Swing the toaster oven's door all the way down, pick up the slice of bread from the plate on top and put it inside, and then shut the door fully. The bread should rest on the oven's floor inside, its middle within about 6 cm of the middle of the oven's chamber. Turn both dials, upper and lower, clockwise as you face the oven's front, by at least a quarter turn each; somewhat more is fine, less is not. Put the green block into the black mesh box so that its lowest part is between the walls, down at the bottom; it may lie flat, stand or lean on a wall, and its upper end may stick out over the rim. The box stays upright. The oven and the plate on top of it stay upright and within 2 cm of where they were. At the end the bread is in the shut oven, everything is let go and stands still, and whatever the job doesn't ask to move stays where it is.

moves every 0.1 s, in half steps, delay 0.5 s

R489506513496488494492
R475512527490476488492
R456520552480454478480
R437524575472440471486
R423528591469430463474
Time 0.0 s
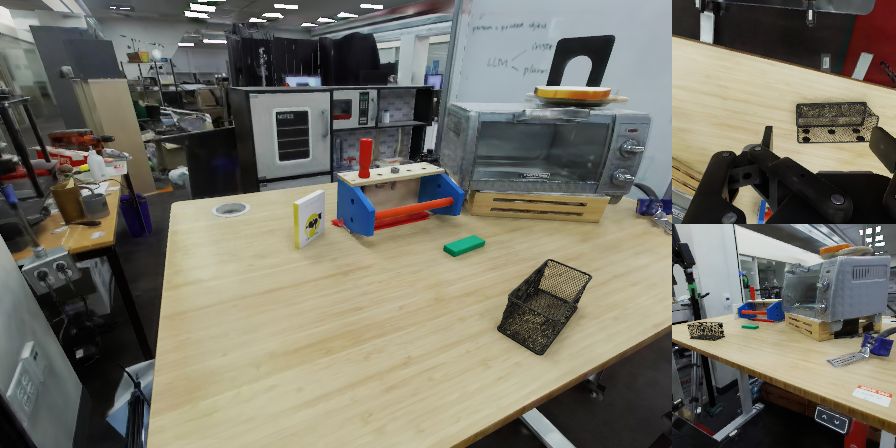C527 R603530325494599513419502441088e698469239

R414532597466428458484
R412536598468426452484
R412536598471426449493
R412534598478424448500
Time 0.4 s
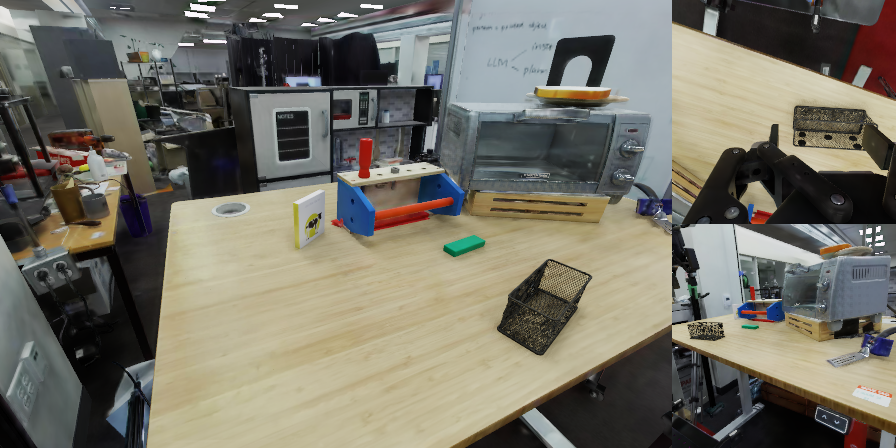C527 R600533329499600507431504428068e691464247

R412534598483424447500
R413534596489424447500
R411534594495426447500
R411536594501426449500
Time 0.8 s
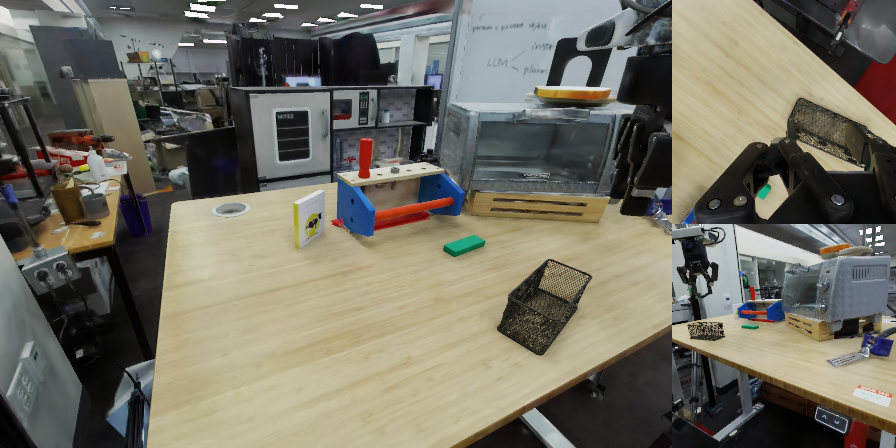C527 R590539341519598497462504407050e671454270

R413538594506428449500
R417536589509432452500
R424534583509436457500
R434526572509446463500
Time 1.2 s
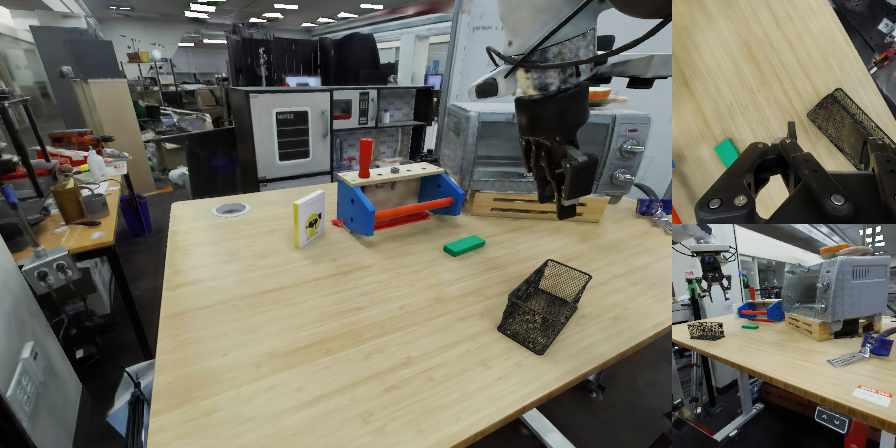C527 R579547355544590505502504400050e649456291

R443518565510454467500
R457508550508464473500
R464502540506472479500
R476494525505482487500
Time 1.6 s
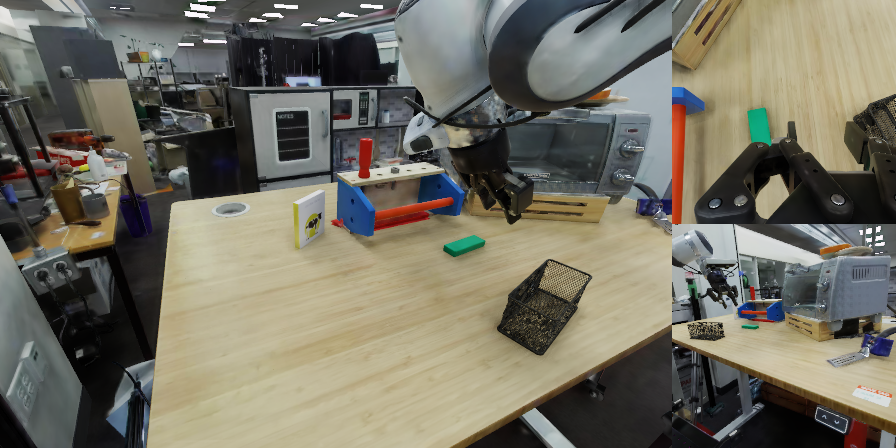C527 R567556369558575531543504410050e632464302

R486488516503490492500
R490484509502496494500
R493482508
R494484506
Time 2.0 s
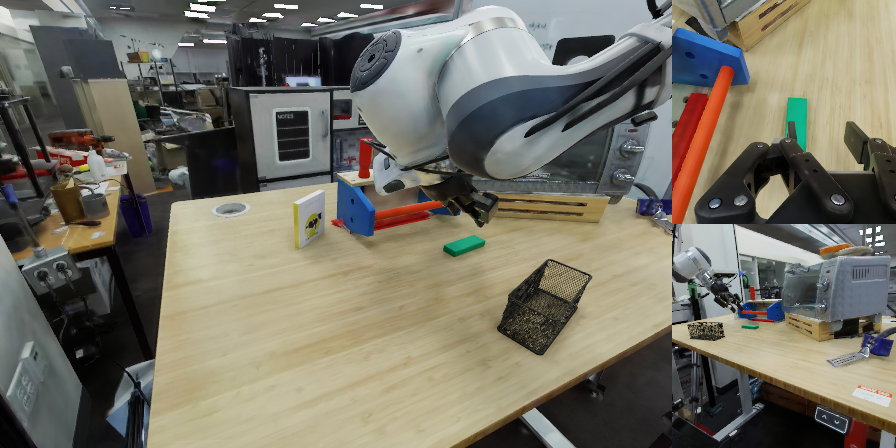C527 R561560376560566545559501419050e624470305

R494486504
R495488502
R497494503
hold
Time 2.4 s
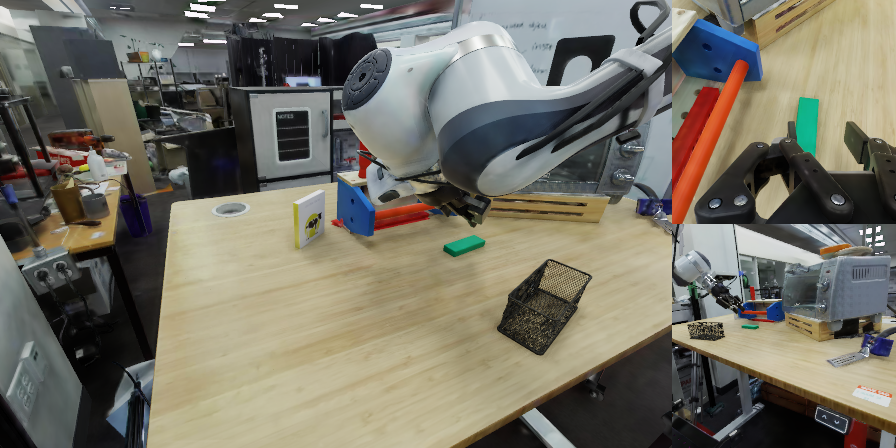C527 R560560377560565546561500421050e623471305

hold
hold
hold
hold
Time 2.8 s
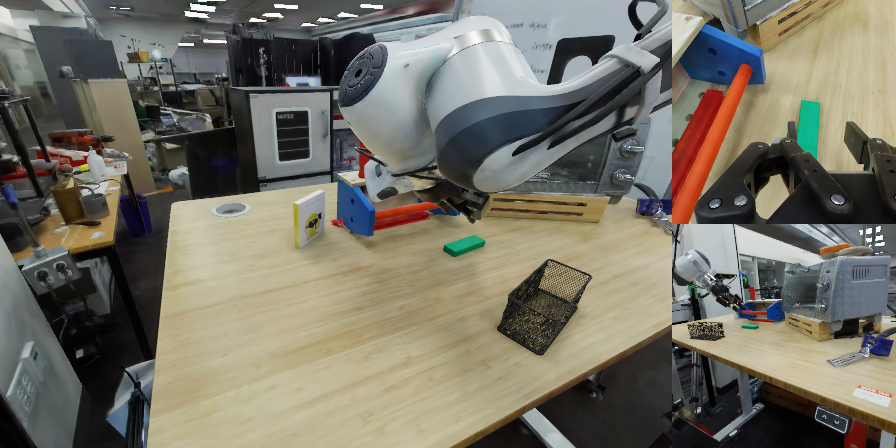C527 R560558378560564547562500421050e622471306

hold
R501518503
R502538507
R503558510
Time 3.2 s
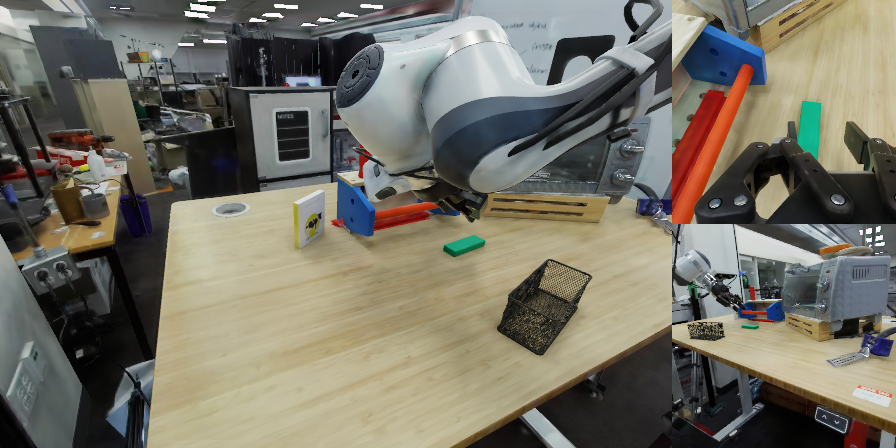C527 R559559378561564547562500421050e621472306

R502572513
R503572516
R505566515502502507500
R506556513502502507500
R509548512504502508500
R510544508504500508500
R511542504504500508500
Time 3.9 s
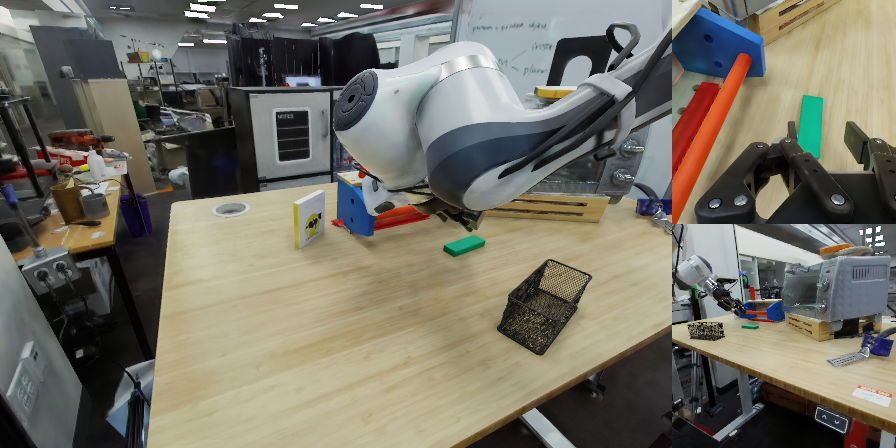C527 R560567379562563547562497421050e619475308

R512538502504500508500
R512534502504500508500
R508524501504502508500
R506518502502502507500
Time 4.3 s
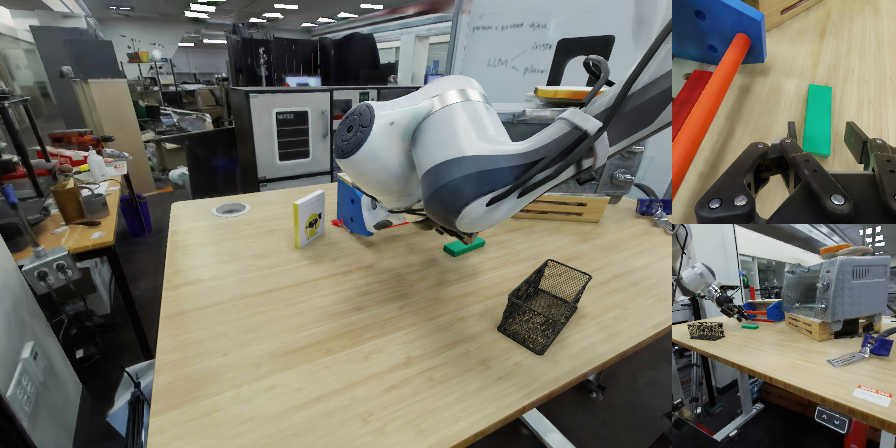C527 R561573380563563546561497421050e618477309

R504514501502502507500
R504512501502500507500
R504512501502500507500
R504512501502500507500
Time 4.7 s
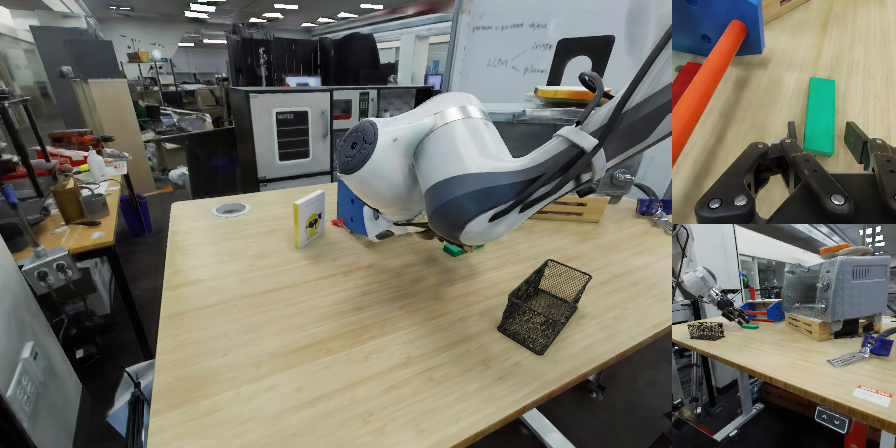C527 R562577380562563547562497421050e618477310

R506508502502502507500
R506504500
R504498499
R503494497
R501492496
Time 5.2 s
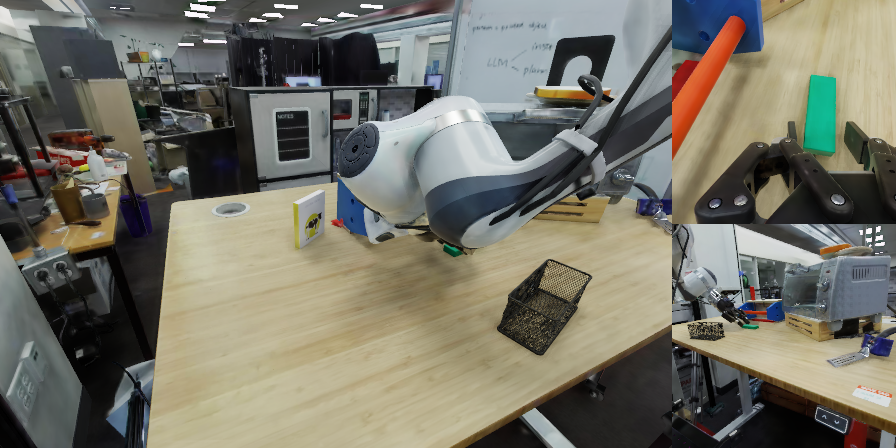C527 R562578380562563547562498421050e618477310

R501492496
R501496496
hold
hold
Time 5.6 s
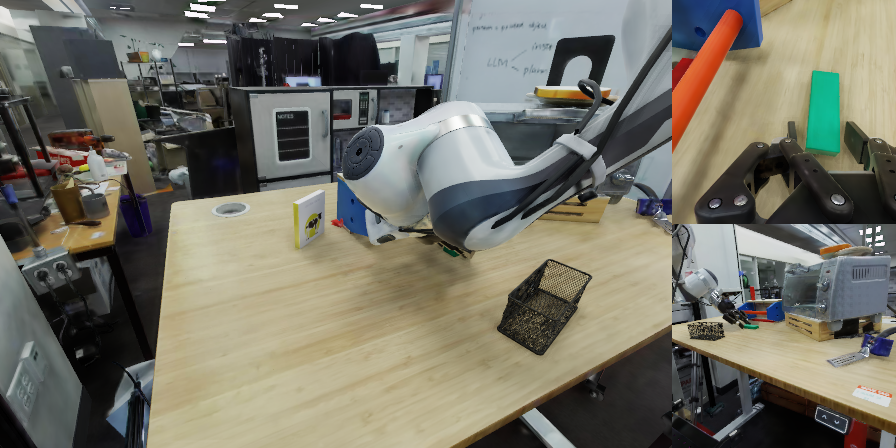C527 R562579381561564547561500421050e618477310

hold
hold
hold
hold
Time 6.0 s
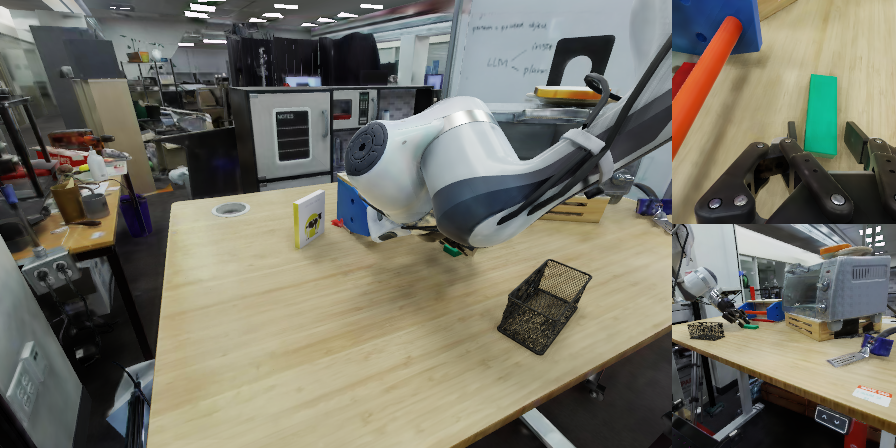C527 R563578381560564547561500421050e619476310

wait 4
R498502499500500500460
R498502499500500500460
R498502499500500500460
R498502499500500500463
R498502499500500500470
R498502499500500500470
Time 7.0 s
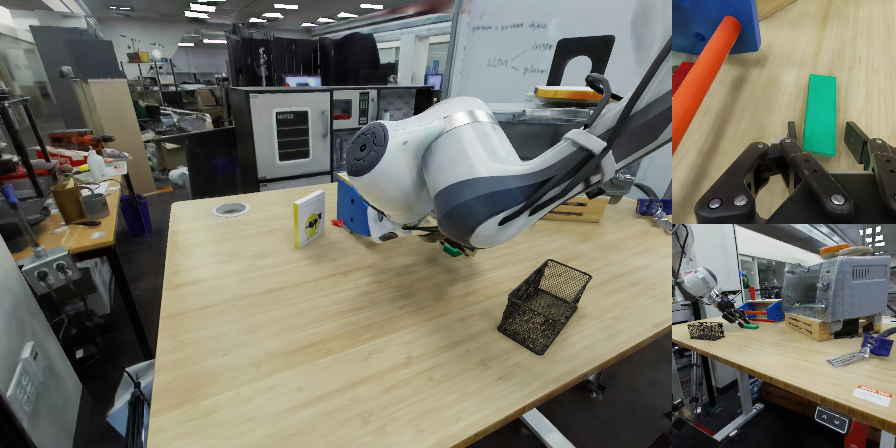C527 R563578381561564547561500421043e619476310

R498502499500500500470
hold
hold
hold
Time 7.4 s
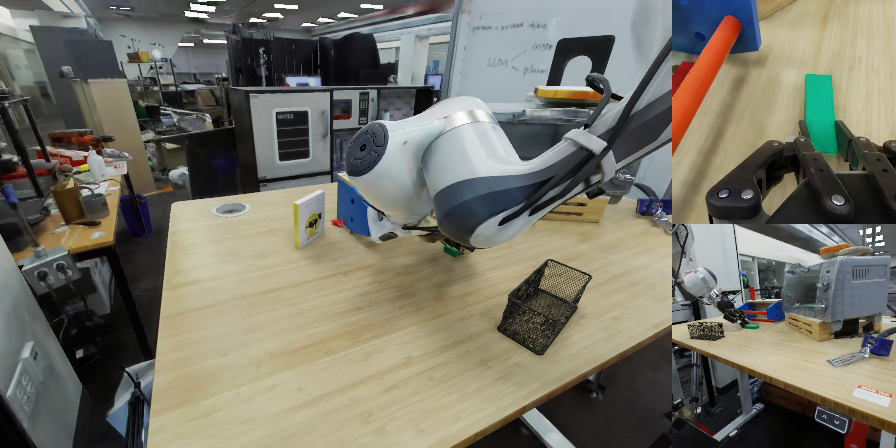C527 R563578380560564547561500421030e619476310

hold
R500482500
R500464500
R500424500
R502384501
R509362476490500509490
R514358450481498519490
R523374413466496535490
R532390388458494547490
R539408374455494556490
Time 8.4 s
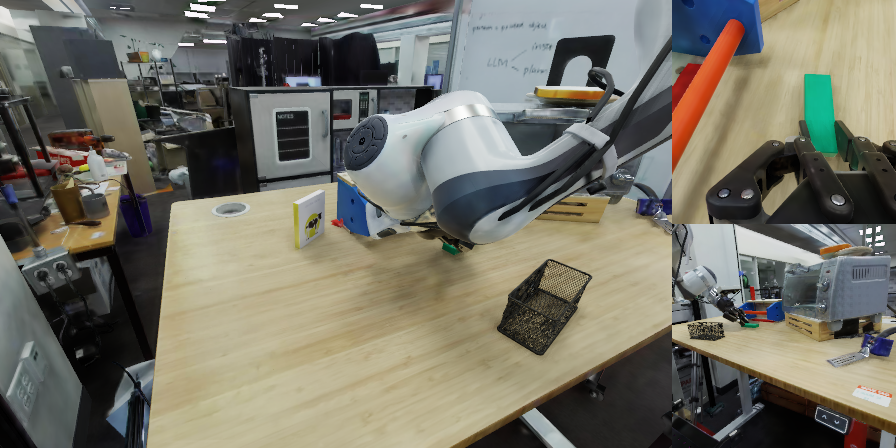C527 R561573381560565547561502421030e621474308

R546416370453492560490
R550430367455492560490
R550442367456492563490
R549464375460492558490
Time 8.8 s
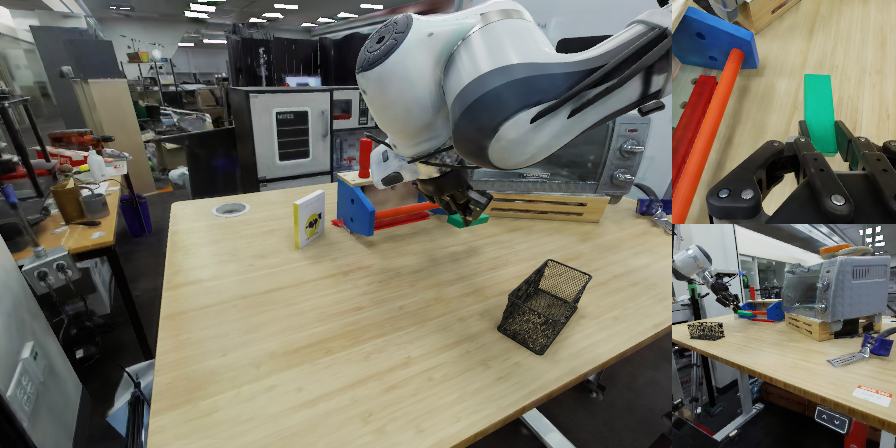C527 R558555368545583533559500420030e634463299

R547480385463494555490
R543496403470494549490
R537506414474494544490
R531508430482492534490
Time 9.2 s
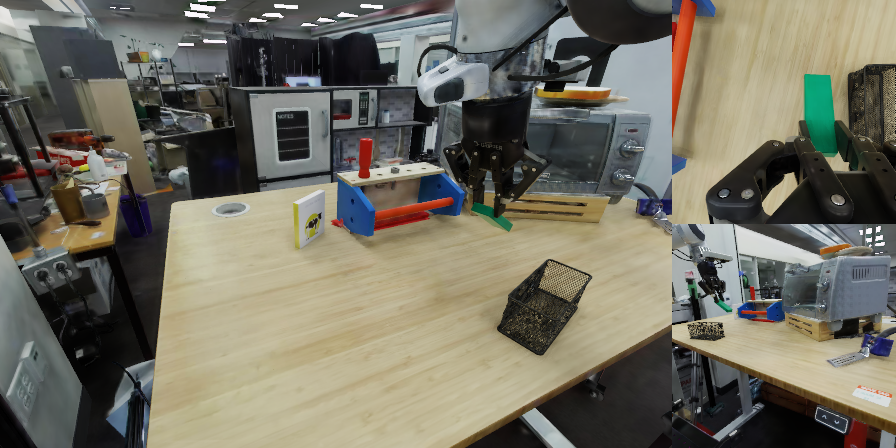C527 R559545350518598511560498420030e651455288

R527506444486492527490
R522504463494492517490
R516502478499494510490
R512500490502494505490
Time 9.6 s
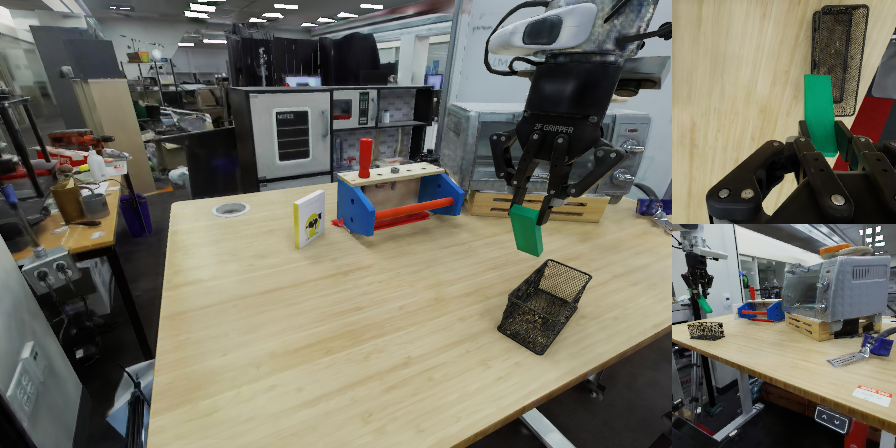C527 R563542334491599490560498420030e666452276

R510500495503494503490
R510498497503492503490
R510498497501492503490
R508498496501494503490
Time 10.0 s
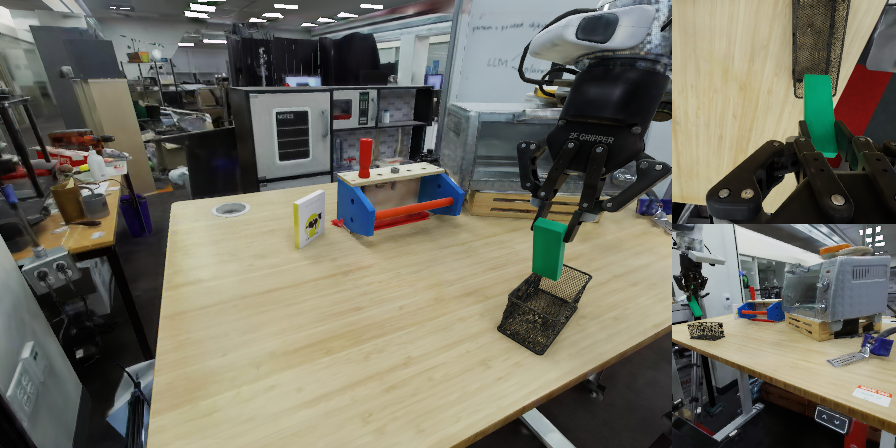C527 R565543327481597483560498420029e673453271

R505498498
R503498497
R503500499
hold
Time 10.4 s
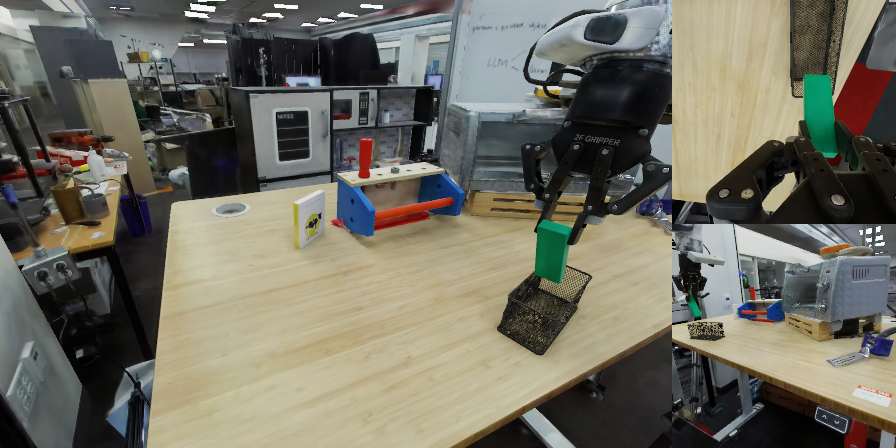C527 R565543327480597483562499421029e675453270

hold
hold
hold
hold
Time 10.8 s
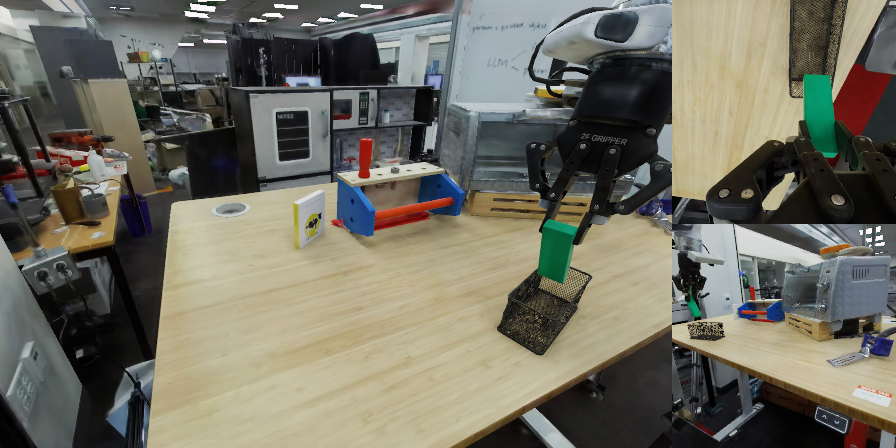C527 R566543327480597484563500422029e676453270

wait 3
R500522500
R500544500
R501566498
R501580496
R497578497
R495572496
R491558497
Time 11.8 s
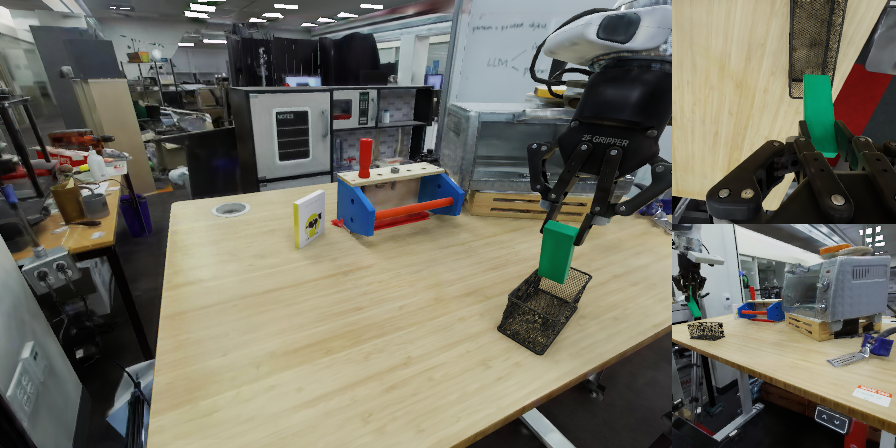C527 R566545327479596484563501422029e675453270

R491550497
R491538497
R491530497
R492520497
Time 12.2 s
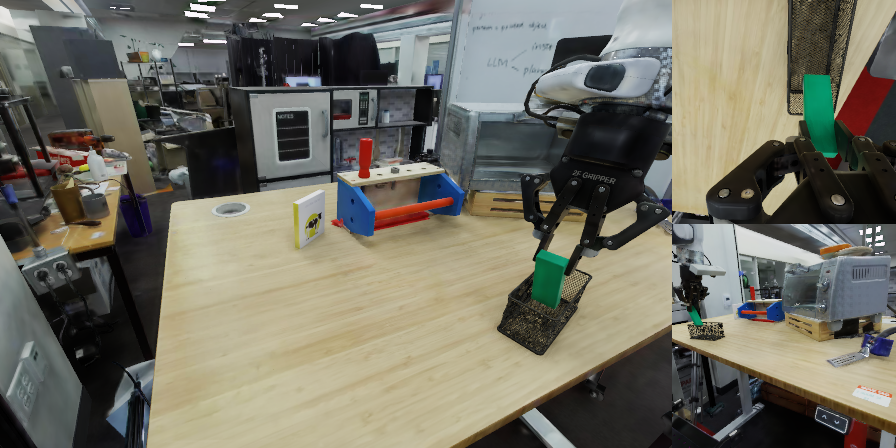C527 R567555326479596484562500422029e674453272

R492512497
R494506498
R494504498
R494504498
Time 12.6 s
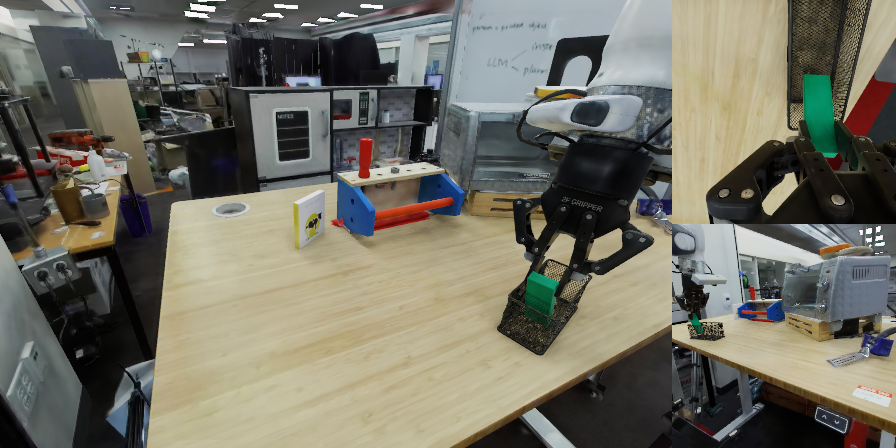C527 R566562326479596484562500422029e671452274

R494504498
R494504498
R496502501
hold
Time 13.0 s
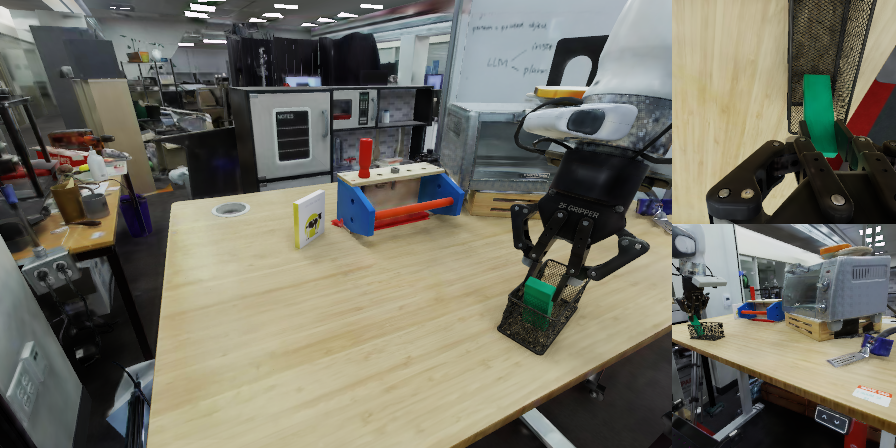C527 R566562326479596484563500422029e670452274

hold
R499498504
R499496504
R501498504
R501498503
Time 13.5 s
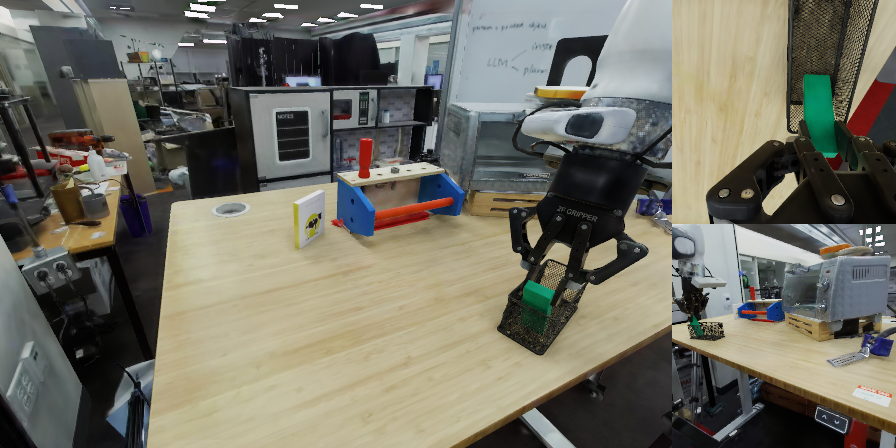C527 R566563325480597483563500422029e670452275

hold
hold
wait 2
R501500498501500498514
R501500498501500498513
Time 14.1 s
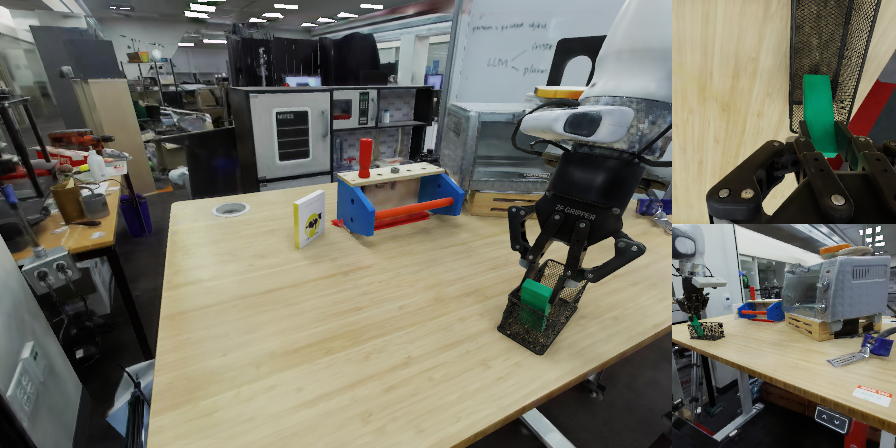C527 R565563326479596484563500422029e670452275

R501500498501500498513
R503500499500500500507
hold
hold
hold
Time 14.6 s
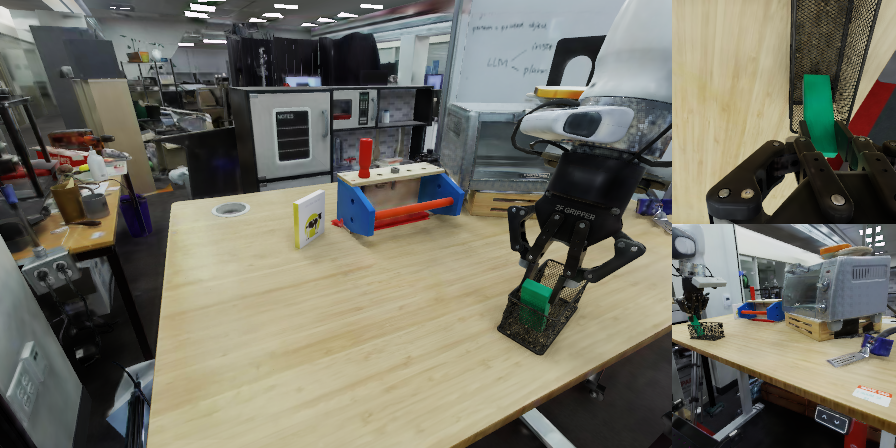C527 R565563326479597484563500422035e670452275

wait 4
R503476499
R503452499
R506414506501502498500
R512382515
R531374545504514495500
R547380572506522494500
R564394595508530490500
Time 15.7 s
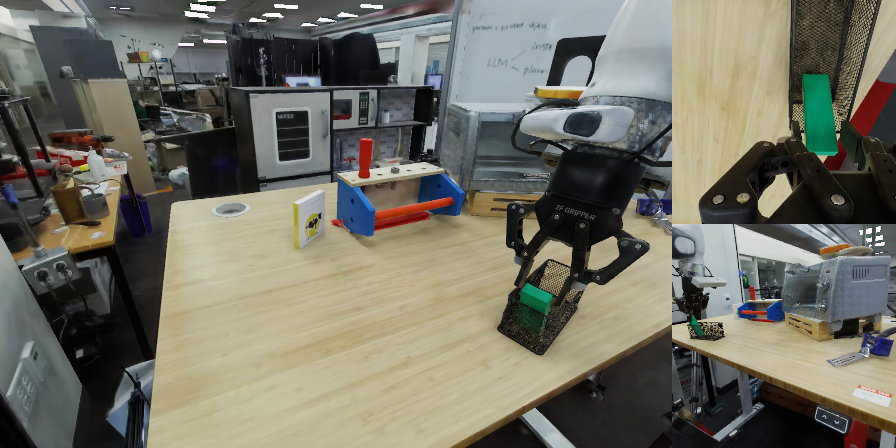C527 R565561325480596483563500423042e671452273

R570406608507532487500
R570412612507534487500
R570416614507536487500
R569418616505536487500
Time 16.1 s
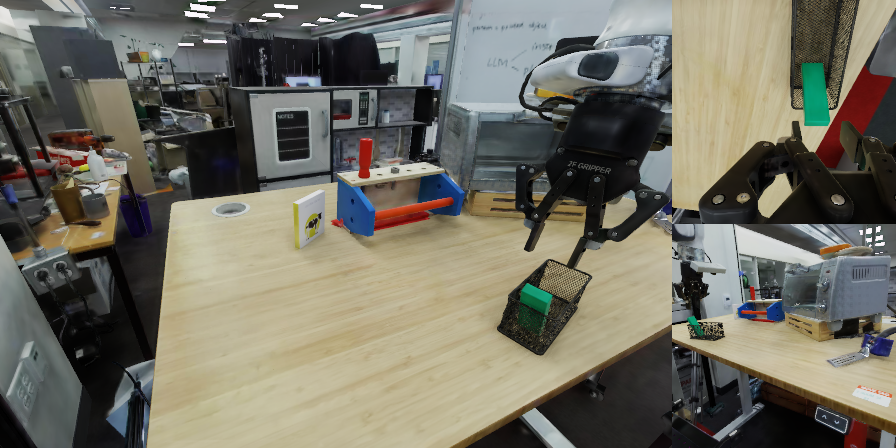C527 R567546330480597484560500420042e674453271

R566420617505536485500
R561428613505534487500
R554436611503532486500
R543446598503528486500
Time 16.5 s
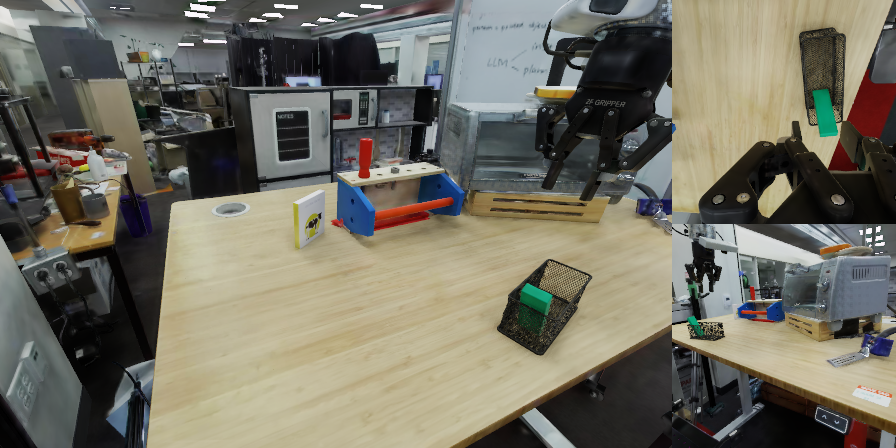C527 R578532346482598491547500412042e675453269

R537454587500526487500
R526464571501522490500
R520472558501518490500
R511482540501512492500
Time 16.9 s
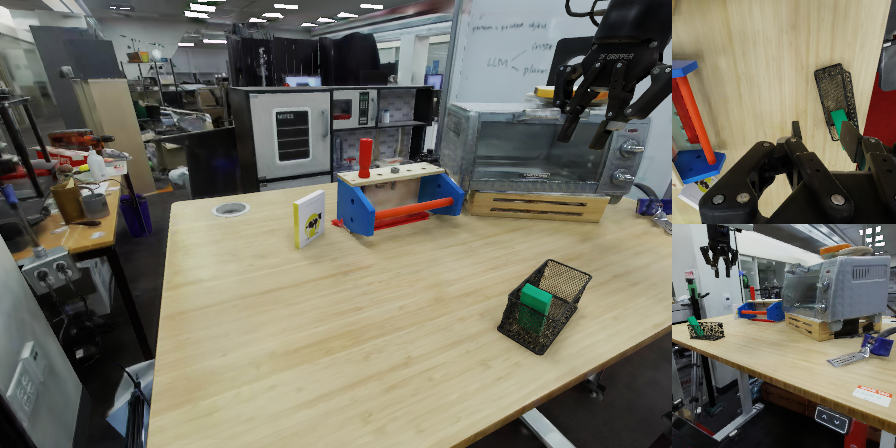C527 R589521362485599496532501405042e674453271

R504490525500508494500
R501494515500504494500
R502496511499504496500
R503496510
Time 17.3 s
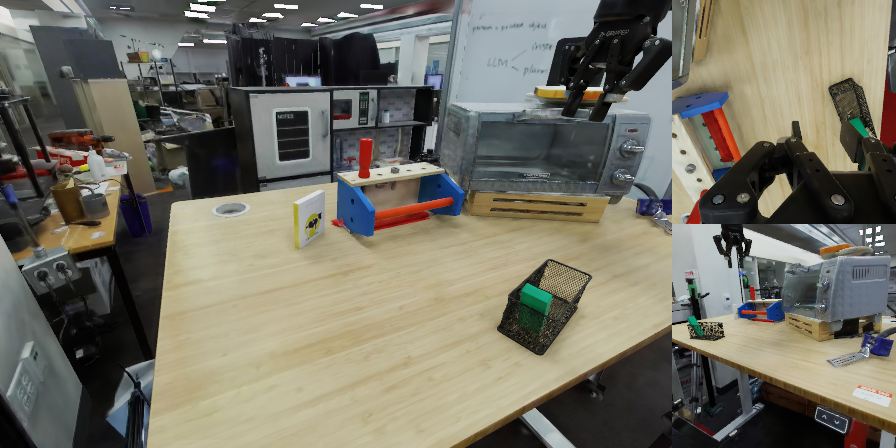C527 R595514373489599498521500402042e671452275

R501496509
R501498509
R498500506
hold
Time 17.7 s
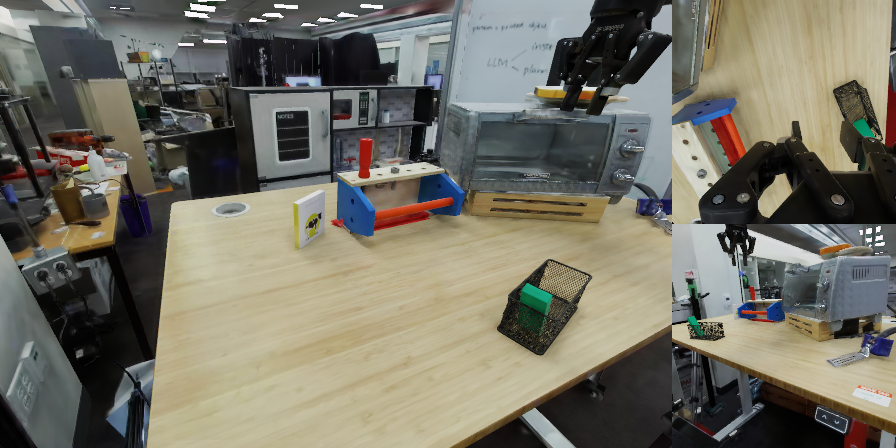C527 R595514375490599498520500402042e669452277

hold
hold
hold
hold
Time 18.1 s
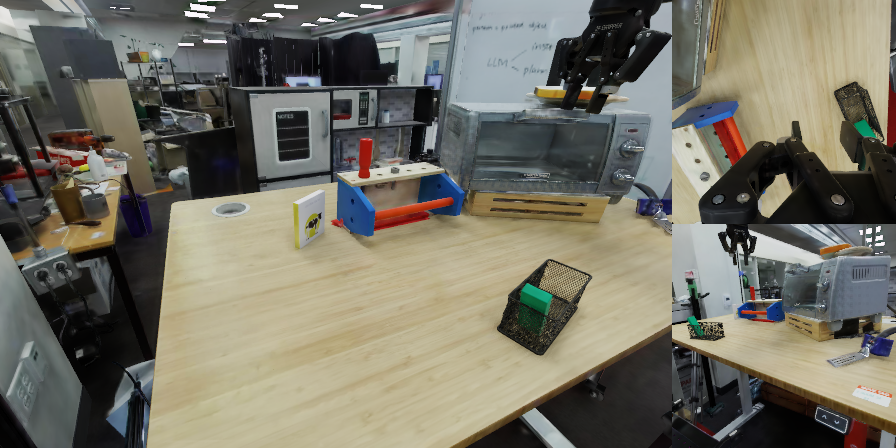C527 R595513376491600498518500402042e669452278

R504496508e501500503
R513490534502506501500e499500521
R528484571501512503500e491502543
R543480611500518500500e481504570
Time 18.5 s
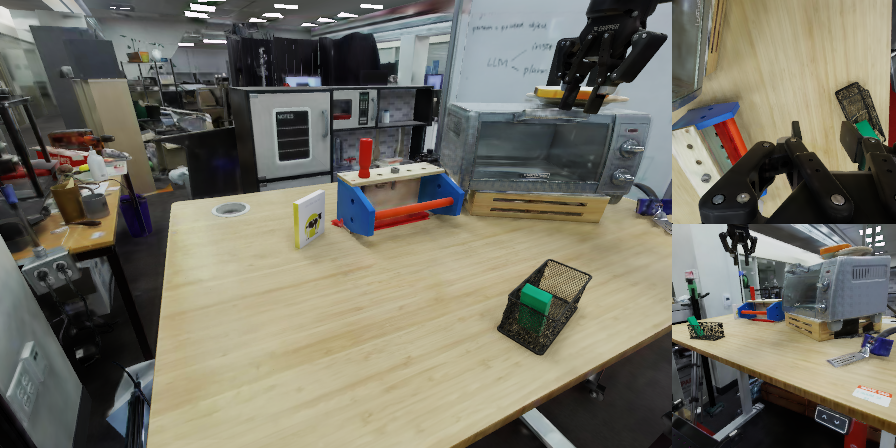C527 R595513376491600498518499402042e669452279

R556480641501522498500e466508588
R565480657503526492500e452512598
R567478658507526487500e440516595
R561474643510524484500e438518584
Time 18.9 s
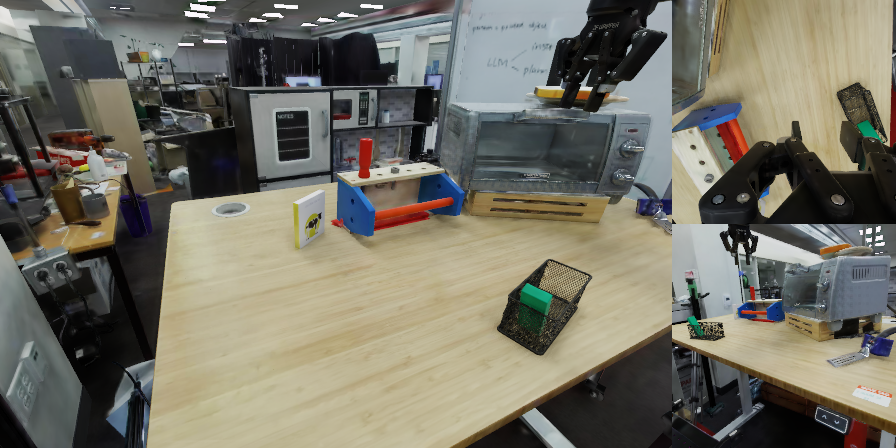C527 R597512379491600499516500401042e668452281

R550472616510520484500e442518568
R532474582507514486500e455516550
R517482548505508491500e470512532
R508490526501504496500
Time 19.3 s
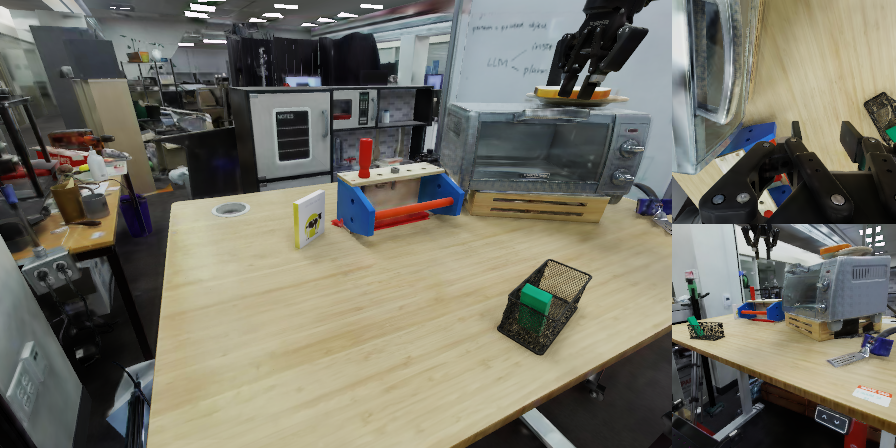C527 R608509400492600502503502400042e665453291

R502496511
R502498505
hold
hold
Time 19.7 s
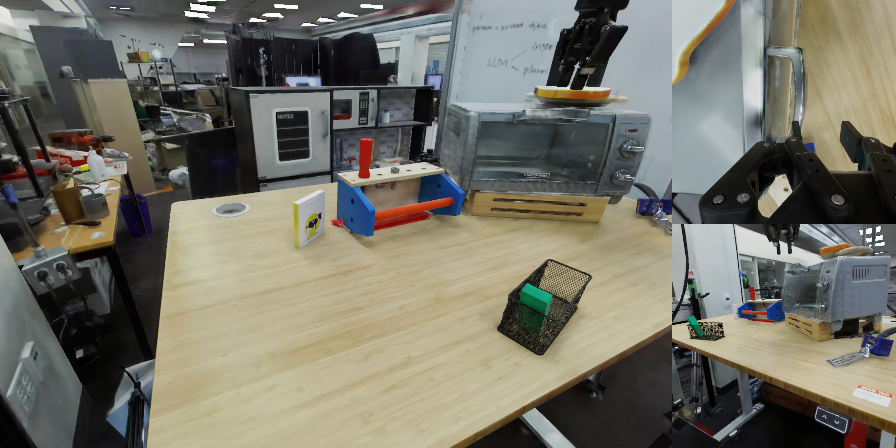C527 R615506414500600507495507400042e659455299

hold
hold
hold
hold
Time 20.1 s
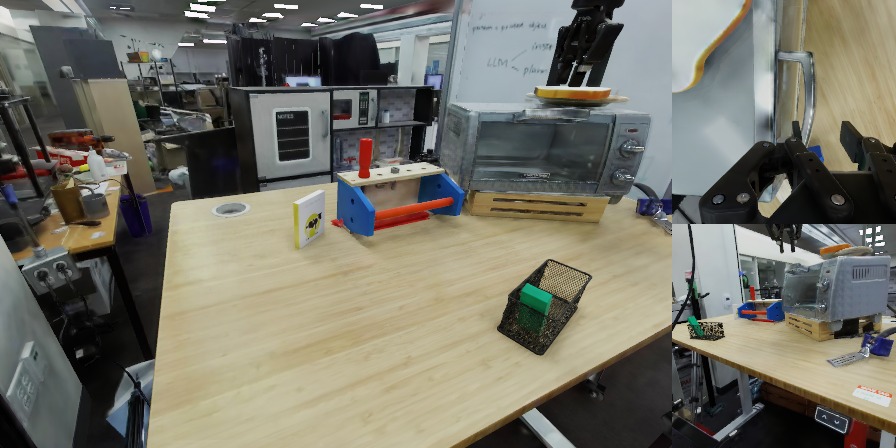C527 R615505416501600507494507400042e658456301

R502518501500502500495
R504536501500504500495
R506554502499504502494
R505566504501504503500
R504566506
R501564504505502504500
R499554504505502504500
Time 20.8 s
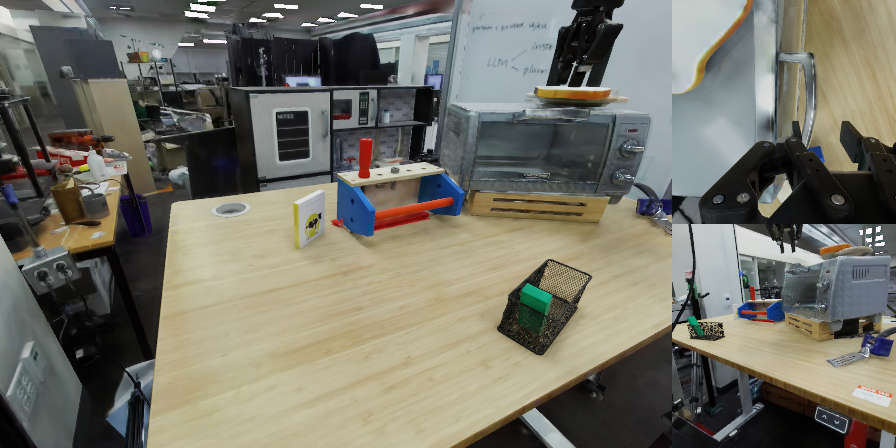C527 R616506416502600506493506400038e658456301

R499546502
R500536500
R500528500
R500518500505500504494
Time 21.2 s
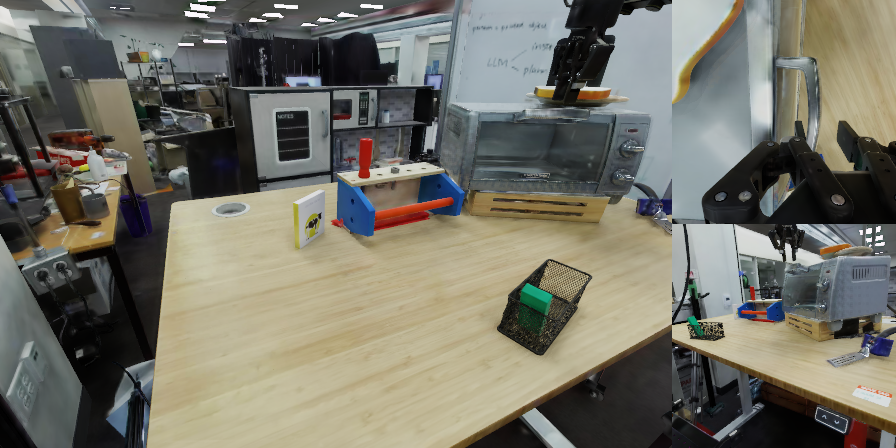C527 R616516417502600505492505400037e658456301

R500512500505500504494
R501508498
R501506498
R501506498
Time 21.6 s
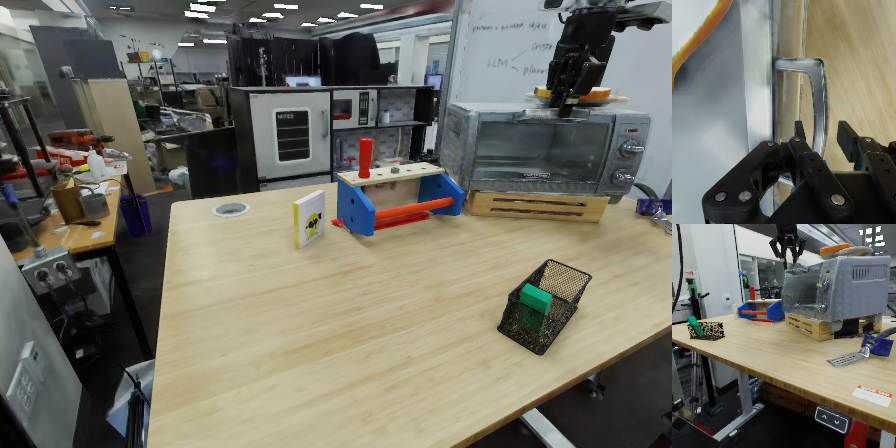C527 R616521417502600505492505400036e658456301

R501504496
R502500494
R501498492
R500498494
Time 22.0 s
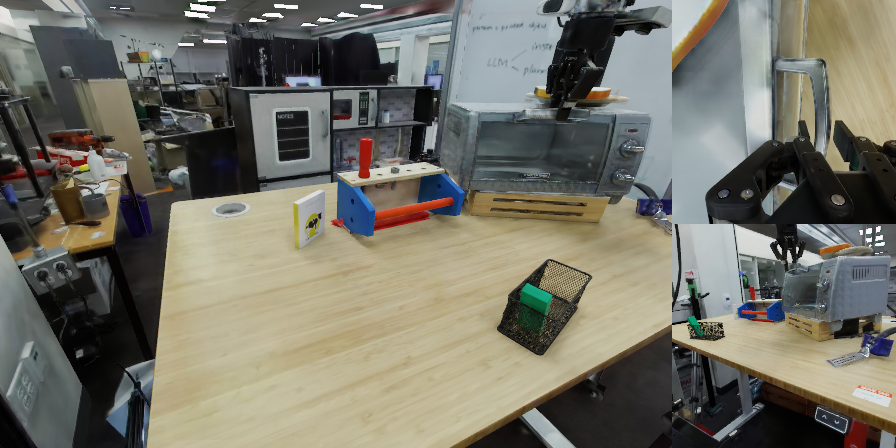C527 R616522417502600506492506401030e658456301

hold
R498500499501500498493
R497500501501500498493
R499500504501500498494
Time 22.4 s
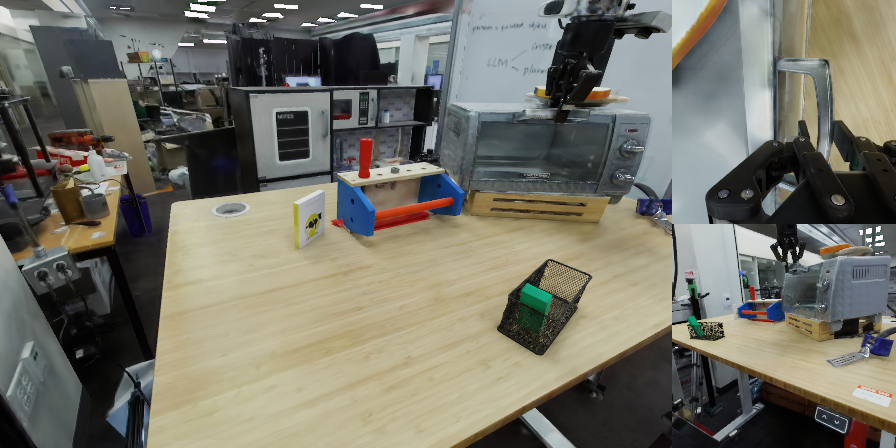C527 R617522417500600507491507401030e659455300

hold
hold
hold
hold
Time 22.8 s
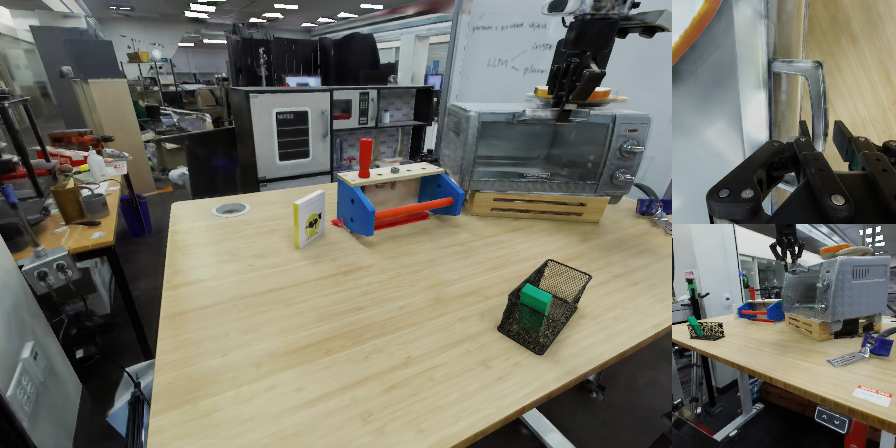C527 R616522416500600507491507401023e660455299

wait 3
R500504483508500496500
R496506463515500493500
R492516427527502489500
R490522392536500489500
R490536369540500489500
R492548357541500491500
R496564363541500491500
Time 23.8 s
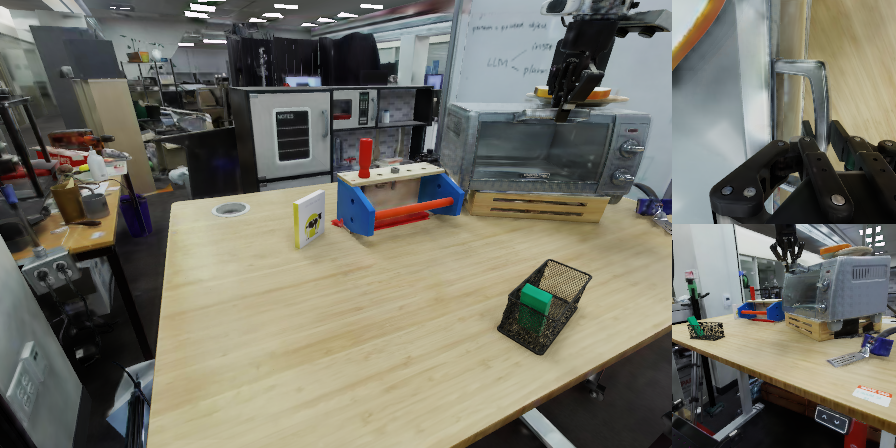C527 R617523416505599512491513401023e662454295

R503576372543502492500
R508586388543502492500
R513592403541504491500
R516592421539506491500
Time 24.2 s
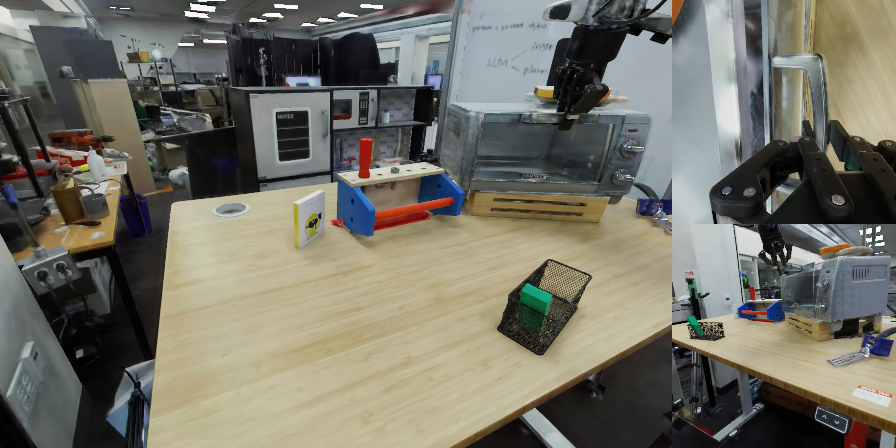C527 R614526403515593533492534406023e671453284

R517588436539506493500
R517580453536508494500
R517574466532508492500
R516566478530508494500
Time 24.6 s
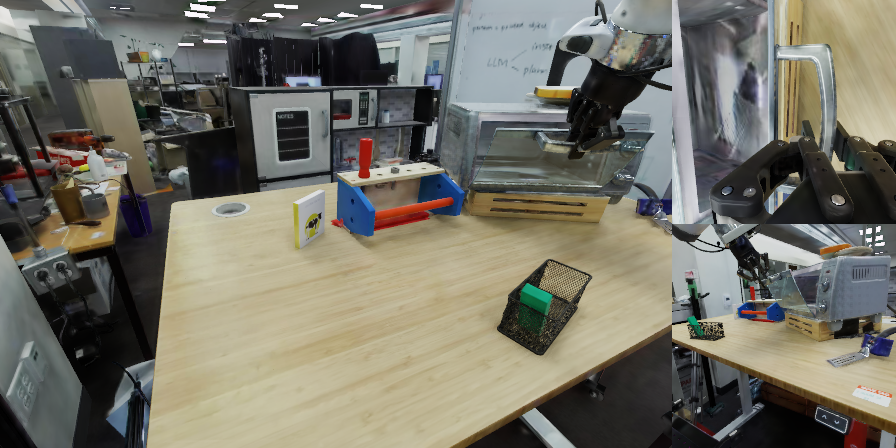C527 R612537389520584551494553415023e678453273

R512560490525508494500
R509556499523508495500
R509552503521508495500
R508544507518508496500
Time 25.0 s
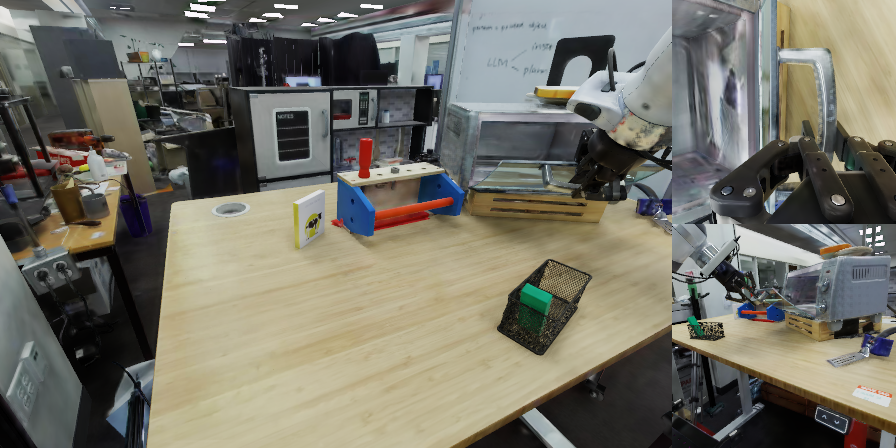C527 R613552380527569567495570429023e676453268

R509534510517508495500
R509522512515508495500
R509516510512506496500
R508514507506506496500
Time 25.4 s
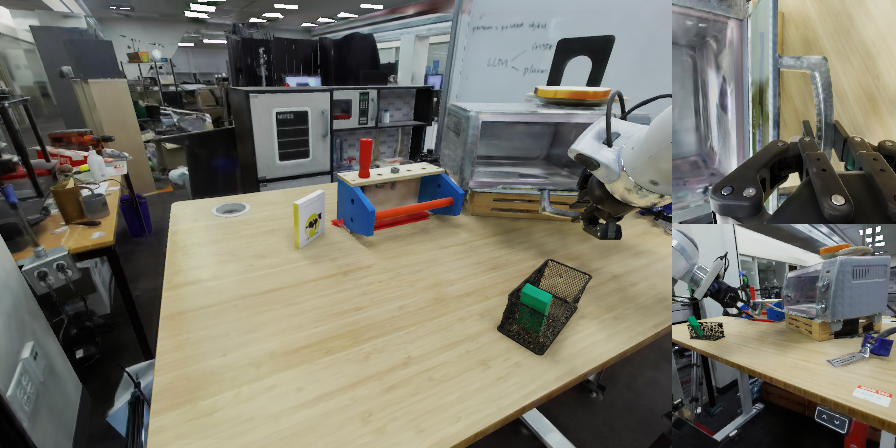C527 R613561378529561574495578438023e670453270

R509514505503506497500
R507506505499504497509
R508500503494504498509
R508500503494504498507
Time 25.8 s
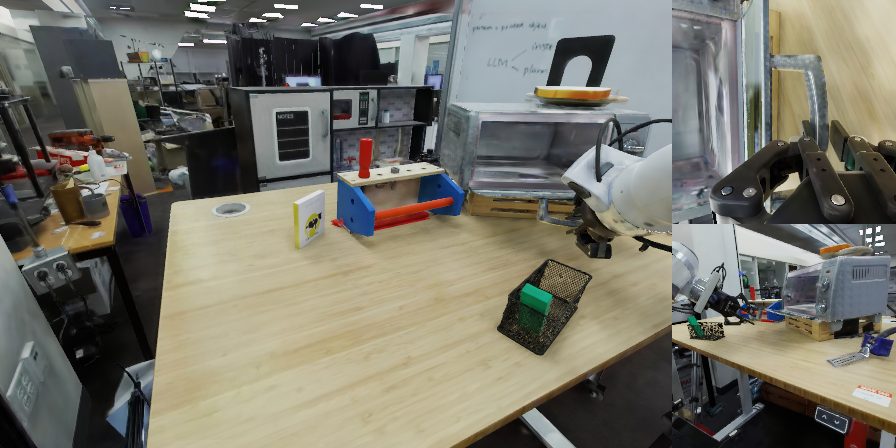C527 R614564378531555578495583444023e667452273

R508498503494504498500
R508498503494504498500
R508498503494504498500
R508498503494504498500
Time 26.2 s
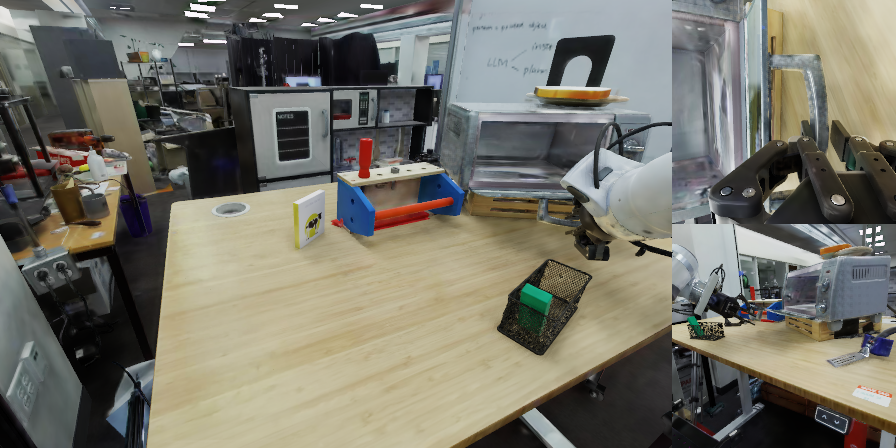C527 R614565378531554578495583445033e666452273

R508498503494504498500
R507496505
R505496504
R503498503
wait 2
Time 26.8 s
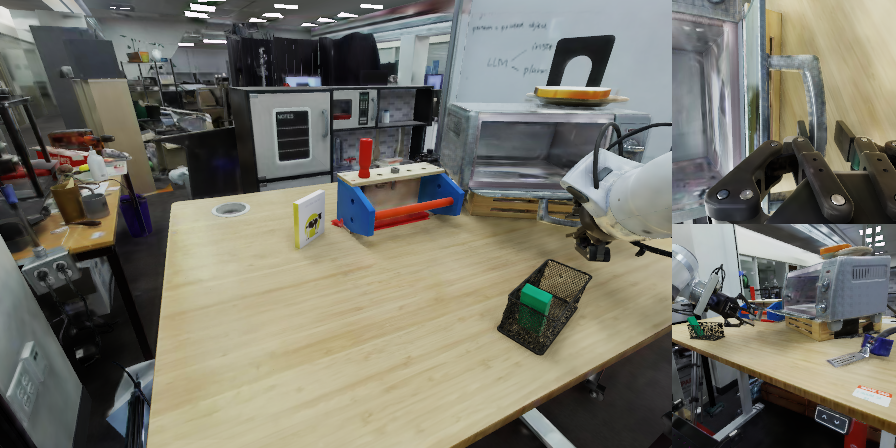C527 R614565378532555577495582443032e666452273

hold
hold
R493488485
R487478470
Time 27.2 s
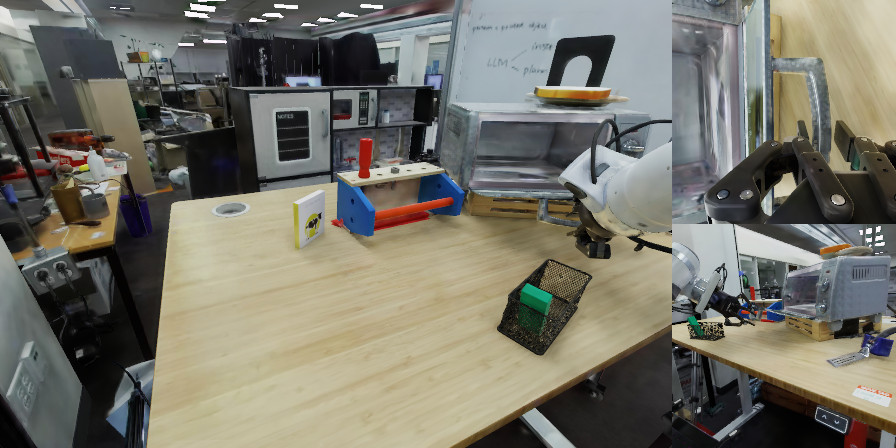C527 R614564379533556576495582442032e666452273

R478460450
R473444433
R476414432
R482390438507498498500
R497364471509504499507
R510348501511508500507
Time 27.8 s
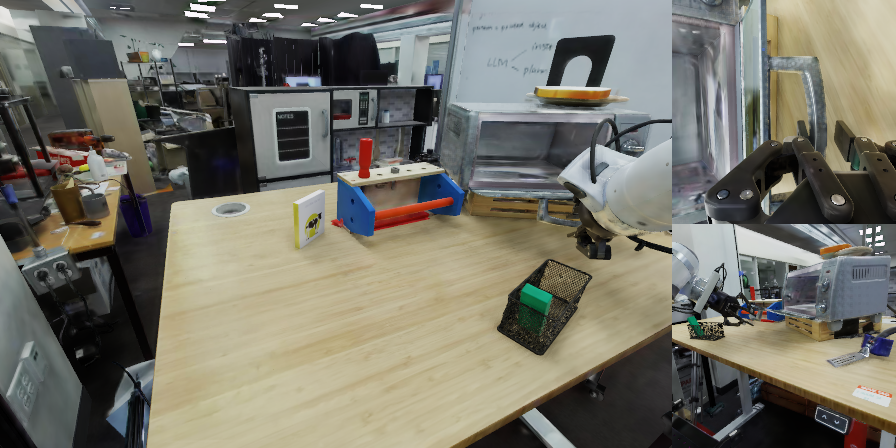C527 R613564376533557575494580441032e668452272

R520350550515520501506
R527358584518528502500
R530372611518536502500
R530384625518538502500
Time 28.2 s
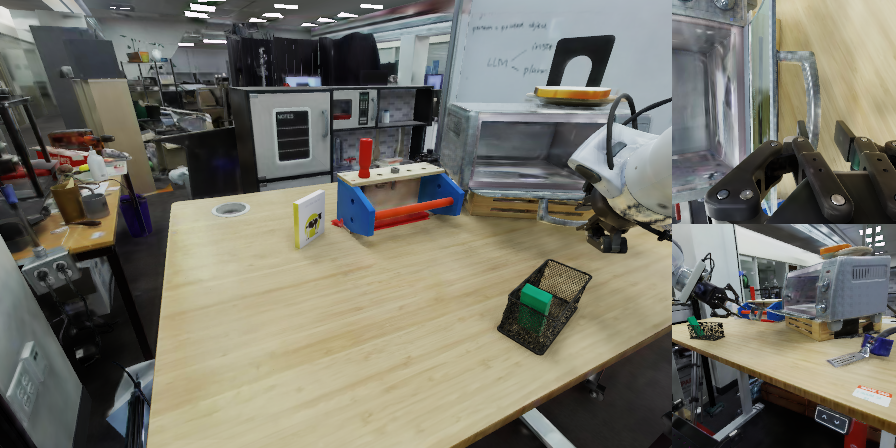C527 R608552368533557575494581441033e674453265

R522392629519538500500
R516398629520536499500
R509410622518534498500
R507416617517532500500
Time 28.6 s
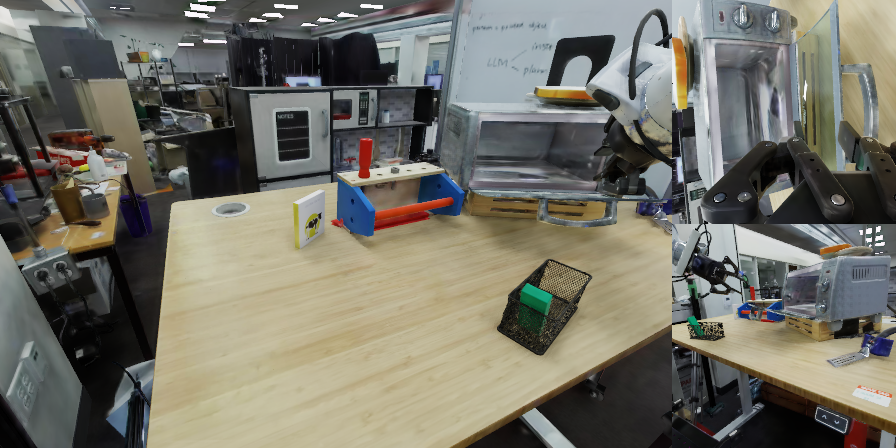C527 R613527378543551575485585450039e676454263

R505432612517528500505
R506442608517524500505
R507458606515518499500
R508468607513516500500
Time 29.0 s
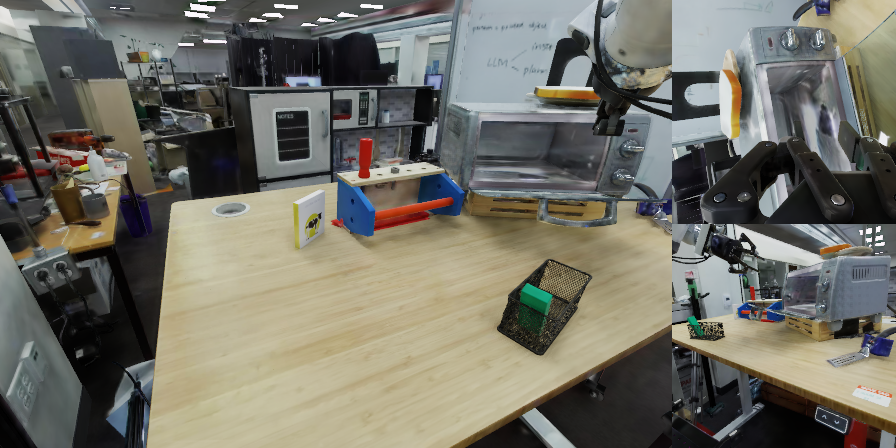C527 R618511394555547569476588459039e668453270

R508480603511512500500
R508488596511508500500
R505496587510504497500
R501500579509502499500
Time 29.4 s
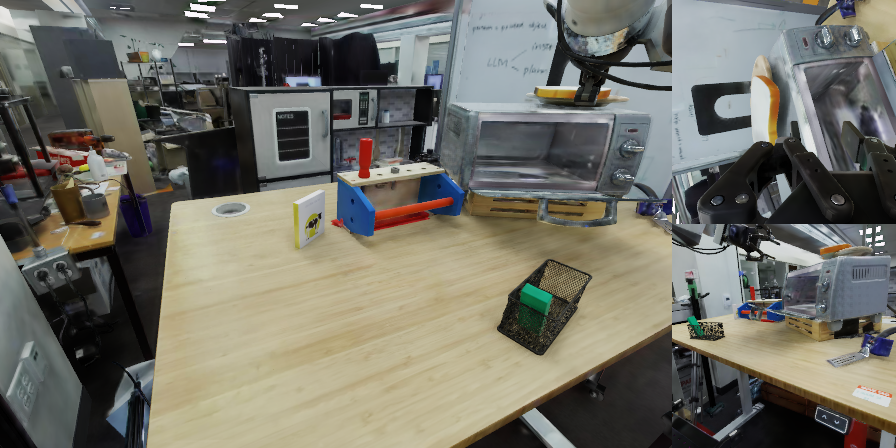C527 R620504407561544565473590465044e662452279

R498500571507500498500
R495498566506498500500
R495496556506496500500
R495496549507496498500
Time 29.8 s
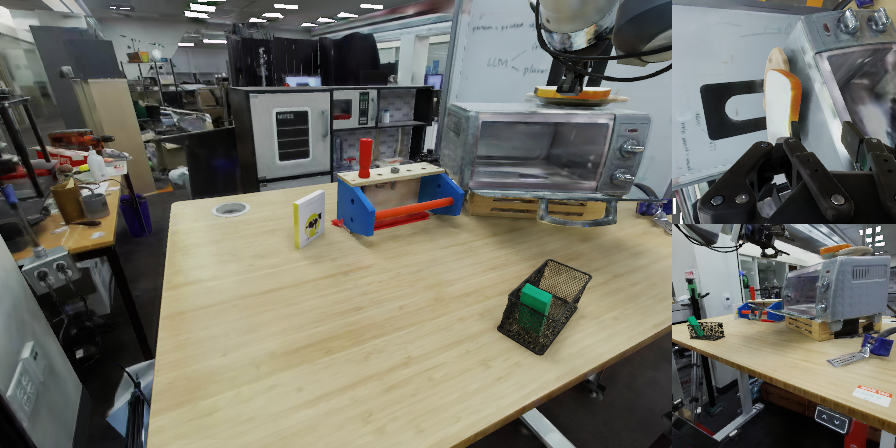C527 R622502419565543563471590468044e658453288

R495494537507496498500
R492494529505496498500
R492494523505496498500
R491494520505496498500
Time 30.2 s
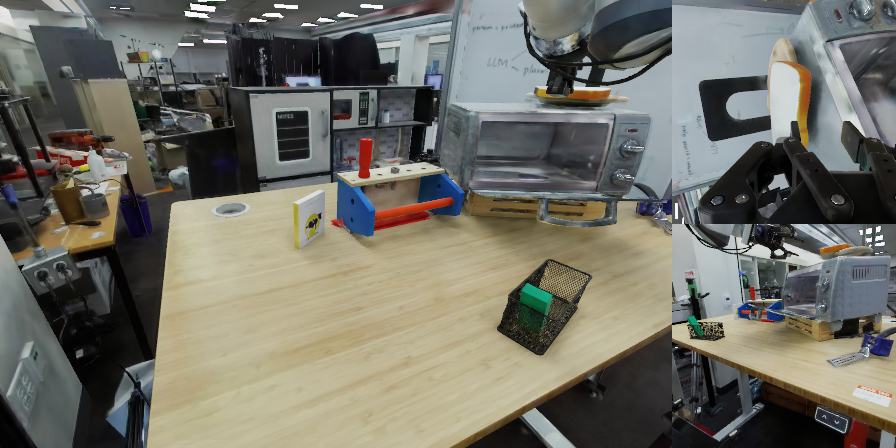C527 R624503427566543562470590469044e655454293

R493494519505496498500
R493494519505496498500
R494496517504496499500
R496498511
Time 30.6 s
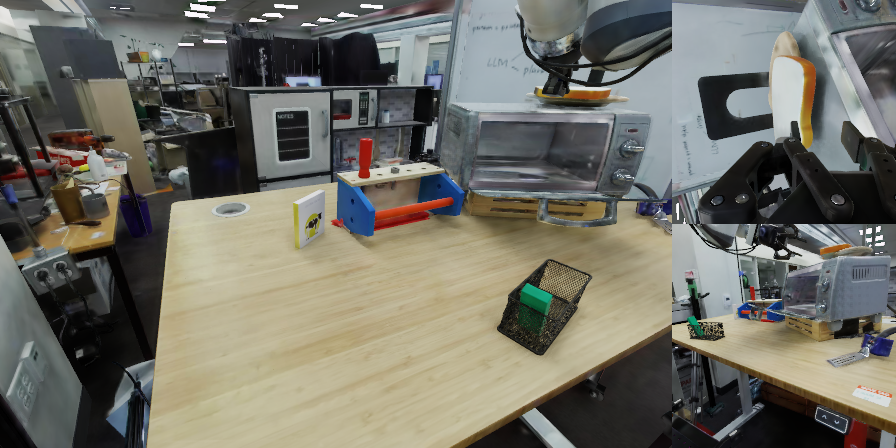C527 R624503428566543562470590470044e655455295

R498500506
hold
hold
hold
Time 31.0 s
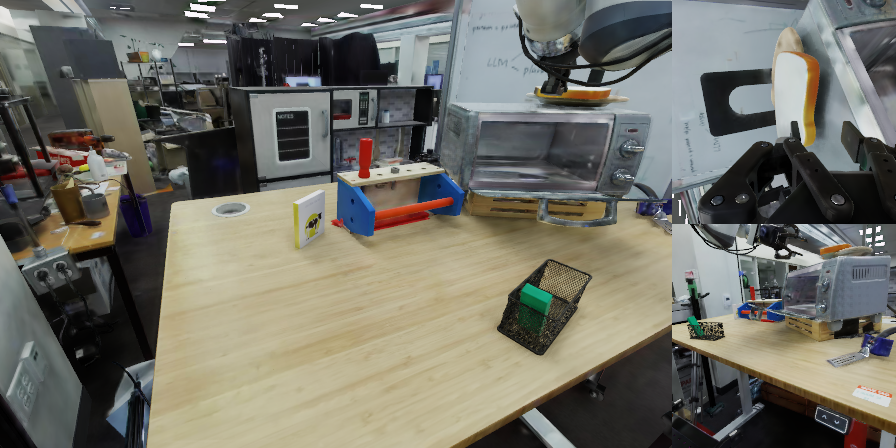C527 R623503430565541564472591470044e654455296

hold
R509514510
R519530524
R531542537
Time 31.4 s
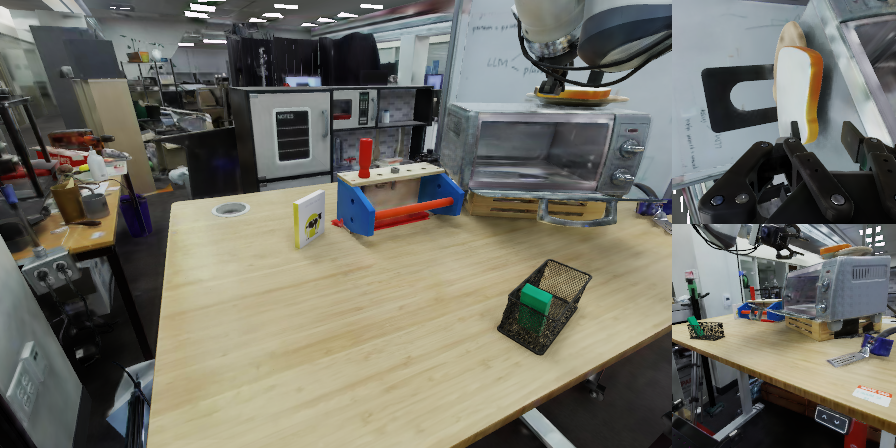C527 R623503431565541564472591471044e654455296

R540552544
R546542544
R545528540
R544514537
R543506534
R537502532
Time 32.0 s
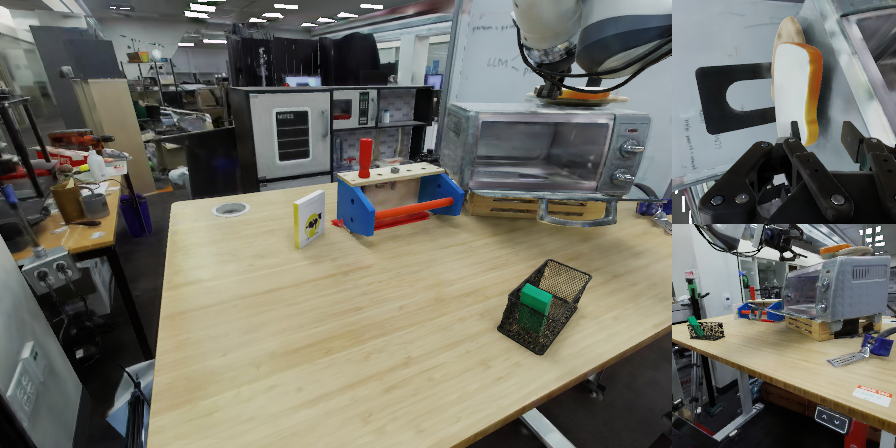C527 R627508437565541565471591471044e654456299

R533502531
R525500526
R520500522
R512500515
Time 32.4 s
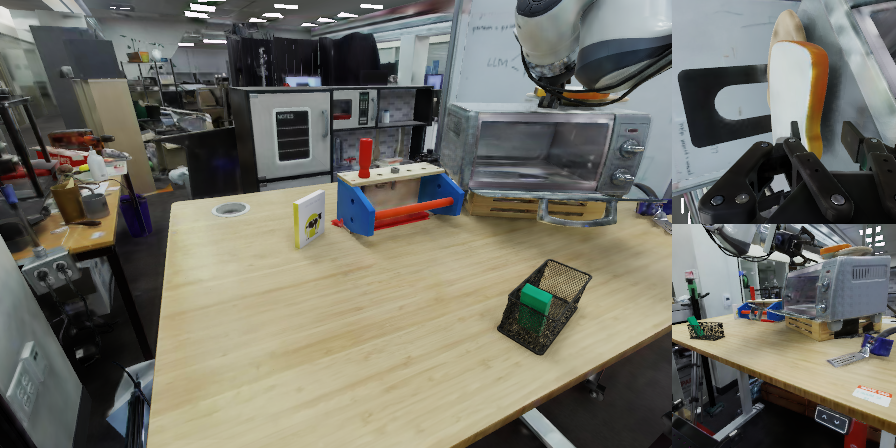C527 R633510442565541564471591471044e654456302

R505500510
R502500505
R501498504
hold
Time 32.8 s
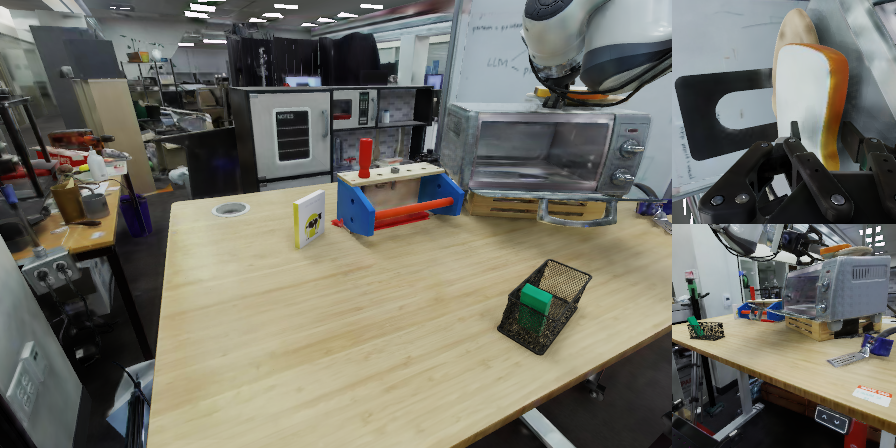C527 R638511446565541565470591472044e655457303

hold
hold
hold
hold
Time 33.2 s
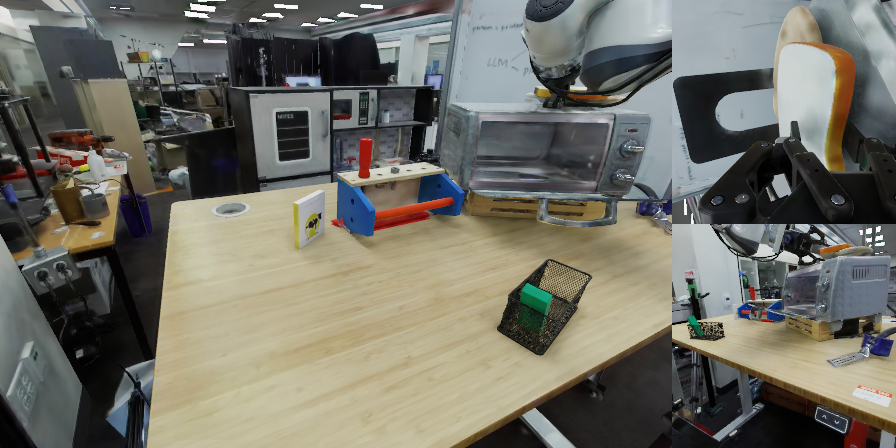C527 R638511447565541565470591472044e655457304

hold
hold
hold
hold
hold
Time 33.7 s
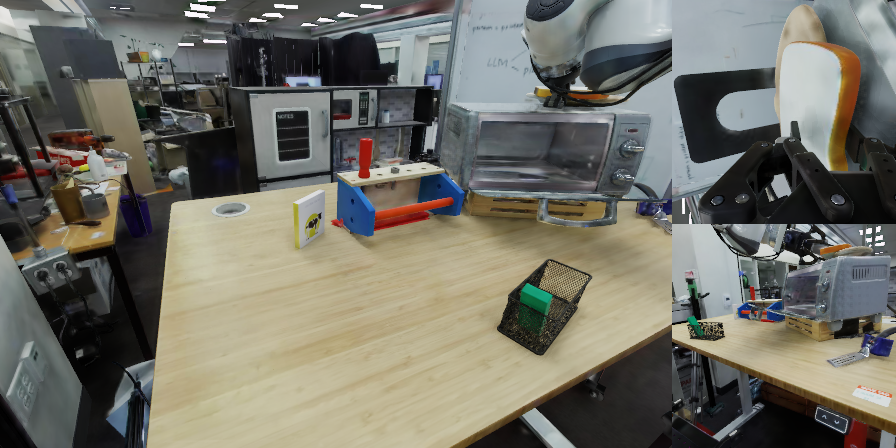C527 R638510447565541565471591471044e655457304

hold
R501502498500502500460
R501502498500502500460
R501502498500502500460
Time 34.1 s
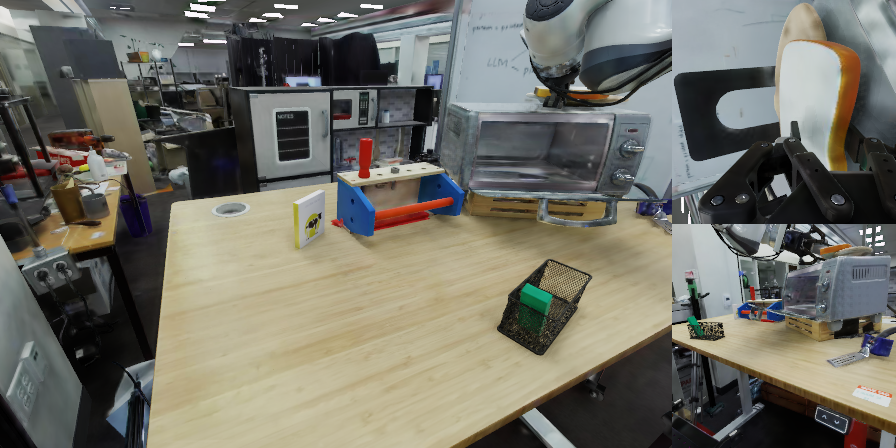C527 R638510447564541565471591471044e654457304

R501500498500502500469
R501508496498502499473
R500514494498500499475
R500516494498500499476
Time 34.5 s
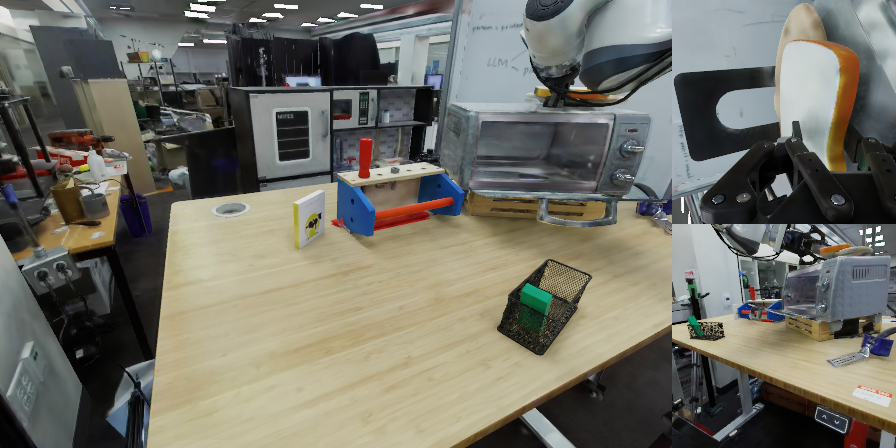C527 R638511447564541565471591471032e654457304

R500514494498500499476
R500514494
R500514494
R500514494
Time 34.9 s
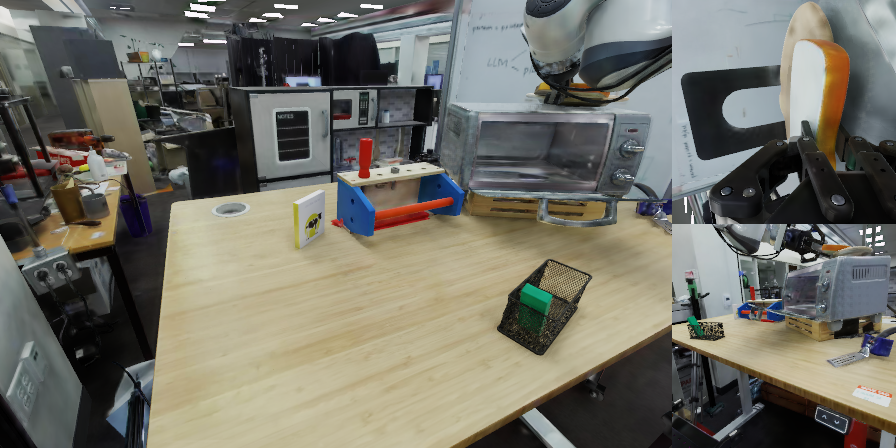C527 R638509448565540565471592472025e654457304

R500514494
R504504495
R505492498
R508470501
R511448504
R505424493
R497406480499498504479
R479416435501488503480
R466430392504480501480
R460452356504474501490
R458470332504470501490
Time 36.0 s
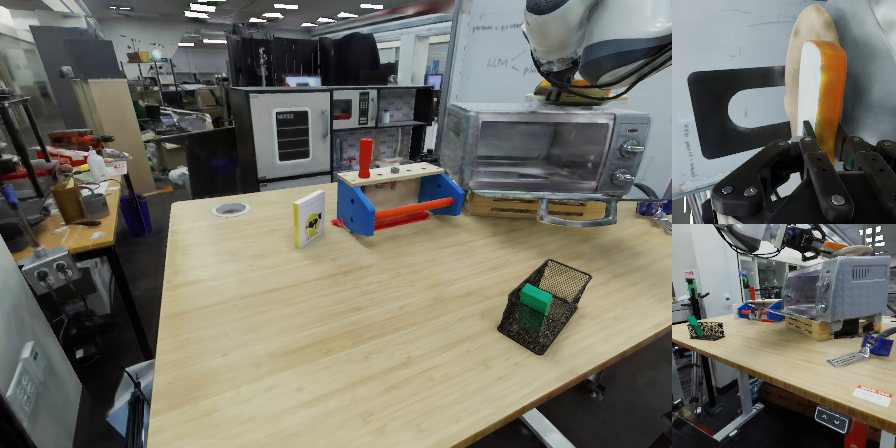C527 R639506449565540565473592471020e655457303

R459476324506466502490
R464480321508464503490
R465484324508464503490
R466486327509466503490
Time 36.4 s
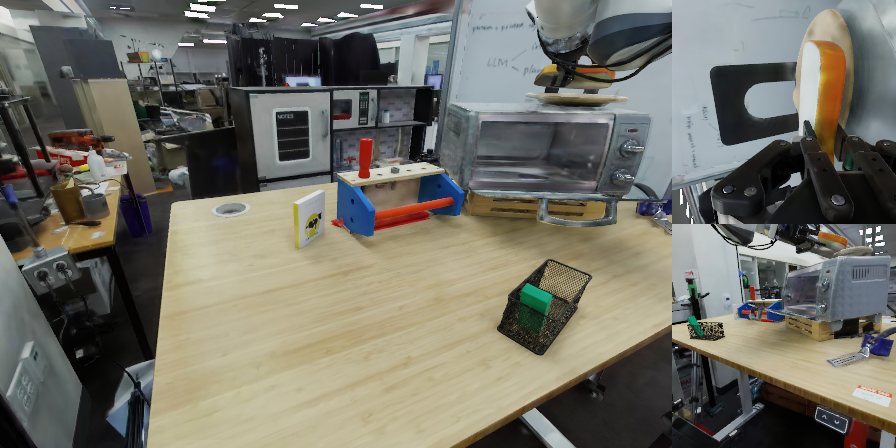C527 R632499437560540569475591468020e659454293

R468506353509470503490
R467526378507474505490
R469566425507484505490
R468596465506490506490
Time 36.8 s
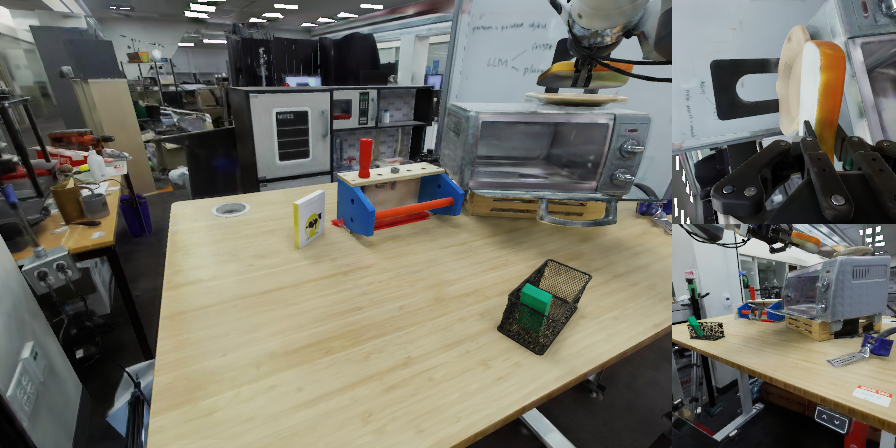C527 R623499414548540578482592464020e668453275

R465614498506496506490
R460618522509496505490
R466598547509498505490
R473576565509498505490
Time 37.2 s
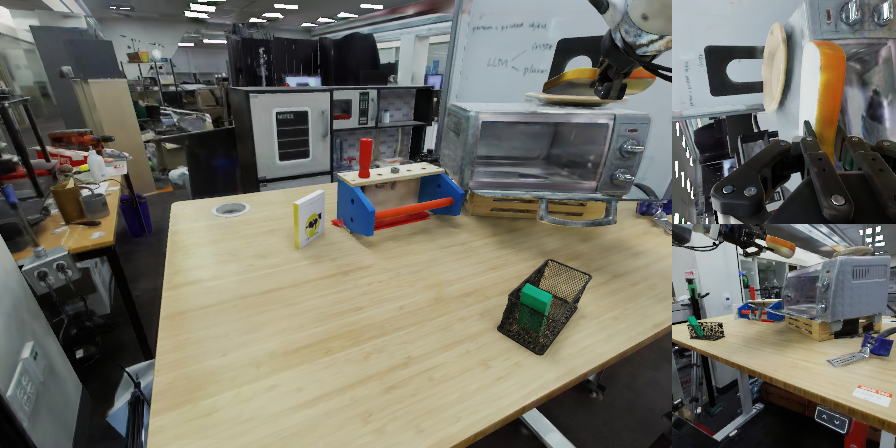C527 R617507397539539583487592463020e674454265

R481546576506498506490
R486522582506498506490
R486504574506498506490
R489494566508498507490
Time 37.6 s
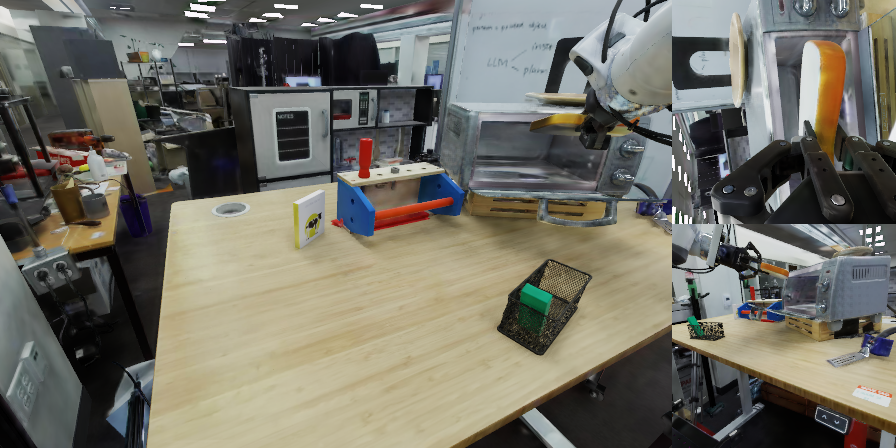C527 R614525397538539584487592463020e671453268

R487486548508496507490
R487480536508496507490
R489476526508496507490
R488472521506496506490
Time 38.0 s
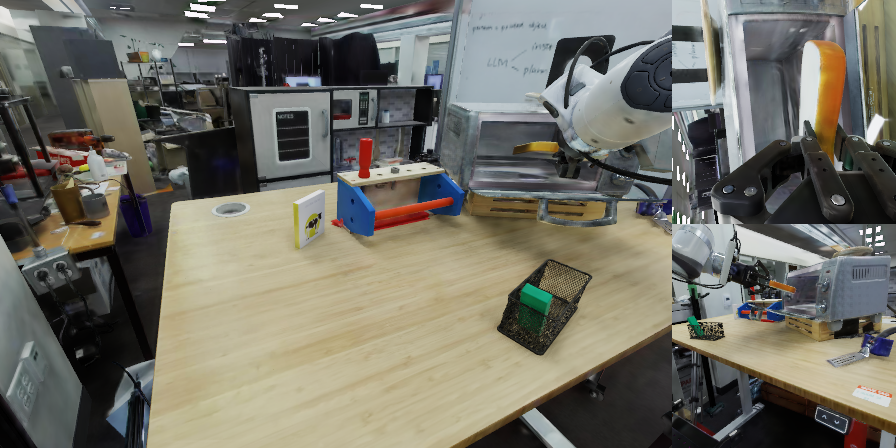C527 R614535405539539583488592463020e664452277

R491472520506498506490
R491472520506498506490
R494476517506498506490
R497484509505498504490
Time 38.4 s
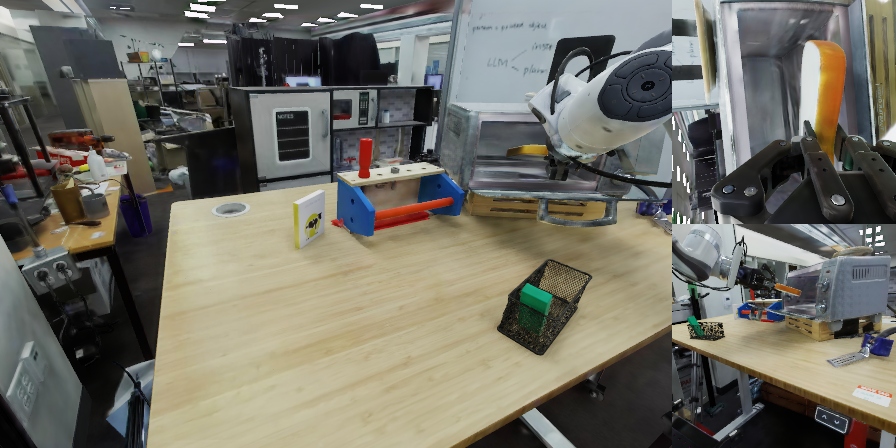C527 R613537408539539584488592463020e662452281

R499492504
R499496497
R499498496
R499498496
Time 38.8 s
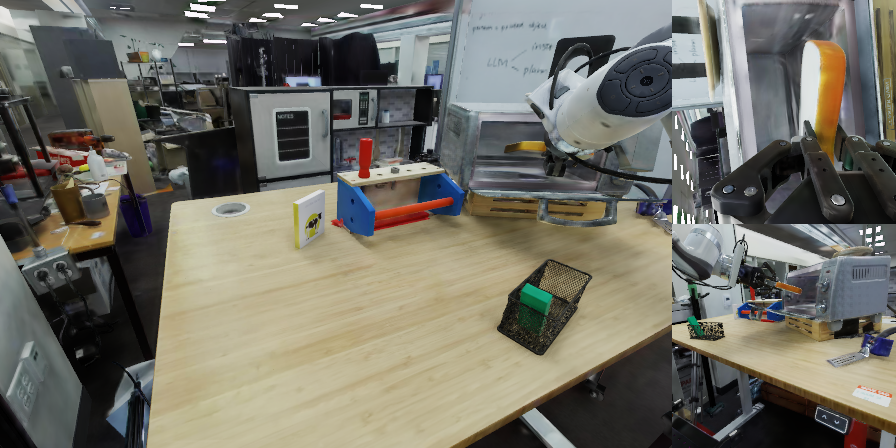C527 R612535411537538585486593465020e662452281

R499498496
R499498496
R501498496
R503498497
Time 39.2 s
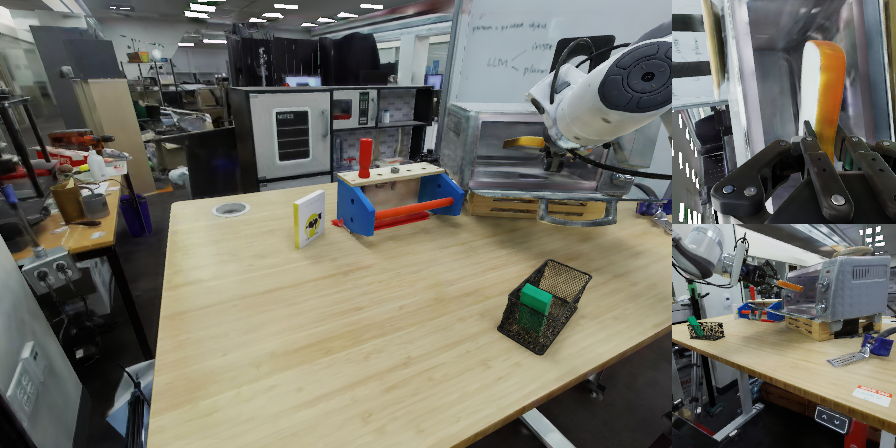C527 R612534411536537585485593466020e662452281

R503498497
R503498497
R503500497
R503500497
R503502497
R503502497
R506514519
R509526541
R511544570
R509562594
R503566610
R499566614
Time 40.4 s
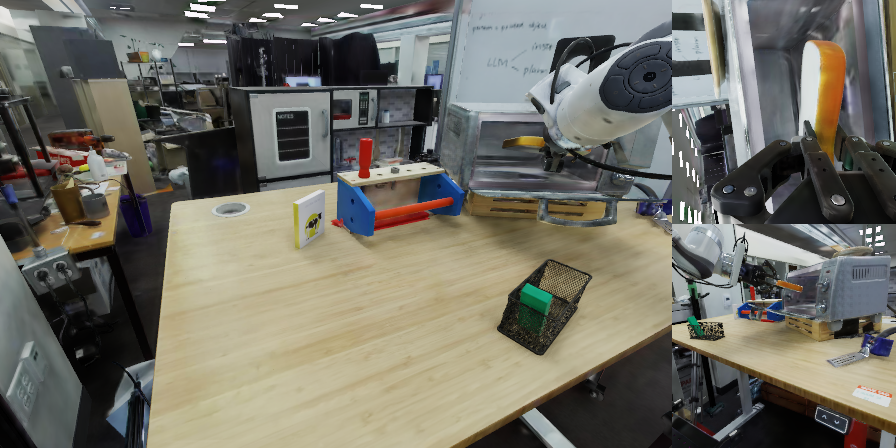C527 R612534412537537586486593466020e661452283

R496556611
R496546607
R497536599
R497530590
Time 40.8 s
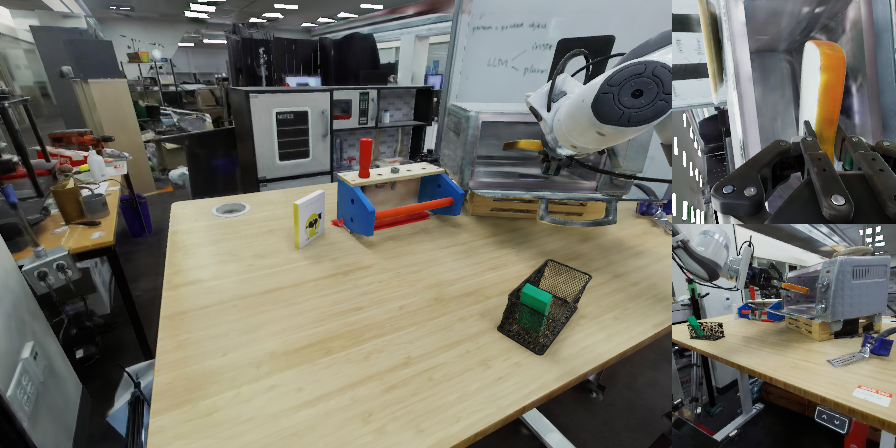C527 R616538419537535586486594467020e659453288

R496528577
R494528566
R491530550
R490532541
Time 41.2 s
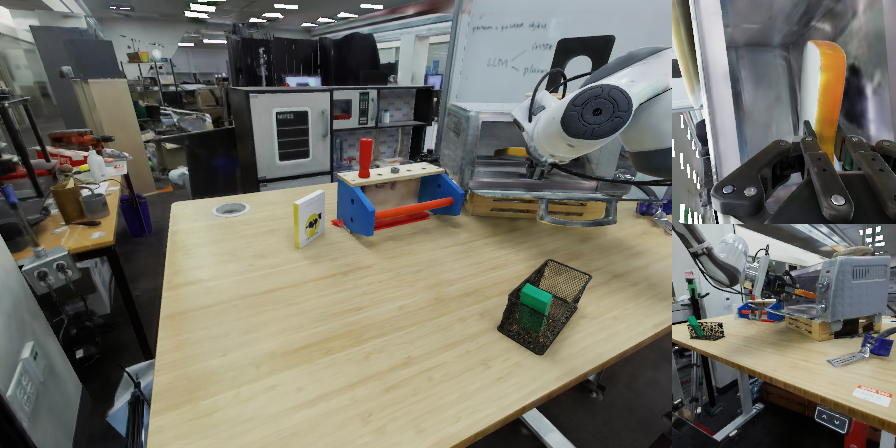C527 R618544432537536585486593467020e655455298

R489528530
R491522526
R492516523
R493514521
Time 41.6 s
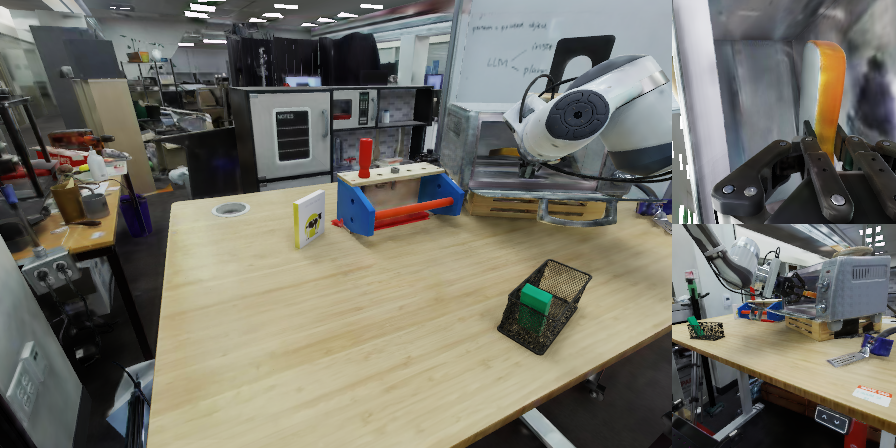C527 R619546440537536585486593466020e653457304

R493512521
R493514519
R494512517
R493510513
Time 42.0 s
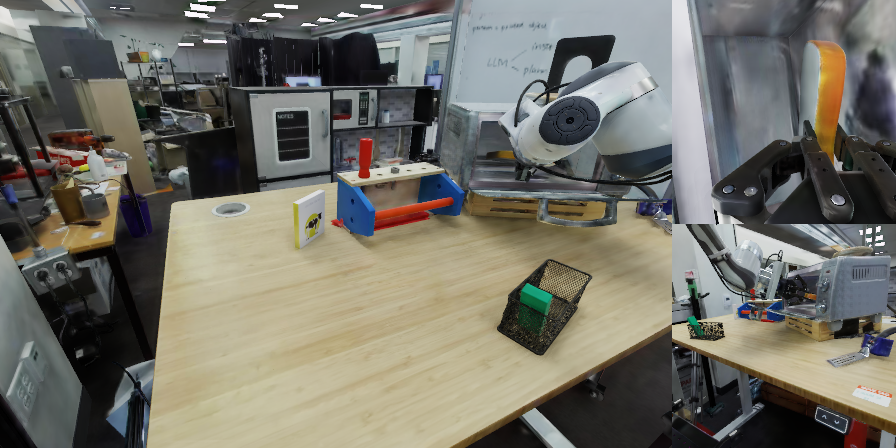C527 R618548441537537585486593466020e652458307

R494506506
R494500500
R495498496
R499496496
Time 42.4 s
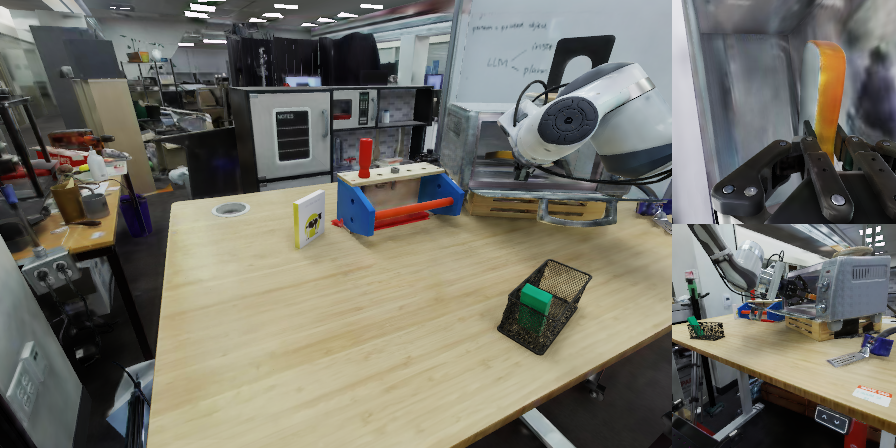C527 R618549443537537585486593466020e652459308

R501496496
R505496498
R505496498
R503496497
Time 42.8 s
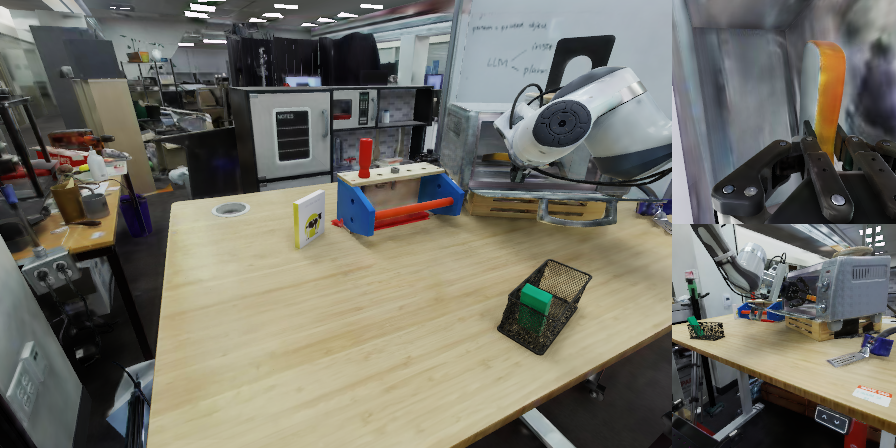C527 R617550444536537585486593466020e651460309

R501496496
R501496496
R501496496
R501496496500500500520
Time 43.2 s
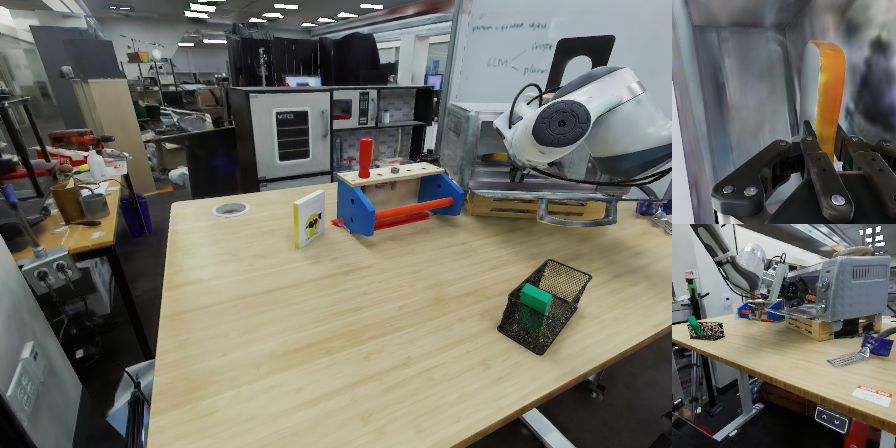C527 R617550444536537585486593466020e651460309

R501496496500500500520
R501498496500500500520
R501500496500500500512
R501502496
R501502496
R501502496
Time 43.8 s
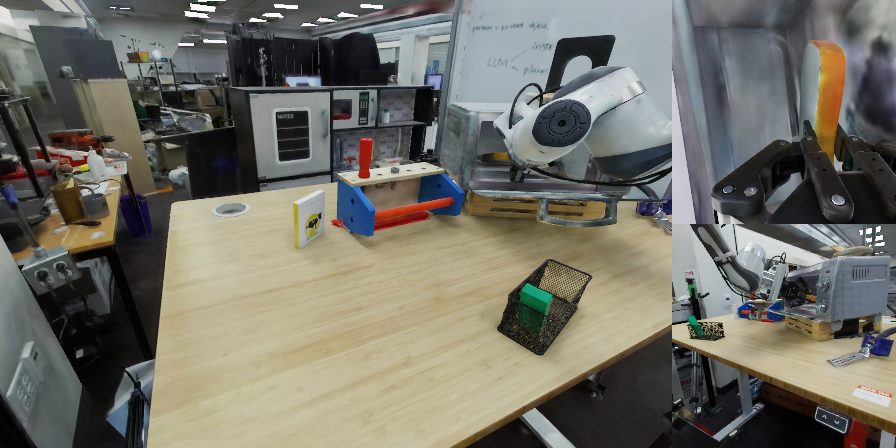C527 R617550444536537585485593466027e651460309

R501502496
R501502496
hold
hold
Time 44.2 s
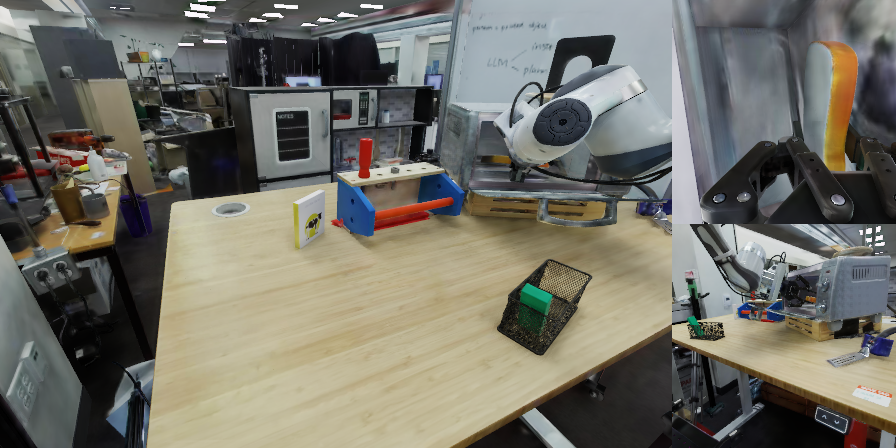C527 R617549444536537586485593466040e651459309

hold
R493496485
R485494469497500501500
R475486438
R470480413
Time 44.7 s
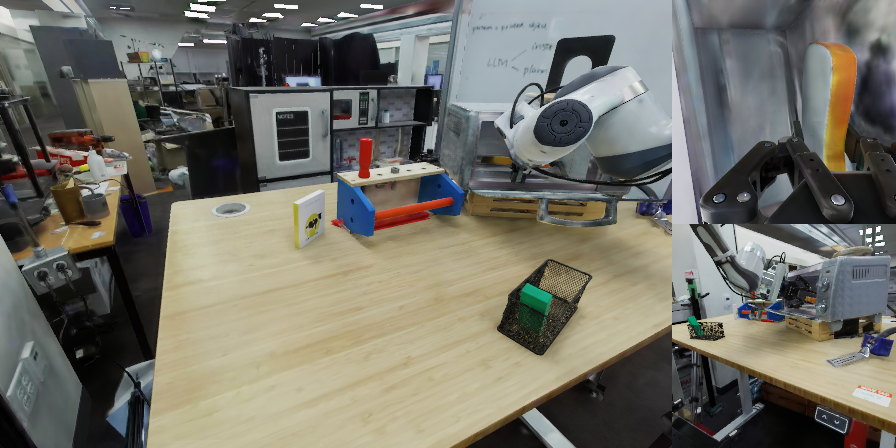C527 R617549443536537585486593466040e651459308

R475464385
R485450369496504499500
R495440358
R504434353
R507442350496502494500
R508452346492500493500
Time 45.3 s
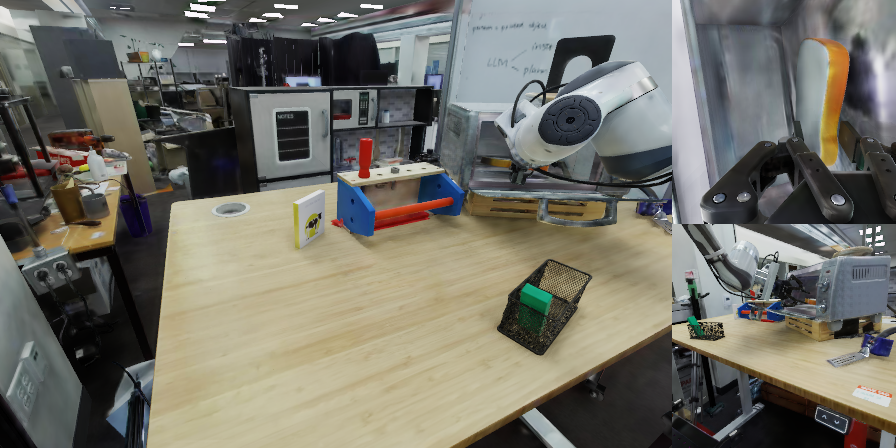C527 R612548434534538586485592465040e653457302

R509472344486498491500
R509484344483496489500
R509498344478494490495
R509504344476492489495
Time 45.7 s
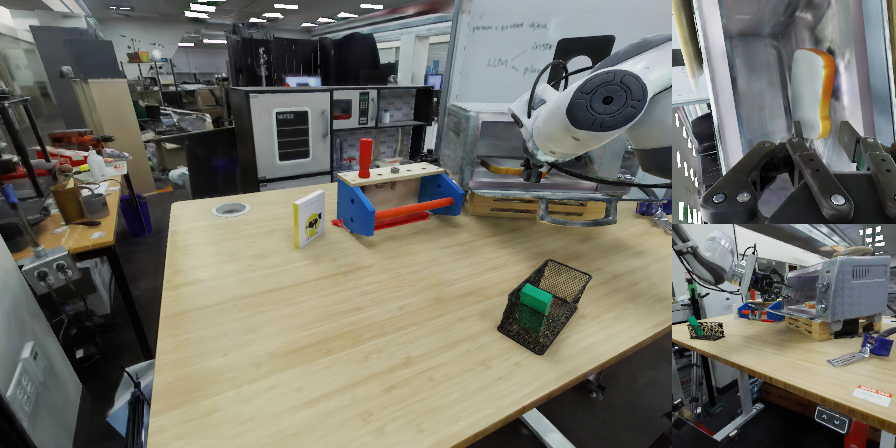C527 R609539414535539585483592465040e659453287

R508508346475492487494
R506510347475492487500
R506526377479492488500
R504544406482494491500
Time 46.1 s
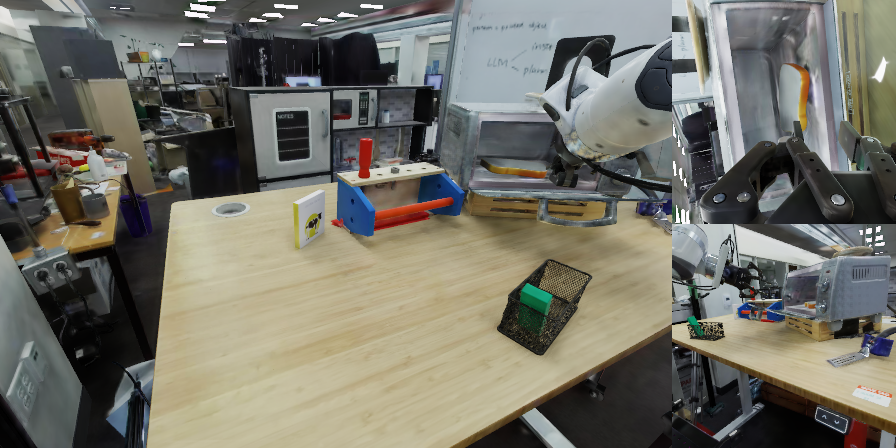C527 R608537388534546582486589456037e670453271

R507562451488496492500
R506576483492498493500
R501570504493500495500
R489562517
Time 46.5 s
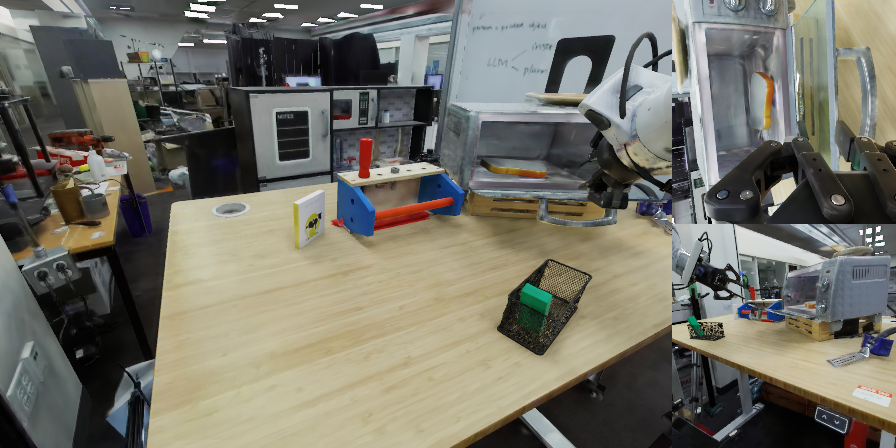C527 R607541367532553579492584447033e679455262

R485548524
R482536526
R482524521
R481514517
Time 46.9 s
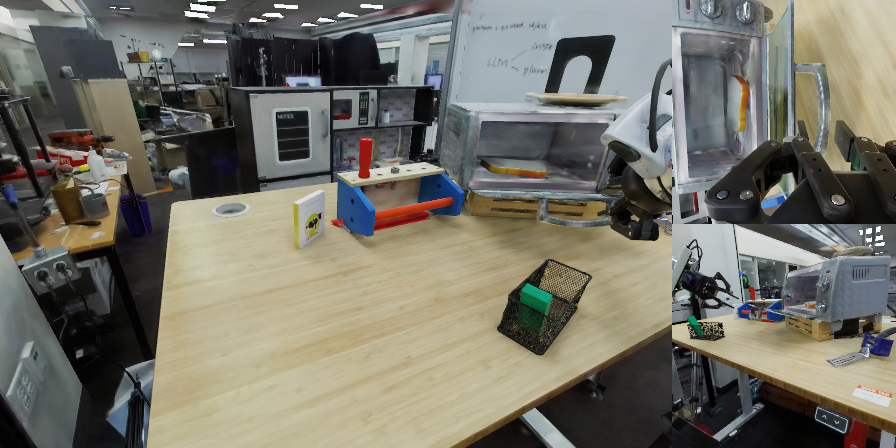C527 R610550363533554577495583444033e680455262

R479508516
R480504514
R483502513
R486502510
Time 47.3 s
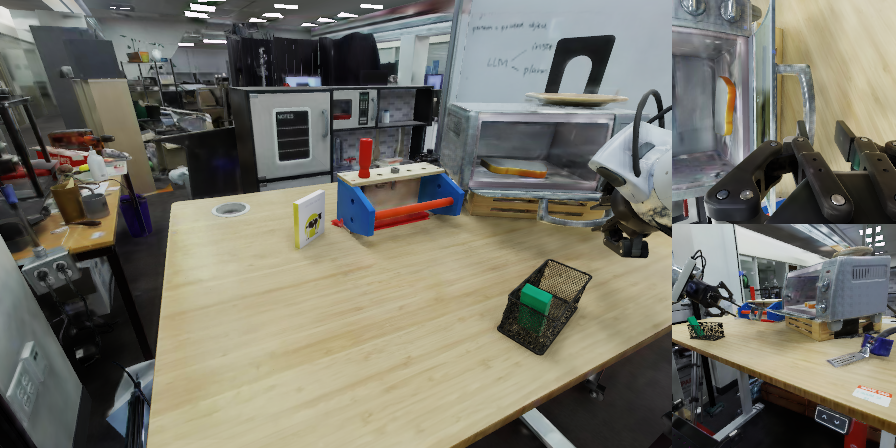C527 R611555364534555577495582443033e677454264

R492502506
R496502501
hold
hold
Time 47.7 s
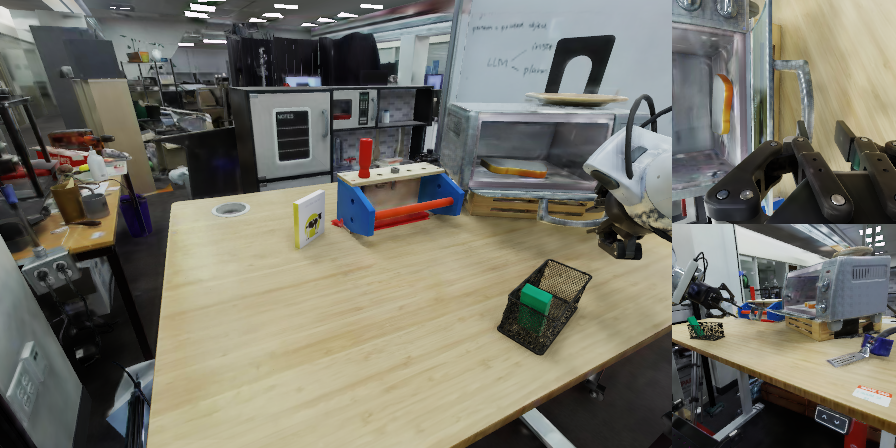C527 R610555365533555576495582443033e675453265

R503496499
R503496499
R504496499
R504496499
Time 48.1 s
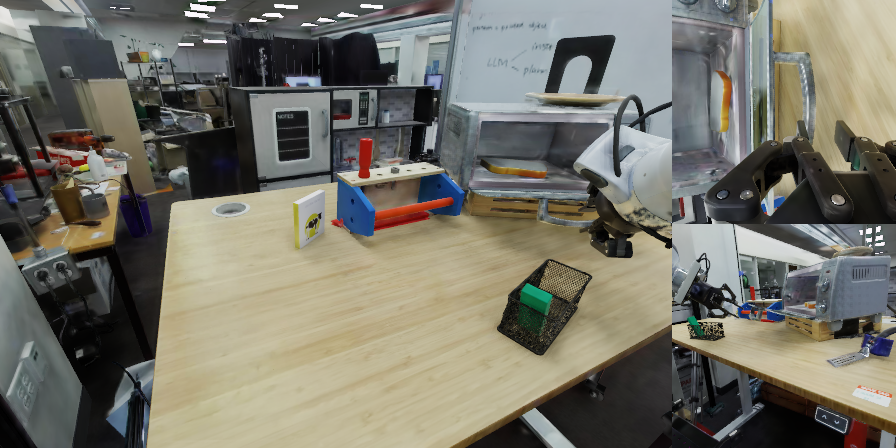C527 R608556366533556576495582442033e673453267

R503496499
R503496499
R503496499
R510506512
R516518527
R520530539
R522542544
R521548543
R519550541
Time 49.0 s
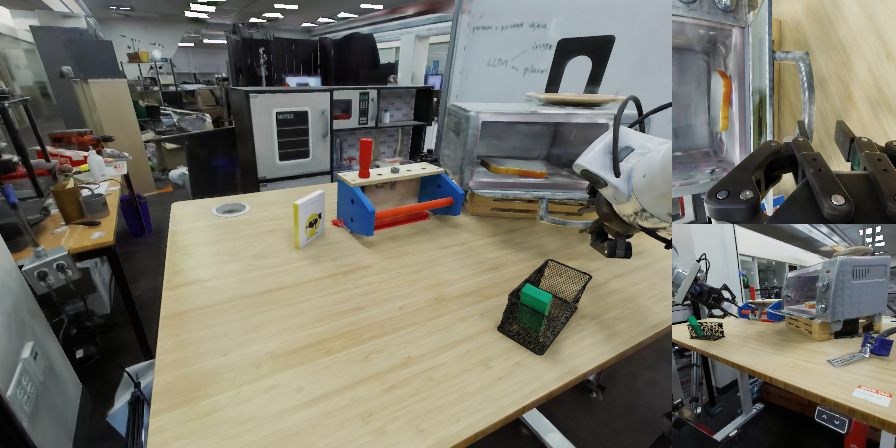C527 R608556367533555576495582443033e673453267

R513546534
R510540531
R506534525
R503528522
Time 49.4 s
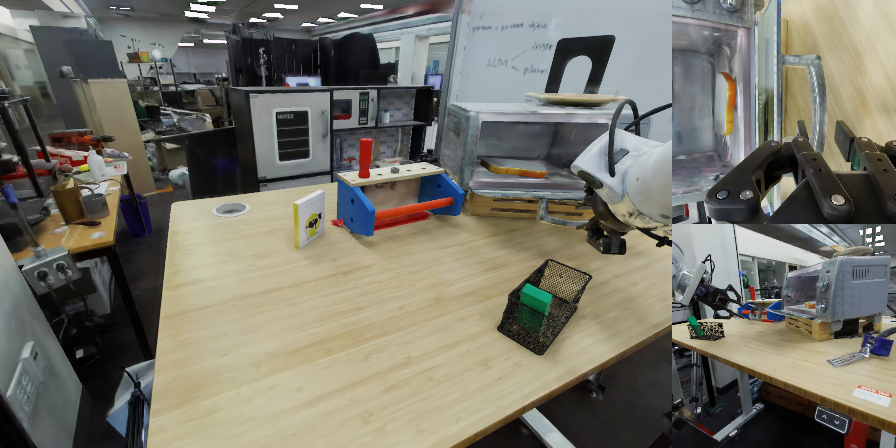C527 R611558373533554578496583444033e671453268

R498522516
R496518511
R495514509
R495512509
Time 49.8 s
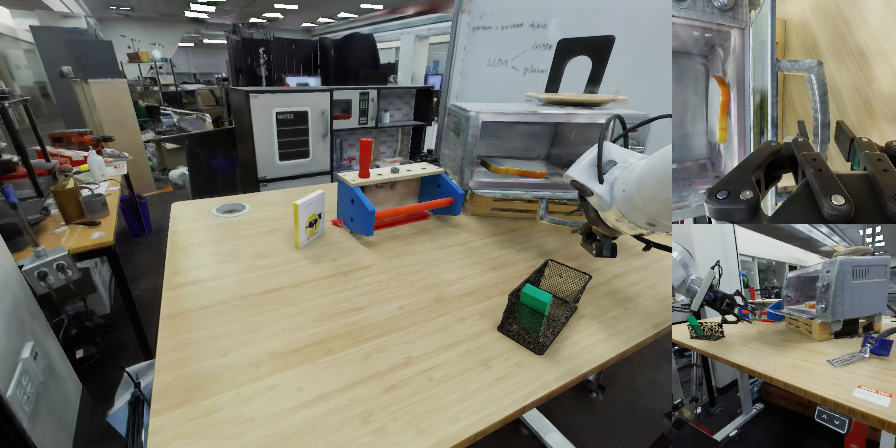C527 R614563377533554577496583444033e668452272

R495510507
R497508503
R496506501
R496502499
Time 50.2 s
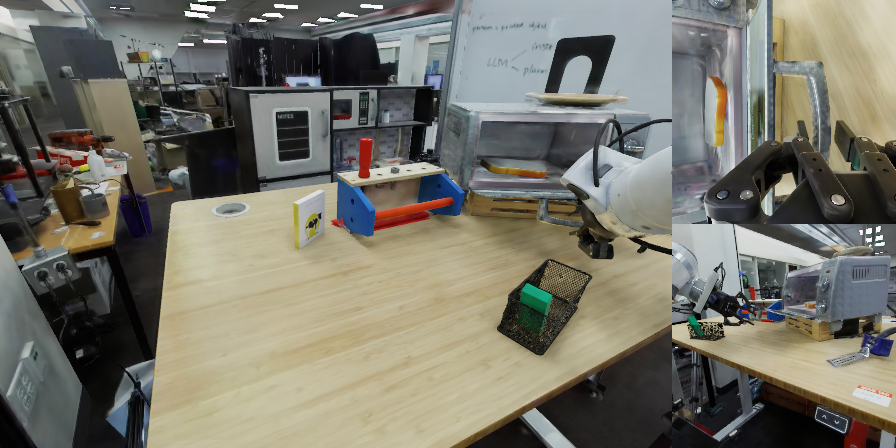C527 R615564378533555577496582444033e666452274

hold
R499498497502500501490
R499498497502500501490
R501498498502500501493
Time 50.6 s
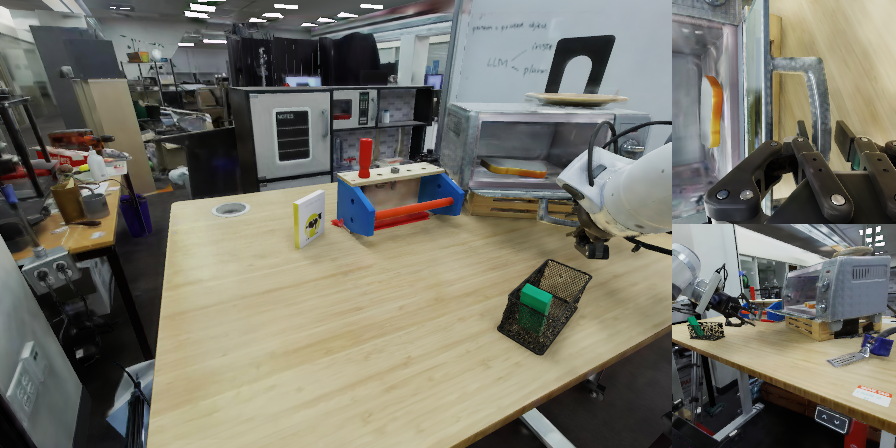C527 R614565379533556576495582443033e666452275

R502500494
R504500495
R504500495
R505500498
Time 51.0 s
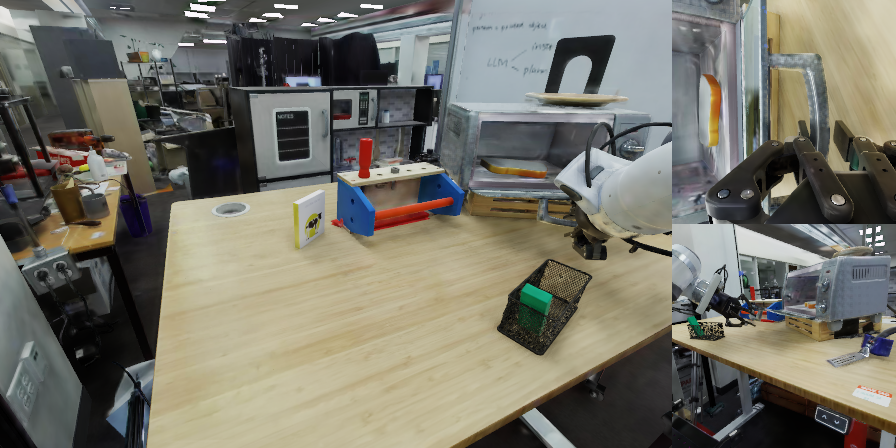C527 R614565379533555576495582443022e665452275

R505500498
R505500498
R506500496
R505480498491498501500
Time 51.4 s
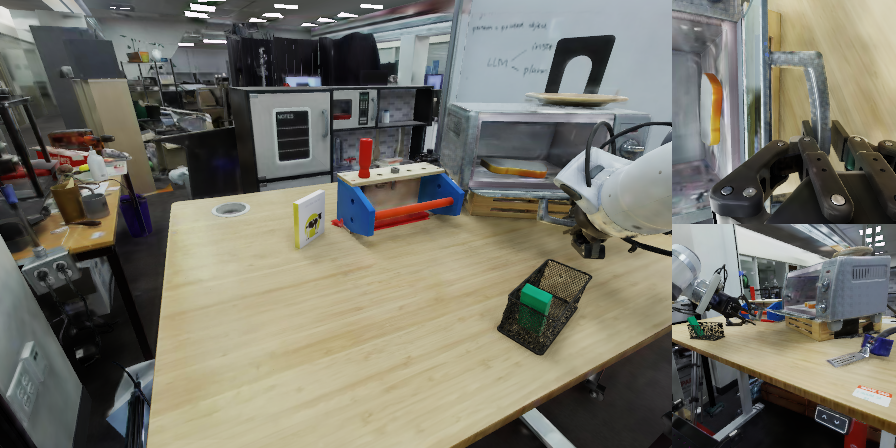C527 R613565379533555577495582443023e666452275

R505458498483496505500
R503424503469494508500
R500392511462490512500
R496372524457486514500
R497362539459486515500
R498364554458486517500
R499372568456486516500
R501384581457488514500
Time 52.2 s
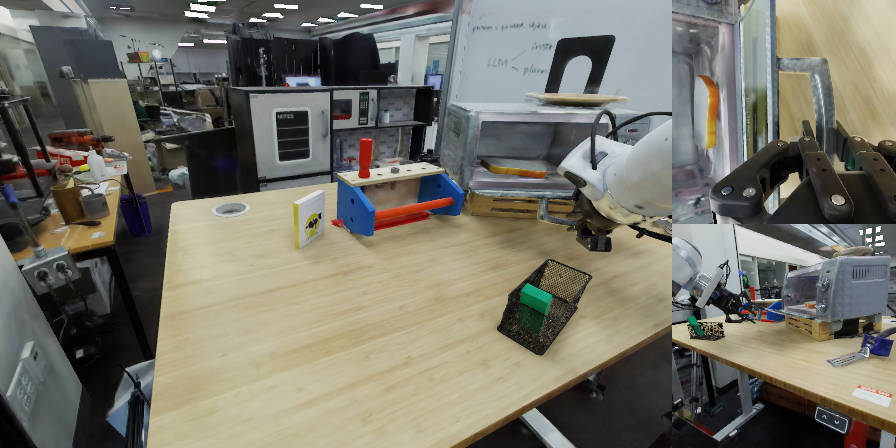C527 R614561379531565569493574433023e671453272

R502396590455488512500
R502414596458490510500
R498428601459490509500
R495442602461492507500
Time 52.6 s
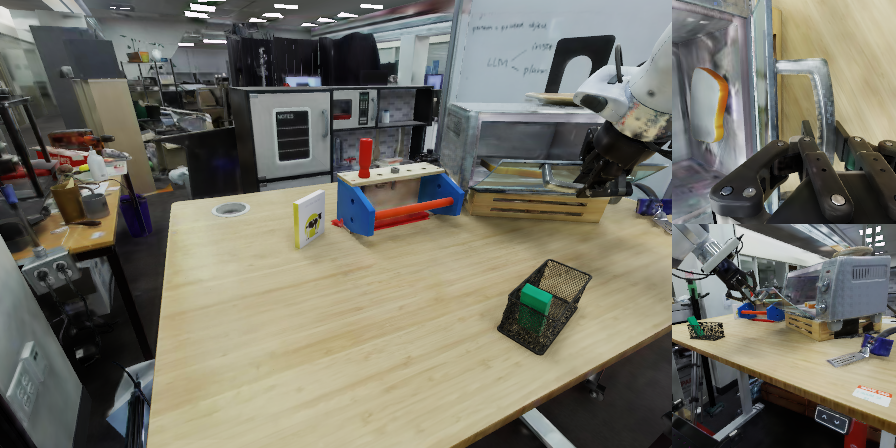C527 R614543384520582554490557418024e681454269

R493452604463492508500
R490462600468494508500
R489468596470494506500
R487476589475494506500
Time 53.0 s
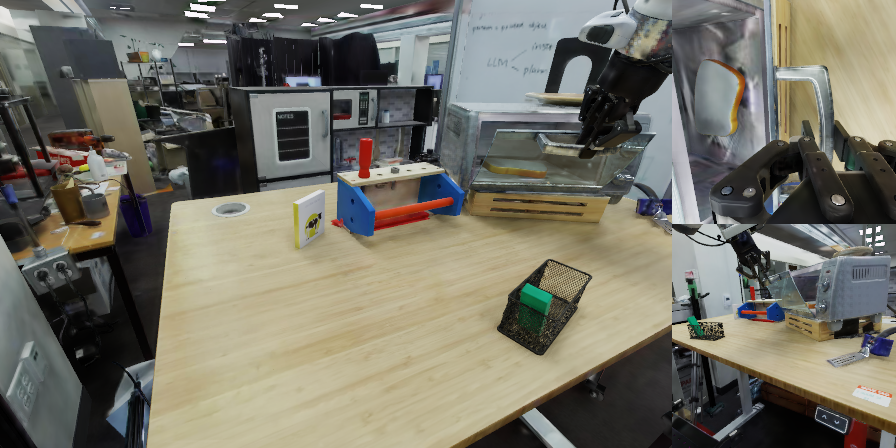C527 R616530394510593536489537408024e681453275

R486480582477492505500
R484482573482492504500
R485484565483494505500
R487484555486494503500
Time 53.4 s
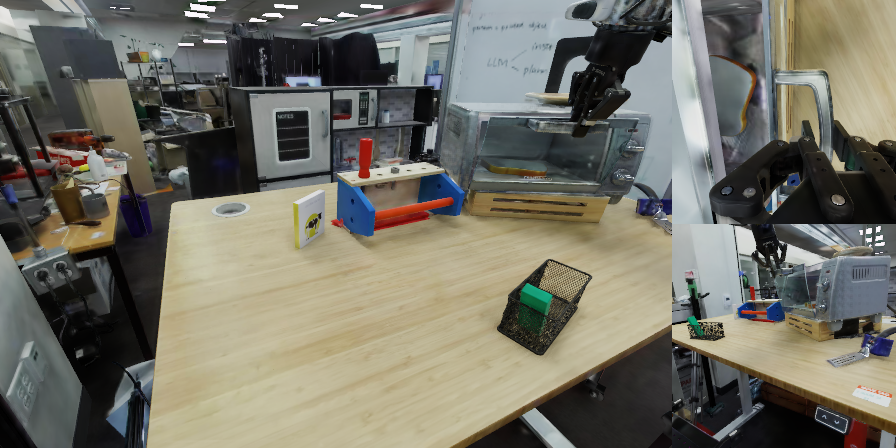C527 R618525405504598519488520403024e672453286

R488486547490494505500
R489486536492494504500
R488488528497494503500
R489488513499494502509
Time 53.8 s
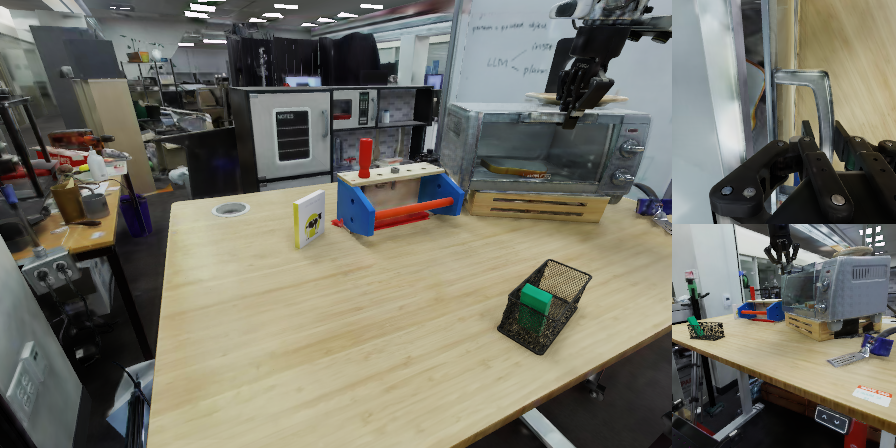C527 R618524413502600509489509401024e664454295

R489488502501494503509
R489486502501494503507
R489486502501494503500
R489488502501494503500
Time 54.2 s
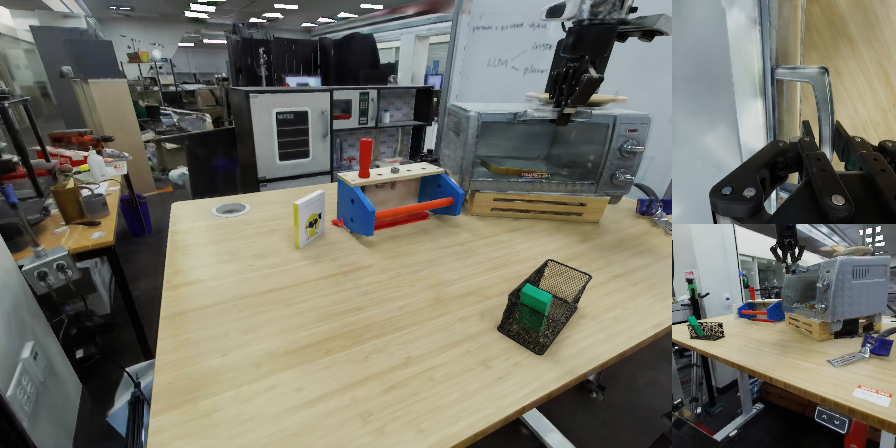C527 R617524417502600506489506401024e659455300

R489486502501494503500
R490486503501494503500
R491488501
R495490502
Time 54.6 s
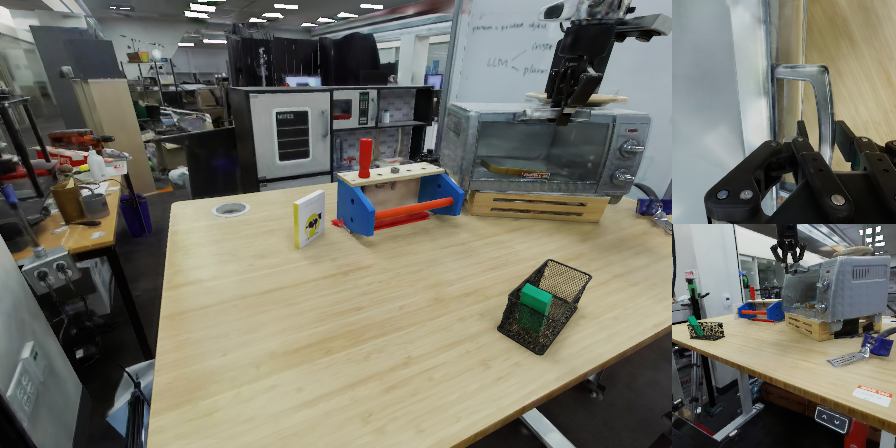C527 R617523417502600506489506401033e658455301

R498494499
hold
hold
hold
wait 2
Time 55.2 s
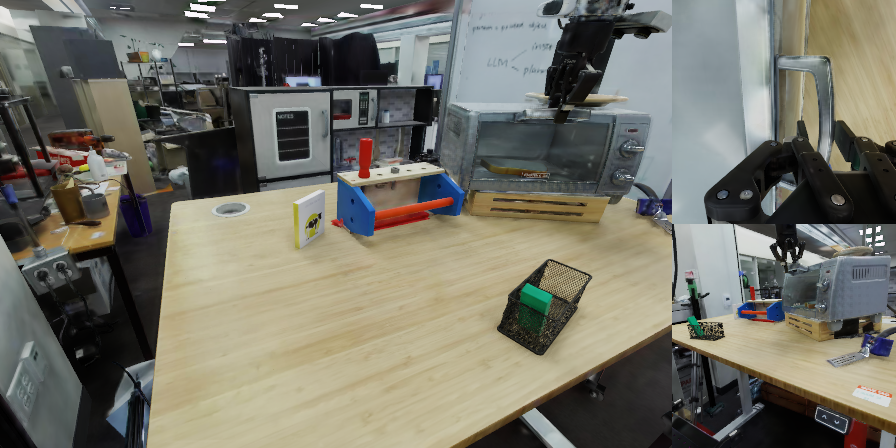C527 R616522417501600507491507401033e658455300

hold
hold
hold
hold
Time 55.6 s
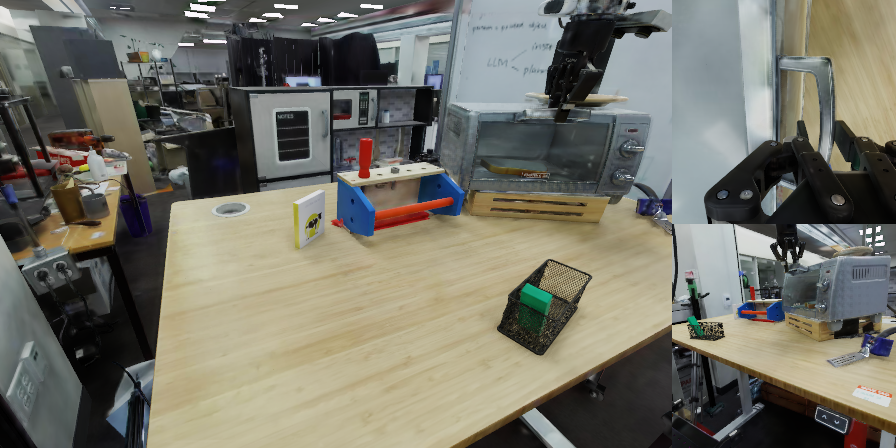C527 R616522417500600506491506401033e658455300

R501488503
R501474503
R501444503
R500422500
R506422472
R511432445
R530460422502496494500
R549482405504492489500
R583510428511480476500
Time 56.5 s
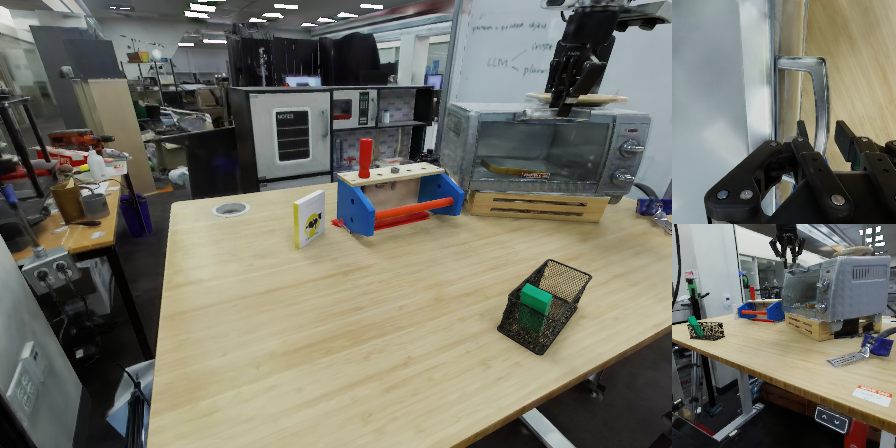C527 R616516417500600506491506401033e659455300

R609532452517466466500
R624544481521452454500
R627548501522442451500
R619546511519434447500
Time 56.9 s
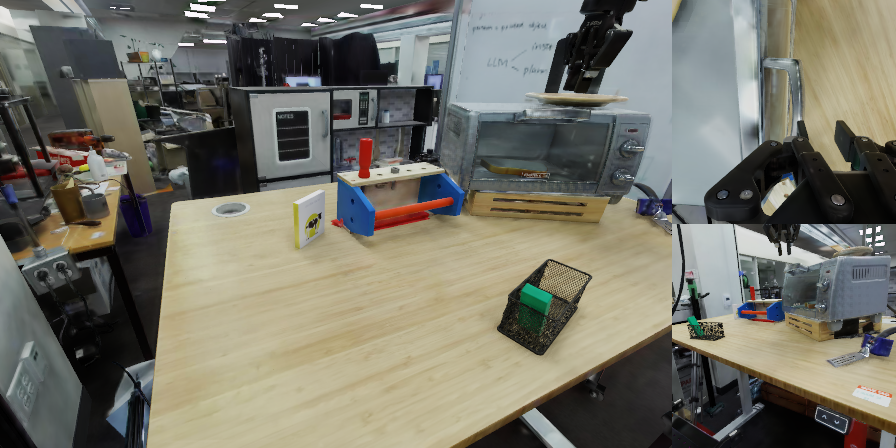C527 R619506409501600505495506400033e664454295

R612540514517430447500
R599532514513426445500
R589526513509426444500
R575522510506424443500
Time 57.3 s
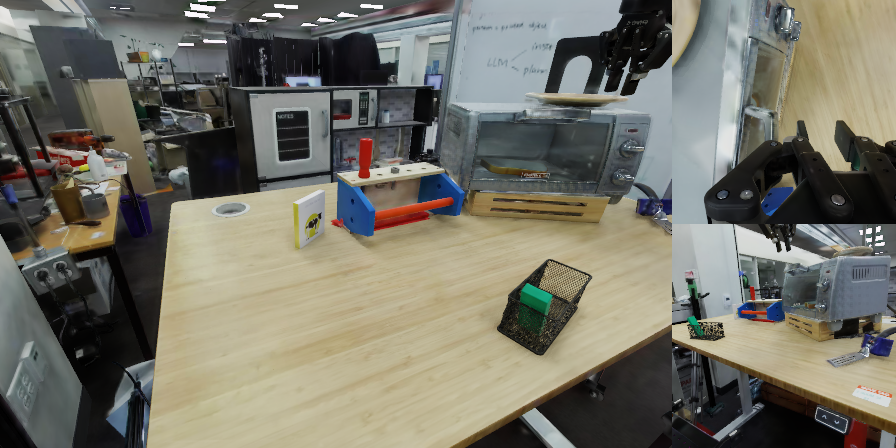C527 R637509403520597514515511402033e673453286

R562520510503424444500
R550520509499424442500
R540520508497426444500
R528520506493426442500
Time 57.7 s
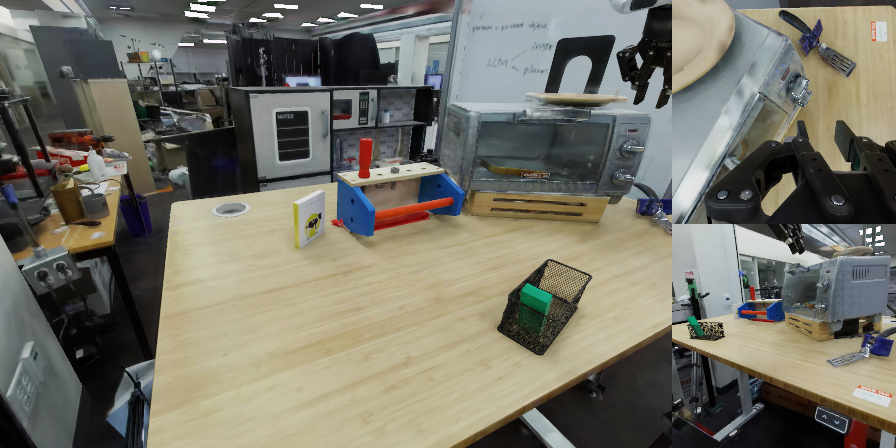C527 R655513406541587528549505413033e680453279

R517520506491426442500
R507522505489426441500
R499526502487426440500
R490530499485426440500
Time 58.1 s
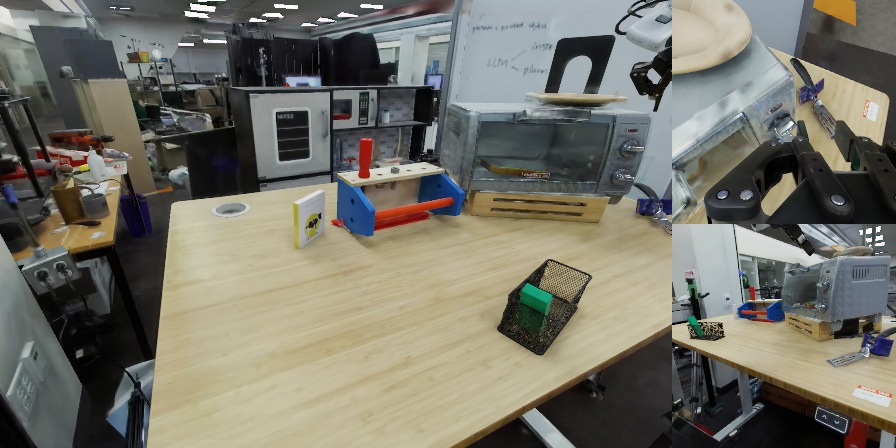C527 R665514408553573544575484435033e686454273

R482534496484428439500
R476538491482428438500
R470542489482430438500
R465548485480430438500
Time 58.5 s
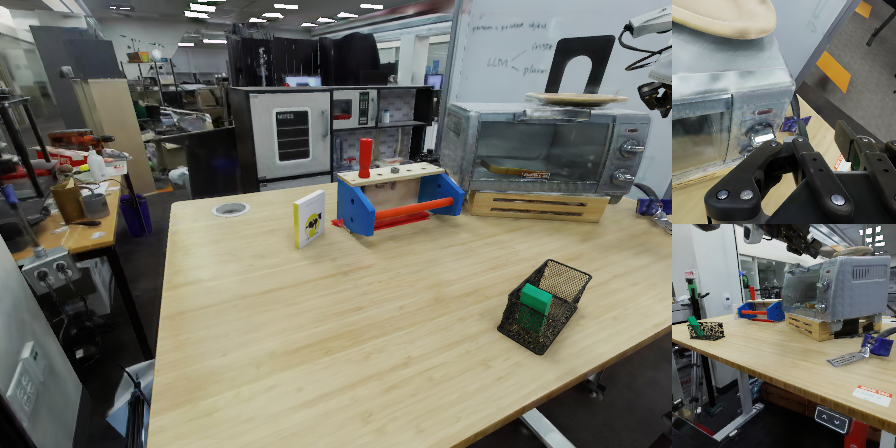C527 R669516409557558558582455464033e690456268

R460552481480430438500
R457556478479434441500
R457558476479440446500
R459554477481446453500
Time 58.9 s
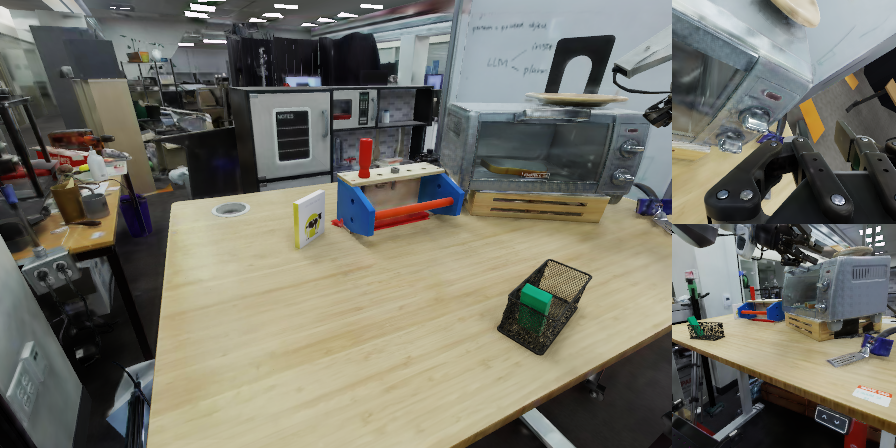C527 R668519409553545571569428495033e693457264

R463550478483452458500
R469542480486460467500
R473538482487468476500
R478530486490476486500
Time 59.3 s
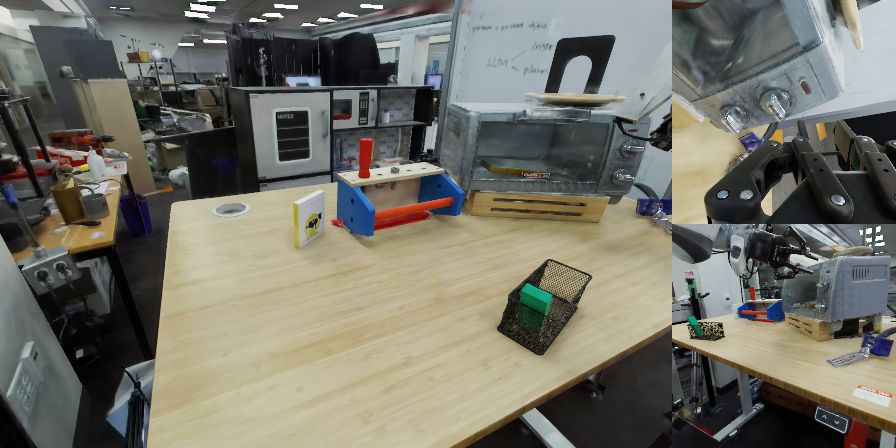C527 R664525408544537582540410519033e694458261

R481522489494482494500e501504490
R482518491494486498500e501504492
R484518492496488501500
R482516491496488501500
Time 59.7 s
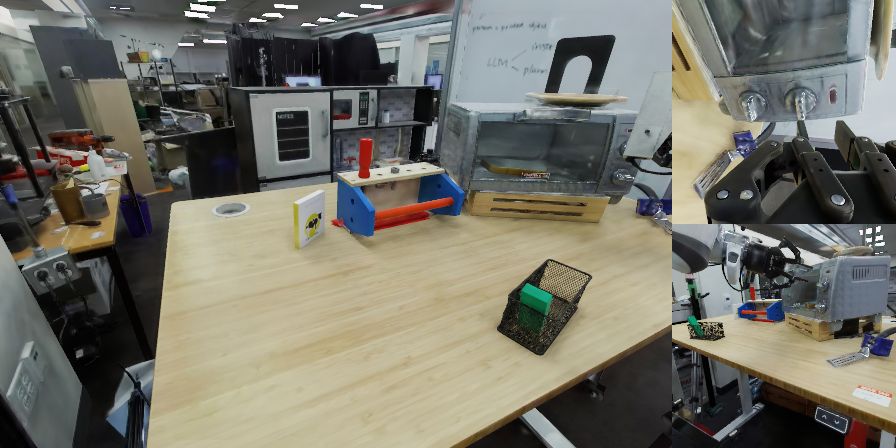C527 R661529406537534587517406530033e695459259

R482516491496490501500
R488514492497492501500
R494508494
R497504497
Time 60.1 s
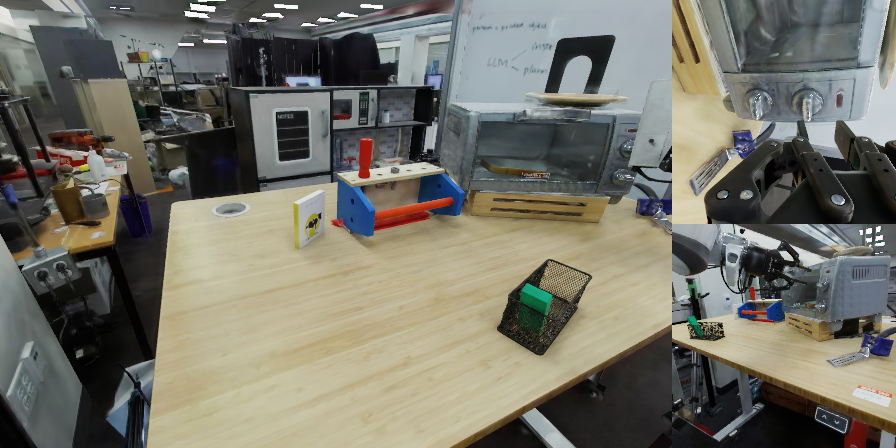C527 R661530406535535587513406532033e695459259

hold
hold
hold
hold
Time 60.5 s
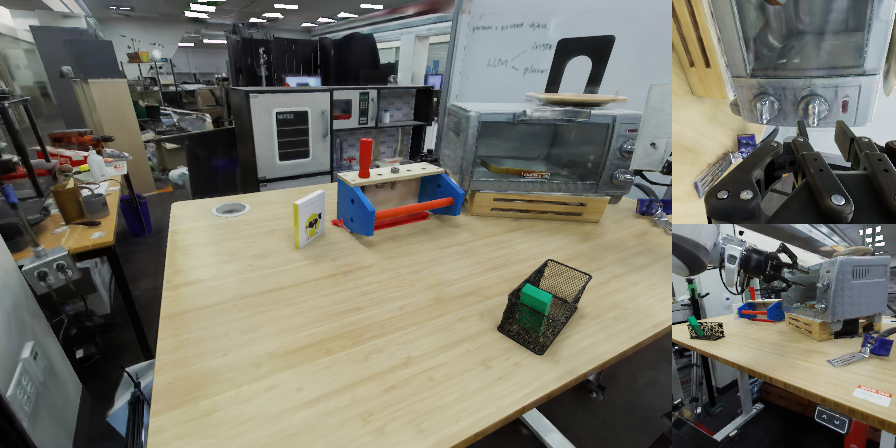C527 R659532405531536588512407534033e695459258

hold
hold
hold
hold
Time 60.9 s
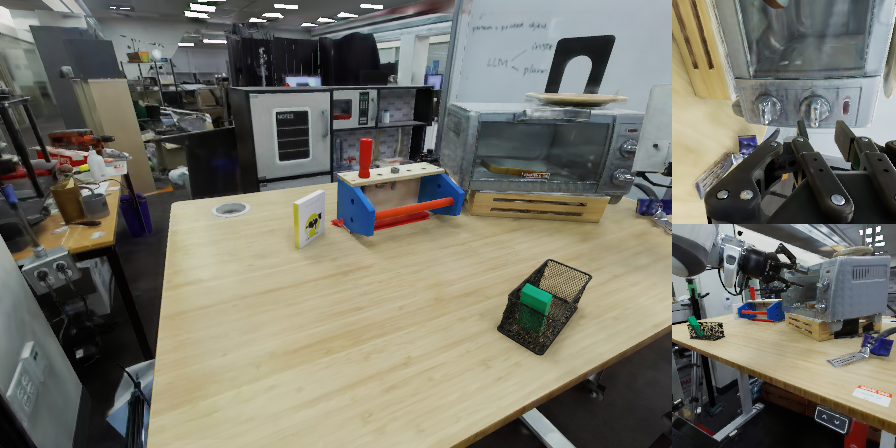C527 R659532405531536588512407534033e695460258

R505506517
R510512531
R514516543
R513520552
R508520554e449470560
R504520554e446470561
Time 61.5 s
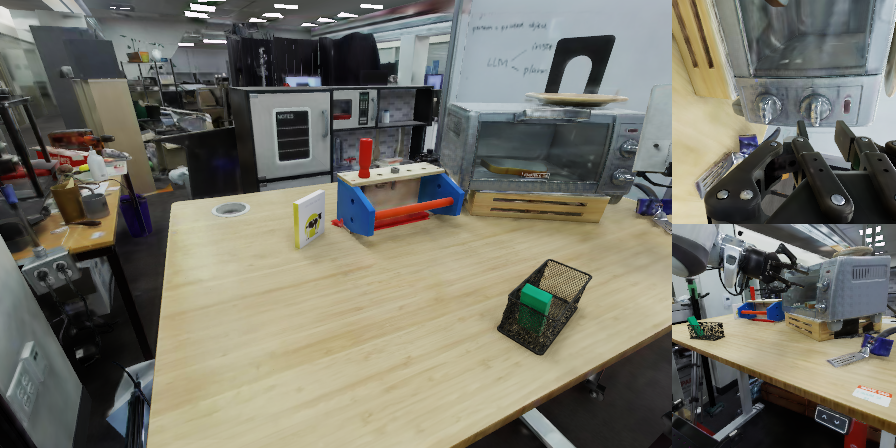C527 R660532405531536588512407534033e695460258

R501518549
R502516543
R501512532
R500508523
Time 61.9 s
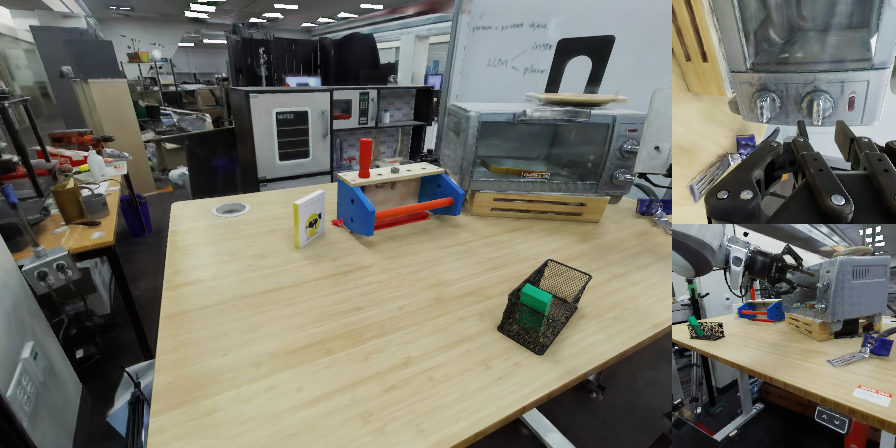C527 R663534409530536588512407534033e694458261

R500504519
R499504515
R499504515
R500504513
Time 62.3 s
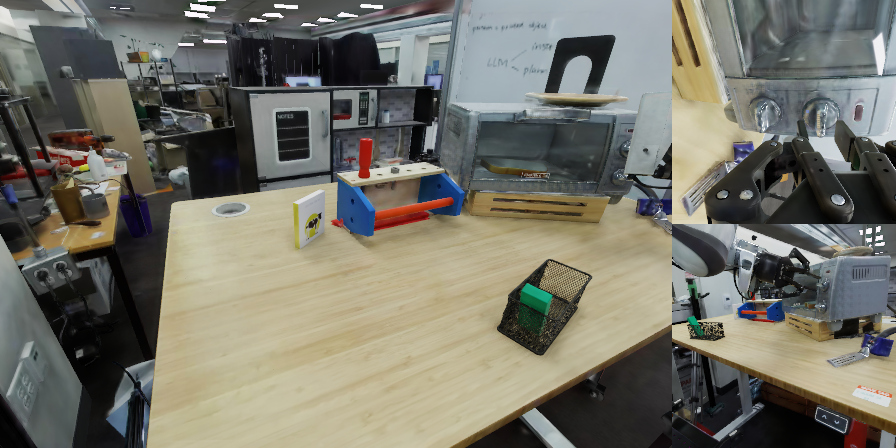C527 R663536413530536588511407534033e690456266

R499502508
R498502506
hold
hold
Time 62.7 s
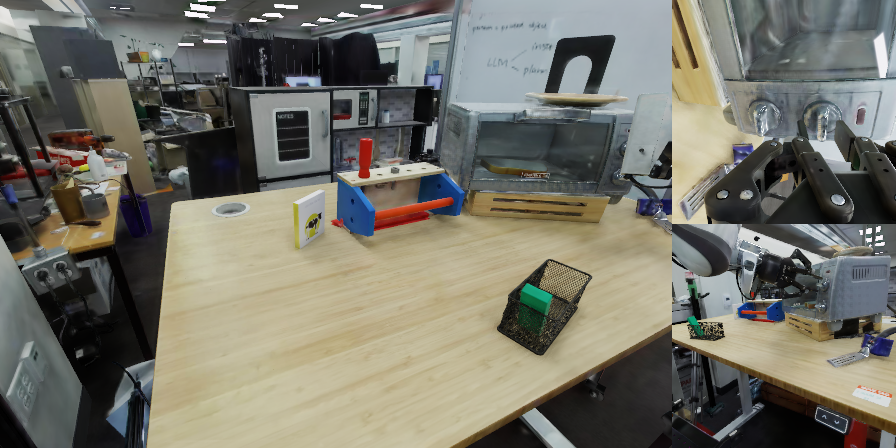C527 R663536414530536588512407534033e689456267

R499496497
R499496497
R499496497
R499496497
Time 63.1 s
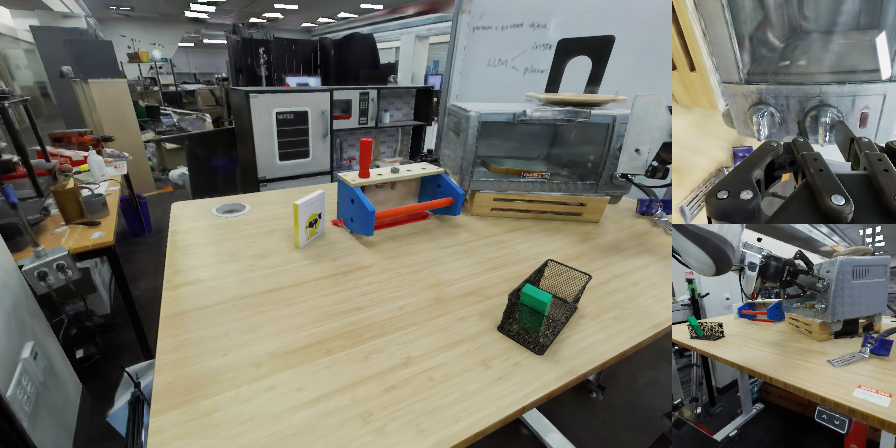C527 R663537415531536588512407534033e688455269

R499498497
hold
hold
hold
R501498496500500500468
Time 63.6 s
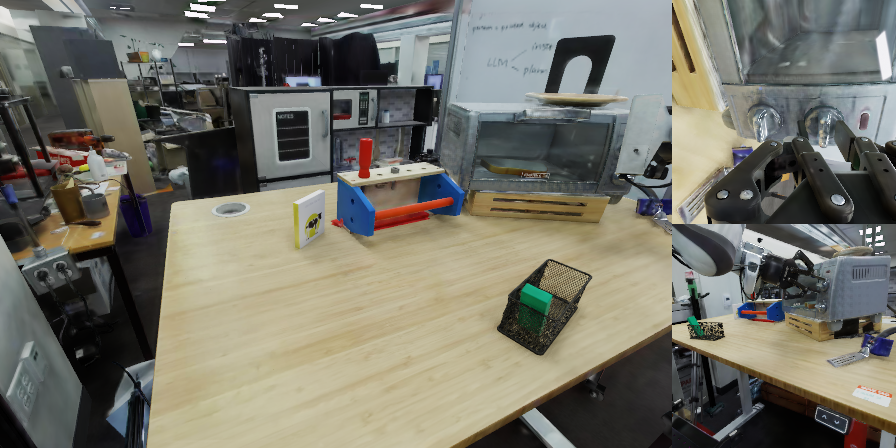C527 R663537416531536588512407534033e687455269

R501498496500500500468
R501498496500500500470
R501500496500500500480
R499506496498500499487
R499506496498500499487
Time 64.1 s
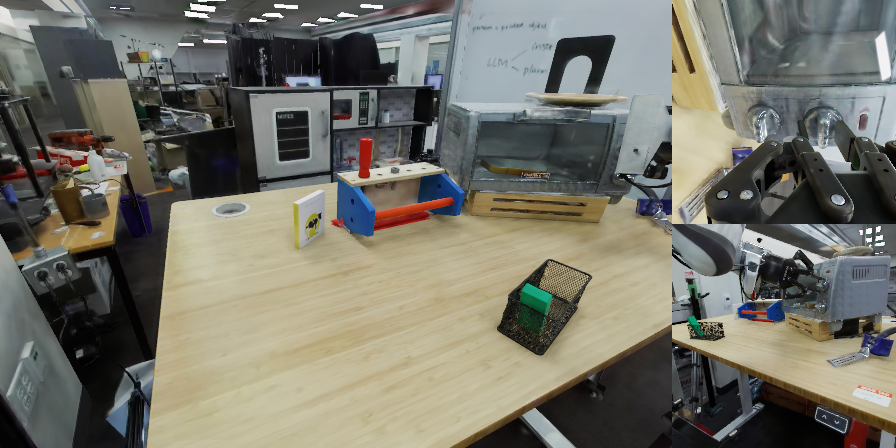C527 R663536416531536588512407534030e687455269

R499506496498500499487
R499506496
R499506496
R499506496
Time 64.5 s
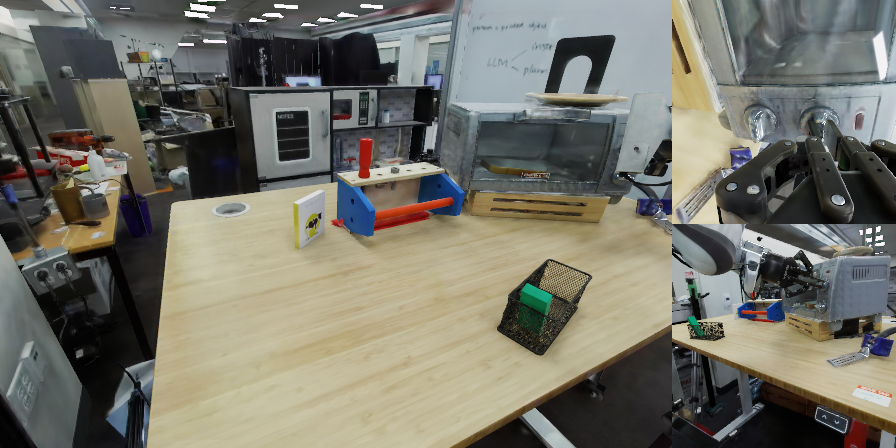C527 R663536416531536588513407533014e688455269

R499506496
R499506496509512529490
R499506496520524558490
R499506496528536587490
R499506496534542601490
R499506496537546609490
R501504498539548616490
R501504498540550619490
R501504498542550619490
R500504500542550619490
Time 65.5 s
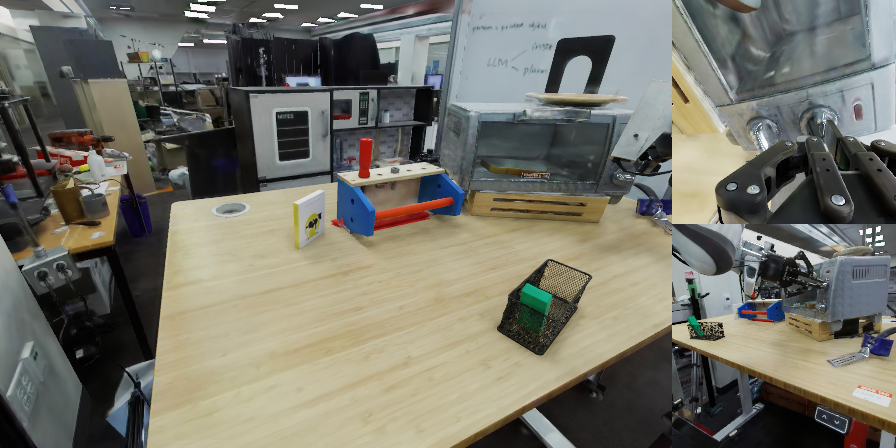C527 R663536415530536588547414519013e689455269

R500504500541550617490
R500504500541548612490
R502502501538546607490
R502502501528532576490
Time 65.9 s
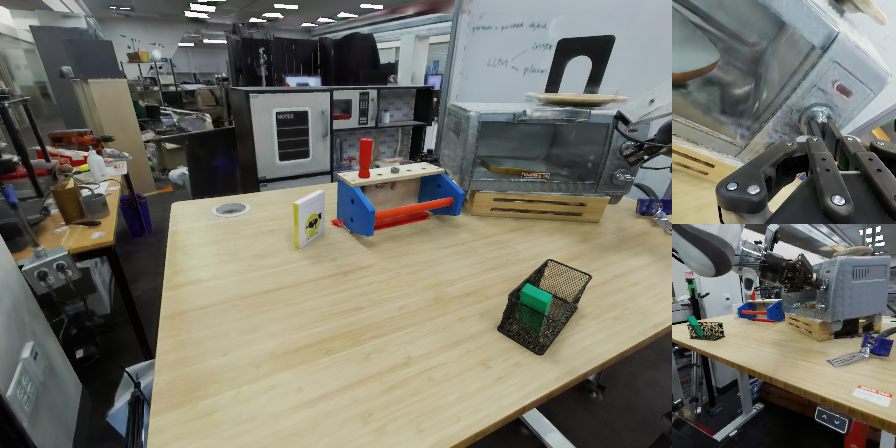C527 R663536415530536588591461485012e694457269

R502502501518520545490
R502502501509510522518
R502502501506506513518
R502502501504506508518
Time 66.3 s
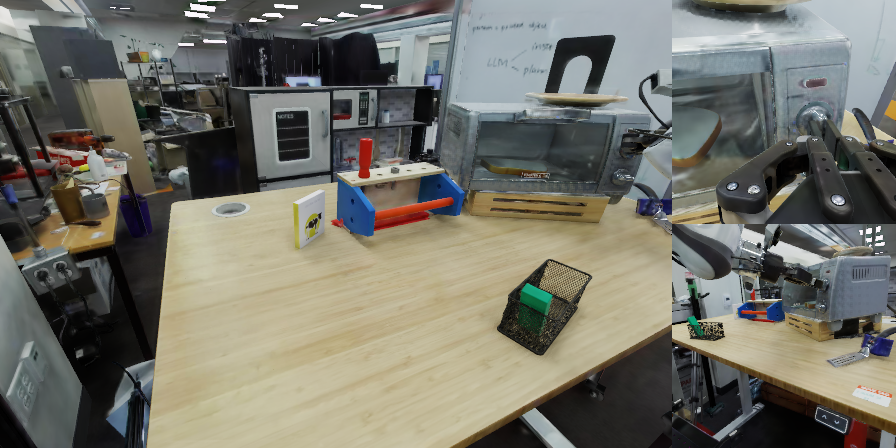C527 R663536415530537588591517462012e698458270

R502496505504504506510
R505488510506504502500
R505486510
R503488510
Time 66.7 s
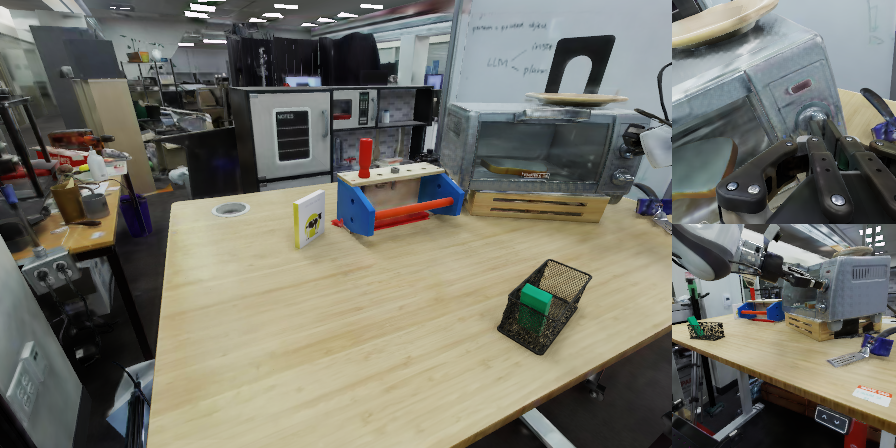C527 R663537415530537588586529458020e700459271

R502490507
R502492507
R500496506
R501498504
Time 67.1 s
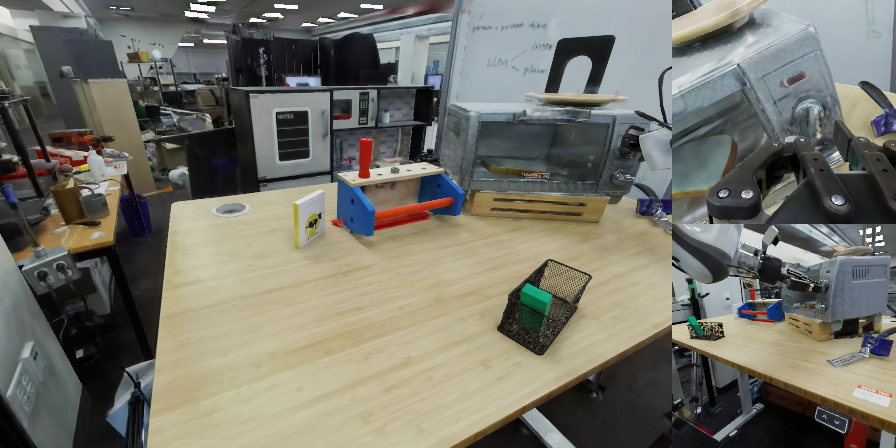C527 R663538414531537588585532457030e701459271

hold
hold
hold
hold
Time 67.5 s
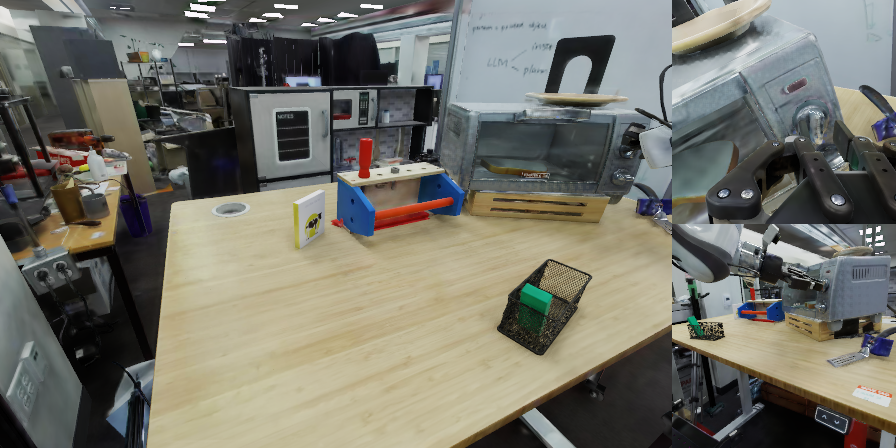C527 R663536415531536588585532457030e702460271

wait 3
R490492475
R480480448
R482480449487486466500
R492486452474472429500
R508492465462460397500
R514496473456454380500
R508500477451450370500
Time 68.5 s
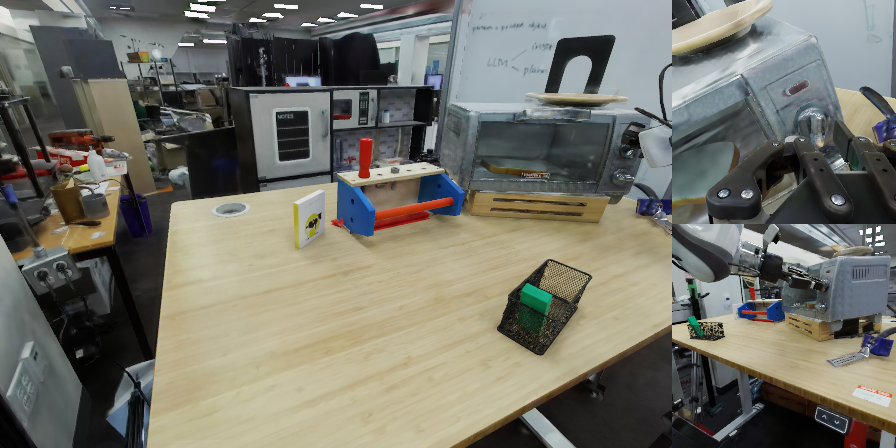C527 R661535414530535589586530459030e702460270

R505502480449448365500
R502506484447446362500
R503510486447448364500
R502512488449450369500
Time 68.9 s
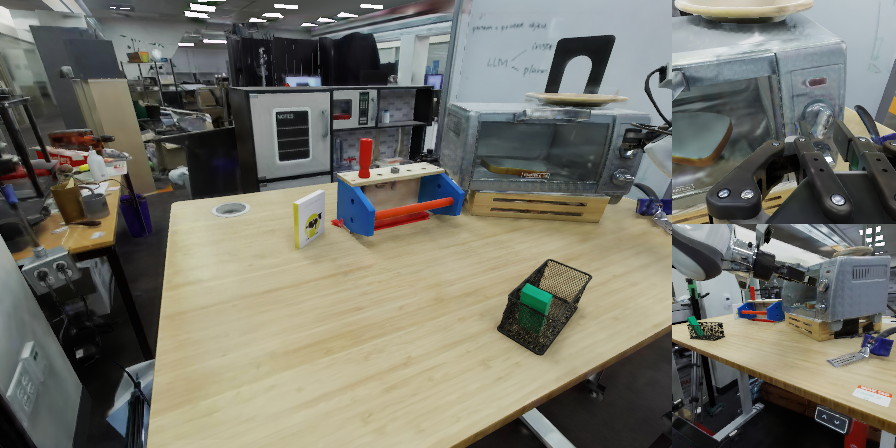C527 R660533411530534589595478476030e700460266

R501512490450452374500
R501540485468468410500
R500568483485482446500
R500590481500492470500e447478536
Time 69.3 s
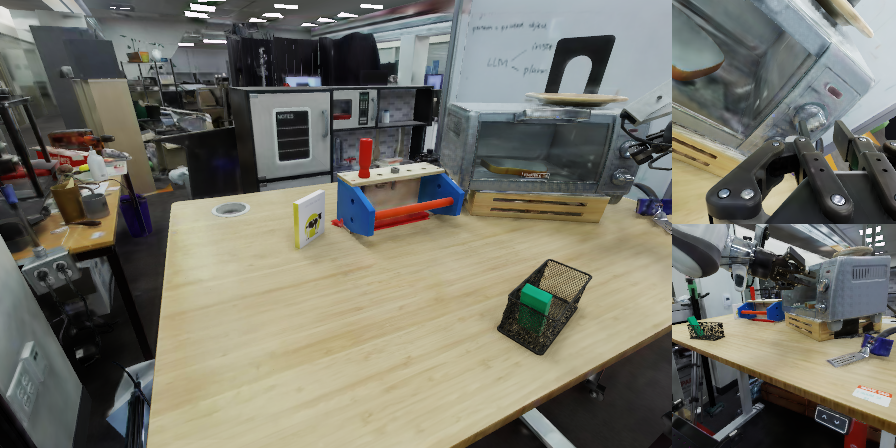C527 R660532410530534589565424506030e697459264

R503590480507498481500e444478544
R504578482508500490500
R508560496506500494500
R513544507506502496500
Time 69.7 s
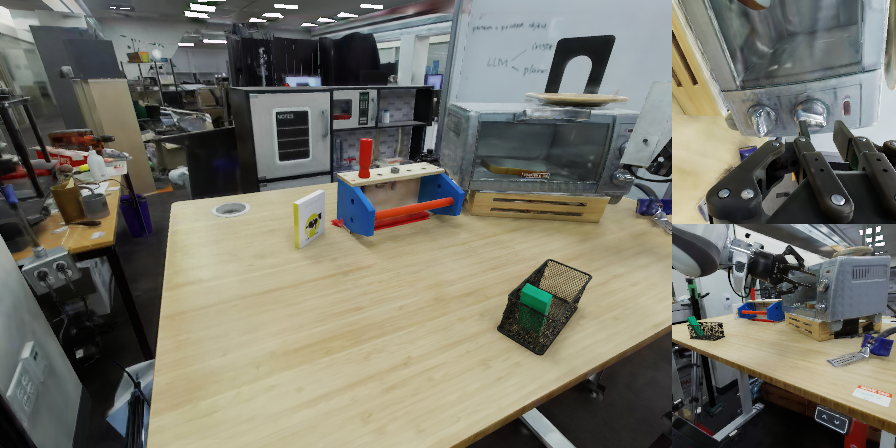C527 R660537409530532590515406529030e691457265

R512530513505502498500
R514522515
R512514519
R514510520
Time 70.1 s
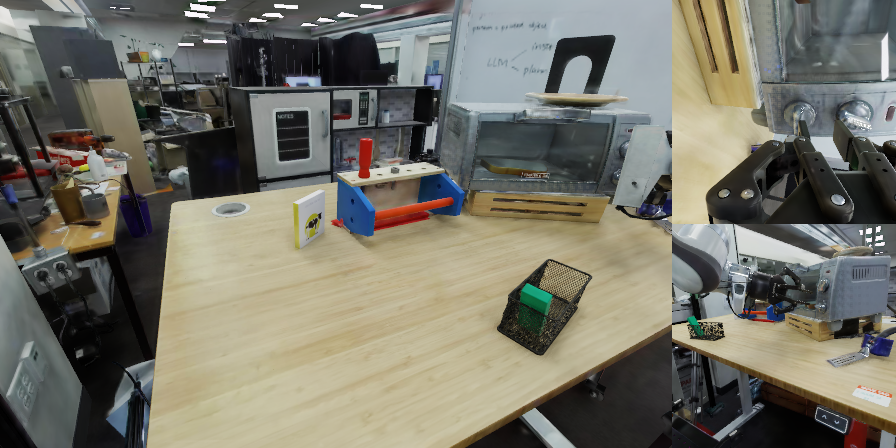C527 R660548408531528591509404526030e686454271

R516510521
R517510519
R514510515
R511510510
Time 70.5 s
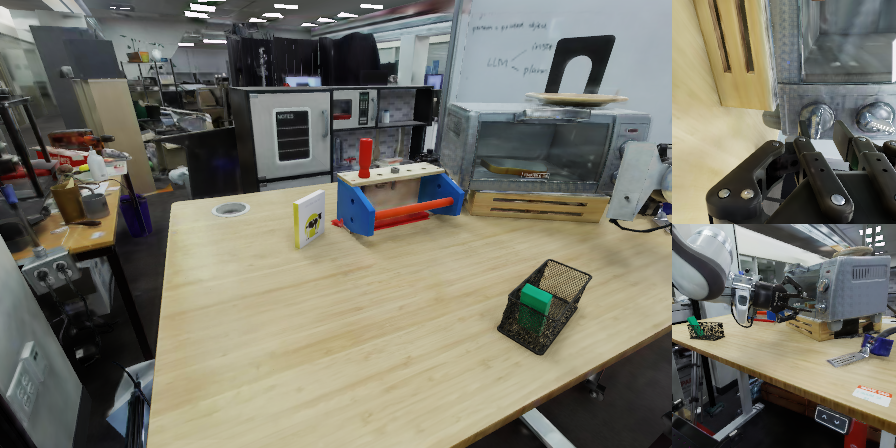C527 R661551409531526591509403525030e682453275

R509508505
R508508503
R508508501
R507506498
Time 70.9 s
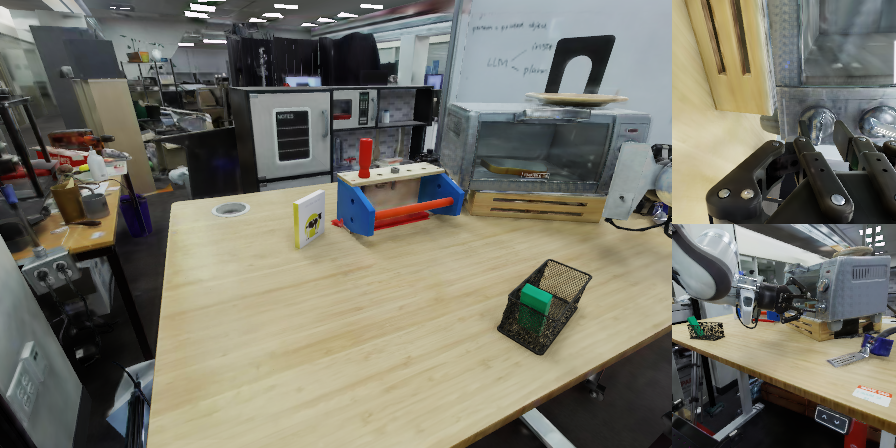C527 R662551412531525592508403524030e680453278

R507506498
R505504498
R503504499
hold
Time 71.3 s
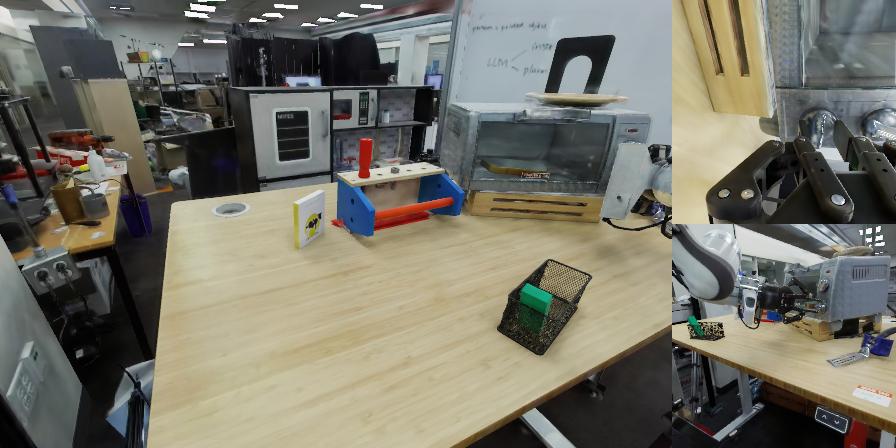C527 R662551413532525591508403524030e679453279

hold
hold
hold
hold
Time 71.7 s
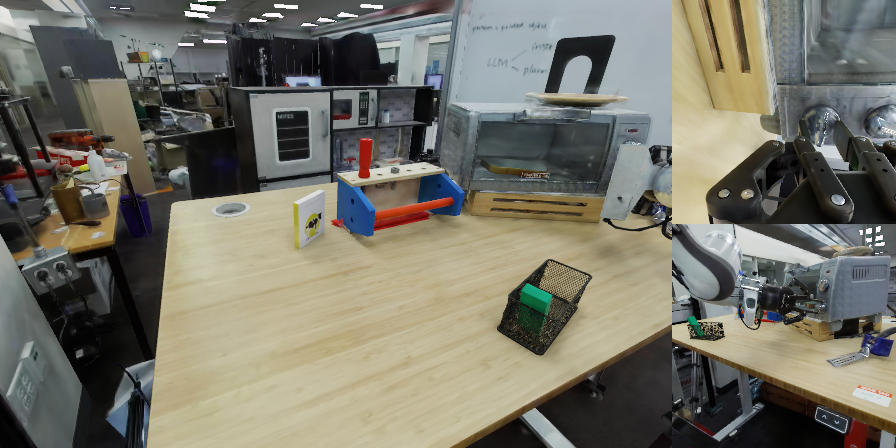C527 R663552413532526591509403524030e679453279

hold
hold
hold
R500498500500500500470
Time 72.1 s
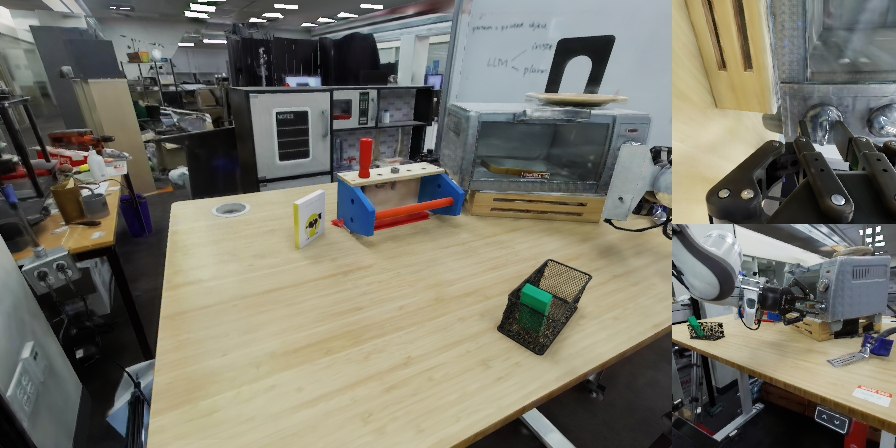C527 R663552413532526591509403525030e679453279

R500498500500500500470
R500500500500500500473
R500502500500500500483
R499506497498500499487
R499506497498500499487
R499506497498500499487
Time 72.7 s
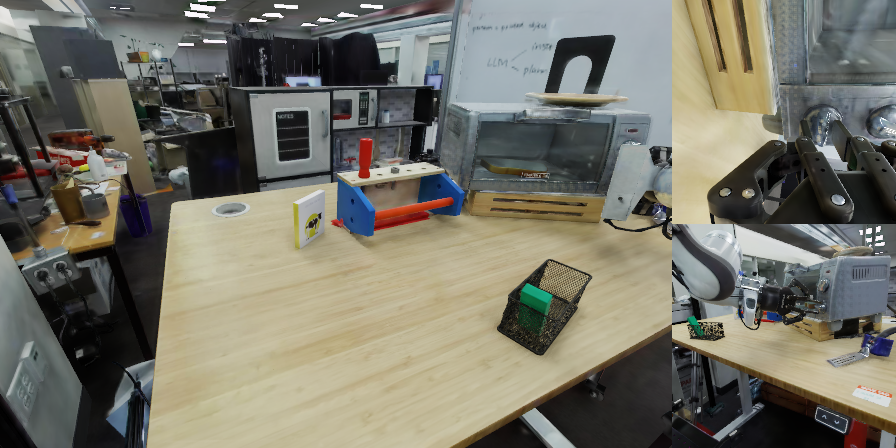C527 R663552413532526591509403524015e679453279

R499506497
R499506497
R499506497
R499506497
R499506497509508529490
R499506497519518560490
R499506497530526589490
R499504497535530604490
R498504499540532614490
R500504500542534619490
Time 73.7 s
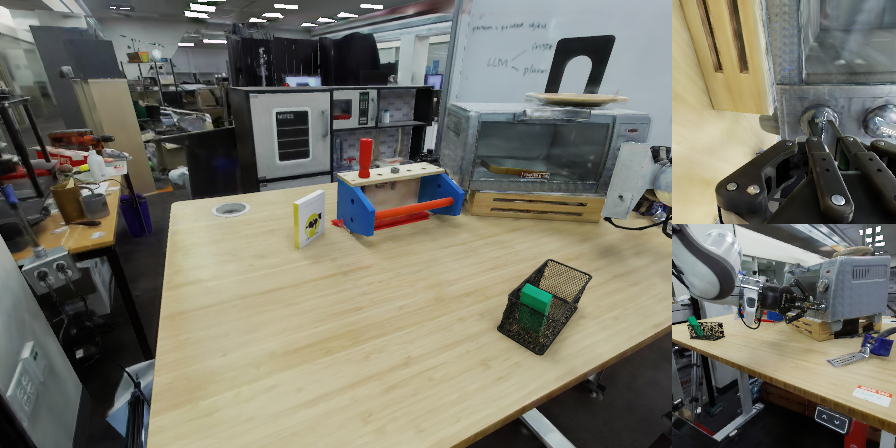C527 R663551413532526591511403523013e679453279

R500504500544536622490
R500502500544536622490
R500502500544536622490
R500502500542536619490
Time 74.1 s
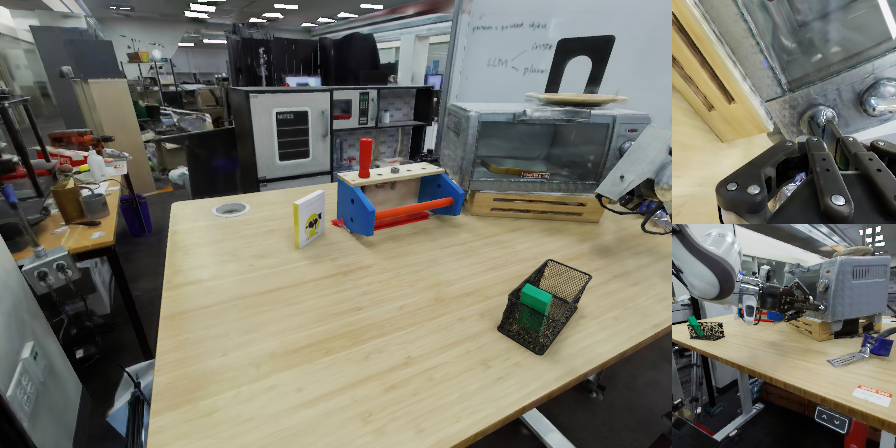C527 R663552413532526591563422501013e681453279

R500500500542534615490
R500500500541532612490
R502500501529524578490
R502500501517514547490
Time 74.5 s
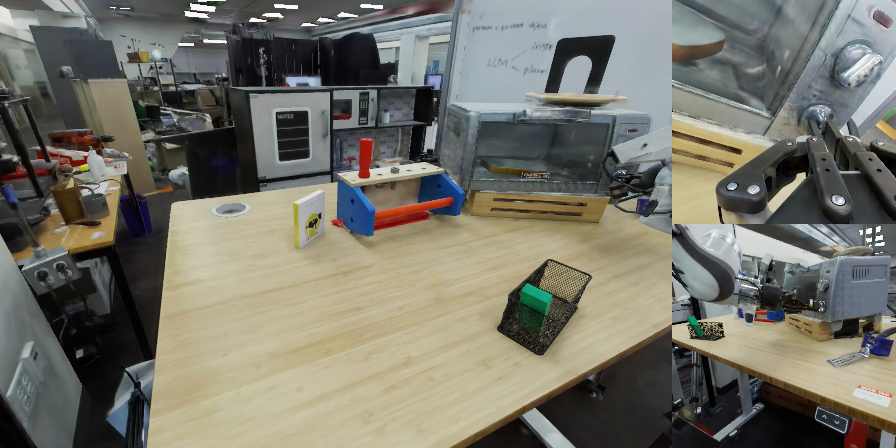C527 R663552413532526591592467478012e683453279

R502500501509508522518
R503500499506504513518
R503500499506504508518
R502496501504502506509
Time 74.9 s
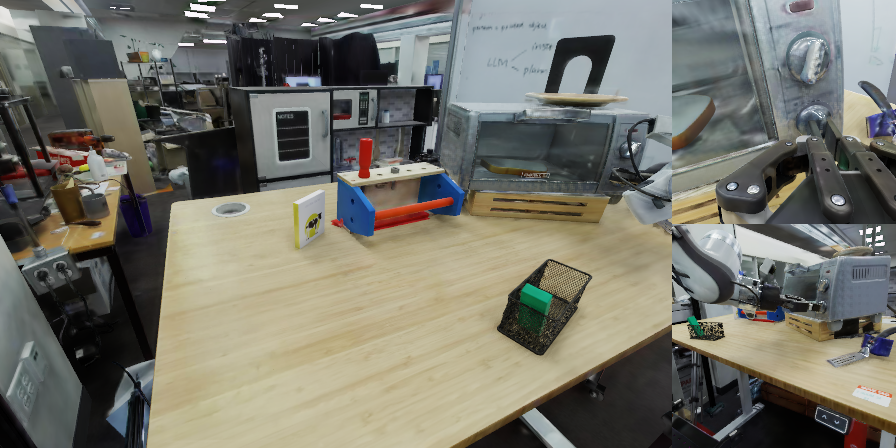C527 R663552413532526591590523462012e686454280

R504490501505502504500
R504488501
R503486503
R502488501
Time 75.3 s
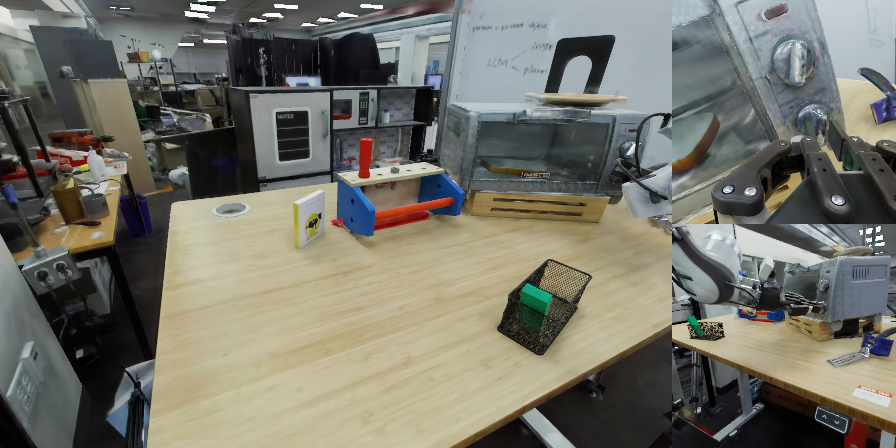C527 R663553413532527591586531461030e687454281

R500490500
R500492500
R501496498
hold
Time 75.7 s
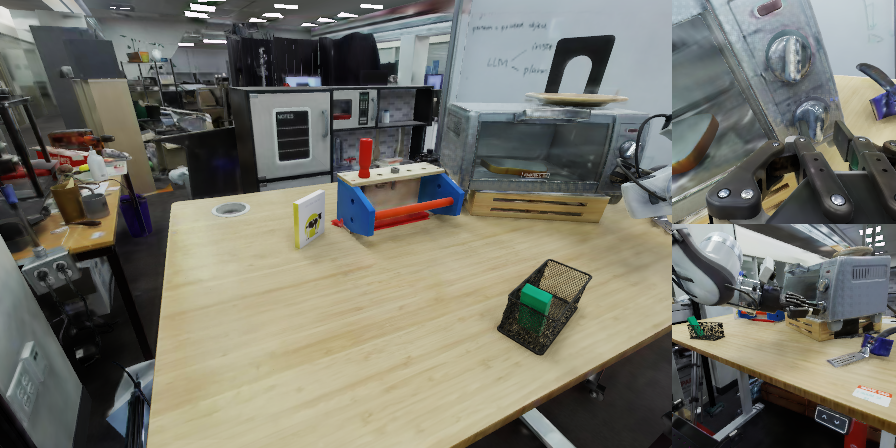C527 R663553413532526591586533460030e687454281

hold
hold
hold
hold
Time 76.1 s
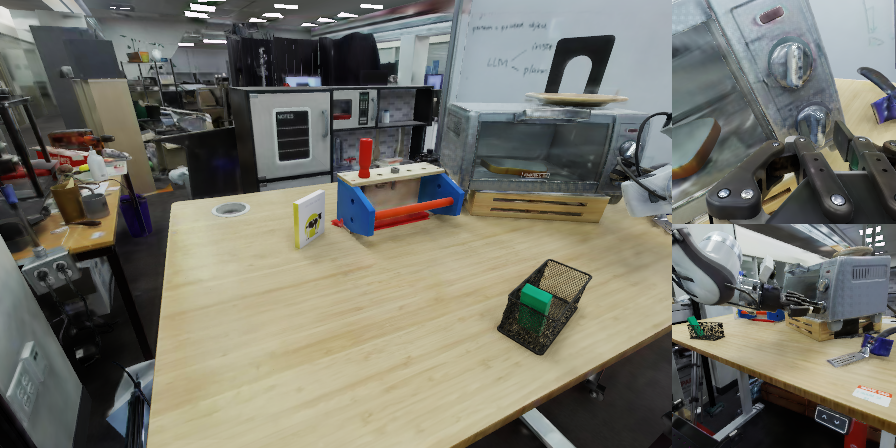C527 R663552413532526591586533461030e687454281

R496498488
R493494478
R484484456498500499508
R476476436499500497508
R468454435498502499529
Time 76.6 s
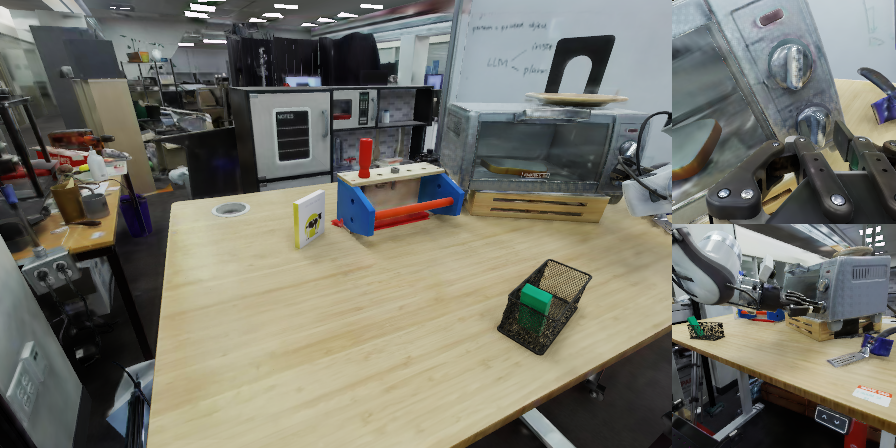C527 R663552413532526591586534461030e688454281

R466434441500502500523
R469420457500502500539
R473416469498502499529
R480430478498504499529
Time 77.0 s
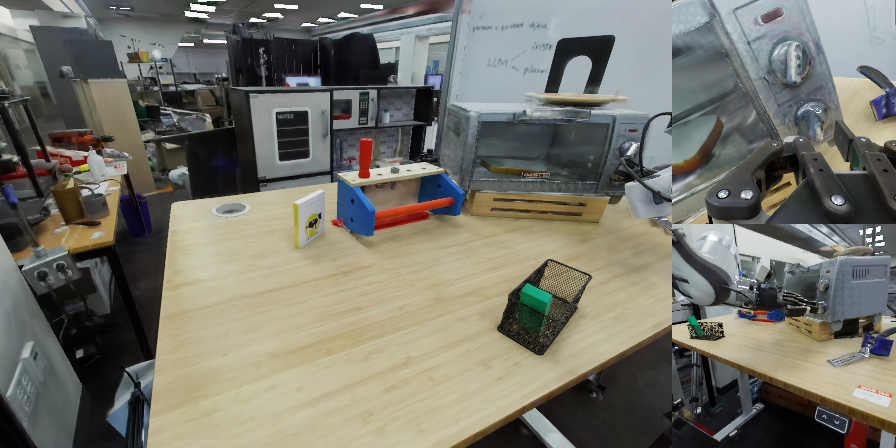C527 R660551408531526592586533462039e692456276

R486444485499504497520e510512459
R493466489499504497511e497504471
R500482494
R503494497
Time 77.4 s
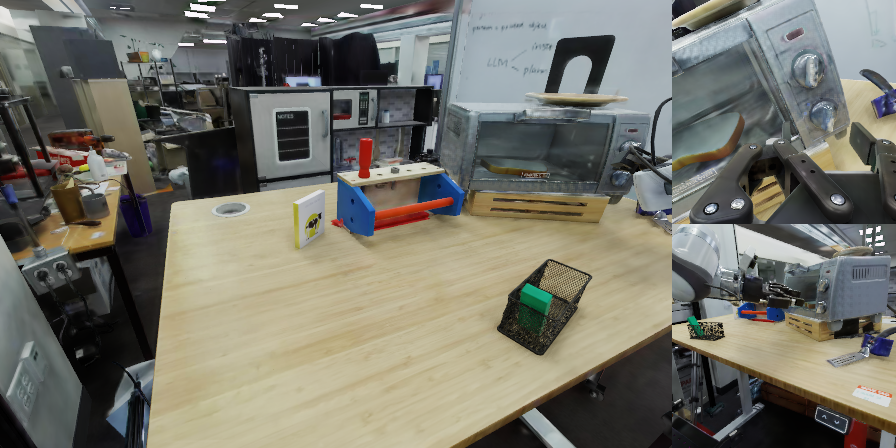C527 R654542403530525592586534462068e698459270

R505498498
R505500498
R505500498
hold
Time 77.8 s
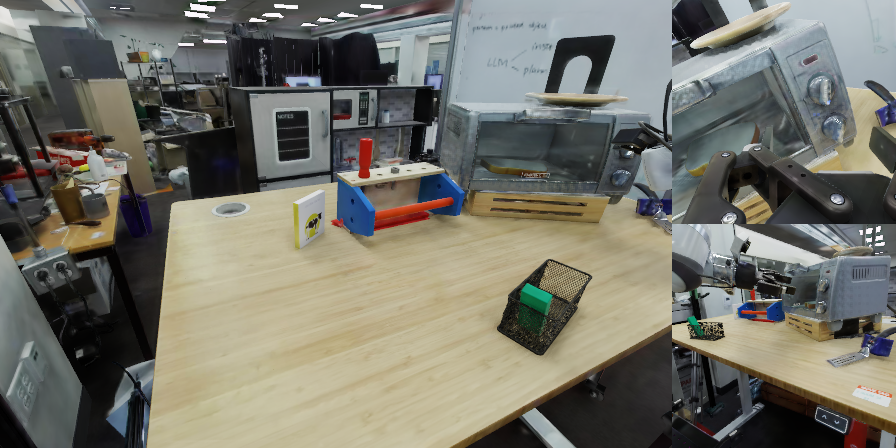C527 R652535401530525592586534463088e702461265

hold
hold
R499502504
R497502503
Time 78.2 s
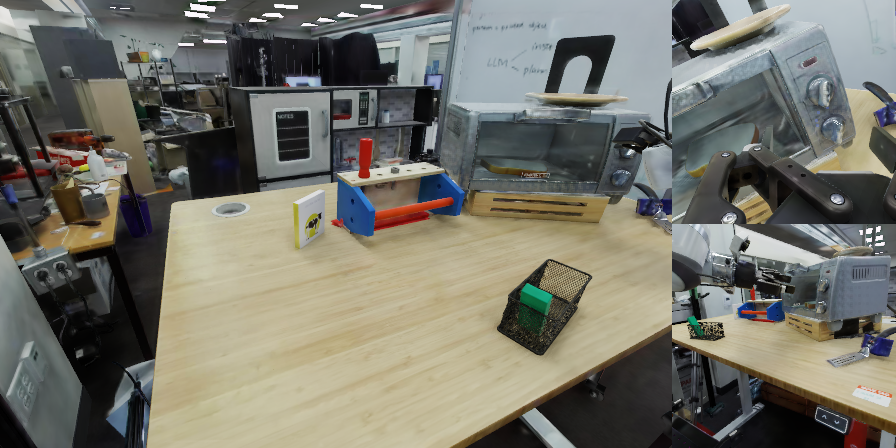C527 R652535401531525592586534462088e702461264

R497502503
R497502503
R496502505
R496502505
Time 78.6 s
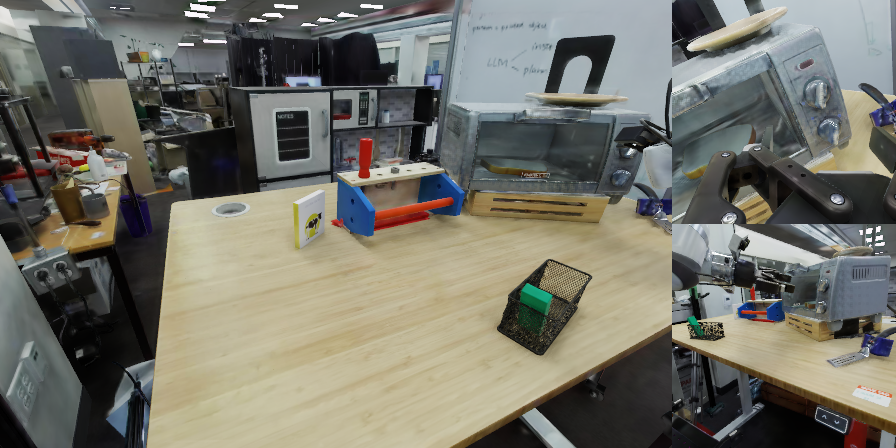C527 R653534401532525591586533461088e701461264

R497500503
R497500503
hold
hold
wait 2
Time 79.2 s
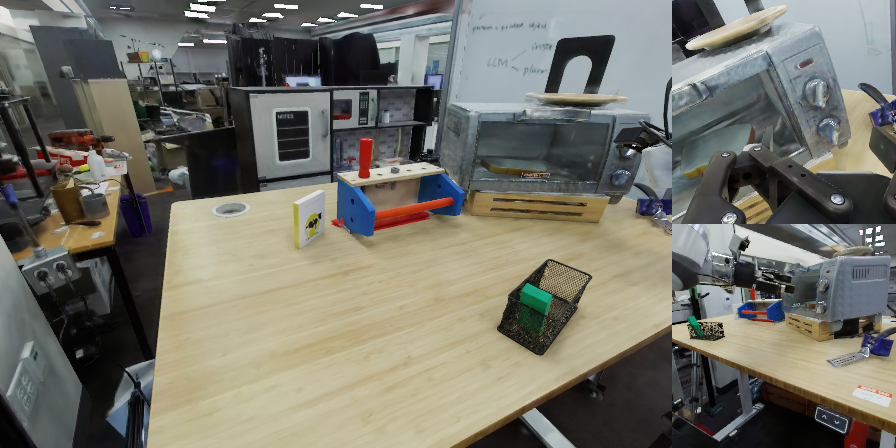C527 R653535401533525591586533460088e701460264

hold
hold
hold
hold
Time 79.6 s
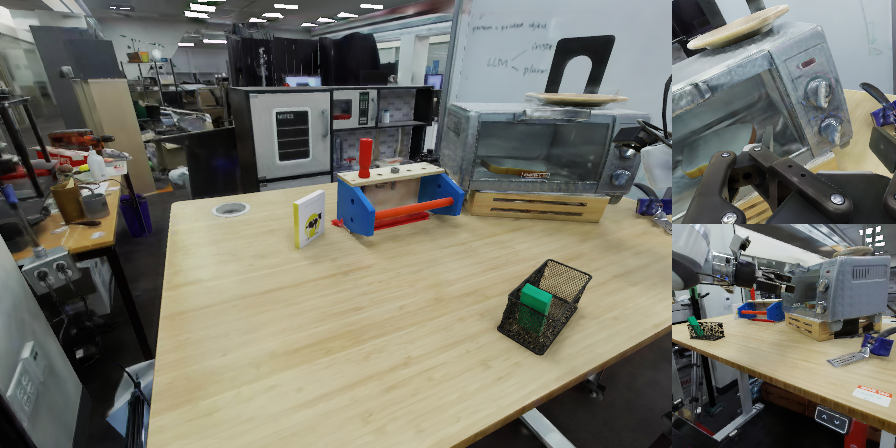C527 R652535401532526591586533461088e700460264

done
